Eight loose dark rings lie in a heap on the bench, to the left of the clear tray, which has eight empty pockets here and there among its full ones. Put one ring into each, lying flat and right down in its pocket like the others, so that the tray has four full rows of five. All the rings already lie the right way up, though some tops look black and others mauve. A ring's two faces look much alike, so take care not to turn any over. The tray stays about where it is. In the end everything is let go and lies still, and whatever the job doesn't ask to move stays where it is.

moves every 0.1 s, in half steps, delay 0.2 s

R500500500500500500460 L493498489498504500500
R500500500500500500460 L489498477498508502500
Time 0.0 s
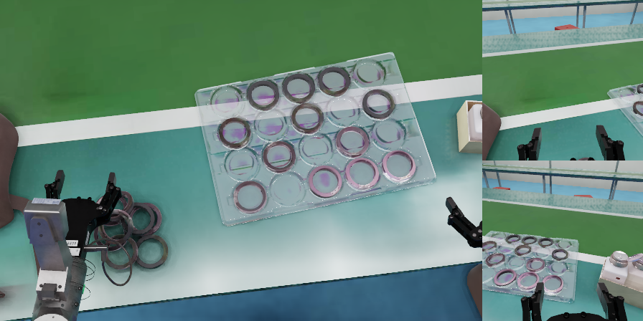C569 R584734329465525590593498537070e591716190 L441737336505527596600498495071e435726191

R500500500500500500463 L475498455495518506500
R500500500500500500482 L469498438491528507500
R500500500500500500493 L454498426487540511500
L453500422484548512500
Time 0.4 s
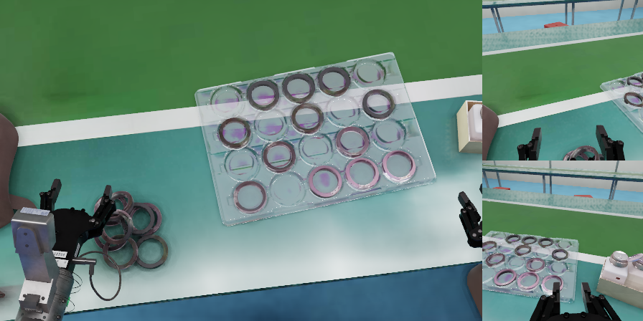C569 R584734329465525590593498537025e591716190 L440736330515529594599498485071e429722186

L445506421484552516500
L447512419482554514500
L446514423482548514500
L448514428484544512500
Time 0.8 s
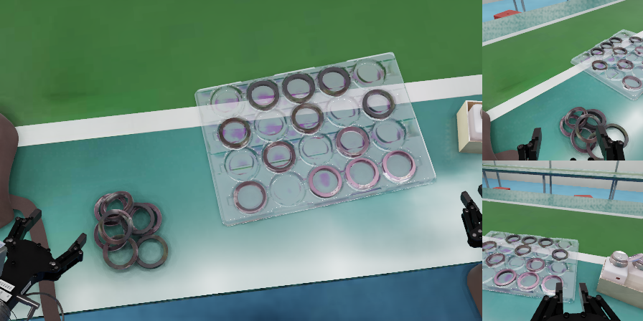C569 R584734329465525590593498537021e591716190 L433736314546540579586501449071e411707180

L455516434489536509500
L456516443491530509500
L469514456491518505500
L475510471496510504500
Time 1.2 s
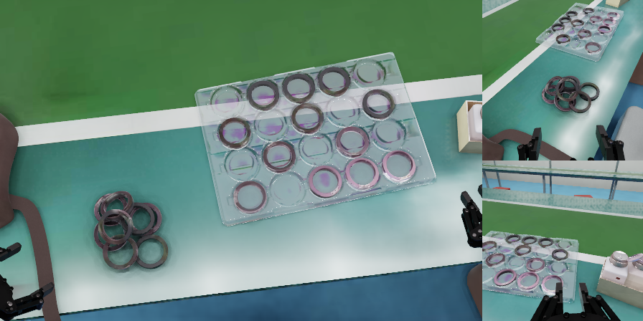C569 R584734329465525590593498537021e591716190 L425738300564550558566501425071e400695181

L490506483e488476499
L494504495e488478499
L498504498
hold
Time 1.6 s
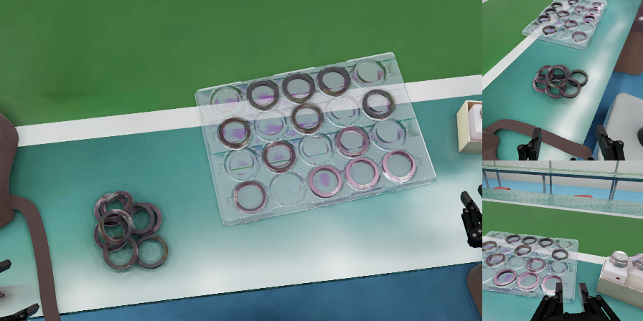C569 R584734329465525590593498537021e591716190 L421740295567552552561500421071e397691181

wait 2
R496500504e500502502
R487500511499500506500e497506508
R471500521501502512500e496514516
R454498533500502516500e493520525
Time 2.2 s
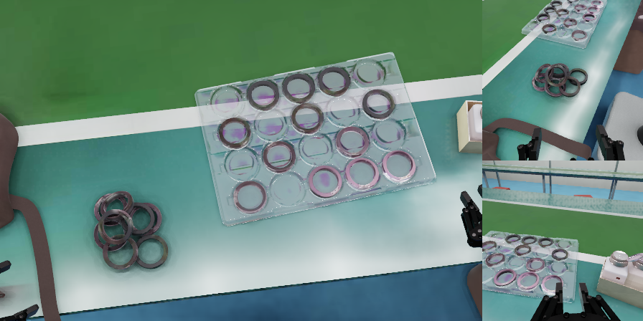C569 R584734329465525590593499537021e591716190 L421740294567553552561500421071e397690181

R435498541499500522500e490526535
R420494549499500526500e489530543
R403496553497498528500e486532551
R383492555495496528500e485534561
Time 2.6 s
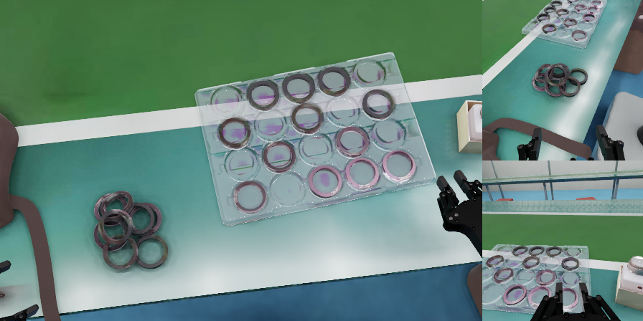C569 R574734336463521591593511535021e589720195 L421740294567553552561500421071e397690181

R365488555493494527500e482534566
R345484549491488525500e481532574
R330480539490484521500e481530580
R318476525490482517500e478526584
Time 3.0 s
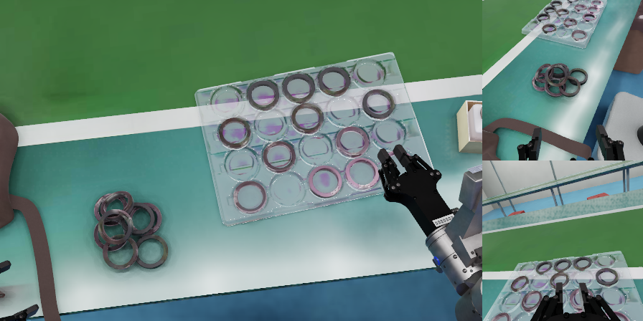C569 R551734346458519589588530536021e586726207 L421740294567553552561500421071e397690181

R308472510489478511500e478520588
R305474494487474505500e477516594
R309472478490470497500e477508596
R317480459493470487500e479502596
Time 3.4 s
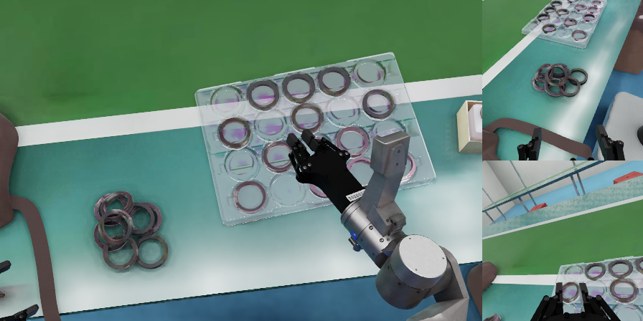C569 R515731350445523581580542542021e582731223 L421740294567553552561500421071e397690181

R331486446498470480500e479496594
R346494434501470474500e479490592
R369502429504470468500e480484590
R393510429508472465500e482478587
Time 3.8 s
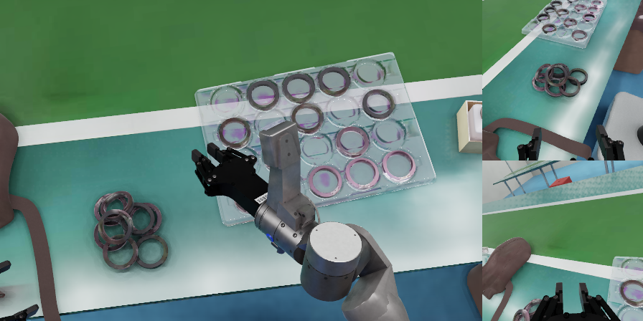C569 R481730341434534567575536555021e578731242 L421740294567553552561500421071e397690181

R417518434514476461500e483474583
R438526441517478460500e485472577
R457528451519480460500e486470571
R474528463522484462500e487468563
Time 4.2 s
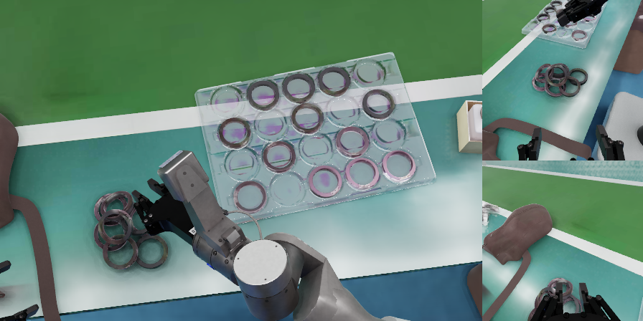C569 R461734327434548558571514569021e575727258 L421740294567553552561500421071e397690181

R487528472522486464500e490468555
R496526481520488466500e491470547
R503518490519492472500e491474539
R505514494517492478500e494478532
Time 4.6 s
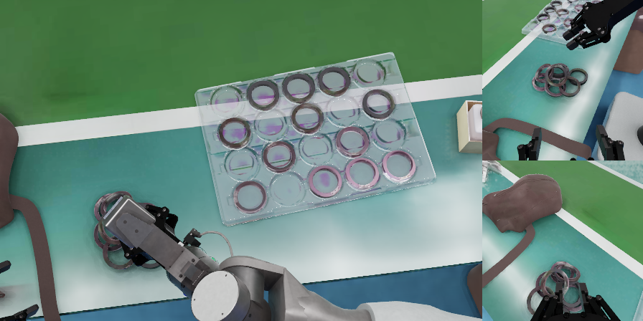C569 R457740319442557558563486576021e572722270 L421740294567553552561500421071e397690181

R504512496512494483500e495482524
R504506502509498491500e496490514
Re497496506
hold
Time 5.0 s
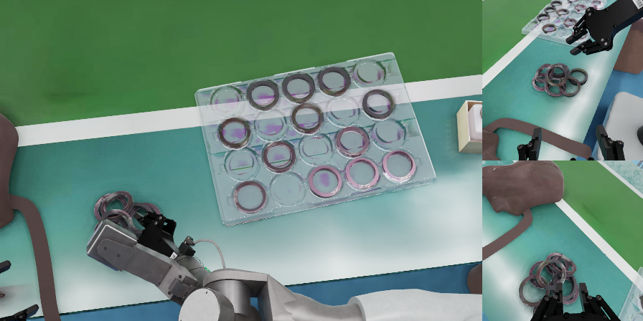C569 R458743318448559562556470577021e571718275 L421740294567553552561500421071e397690181

hold
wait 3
R489504505500500498500
R479510508500500496500
R464526518501502490500
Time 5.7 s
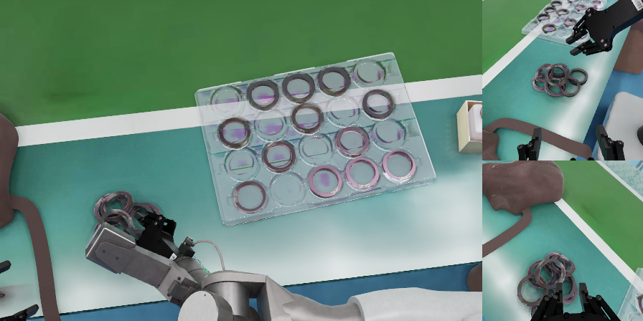C569 R458744319448558563556468576021e570717276 L421740294567553552561500421071e397690181

R453540527502502484500
R465544528501502490500e455476523
R483538526e483476524
R501528522
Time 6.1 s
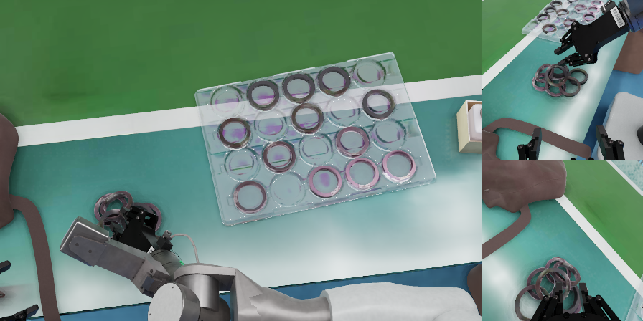C569 R451750323453561564555464575021e562716277 L421740294567553552561500421071e397690181

R503520512
R504512504
R504510504
R500504502500498500479
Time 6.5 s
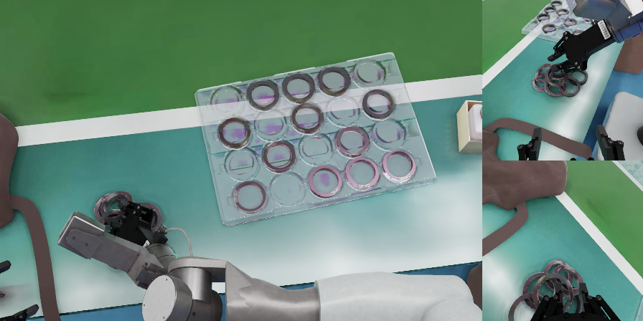C569 R450755326454561564555463575021e560713280 L421740294567553552561500421071e397690181

R498500502500498500479
R500500502500500500489
hold
hold
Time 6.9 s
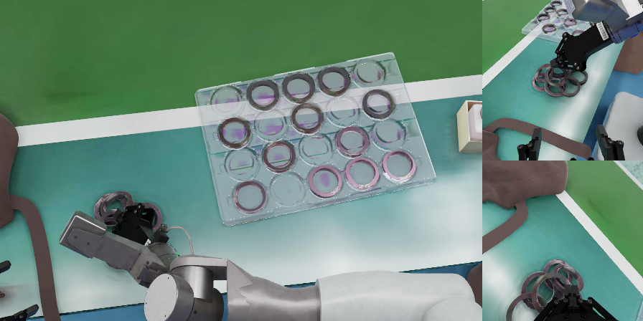C569 R450755327453561564554463575000e561713281 L421740294567553552561500421071e397690181

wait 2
R505496493500500500521
R510492485500500500521
R517476472498500500516
R522462464
R522456464
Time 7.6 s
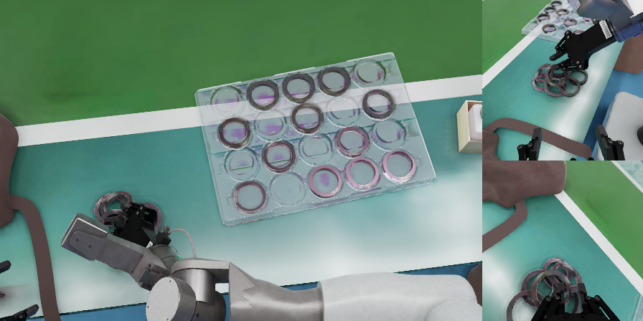C569 R452754325454561564554462575019e562713280 L421740294567553552561500421071e397690181

R522460464e522500503
R517474472e517494508
R510484481
R507494491
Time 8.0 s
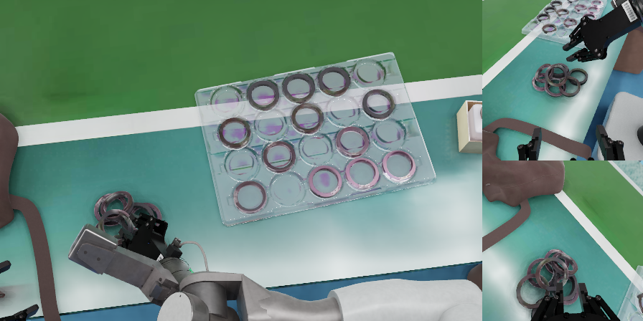C569 R456746319454562564555463575020e565715279 L421740294567553552561500421071e397690181

R503500494
R500502496
R500502496
R500502496
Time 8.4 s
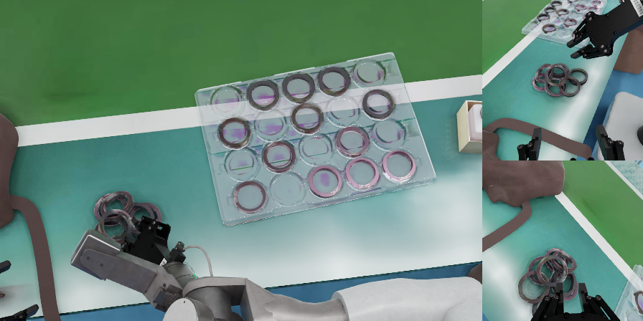C569 R457745317454561564555463575020e567714279 L421740294567553552561500421071e397690181

R500502496
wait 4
R491504507
R481508512
R467520528502500502500
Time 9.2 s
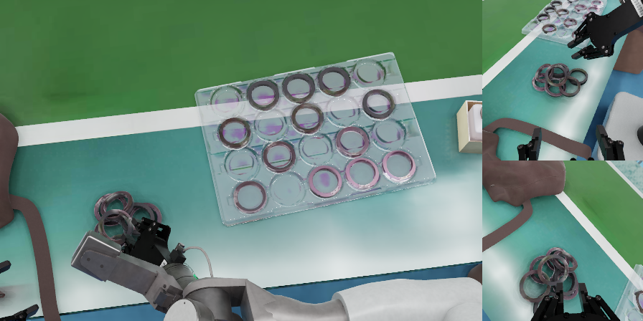C569 R457745317454562564554463575020e566714280 L421740294567553552561500421071e397690181

R457530541504498502500e469474523
R475538543e479476522
R490534537
R499526524
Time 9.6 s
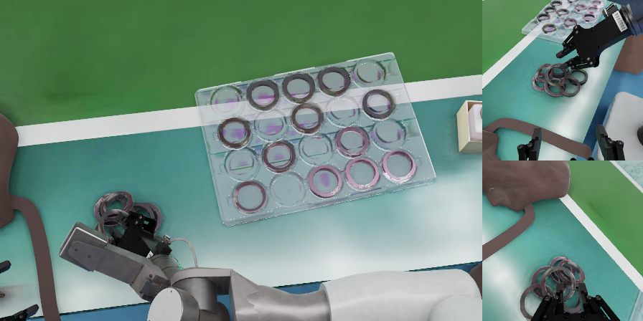C569 R451751321452561563554464576020e562712282 L421740294567553552561500421071e397690181

R502516516
R501506510
R503504508
R499502506502502500480
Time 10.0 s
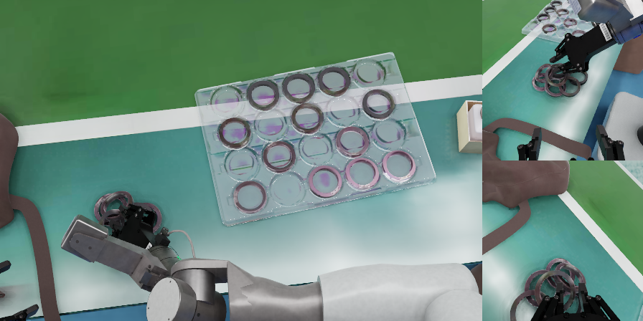C569 R450756325452561563554463576020e561710283 L421740294567553552561500421071e397690181

R497500506502502500480
R498498504500500502490
R498498502500500502495
R500498504
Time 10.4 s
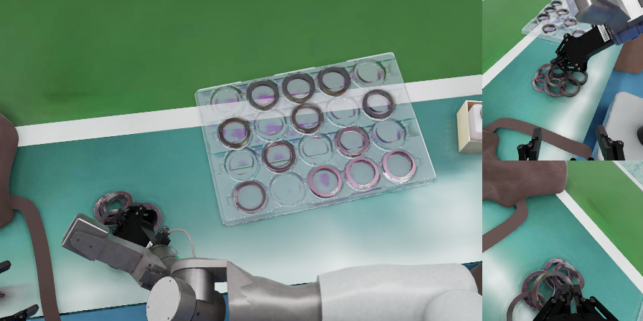C569 R451756326453561564554463575003e561710283 L421740294567553552561500421071e397690181

R500498502
R498498502
hold
hold
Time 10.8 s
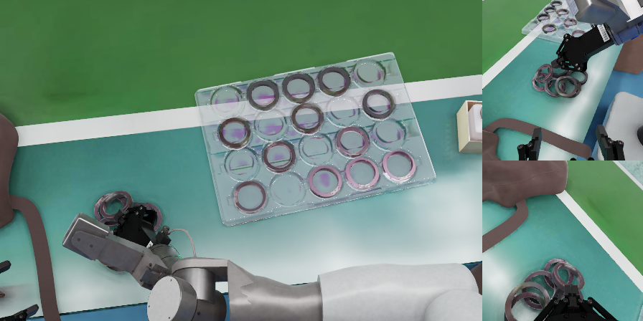C569 R451756326453560564555463575000e561710283 L421740294567553552561500421071e397690181

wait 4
R505498493498500500521
R510496481496500502521
R519488460487500505516
R525480442479500506500
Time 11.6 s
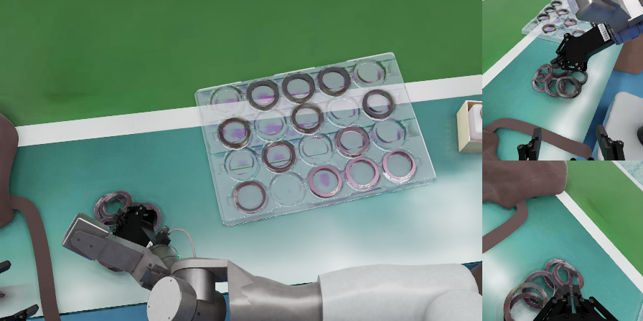C569 R451756325453560564555464575011e562711283 L421740294567553552561500421071e397690181

R525474440479500506500
R525476442481500508500
R519486456487500505500
R516496470492500501500
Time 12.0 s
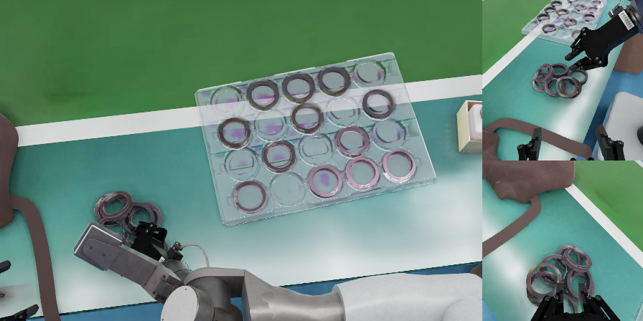C569 R455752315450566556556475579020e567714280 L421740294567553552561500421071e397690181

R506500485
R503500494e503494506
Re503494508
hold
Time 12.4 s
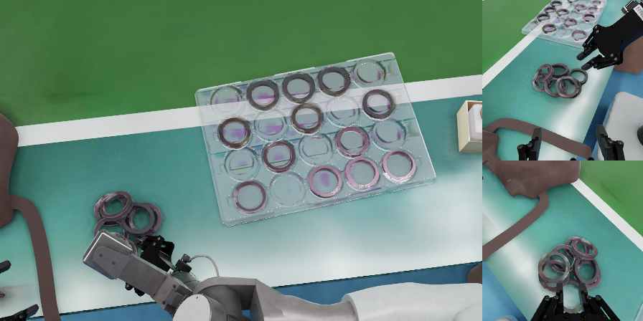C569 R458751310450568553557480580020e570715278 L421740294567553552561500421071e397690181

hold
hold
R491502507500500502500
R480504514
R465516528494500503500
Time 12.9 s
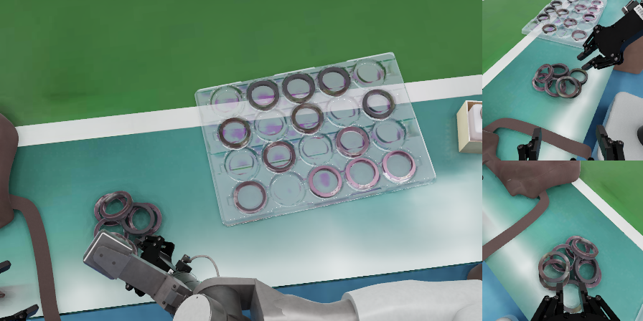C569 R457751310449568553557480580020e569715279 L421740294567553552561500421071e397690181

R451526539489500505500
R469534541
R486538533
R498534516
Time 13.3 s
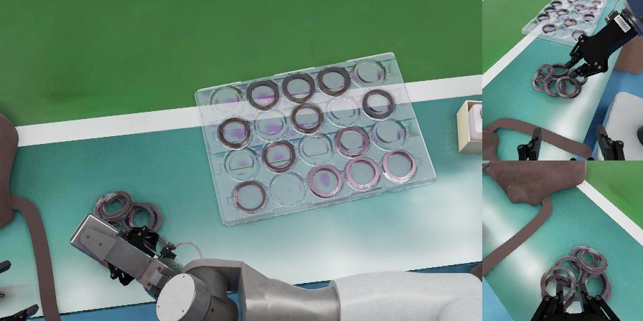C569 R450755315447569549557486581020e565713281 L421740294567553552561500421071e397690181

R501522508
R500510502
R502508502
R500504502500500500480
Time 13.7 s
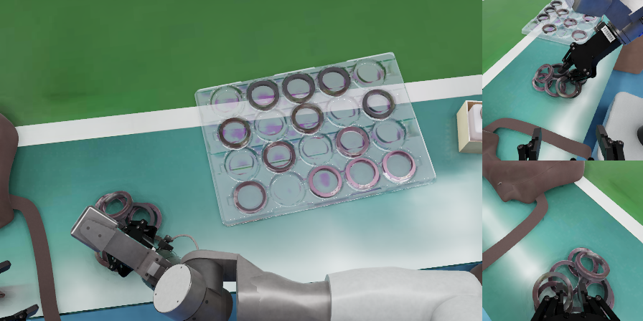C569 R449760318448570549557486581020e564712281 L421740294567553552561500421071e397690181

R498504502500500500480
R498502502500500500490
Re499492508
hold
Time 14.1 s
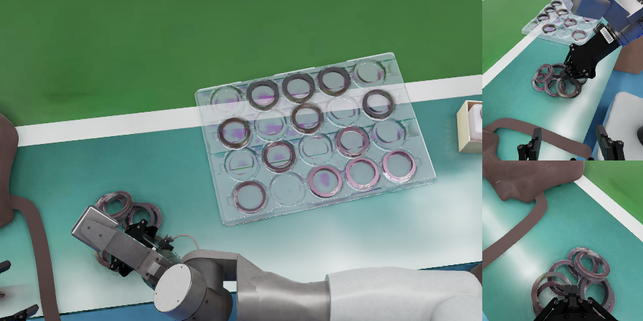C569 R449761319448570549557486581000e564712282 L421740294567553552561500421071e397690181

hold
hold
hold
hold
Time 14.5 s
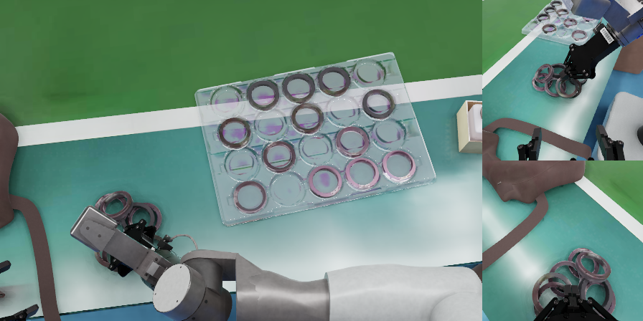C569 R449761319447569549557486581000e563711282 L421740294567553552561500421071e397690181

hold
R502498500504500496521
R502496500507500495521
R498496498509500493516
R498498498509500493500
R496504498507498495500
R498510498
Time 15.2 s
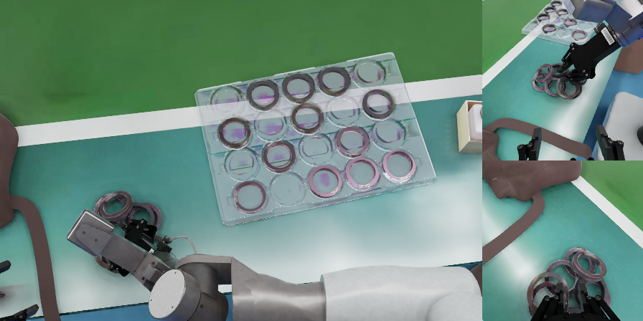C569 R450760319451569553557480580020e562711282 L421740294567553552561500421071e397690181

R500510500
R500508500
R498506500500500500480
R498502500500500500480
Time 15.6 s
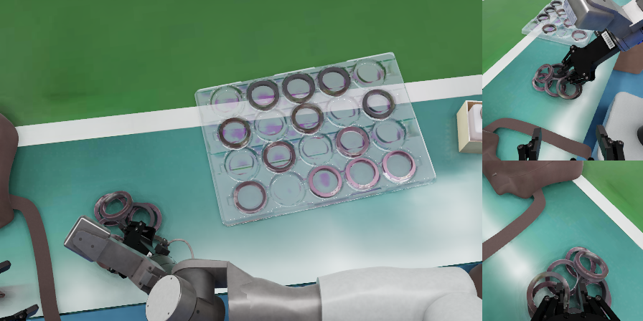C569 R450762319452569554556477579020e561711282 L421740294567553552561500421071e397690181

R496500498500500500490
R498500498500500500494
R498500498500500500494
R500500498500500500494
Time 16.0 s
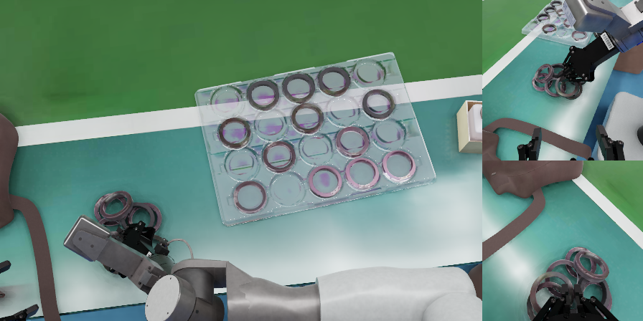C569 R449762319452569554556477579007e561711282 L421740294567553552561500421071e397690181

hold
R498490498
R498480496
R515464508
R534454522498502502494
R569462552498508504494
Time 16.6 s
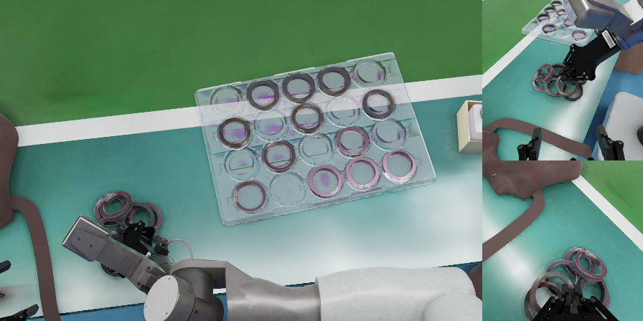C569 R450760319452569554556477579007e562711282 L421740294567553552561500421071e397690181

R587474564496510504494
R608490579494514503494
R611496581491518505494
R617506584491520505494
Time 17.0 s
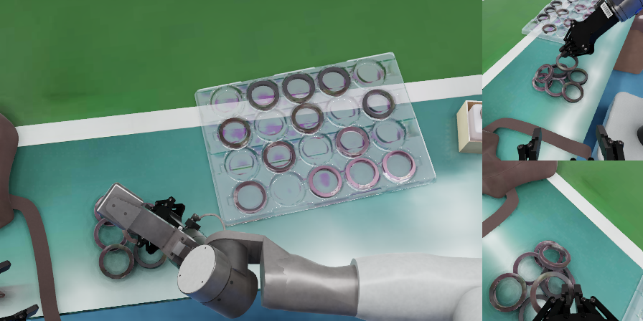C569 R464754328453570554561481577007e574708285 L421740294567553552561500421071e397690181

R613510581491518505494
R604514576494514503494
R597516571494514501494
R580518557496510502494
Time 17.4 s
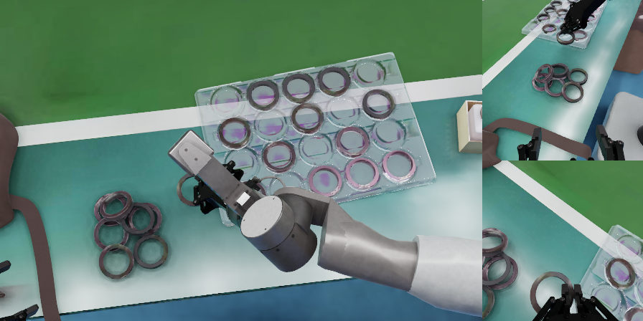C569 R485756344457572554570488571007e589705284 L421740294567553552561500421071e397690181

R565514548498506502494
R546512534
R532508524
R515504510
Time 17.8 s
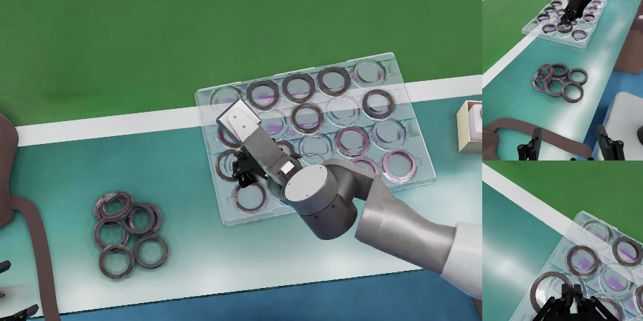C569 R500759354459573555574491567007e598701283 L421740294567553552561500421071e397690181

R506500503
hold
hold
hold
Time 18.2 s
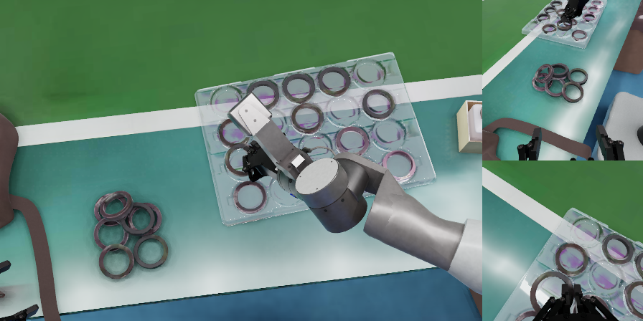C569 R503760356460573555574491567007e599700283 L421740294567553552561500421071e397690181

R504506504
R507512507
R507518505
R504520502
R500518498
R496516496
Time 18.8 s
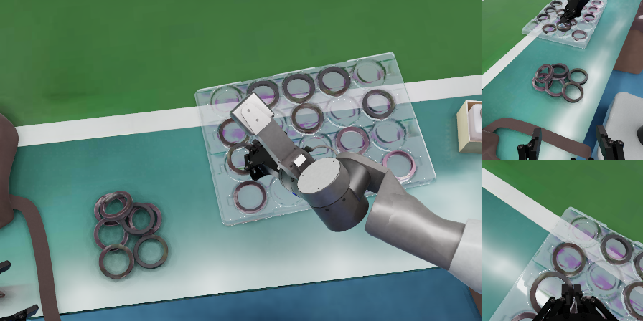C569 R504762358460573555574491567007e599700283 L421740294567553552561500421071e397690181

R494514495
R496514496
R496514496
R498512498
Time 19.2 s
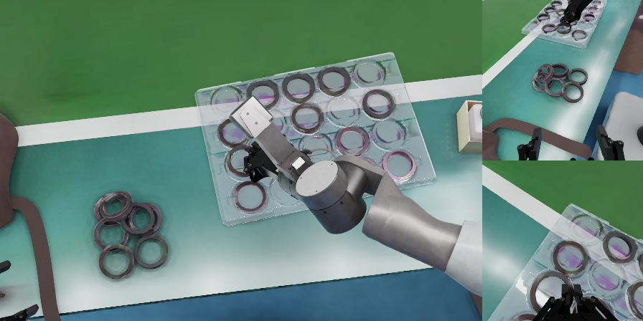C569 R503764357460573555574491566007e599701283 L421740294567553552561500421071e397690181

R498508498
R498504498
R498504498
R498504498
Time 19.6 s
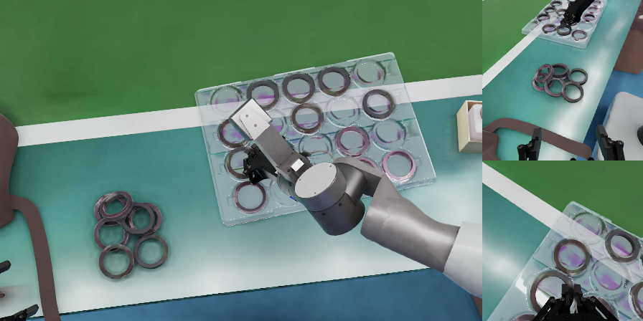C569 R503766357460573555574491566007e598701283 L421740294567553552561500421071e397690181

hold
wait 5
R502498498502500500515
R502494496502500500515
R503484494500500500512
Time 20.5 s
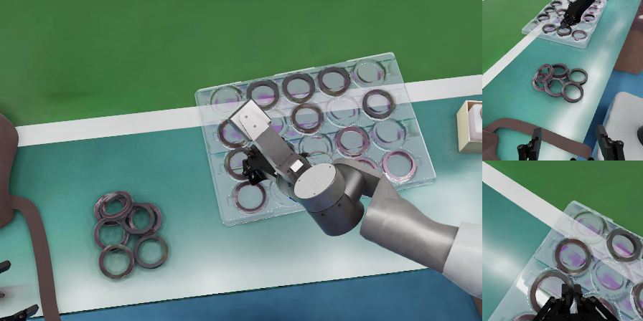C569 R503766357460573555574491567008e598701283 L421740294567553552561500421071e397690181

R500474496
R484462482
R469452468504500502500
R439454435506496505500
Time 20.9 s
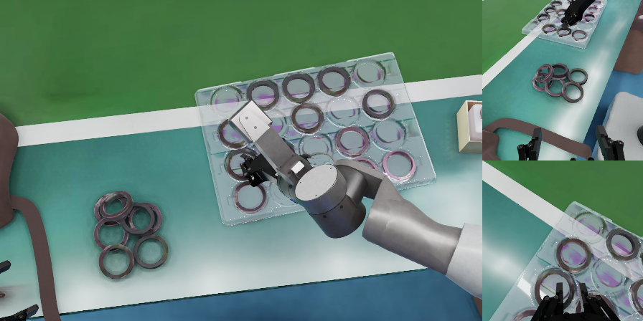C569 R503763355460573555574490566020e599701282 L421740294567553552561500421071e397690181

R423466413506496505500
R408476393506494505500
R404482386507494505500
R401490380509492507500
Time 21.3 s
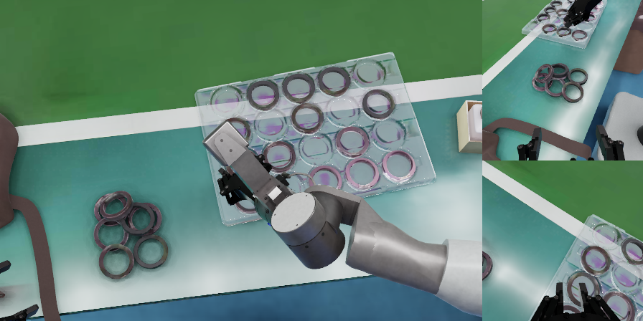C569 R492755344459570559574488566020e595705281 L421740294567553552561500421071e397690181

R401494382509492507500
R410502391507494505500
R417502400506494505500
R435506418504496502500
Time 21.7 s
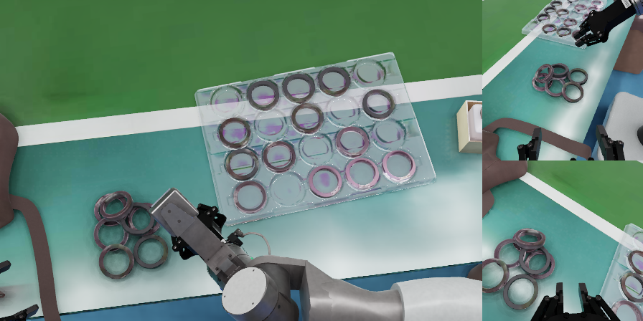C569 R474753322455563563573485567020e583714277 L421740294567553552561500421071e397690181

R447506434e450532462
R463506455e466526464
R476506467500498502500
R491504489
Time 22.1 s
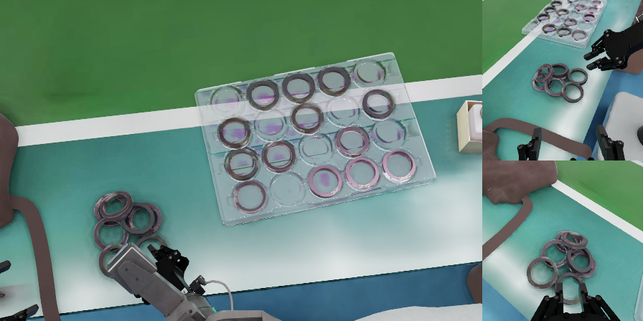C569 R461753307452560564571484569020e572720272 L421740294567553552561500421071e397690181

R498504496
hold
hold
hold
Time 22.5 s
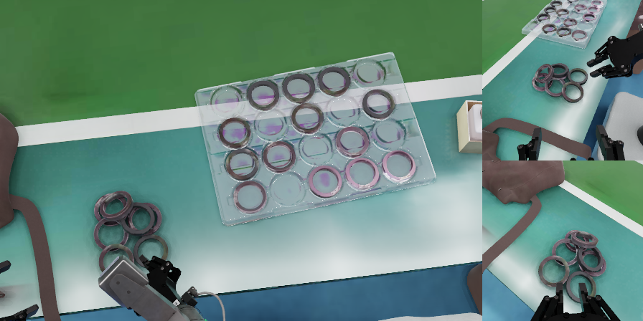C569 R459754305451560564571485569020e570722270 L421740294567553552561500421071e397690181

R491504509500496500500
R484510518498492498500
R471522539500482496500
R460534550500470496500
R476540552502482496500
R491542545504496496500
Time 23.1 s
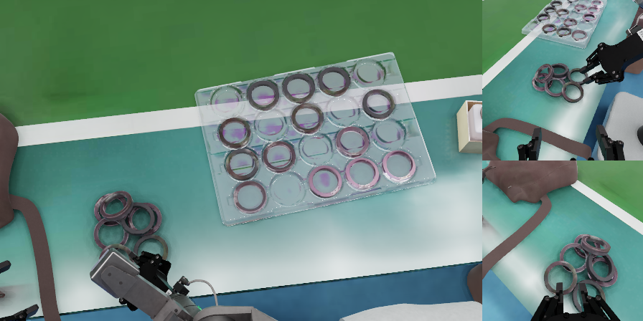C569 R453758307445562556562486577020e569719273 L421740294567553552561500421071e397690181

R494534519
R499522510
R499510506
R500508504
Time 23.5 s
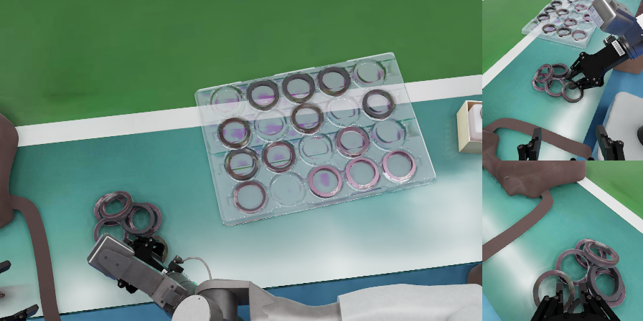C569 R451765314443562554558484580020e568716278 L421740294567553552561500421071e397690181

R498502502500500500479
R498498502500500500479
R498498502500500500490
R500498502500500500493
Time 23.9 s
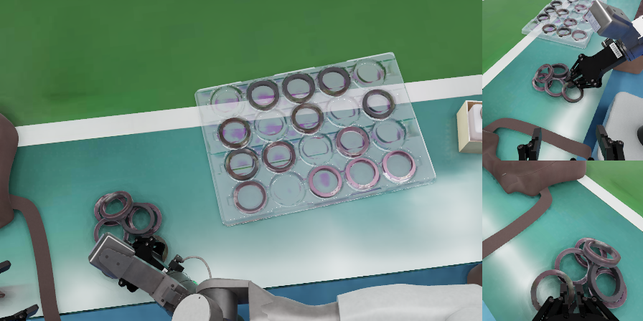C569 R451767315443562554558484580009e568716278 L421740294567553552561500421071e397690181

R500498502500500500493
R500498502500500500493
R500488502
R500476500
R514460516
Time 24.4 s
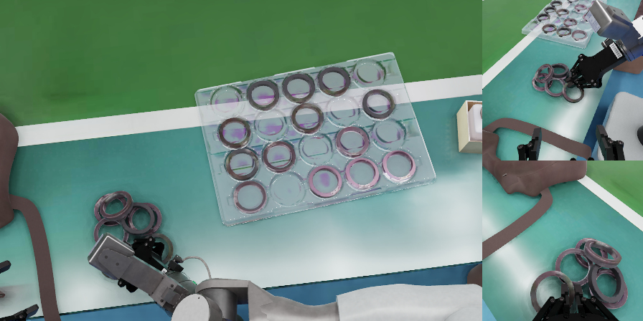C569 R451767315443562554558484580008e568716278 L421740294567553552561500421071e397690181

R531452532500502502493
R557454565498510500493
R571460583496514500493
R585470600494520497493
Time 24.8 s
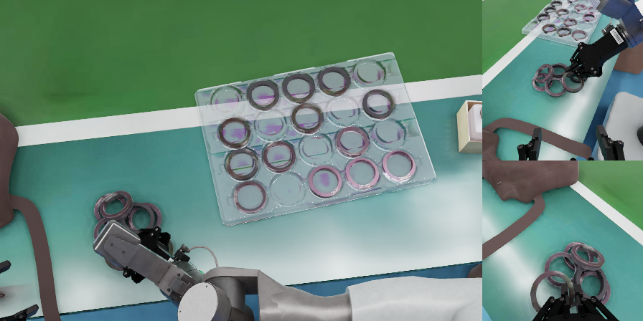C569 R455760318444562554559484579008e572714280 L421740294567553552561500421071e397690181

R593478605492522497493
R594484609492524497493
R596488612492526497493
R596496610492526497493
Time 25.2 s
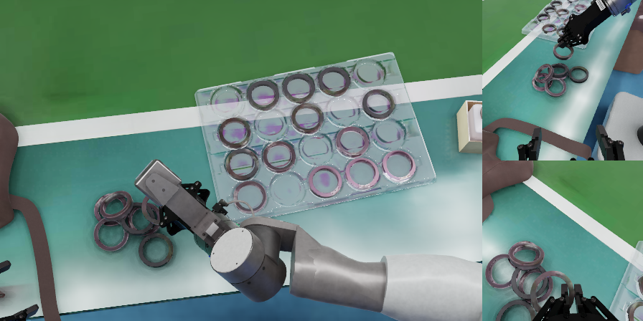C569 R471756337452567557569488572008e581710283 L421740294567553552561500421071e397690181

R596500610492526497493
R589506601493522495493
R580506592494518497493
R566506574496512498493
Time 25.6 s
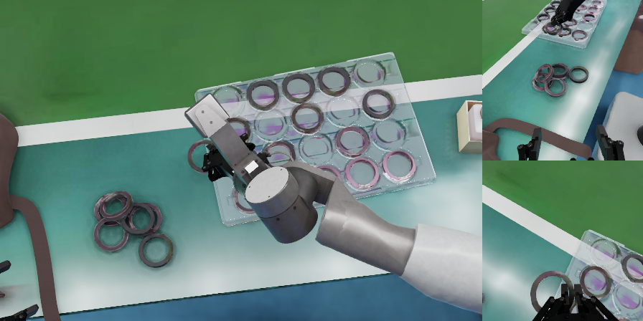C569 R490756358464571560580490560008e586705285 L421740294567553552561500421071e397690181

R555508563498508498493
R537506543
R529504531
R514502516
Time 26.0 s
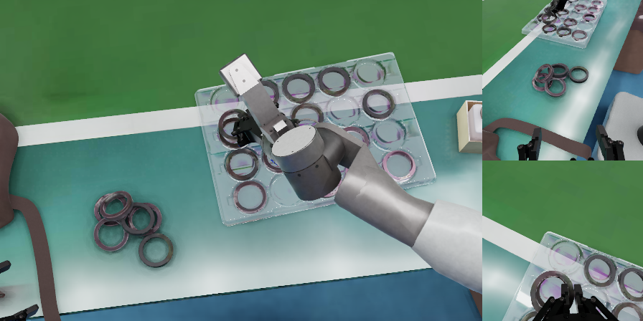C569 R501758371469573560583491554008e588702287 L421740294567553552561500421071e397690181

R507498507
hold
hold
hold
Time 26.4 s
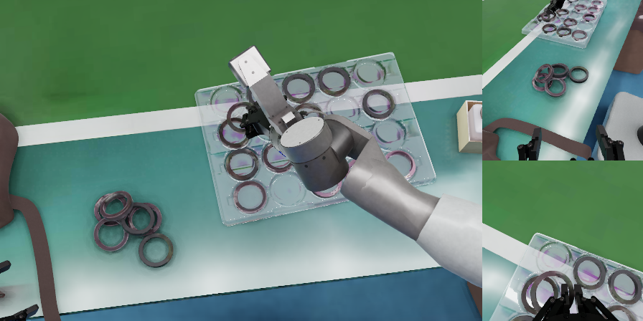C569 R504758374469573561584490554008e588701288 L421740294567553552561500421071e397690181

hold
R495500509
R492502519
R482506536501500494493
R474508549499500490493
R470512549501500492493
R475516545
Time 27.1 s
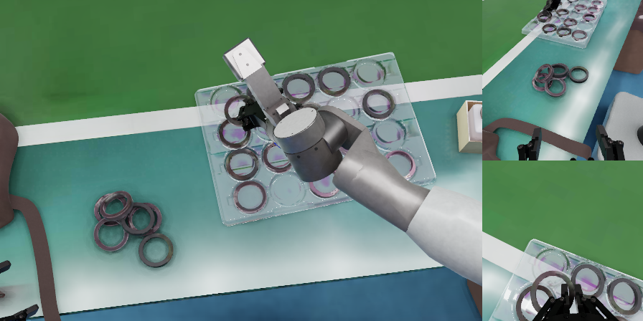C569 R502759379471574560583488554008e584700290 L421740294567553552561500421071e397690181

R485522524
R493518511
R498514502
R498512500
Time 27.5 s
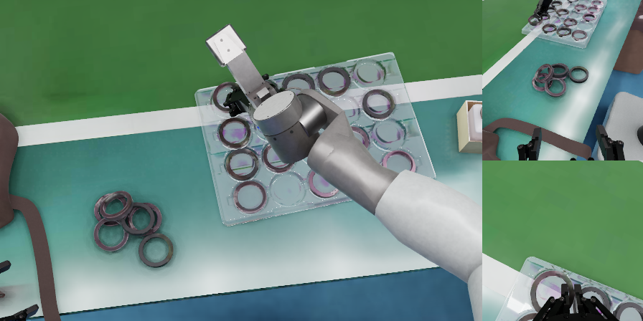C569 R498763386473575561583486554008e574697293 L421740294567553552561500421071e397690181

R496512500
R496516498
R496514496
R498512496
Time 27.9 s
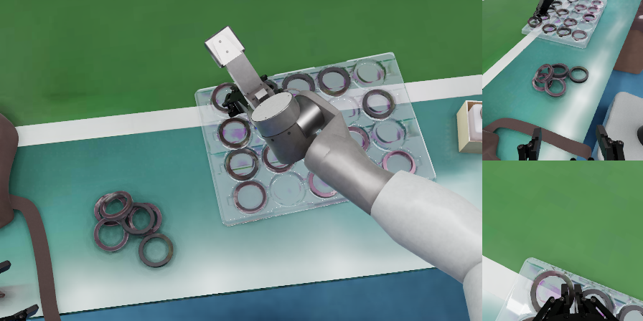C569 R497764386473574561583486554008e573698293 L421740294567553552561500421071e397690181

R498508498
R500506498
R498504498
R498504498
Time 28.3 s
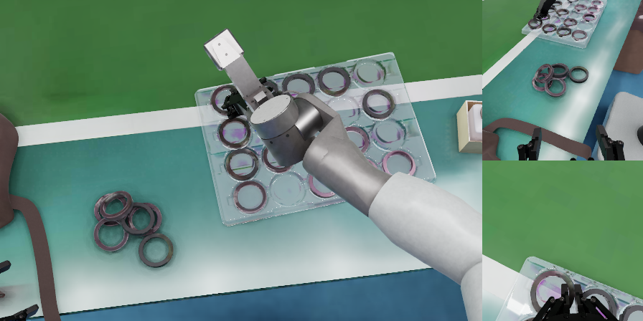C569 R497766386473574561583486554008e572698293 L421740294567553552561500421071e397690181

hold
hold
hold
hold
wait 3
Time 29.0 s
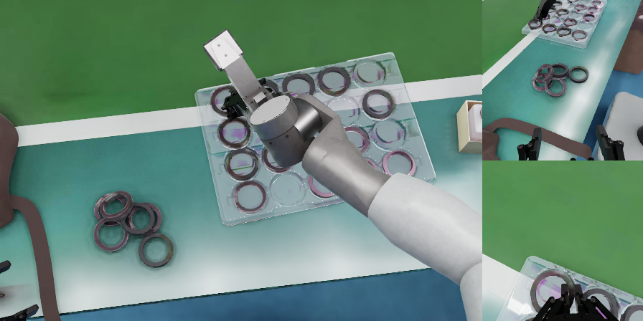C569 R497766386473575561583486554008e572698293 L421740294567553552561500421071e397690181

R502498498498500500514
R502494496498500500514
R500480496500500500511
R498468498
R479456475498498502500
R463448452496494504500
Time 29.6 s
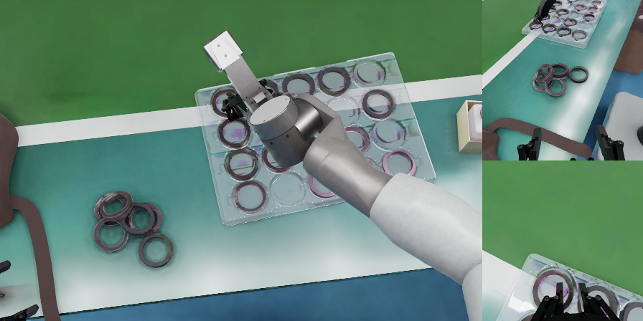C569 R497765385474575560583486554020e573698293 L421740294567553552561500421071e397690181

R433454416493484509500
R422466392487480511500
R412480375483474512500
R408482375482470514500
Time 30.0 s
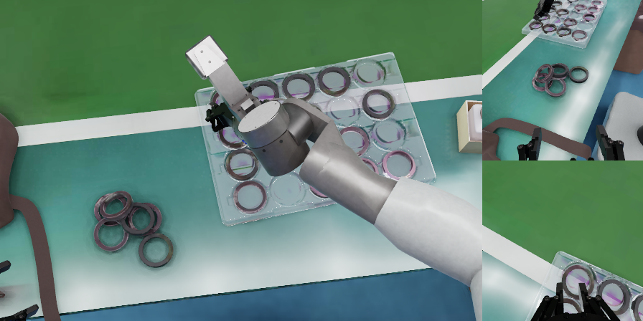C569 R488756373468577555580491560020e576699292 L421740294567553552561500421071e397690181

R413492377481472512500
R419496384483474510500
R429500401489480509500
R443504419491486507500
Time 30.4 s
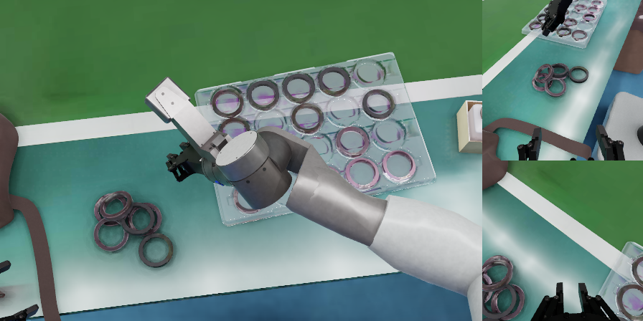C569 R471754348452580537567506574020e575702290 L421740294567553552561500421071e397690181

R462504443494492503500e488500501
R474502461e491494505
R488498484
R493496493
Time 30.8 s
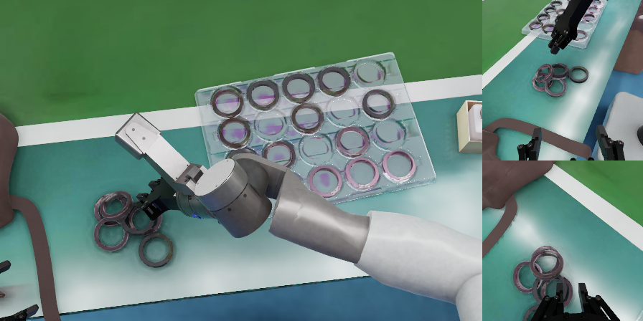C569 R461755334446580528560513579020e572703289 L421740294567553552561500421071e397690181

R500496502
hold
hold
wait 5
R487502507
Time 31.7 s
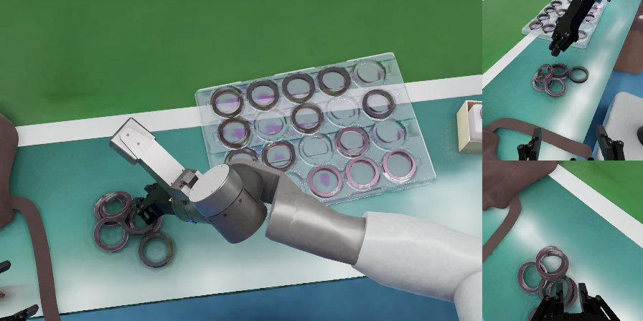C569 R460755333446579528560512579020e570703290 L421740294567553552561500421071e397690181

R476506513498500500500
R456516529496500500500
R441526542494500499500
R454536531
R474542517
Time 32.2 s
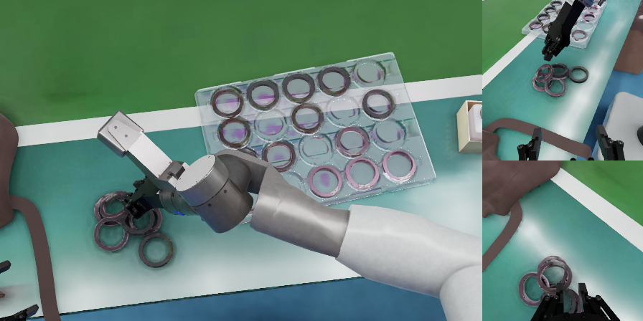C569 R453757336446580526559515579020e565701291 L421740294567553552561500421071e397690181

R494538501
R505528494
R505516493
R505512494
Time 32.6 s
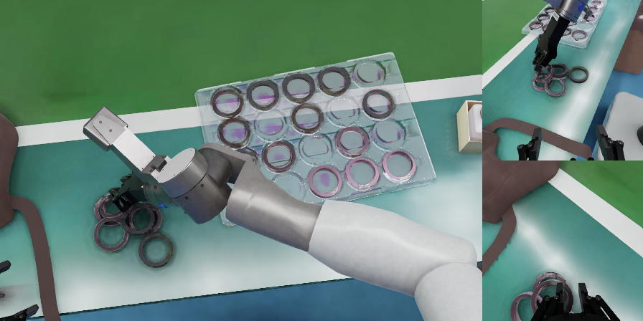C569 R448763339446580525560515579020e557699291 L421740294567553552561500421071e397690181

R500506498500500500480e500492504
R500506500500500498480e497490506
R502502504502500498490
R502500504502502498493
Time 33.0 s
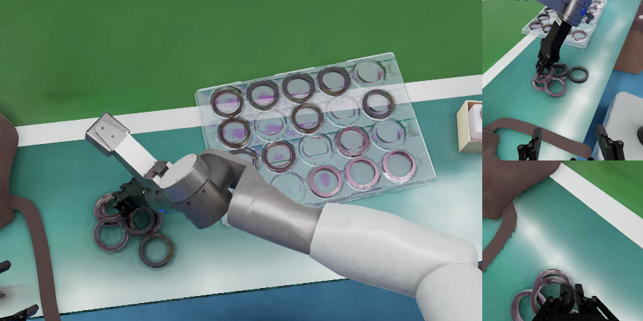C569 R448765338446580525560516579009e557700291 L421740294567553552561500421071e397690181

R502502502500500500493
R500502500500500500493
hold
hold
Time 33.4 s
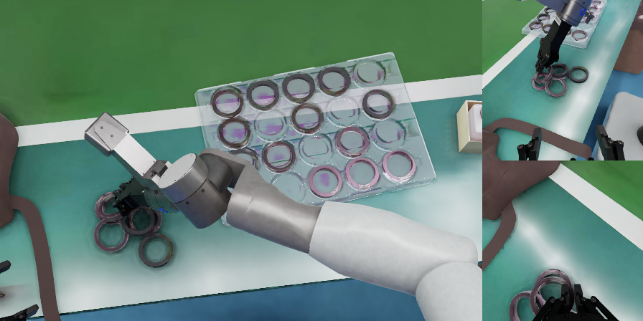C569 R448765338446580525560515579008e557699291 L421740294567553552561500421071e397690181

hold
hold
R502490502
R502480504
R531470508502502502493
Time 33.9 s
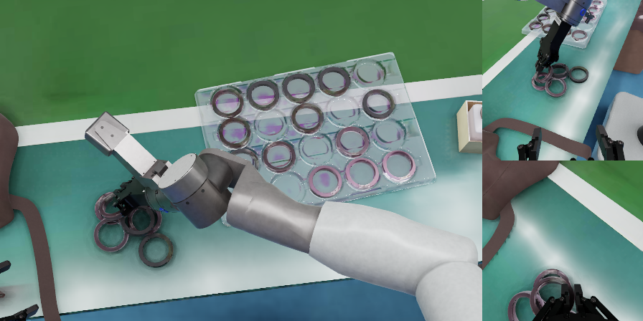C569 R449765338447580526560514579008e558699291 L421740294567553552561500421071e397690181

R561466513506502503493
R601476516515508506493
R622482510523512509493
R640494506529518511493
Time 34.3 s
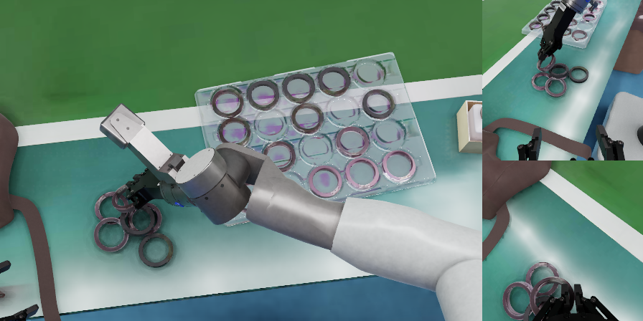C569 R457759341446578530561512578008e568699291 L421740294567553552561500421071e397690181

R646496505535520514493
R649506499537520512493
R651514497535520512493
R639518496529518509493
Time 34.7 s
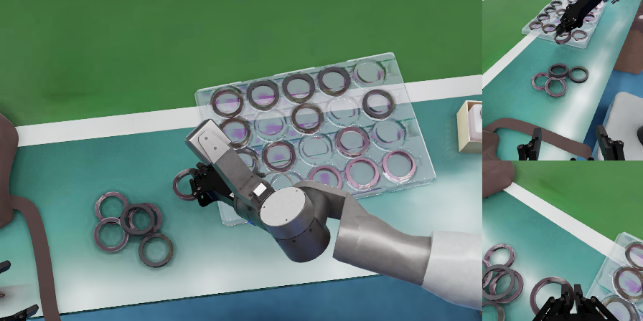C569 R484755345445562556571500571008e595703283 L421740294567553552561500421071e397690181

R633522497523514507493
R605518498513510506493
R591520500508508501493
R557512498
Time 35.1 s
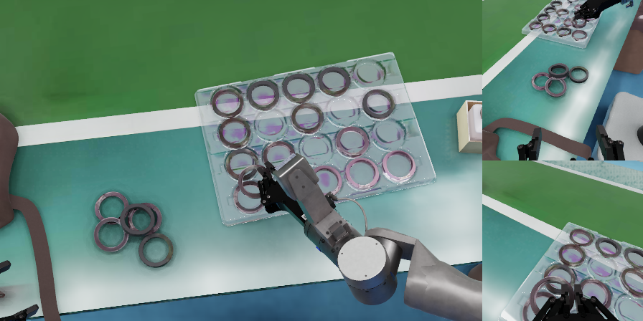C569 R511757346448544573579492561008e614701270 L421740294567553552561500421071e397690181

R540512499
R518506498
R508502501
hold
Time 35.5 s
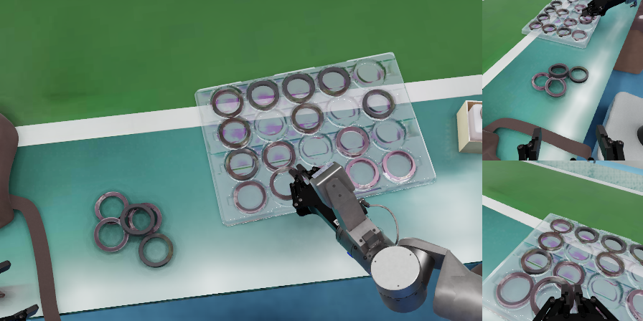C569 R521759346450542576580491559008e620698265 L421740294567553552561500421071e397690181

hold
R502510500
R502518500
R502522500
R498520498
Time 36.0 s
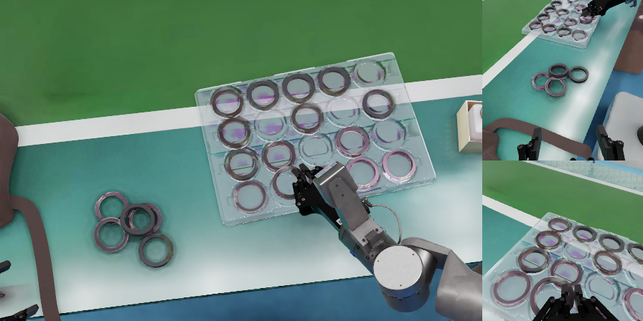C569 R522760347450541576581490558008e620698265 L421740294567553552561500421071e397690181

R498516498
R496514496
R496512496
R496512496
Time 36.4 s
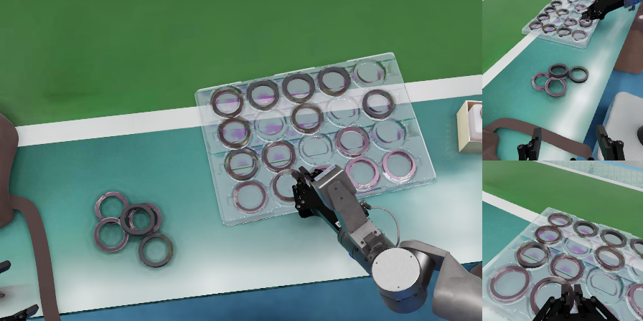C569 R522763347450542576581490558008e619699265 L421740294567553552561500421071e397690181

R498512498
R498510498
R498506498
hold
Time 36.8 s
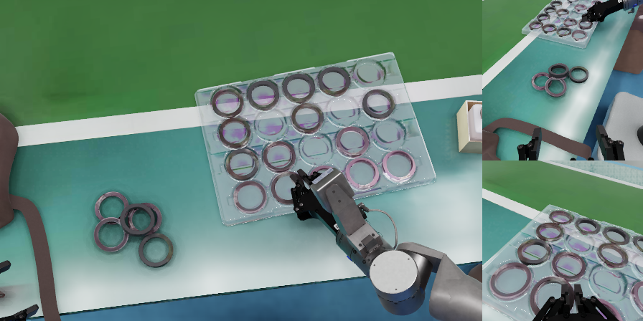C569 R522765346450542576581490559008e619700265 L421740294567553552561500421071e397690181

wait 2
R502500496498500500514
R505498494498500500514
R502486496498500500511
R500476498
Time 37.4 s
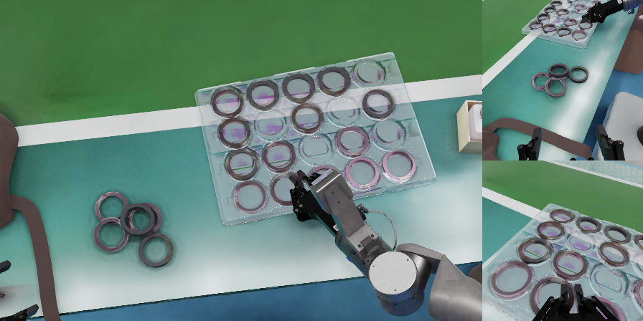C569 R522766346450542576580491559013e619700265 L421740294567553552561500421071e397690181

R477460491
R456452483498498500500
R416452462492494501500
R395456454488492501500
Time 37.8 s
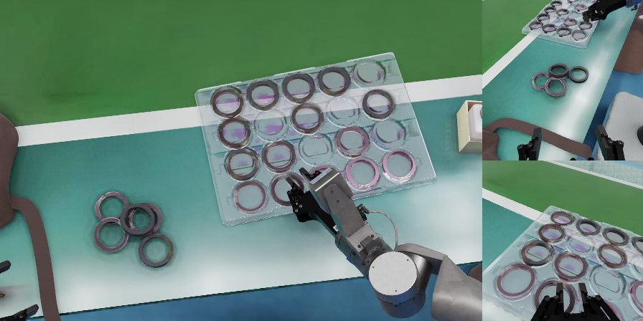C569 R520761344451544575580490559020e619699266 L421740294567553552561500421071e397690181

R372462443482490502500
R368468443480490500500
R362472440480488500500
R364478440480486500500
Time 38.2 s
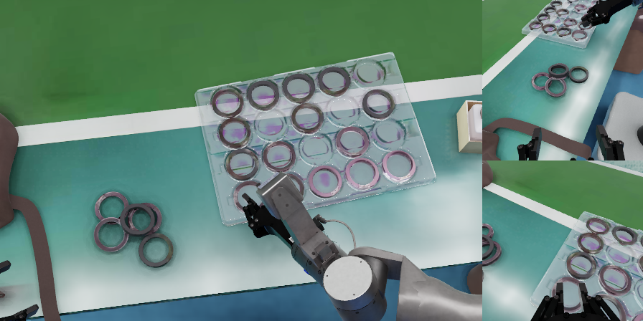C569 R500756334449553567578496563020e610704271 L421740294567553552561500421071e397690181

R375486447482490500500
R387490453484492500500
R406494459488494501500
R425496469492496501500
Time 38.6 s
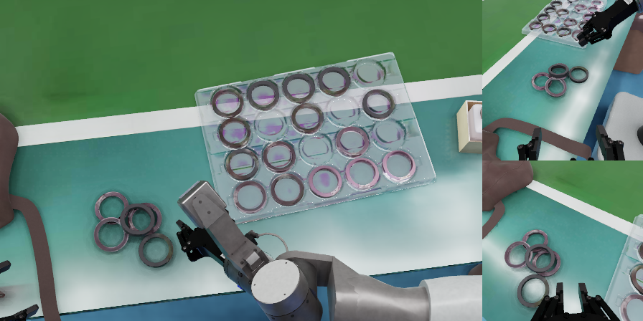C569 R475754322445563555573504568020e591711278 L421740294567553552561500421071e397690181

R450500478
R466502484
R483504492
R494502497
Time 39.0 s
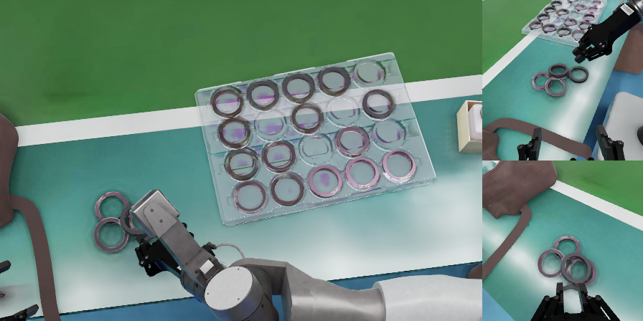C569 R461753316443565551571508570020e579714279 L421740294567553552561500421071e397690181

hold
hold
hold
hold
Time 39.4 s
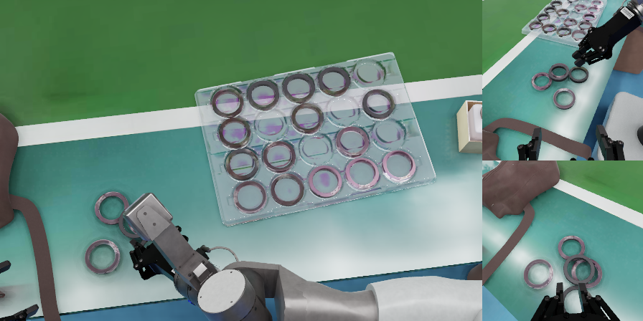C569 R460753315443565550571508570020e577714279 L421740294567553552561500421071e397690181

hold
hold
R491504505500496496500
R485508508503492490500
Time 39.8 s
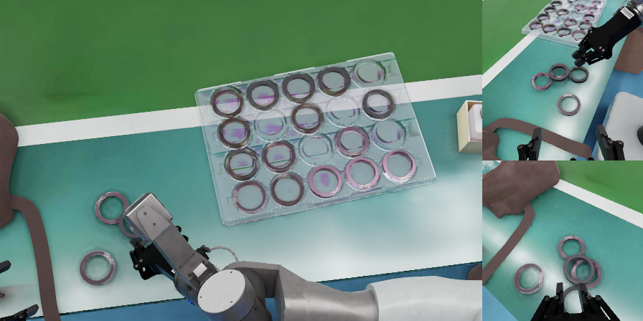C569 R460753315443565550571508570020e577714279 L421740294567553552561500421071e397690181

R474514517508486481500
R466520518511480473500
R463530524511480471500
R463538526511480473500
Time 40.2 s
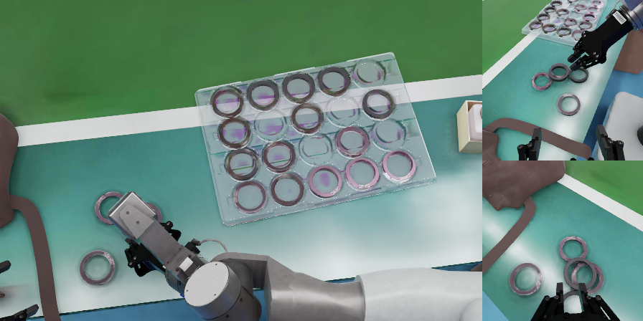C569 R457756317446569548566499575020e572712282 L421740294567553552561500421071e397690181

R476538517508488485500
R489532509502498496500
R498526502
R498520498
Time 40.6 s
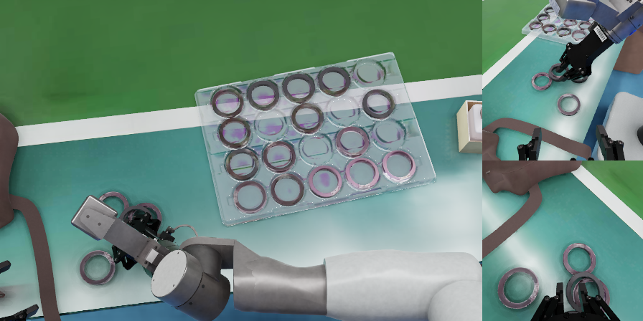C569 R451763321451574547557486581020e563707286 L421740294567553552561500421071e397690181

R498512498
R498508496
R498504498500500500480
R496502500500500500480
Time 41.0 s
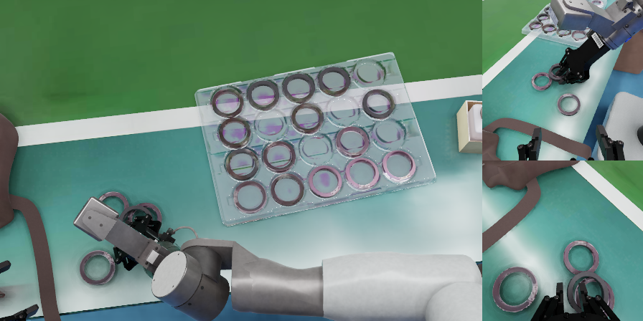C569 R451767322452574547557486581020e562708285 L421740294567553552561500421071e397690181

R496502500500498500490
R498500498500498500492
R500500498500500498492
R500500500500500498492
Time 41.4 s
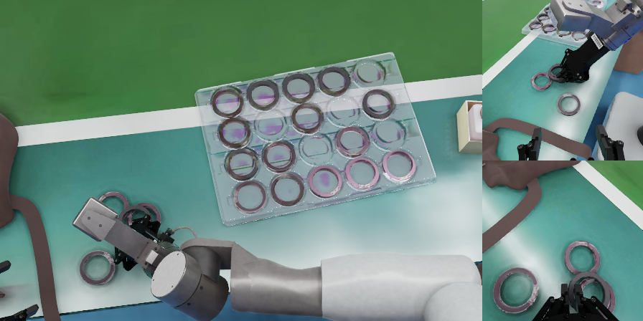C569 R450767322451574547557486581008e562708285 L421740294567553552561500421071e397690181

hold
hold
hold
hold
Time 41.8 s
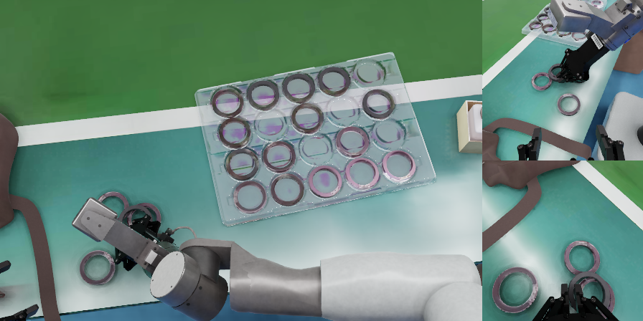C569 R451767322452574547557486581008e562708285 L421740294567553552561500421071e397690181

R500490500
R504478502
R524468521502502502492
R546464541502504502492
R577470567500512502492
R591472581498518504492
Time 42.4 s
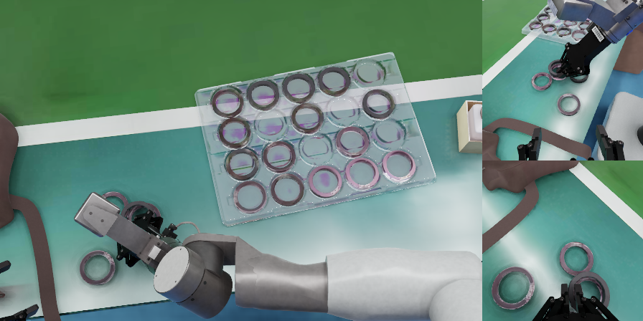C569 R453763324452574547557486581008e565706287 L421740294567553552561500421071e397690181

R606482591497524506492
R612486593497526506492
R616492594497526506492
R614494596499528506492
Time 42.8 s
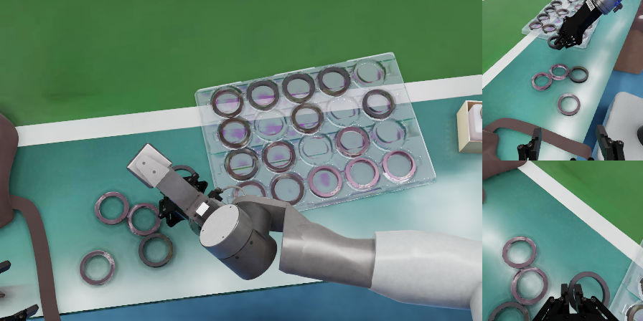C569 R472759339457574551567489573008e578704288 L421740294567553552561500421071e397690181

R607498589500524504492
R599504582498520504492
R583506570498514502492
R570506558500510502492
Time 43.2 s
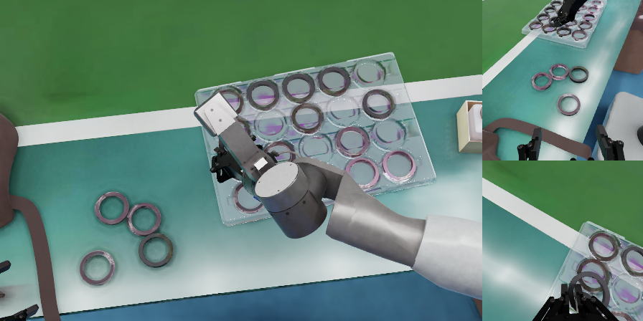C569 R493759357463573557579493561008e590701287 L421740294567553552561500421071e397690181

R546504539
R535504530
R516500516
R509500507
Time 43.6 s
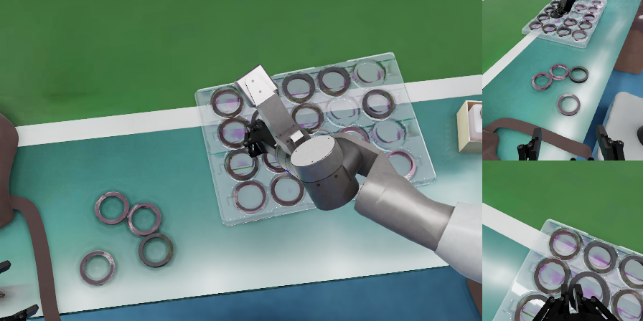C569 R505760367465574558582495557008e595698287 L421740294567553552561500421071e397690181

hold
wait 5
R498508498498500502493
R496514496494500503493
R500520498494502503493
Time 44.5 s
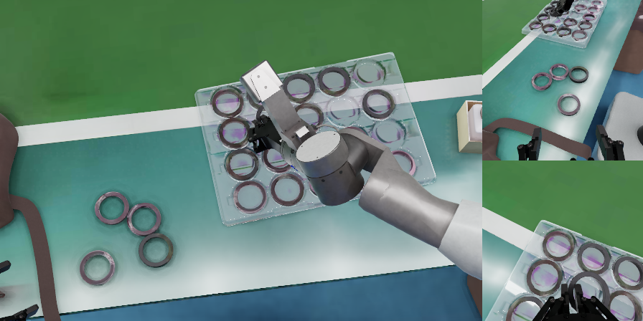C569 R506760368465573558582495556008e596698287 L421740294567553552561500421071e397690181

R500518500494500503493
R500516500
R502512502
R500510500
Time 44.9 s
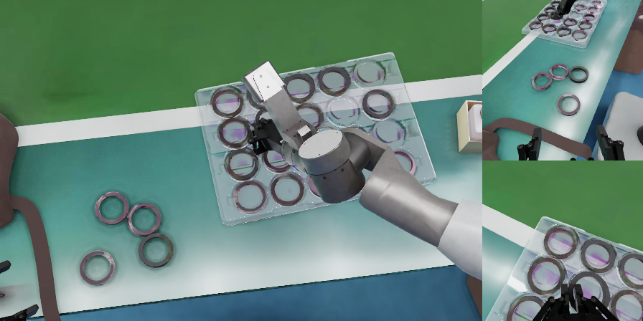C569 R506763368463575556582499557008e595698287 L421740294567553552561500421071e397690181

R500512500
R502512500
R502512500
R500506500
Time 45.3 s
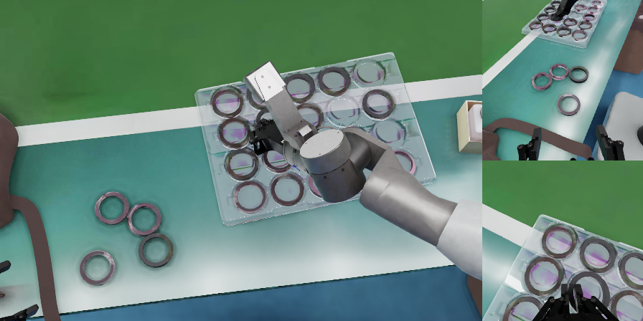C569 R507765368463575555582499557008e595699286 L421740294567553552561500421071e397690181

R498504498
hold
hold
hold
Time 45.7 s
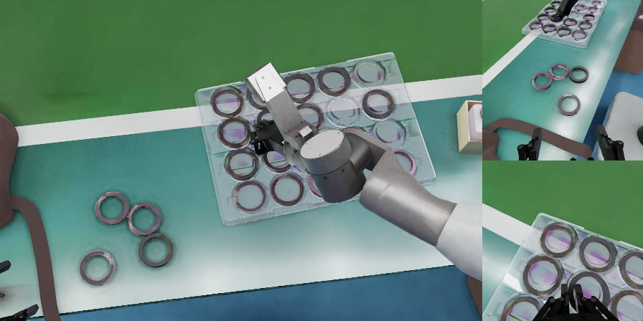C569 R507766369463575555582499557008e595699286 L421740294567553552561500421071e397690181

R500500498500502502514
R502496496500502502514
R500484496500500500511
R500474498
R482464482
R466458464500498502500
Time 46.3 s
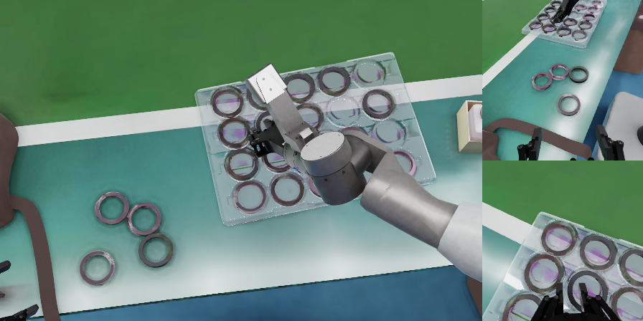C569 R507765368463575555583499556020e595699286 L421740294567553552561500421071e397690181

R437464432500492504500
R421476413500490502500
R406490393500488502500
R400494388500486502500
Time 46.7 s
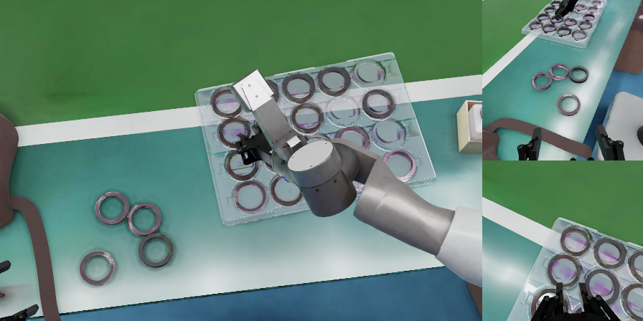C569 R500758359462574555582499557020e595700286 L421740294567553552561500421071e397690181

R401502384498484504500
R402504386498484504500
R411508395500486502500
R415508402500488502500
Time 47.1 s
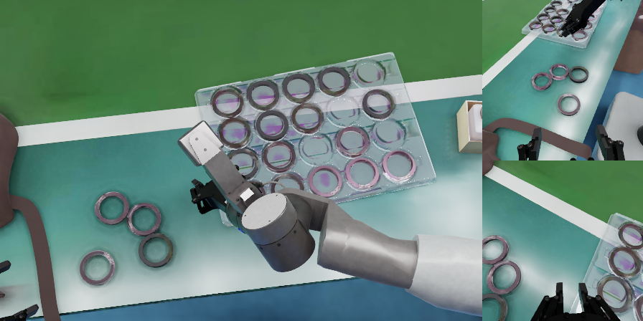C569 R481757338457574552577499564020e587706284 L421740294567553552561500421071e397690181

R431508420500492502500
R443506433500494502500
R463506455
R475506469498496500500
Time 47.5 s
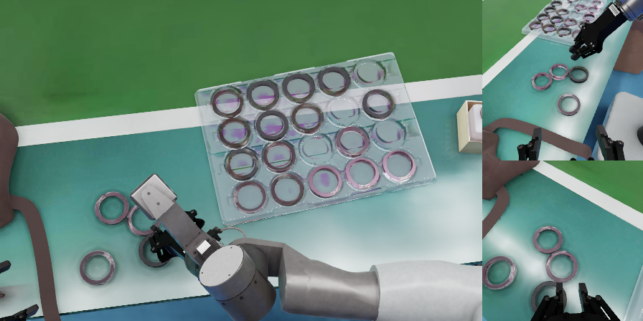C569 R466758321453573549572500569020e577711282 L421740294567553552561500421071e397690181

R489504487
R496502496
hold
hold
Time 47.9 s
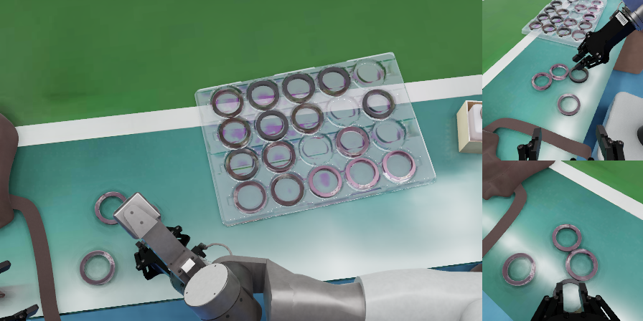C569 R462758316452573548571500571020e573713281 L421740294567553552561500421071e397690181

R491504507
R482506516
R466516534
R454526547
R467536539
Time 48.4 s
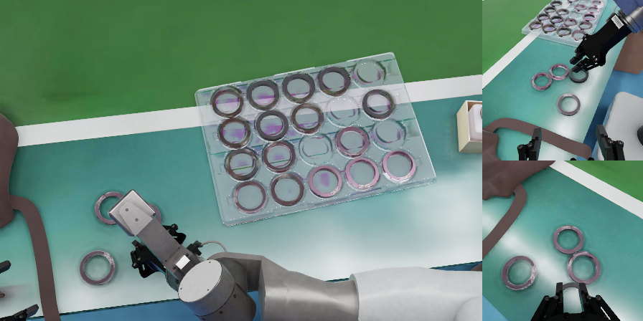C569 R459760318452574547571501571020e571712281 L421740294567553552561500421071e397690181

R481540524
R493534511
R498522504
R498512500
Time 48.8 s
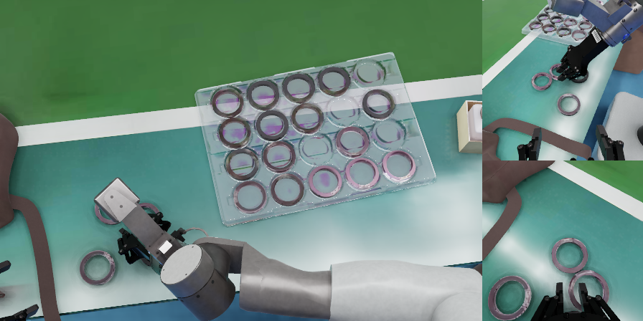C569 R453767324452573548571500571020e564711282 L421740294567553552561500421071e397690181

R500508500
R498502502500500500479
R498500502500500500479
R498498502500500500490
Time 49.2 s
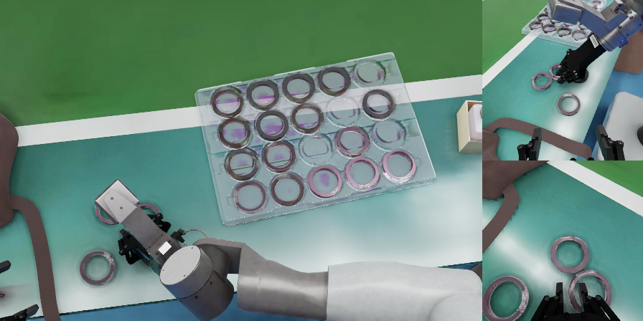C569 R453770324452574548571500571015e563712282 L421740294567553552561500421071e397690181

R500498502500500500493
R500498502500500500493
R500498502502500500493
R502486502
R506474505
R534464518500502502493
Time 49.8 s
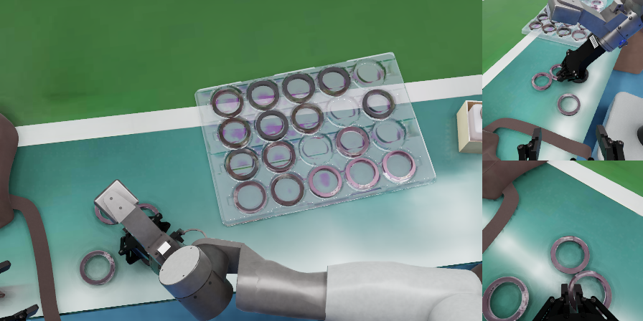C569 R453770324452574548571500571008e564711282 L421740294567553552561500421071e397690181

R563460533500504502493
R601466552500510504493
R620468560498514504493
R639476568498520504493
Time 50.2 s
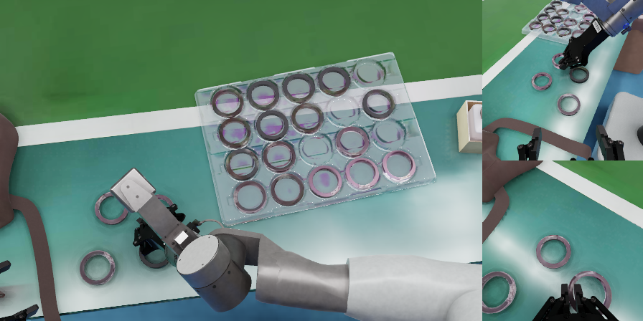C569 R462764328452574548572501569008e572710283 L421740294567553552561500421071e397690181

R641476570497522506493
R643484569497522506493
R643488567497522506493
R636494562497518506493
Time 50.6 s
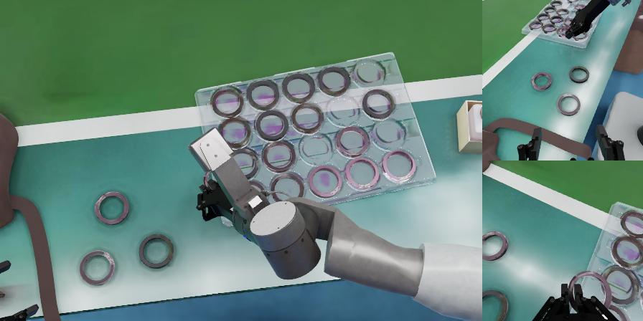C569 R488760341457573552580505559008e593706282 L421740294567553552561500421071e397690181

R630498559498516504493
R609502551498512502493
R590504542500508502493
R563504529
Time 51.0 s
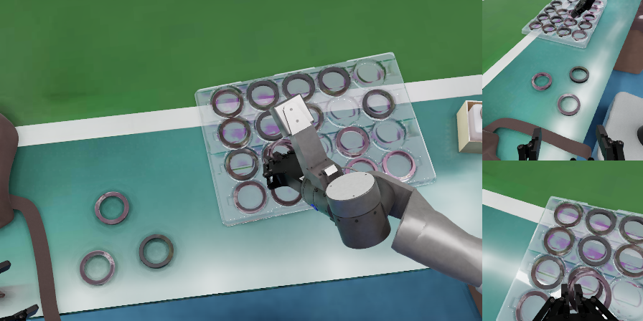C569 R514759352460573555586509550008e609700277 L421740294567553552561500421071e397690181

R548504524
R521500512
R509498507
R502494504
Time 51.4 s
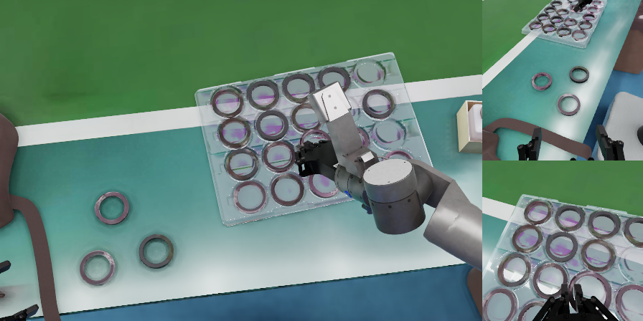C569 R525761357461573556587510548008e614696274 L421740294567553552561500421071e397690181

R500494504
R500494504
R500494504
R500494504
R500494504
R500496502
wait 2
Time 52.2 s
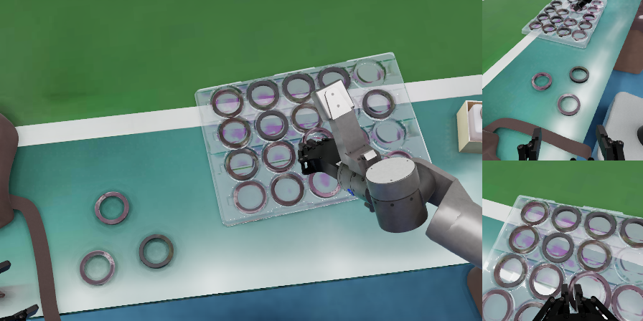C569 R526760357461573556588510547008e615696274 L421740294567553552561500421071e397690181

hold
R498506500
R496514498498500502493
R496520496
R500522496
R500520498
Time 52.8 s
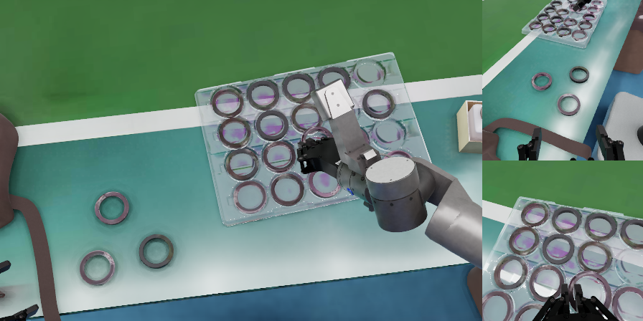C569 R525761358461573556587510547008e614696274 L421740294567553552561500421071e397690181

R502518500
R502516498
R502516498
R502514498
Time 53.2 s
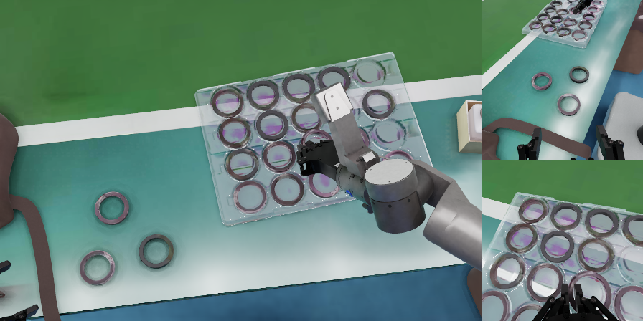C569 R525764358461573556587511547008e614697274 L421740294567553552561500421071e397690181

R502514498
R500510498
R500508498
R498504498
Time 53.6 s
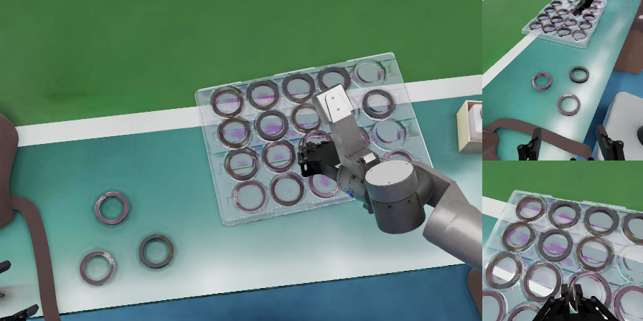C569 R526765358461573556587511547008e614698274 L421740294567553552561500421071e397690181

R500504498
R500504498
R500504498
R500504498
R500504498
R500504498
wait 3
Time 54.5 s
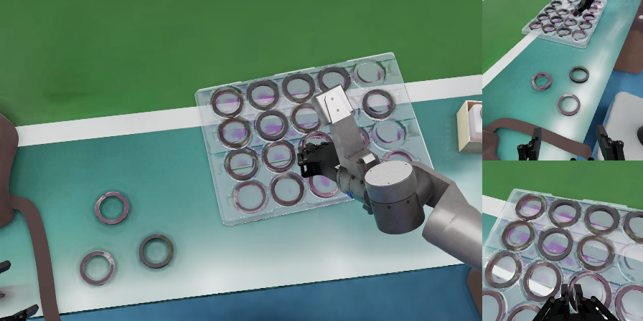C569 R526766358461573556587511547008e614698274 L421740294567553552561500421071e397690181

hold
R500498498500500500514
R502494496500500500514
R502484496500500500511
R500476498
R482466484
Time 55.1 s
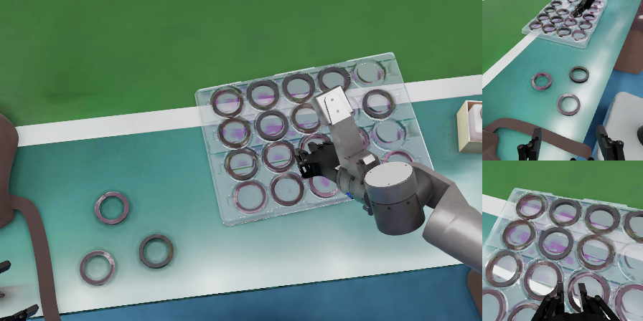C569 R526766357461573556587511547019e614698274 L421740294567553552561500421071e397690181

R463458470
R432464442502492500500
R414474424502488500500
R400486406502484498500
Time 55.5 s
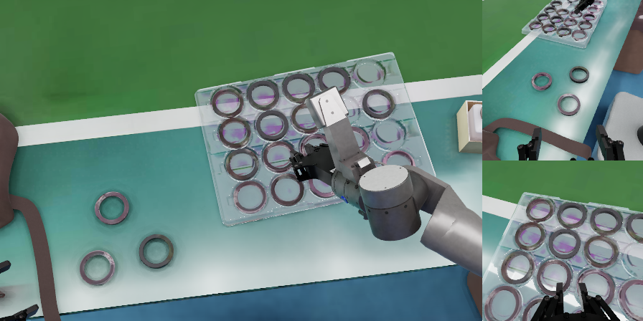C569 R522760353462573556588510547020e613698274 L421740294567553552561500421071e397690181

R395492401502482496500
R391496397502480496500
R391498399502480496500
R393502399502480496500
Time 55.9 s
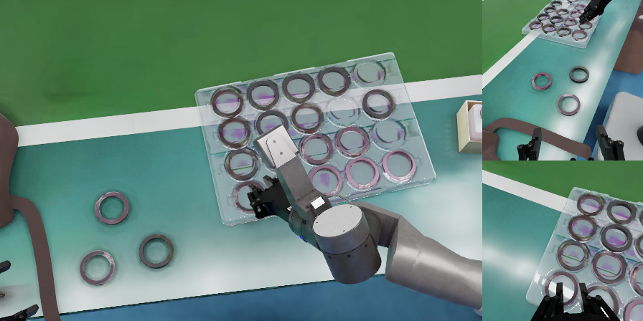C569 R503757336458573554583506555020e606703275 L421740294567553552561500421071e397690181

R391502399502480496500
R402504406502484498500
R411506415502486498500
R431508432500490498500
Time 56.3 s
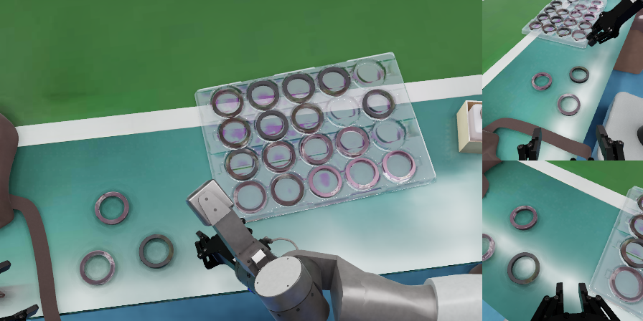C569 R483757317454573551576502565020e593710277 L421740294567553552561500421071e397690181

R440506443500492498500e444530483
R460504463e460524481
R471504471
R489502489
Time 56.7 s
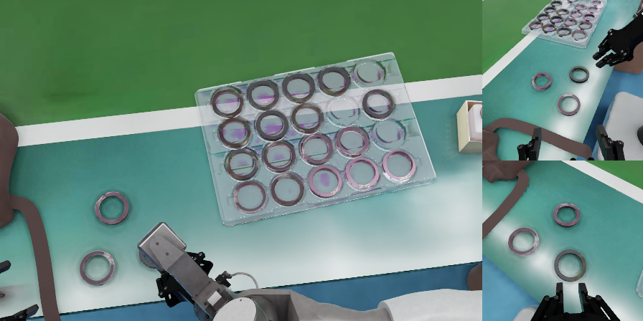C569 R470758305452573549571500570020e581716276 L421740294567553552561500421071e397690181

R496502496
hold
hold
R493502509
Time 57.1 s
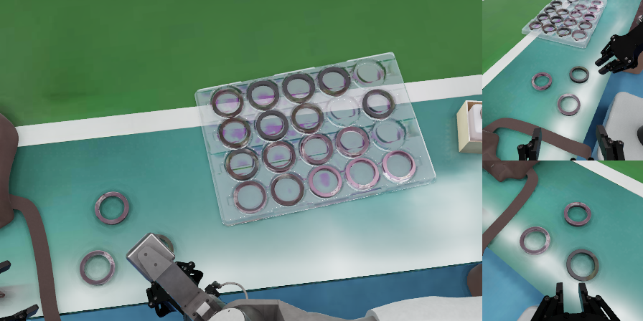C569 R467759302452573548571500570020e577718275 L421740294567553552561500421071e397690181

R484506518
R468516535
R456524547
R467534539
R481538524
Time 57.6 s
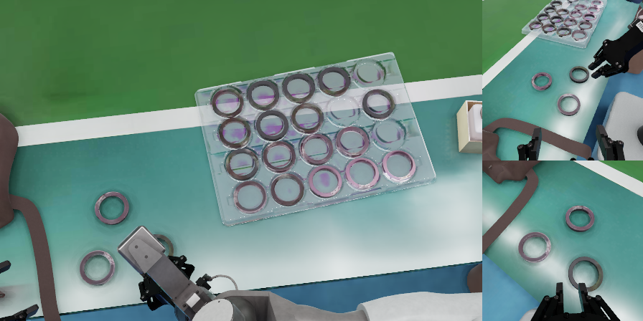C569 R462762306452574548571501571020e574717276 L421740294567553552561500421071e397690181

R495532509
R500520504
R500512500
R500508500
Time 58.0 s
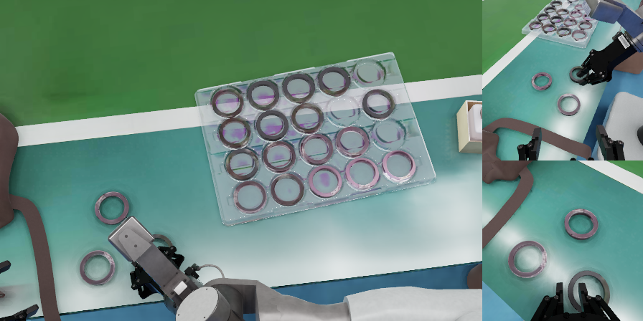C569 R459768311452573548571500570020e570717276 L421740294567553552561500421071e397690181

R498504500500500500479
R498500502500500500479
R498500500500500500490
R500500500500500500493
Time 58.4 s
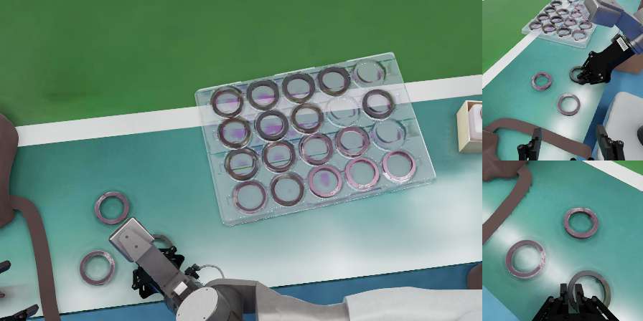C569 R459769311452573549571500570009e570717276 L421740294567553552561500421071e397690181

R498500500500498500493
R498500500500498500493
hold
hold
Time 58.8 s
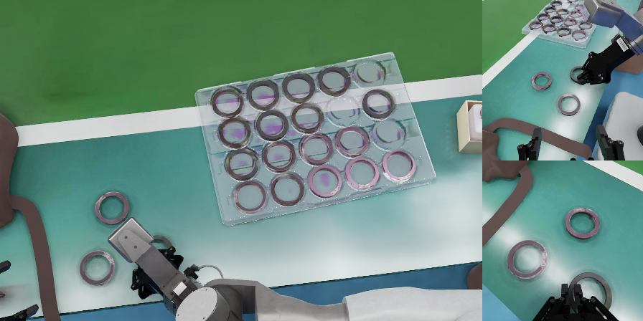C569 R458769311452573548571500571008e570717276 L421740294567553552561500421071e397690181

hold
R504488502
R506478505
R526468523500502502493
R548466542500504502493
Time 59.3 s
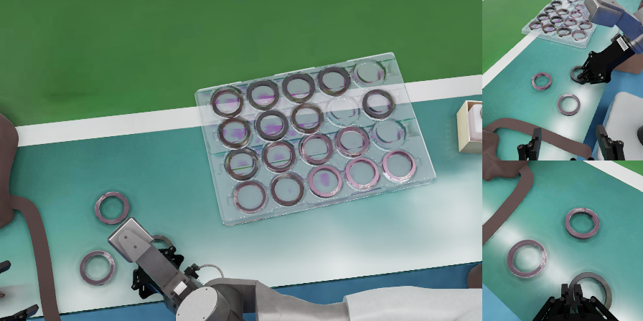C569 R459769311452573548571500571008e571716277 L421740294567553552561500421071e397690181

R577470567500510502493
R594472579498512502493
R608478591498516502493
R612478597500520504493
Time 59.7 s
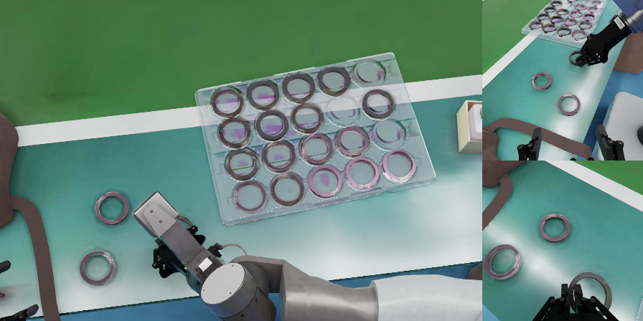C569 R470763320453573549573501568008e580713279 L421740294567553552561500421071e397690181

R614482598499522506493
R616484596497522506493
R618488596498524504493
R617490600500524504493
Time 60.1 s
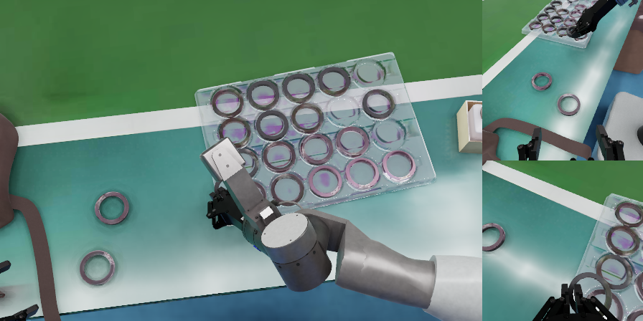C569 R492760338458573553581505558008e595708279 L421740294567553552561500421071e397690181

R616494598500522504493
R620496598498522502493
R612498591498518502493
R603500586500514502493
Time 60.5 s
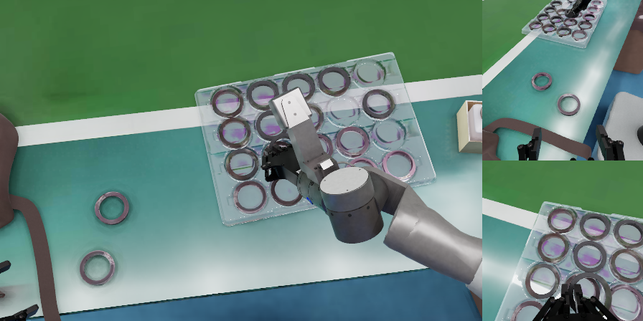C569 R514759357464573558589508545008e606702277 L421740294567553552561500421071e397690181

R587502570500510500493
R572502559500508500493
R548502542
R535502530
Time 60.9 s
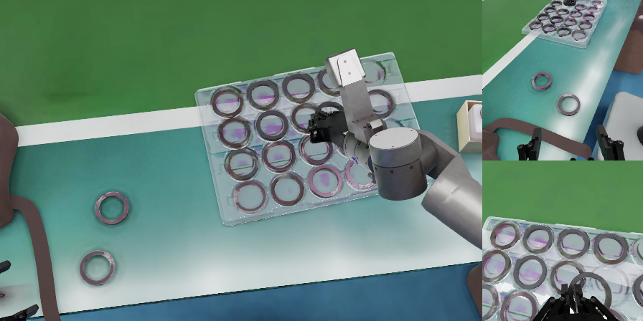C569 R532760372468573560592510538008e610697277 L421740294567553552561500421071e397690181

R517498514
R507498505
hold
hold
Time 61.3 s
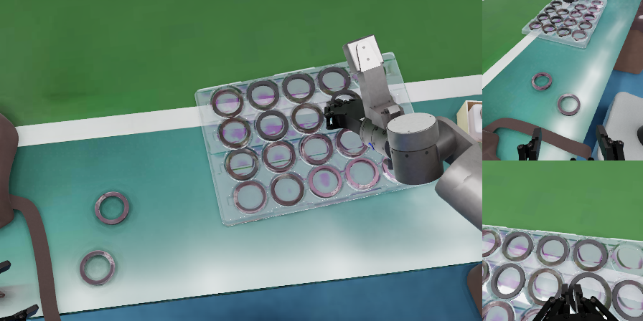C569 R538760377468573560593510537007e611696278 L421740294567553552561500421071e397690181

hold
R498506502500500502493
R496514502498500504493
R498518500496500504493
R498518498496500504493
R500516500
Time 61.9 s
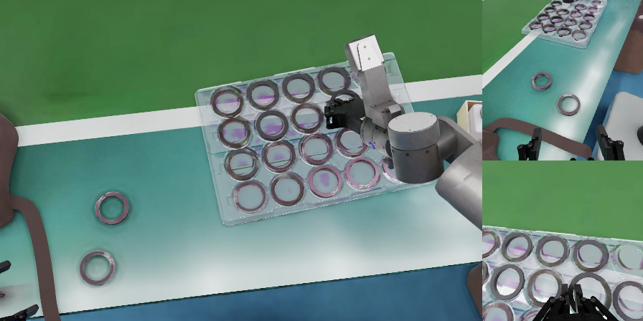C569 R538761377467573560592511537007e611696278 L421740294567553552561500421071e397690181

R500516500
R500514500
R502514500
R502512500
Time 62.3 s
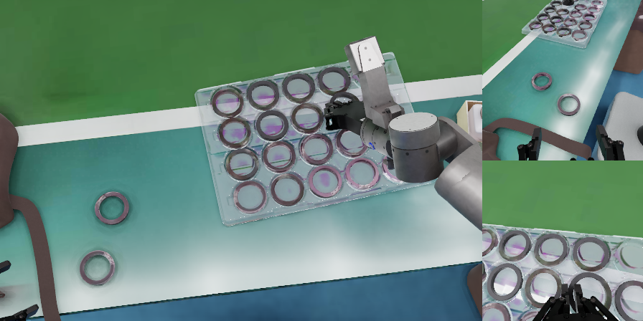C569 R538764377466574559592513536007e610697278 L421740294567553552561500421071e397690181

R500512498
R498508498
R498506498
hold
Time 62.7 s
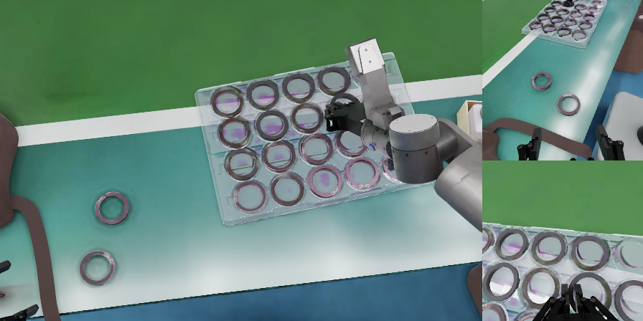C569 R539766377467574559592513536007e610697278 L421740294567553552561500421071e397690181

hold
hold
hold
hold
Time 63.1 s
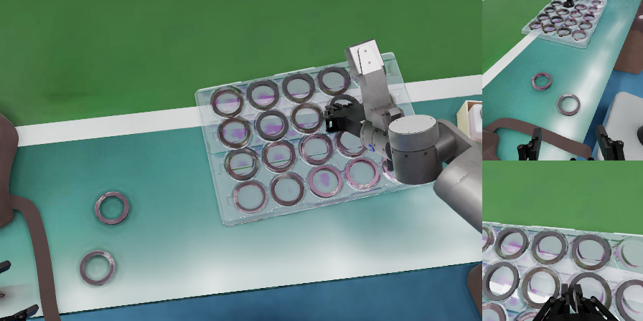C569 R538766377466574559592513536007e610697278 L421740294567553552561500421071e397690181

R502498498500500500514
R502494496500500500514
R502484496500500500511
R500474498
R480466484502498502500
R457460469
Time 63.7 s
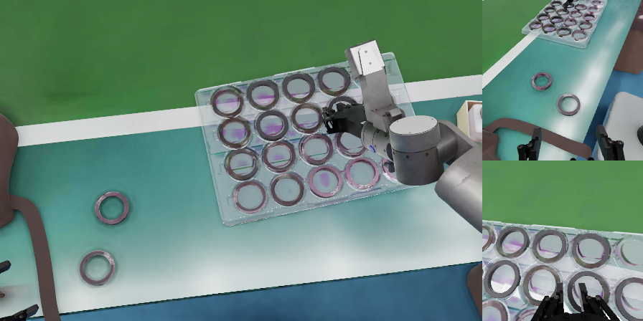C569 R539765376467574558592513536020e610697277 L421740294567553552561500421071e397690181

R428468443502490500500
R410478425504486500500
R393486413506482501500
R386492406504478500500
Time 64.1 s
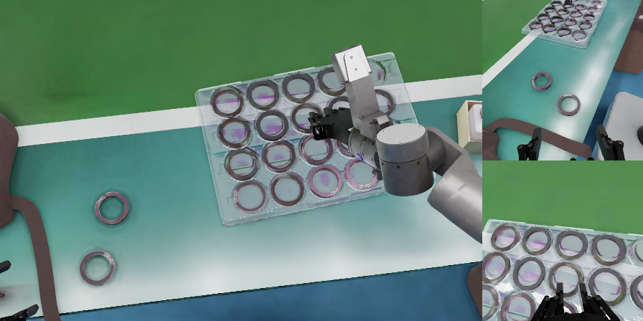C569 R530758369465573559591512540020e611697277 L421740294567553552561500421071e397690181

R384494404506476501500
R386496406508474501500
R386500404506472501500
R388500405506472499500
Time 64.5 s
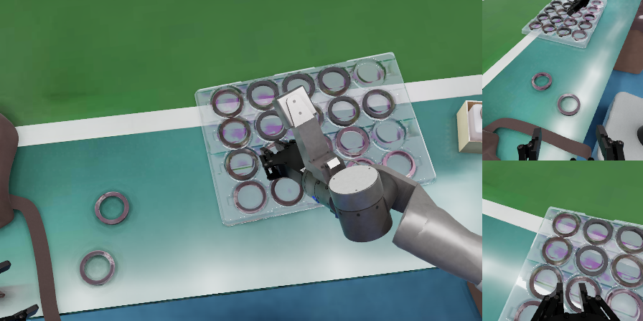C569 R508757352457570557584509553020e606702277 L421740294567553552561500421071e397690181

R388500405508474499500
R386502404508474501500
R386504404506474501500
R390504407506476499500
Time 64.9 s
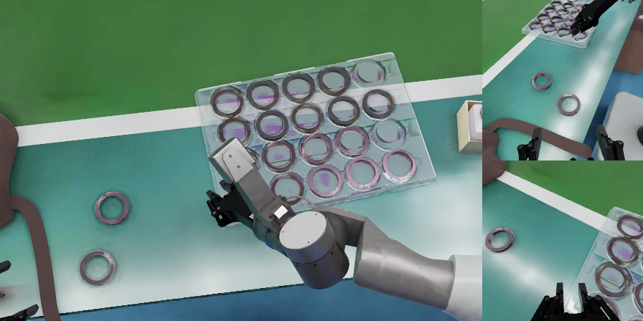C569 R486757334447567552573505568020e598707278 L421740294567553552561500421071e397690181

R399504414506480499500
R407506419504484500500
R425506435502488500500e439526489
R438506447502492498500
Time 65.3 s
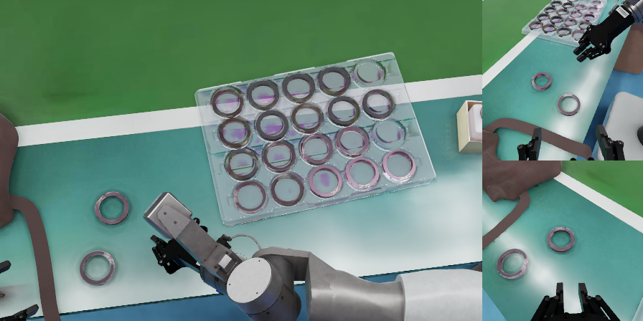C569 R465757317440565547562501578020e585712280 L421740294567553552561500421071e397690181

R458506463
R469504472500496500500
R487504488
R496502498
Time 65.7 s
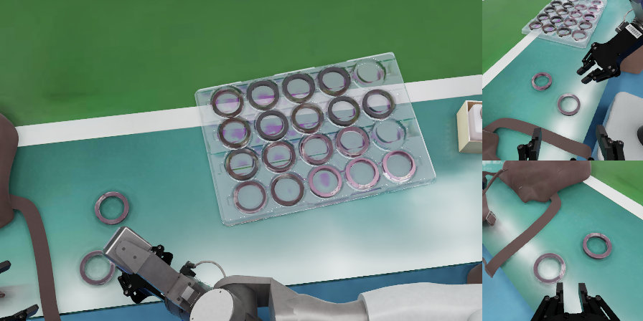C569 R454758307438564544558500581020e575715278 L421740294567553552561500421071e397690181

hold
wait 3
R491502507
R480504514
R460514530
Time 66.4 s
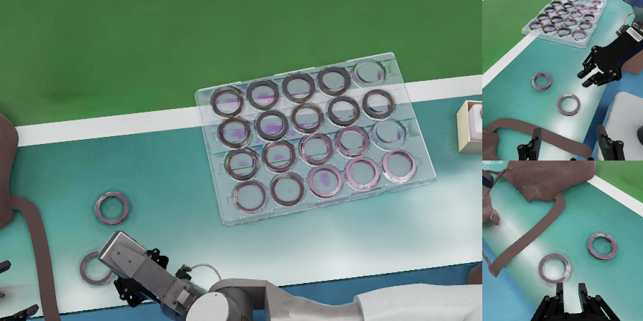C569 R452759306438565544558500582020e573715278 L421740294567553552561500421071e397690181

R447524540
R462534534
R478540520
R493536507
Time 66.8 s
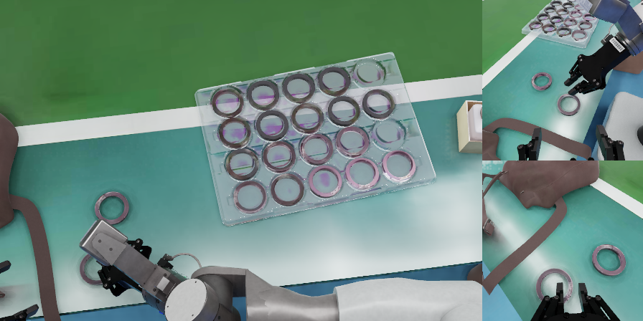C569 R444763311437564544557501582020e566715279 L421740294567553552561500421071e397690181

R498524502
R500514500
R500508500
R500504500500500500480
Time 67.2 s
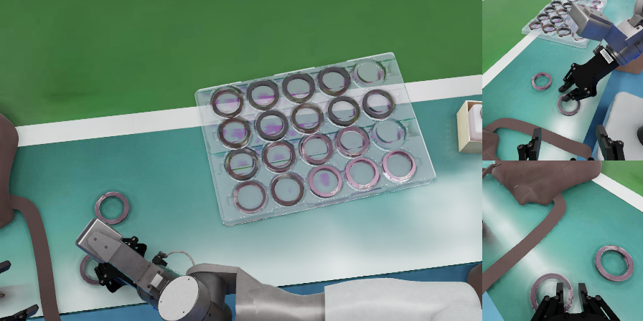C569 R443768313438565544558500582020e563715278 L421740294567553552561500421071e397690181

R498500500500500500480
R498500500500500500490
R498500500500500500493
R500500500500500500493
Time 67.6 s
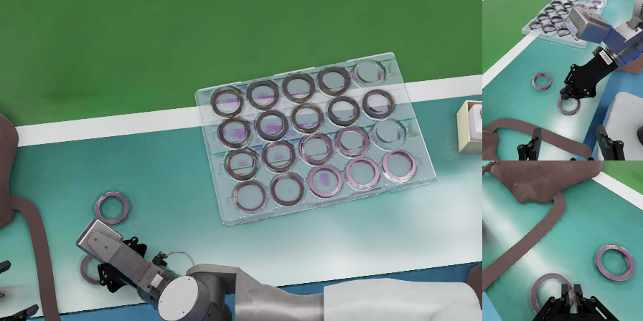C569 R442769313438565544558500582007e563715278 L421740294567553552561500421071e397690181

R500500500500500500493
R504490502
R508478503
R534470516500502500493
R561468531500504500493
R597474549502512500493
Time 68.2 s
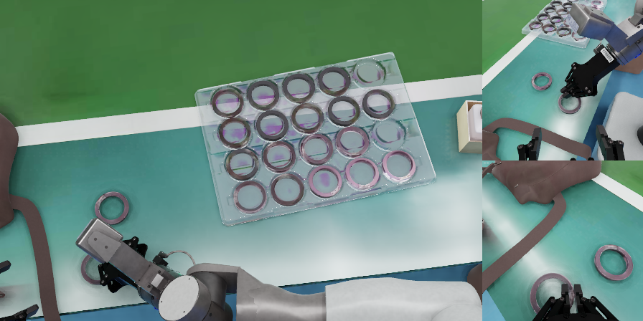C569 R444767313438565544557500582007e565715279 L421740294567553552561500421071e397690181

R616474558502516500493
R630480559502520498493
R636482560502522498493
R638488558500524498493
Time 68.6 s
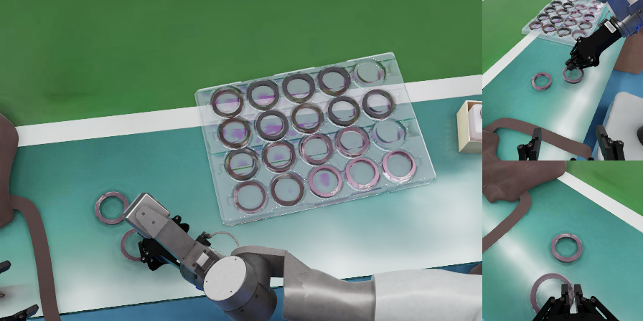C569 R463762323442565550564499577007e580712280 L421740294567553552561500421071e397690181

R640488562502528496493
R640490562502530496493
R638490560502530498493
R640494560502530496493
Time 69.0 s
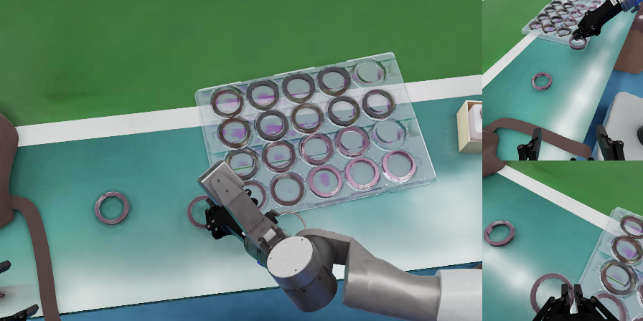C569 R491760335453565560577496564007e598708276 L421740294567553552561500421071e397690181

R638494558502530496493
R638496560502528496493
R640496560502526496493
R642498561502526498493
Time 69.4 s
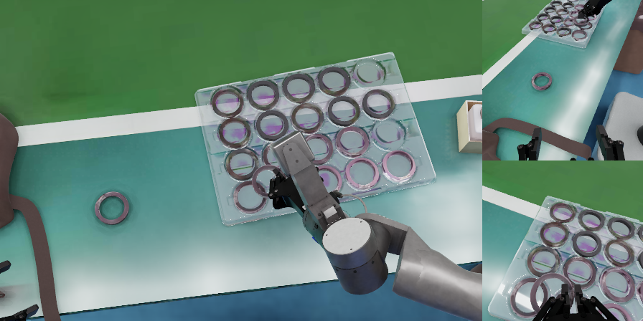C569 R518759347468565569588494547007e612703270 L421740294567553552561500421071e397690181

R644500563502524498493
R636504558502520496493
R631504555502518496493
R606506544500512498494
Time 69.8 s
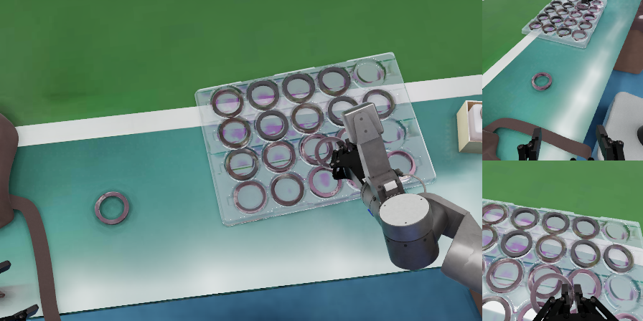C569 R545758359480564574594492532007e621696266 L421740294567553552561500421071e397690181

R590504539500508498494
R561500527
R546498521
R521498512
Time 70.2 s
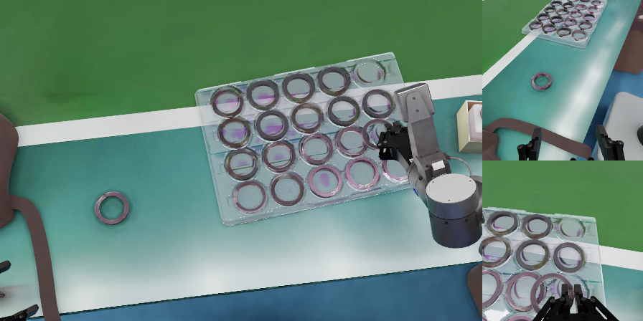C569 R564760367486564576596491525007e626692263 L421740294567553552561500421071e397690181

R511496507
R502494504
R502494502
R502494502
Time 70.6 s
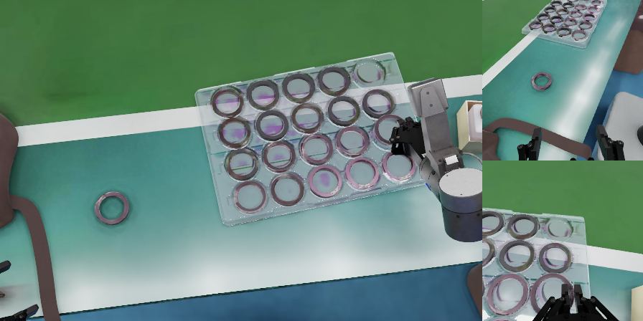C569 R568761369487564576596490525007e627690262 L421740294567553552561500421071e397690181

R502494502
R500494502
R500494502
R498496502
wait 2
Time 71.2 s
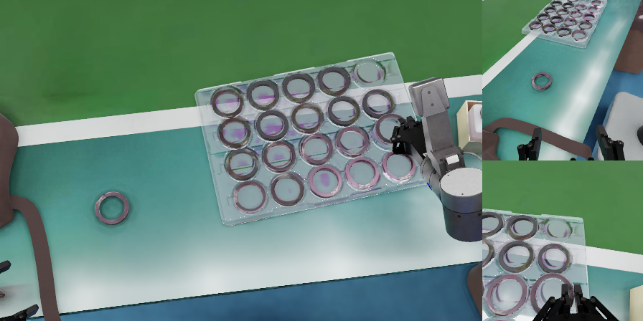C569 R569760369487564576596490524007e627690262 L421740294567553552561500421071e397690181

hold
R502506502
R504514504498500502494
R504520502
R502518500
R498516498
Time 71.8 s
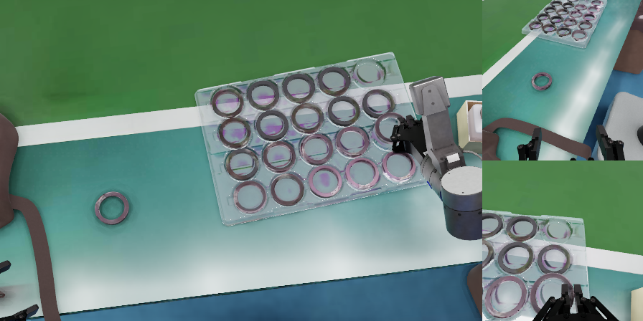C569 R569761370487564576597491525007e626691262 L421740294567553552561500421071e397690181

R498518498
R498518496
R498518496
R498516496
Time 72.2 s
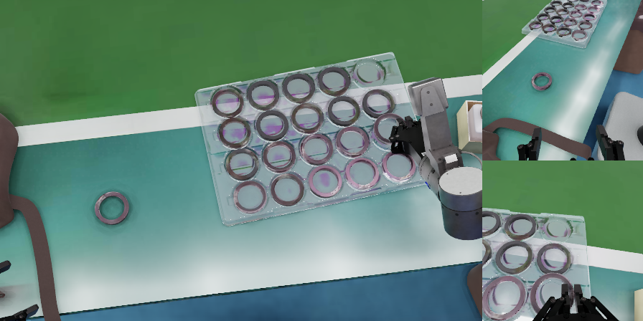C569 R568763370487564576597491524007e626692263 L421740294567553552561500421071e397690181

R498514496
R500510498
R500508498
R500506498
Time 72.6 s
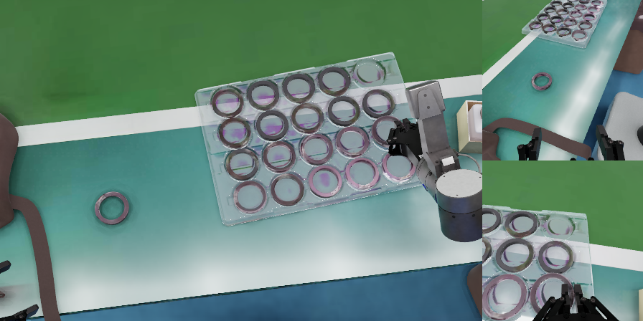C569 R568765370487564576597491524007e625692263 L421740294567553552561500421071e397690181

R500506498
R500506498
R500504496
R500504496
R500504498
R500504498
R500504498
R500504496
R502504496
R500504498
R500504498
R500504498
R500504498
R500504498
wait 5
R500498496500500502515
R501496494500500502515
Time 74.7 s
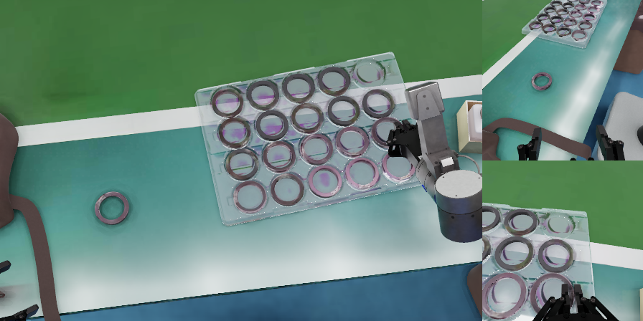C569 R568766370487564575597491524007e625693263 L421740294567553552561500421071e397690181

R500484496500500500511
R498472498
R471464493502498502500
R443460485502496502500
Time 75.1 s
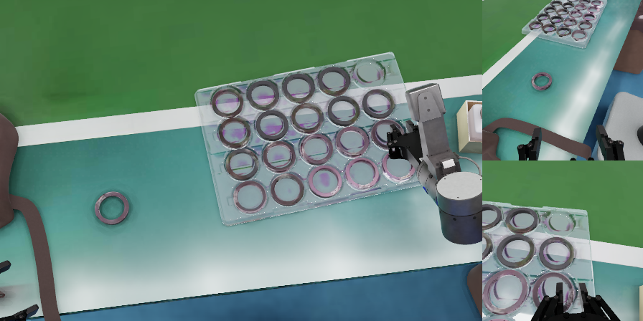C569 R568765368486565575597492525020e625692263 L421740294567553552561500421071e397690181

R403468471500488502500
R379474464500484504500
R362482458500478504500
R358486456500474504500
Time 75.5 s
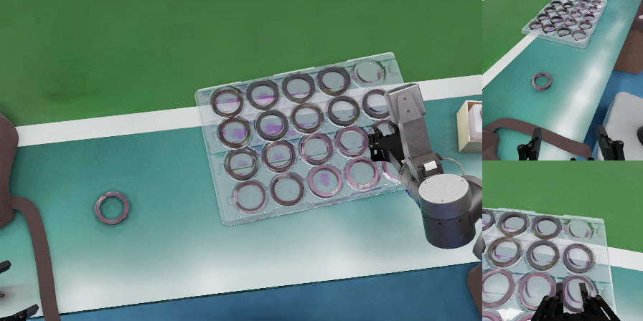C569 R556759364483565574595492529020e624693264 L421740294567553552561500421071e397690181

R354488453498472504500
R356490453498470504500
R356492455500468504500
R358494456500468504500
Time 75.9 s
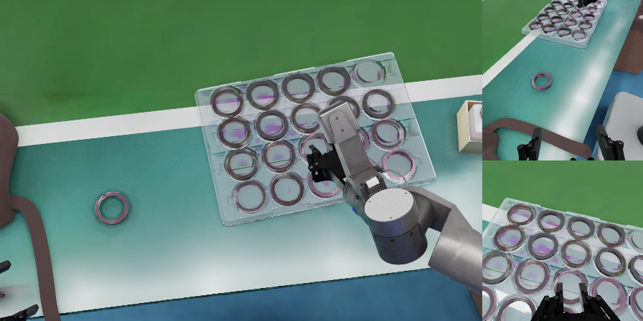C569 R528757355469566569589494546020e616699270 L421740294567553552561500421071e397690181

R360498456498468504500
R360498456498468504500
R360500456500472504500
R360500456500474504500
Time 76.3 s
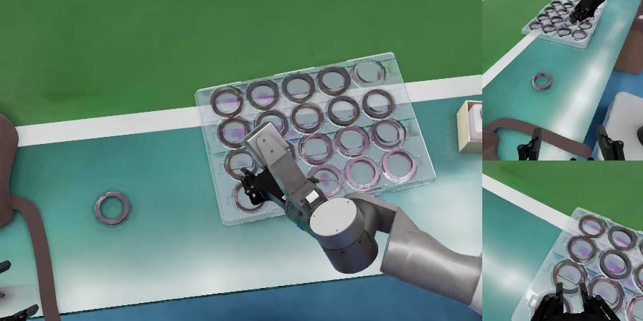C569 R499757345452566559576497565020e604703277 L421740294567553552561500421071e397690181

R370502457500476504500
R380500462500480502500
R401502471500486500500
R416500474500490502500
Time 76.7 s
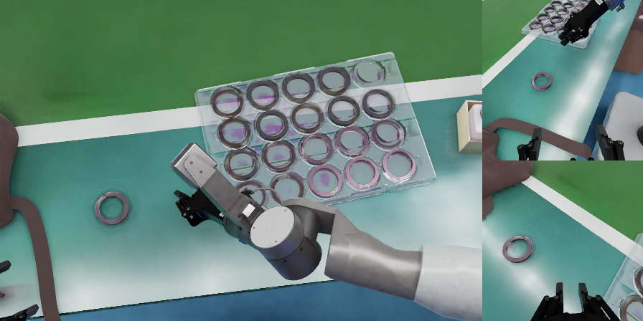C569 R473758336441565549563500577020e589707283 L421740294567553552561500421071e397690181

R444500483500494500500
R461500488
R480498498
R494498501
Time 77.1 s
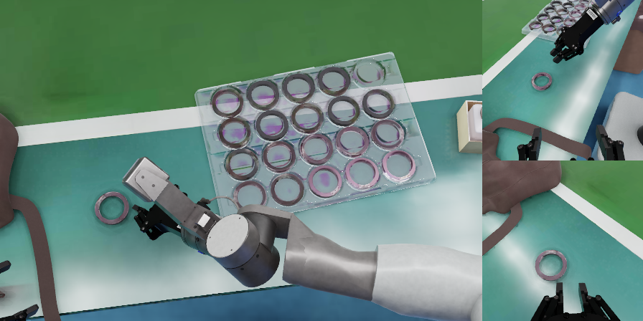C569 R458759331438565544558500581020e577708285 L421740294567553552561500421071e397690181

hold
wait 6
R491502507
R480506514
R463516528
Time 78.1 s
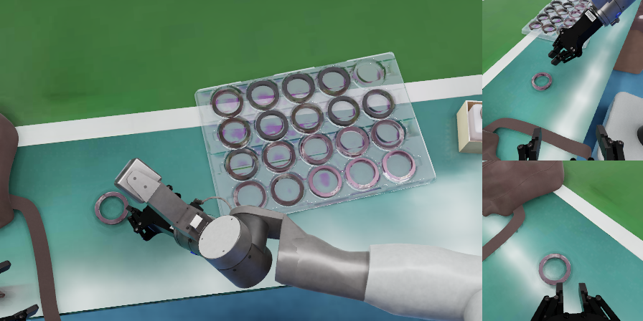C569 R456759331438565544558500581020e574708285 L421740294567553552561500421071e397690181

R449528538
R460538530
R476542517
R491536505
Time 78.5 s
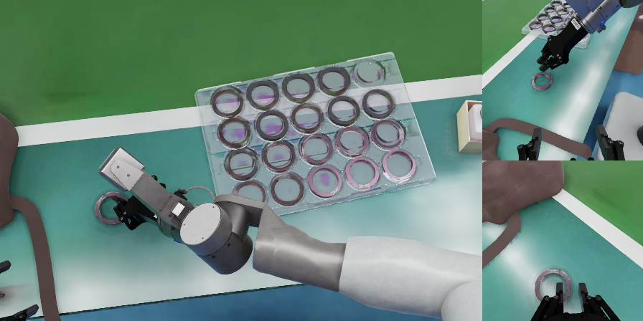C569 R449763337438564544558500581020e567707286 L421740294567553552561500421071e397690181

R498526500
R498516496
R498512496
R498508498500498502479
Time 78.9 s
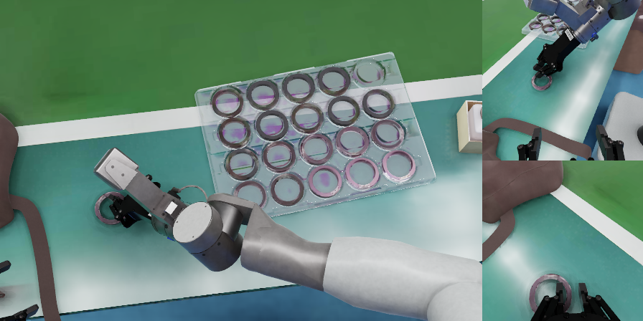C569 R447768339438565545558499581020e563708285 L421740294567553552561500421071e397690181

R498504500500498502480
R500504500498500500490
R502504500498500498494
R502504500500500498494
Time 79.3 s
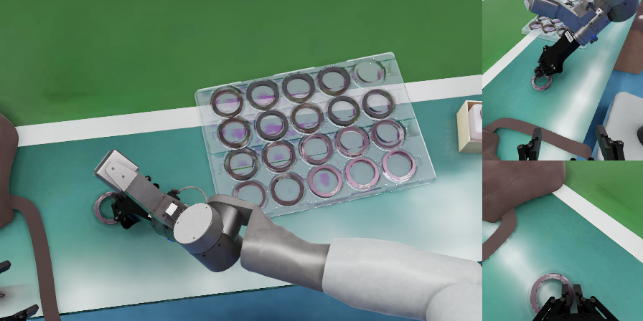C569 R446769339437564544558500582007e562708285 L421740294567553552561500421071e397690181

R502504500500500500494
hold
hold
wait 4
R504492500
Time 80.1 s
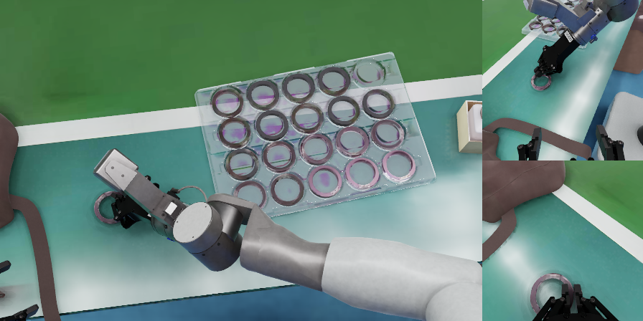C569 R446769339437564544558500582007e563708285 L421740294567553552561500421071e397690181

R506482501
R529472513500502500494
R549464526500504502494
R582466544502510500494
R601468552502516498494
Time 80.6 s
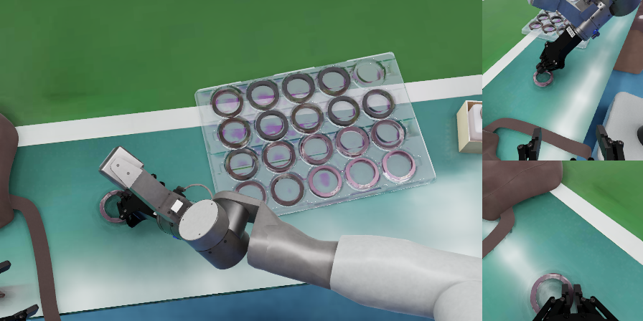C569 R451766340438565544558500581007e567707286 L421740294567553552561500421071e397690181

R616472556502520498494
R622474558504524500494
R626480557502528498494
R627484555502530498494
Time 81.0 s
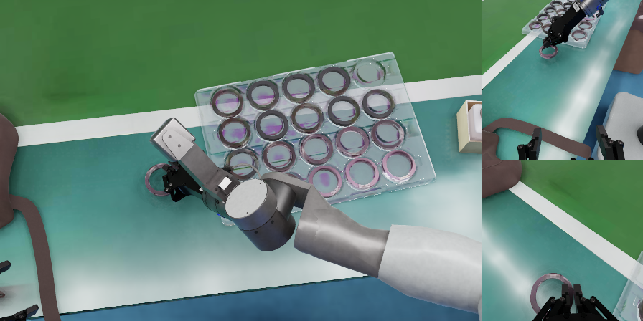C569 R472761350445565552567498574007e581705286 L421740294567553552561500421071e397690181

R624484557502530498494
R626486557502532498494
R626486557504532498494
R624488557504532498494
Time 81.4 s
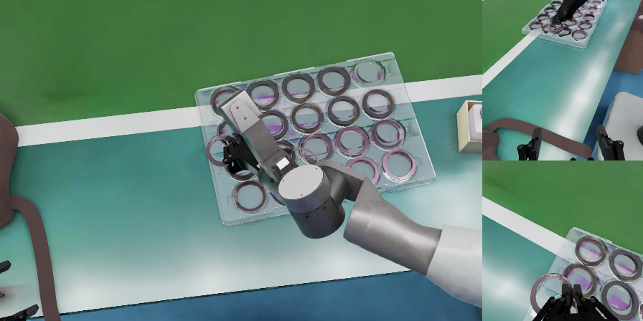C569 R498759362459565564582495558007e595704282 L421740294567553552561500421071e397690181

R626492557502532498494
R626492557502530498494
R630496559502528498494
R630498559502528498494
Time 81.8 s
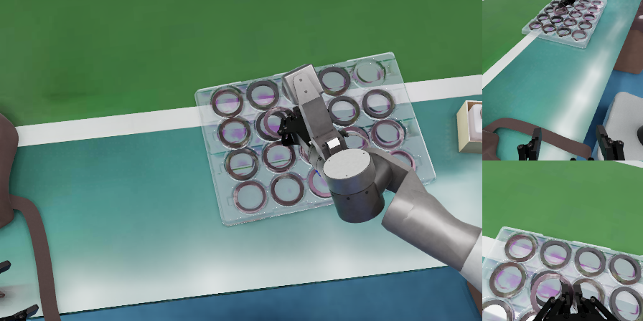C569 R524758373475565572592493538007e603702279 L421740294567553552561500421071e397690181

R621498554502522498494
R609500549502518498494
R592500543502512498494
R574498537502506500494
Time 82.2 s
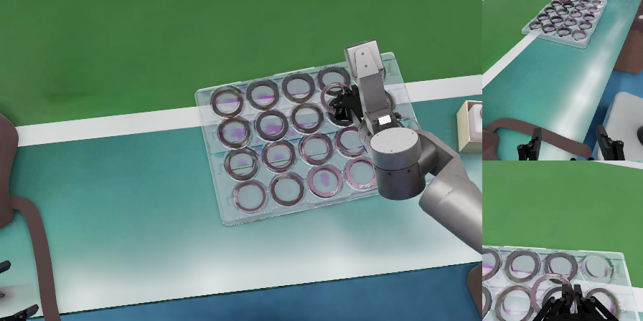C569 R548759384489564576597491522007e609699276 L421740294567553552561500421071e397690181

R551496528
R538494520
R515492512
R505492507
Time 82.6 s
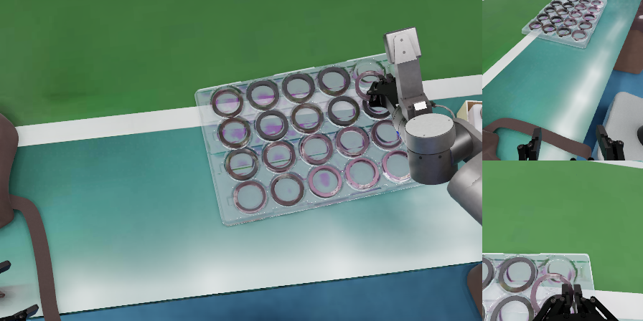C569 R562760390492564576598490518007e612697276 L421740294567553552561500421071e397690181

R497492506
R497492506
R498494504
R496496502
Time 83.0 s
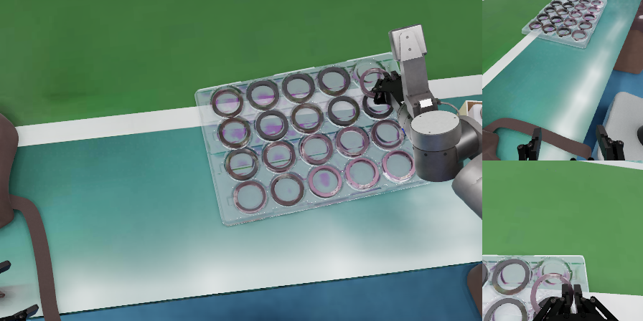C569 R564760391492564576598490518007e612697276 L421740294567553552561500421071e397690181

R496496502
R496496502
R496496502
R496496502
R498496502
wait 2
R499500510
R498500520
R498510536
R497518546498500498494
R496520532
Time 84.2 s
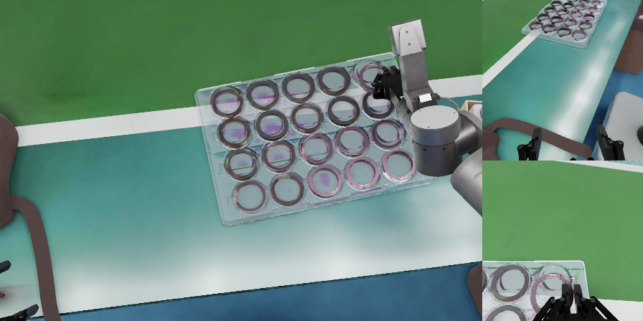C569 R563759394492563577598491518007e610697277 L421740294567553552561500421071e397690181

R498516514
R500518502
R498516500
R496516498
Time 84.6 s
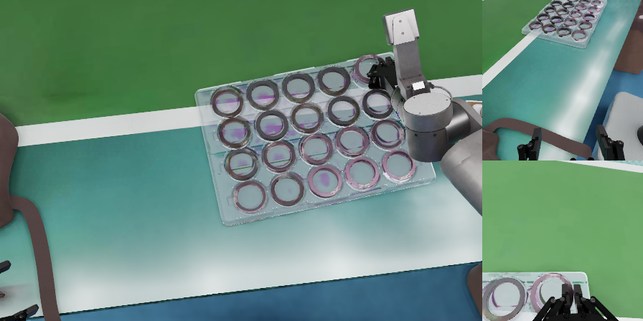C569 R563762399492564577598490518007e605698281 L421740294567553552561500421071e397690181

R496516498
R498516496
R498514498
R500512498
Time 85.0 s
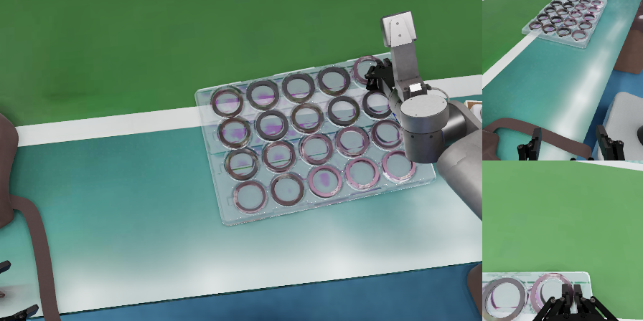C569 R562764399493564577598490518007e604698281 L421740294567553552561500421071e397690181

R500508496
R500506496
R500504498
hold
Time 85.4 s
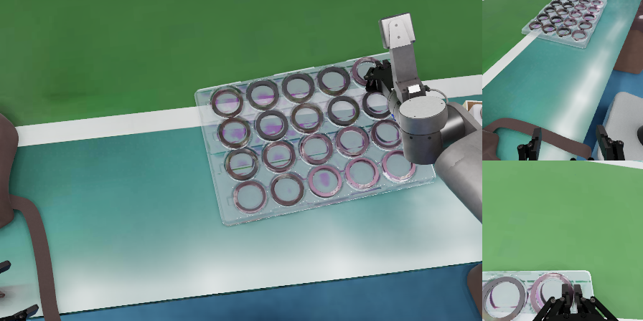C569 R562765399493564577598490518007e604699281 L421740294567553552561500421071e397690181

R500504498
R500504498
R500504498
hold
R500500496500500500515
R501498494500500500515
R501484494500500502512
R500472496
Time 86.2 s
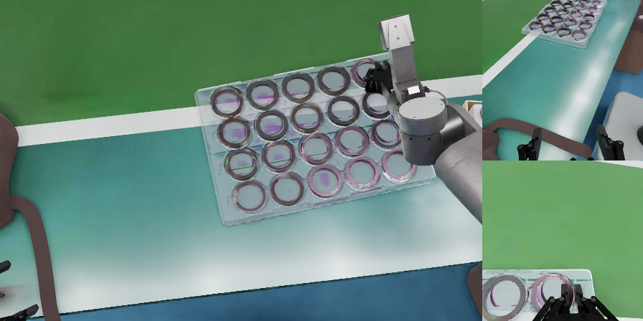C569 R562766399493564577598490518013e604699281 L421740294567553552561500421071e397690181

R495454475
R487440454
R474442414500496502500
R467450385500494504500
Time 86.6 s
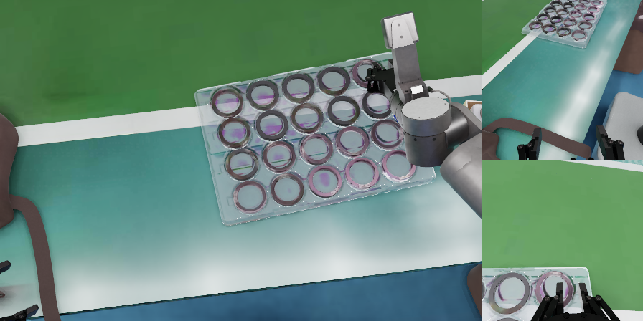C569 R561759395493564576598490517020e608697279 L421740294567553552561500421071e397690181

R459462364497492506500
R460470357497490506500
R459478352497490508500
R459484352497490508500
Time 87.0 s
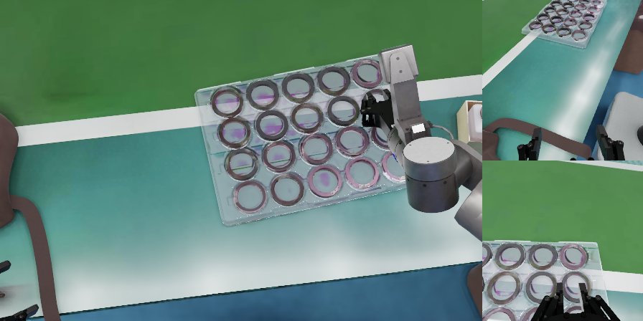C569 R554749373488564576598493521020e620694269 L421740294567553552561500421071e397690181

R460488359497490506500
R463492365497492506500
R471498388498494504500
R474502406496496502500
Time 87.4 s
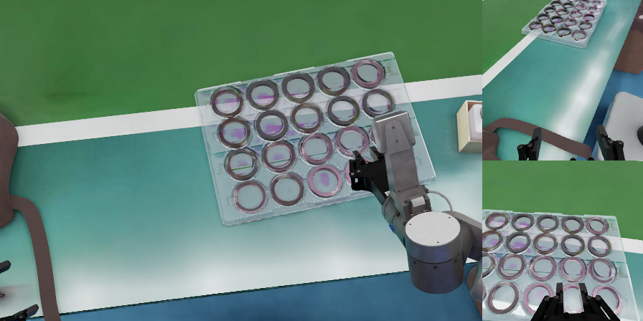C569 R547745345481564575596498526020e628691259 L421740294567553552561500421071e397690181

R483502436
R485502456
R494500479
R497500490
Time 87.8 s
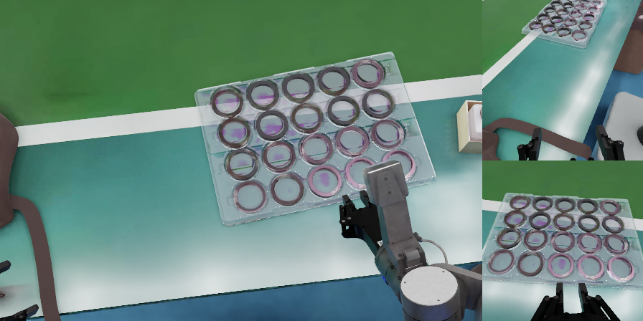C569 R542745329479565573596500528020e631690255 L421740294567553552561500421071e397690181

hold
hold
hold
hold
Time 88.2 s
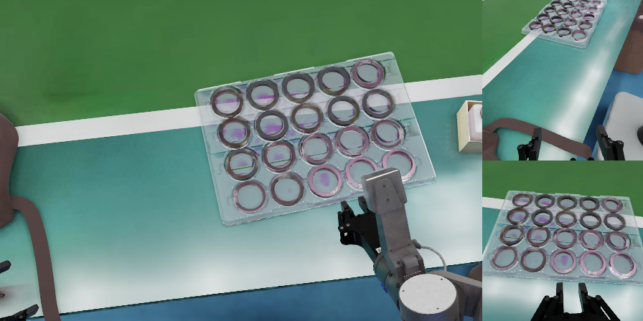C569 R542745327478565573596500528020e631690254 L421740294567553552561500421071e397690181

hold
hold
hold
hold
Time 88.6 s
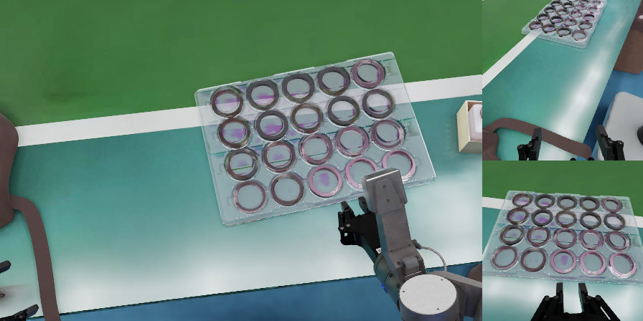C569 R542745327478565573596500528020e631690254 L421740294567553552561500421071e397690181

hold
hold
hold
hold
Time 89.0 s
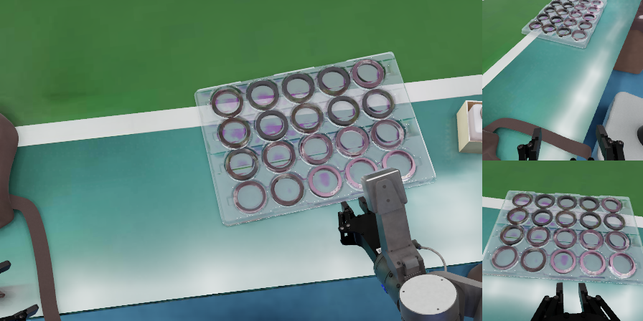C569 R542745327478565573596500528020e631690254 L421740294567553552561500421071e397690181

hold
hold
hold
hold
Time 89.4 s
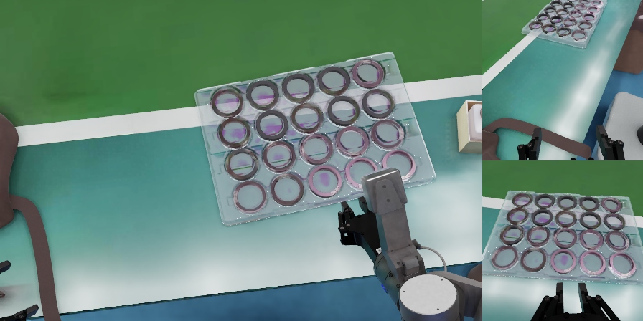C569 R542745327478565573596500528020e631690254 L421740294567553552561500421071e397690181

done
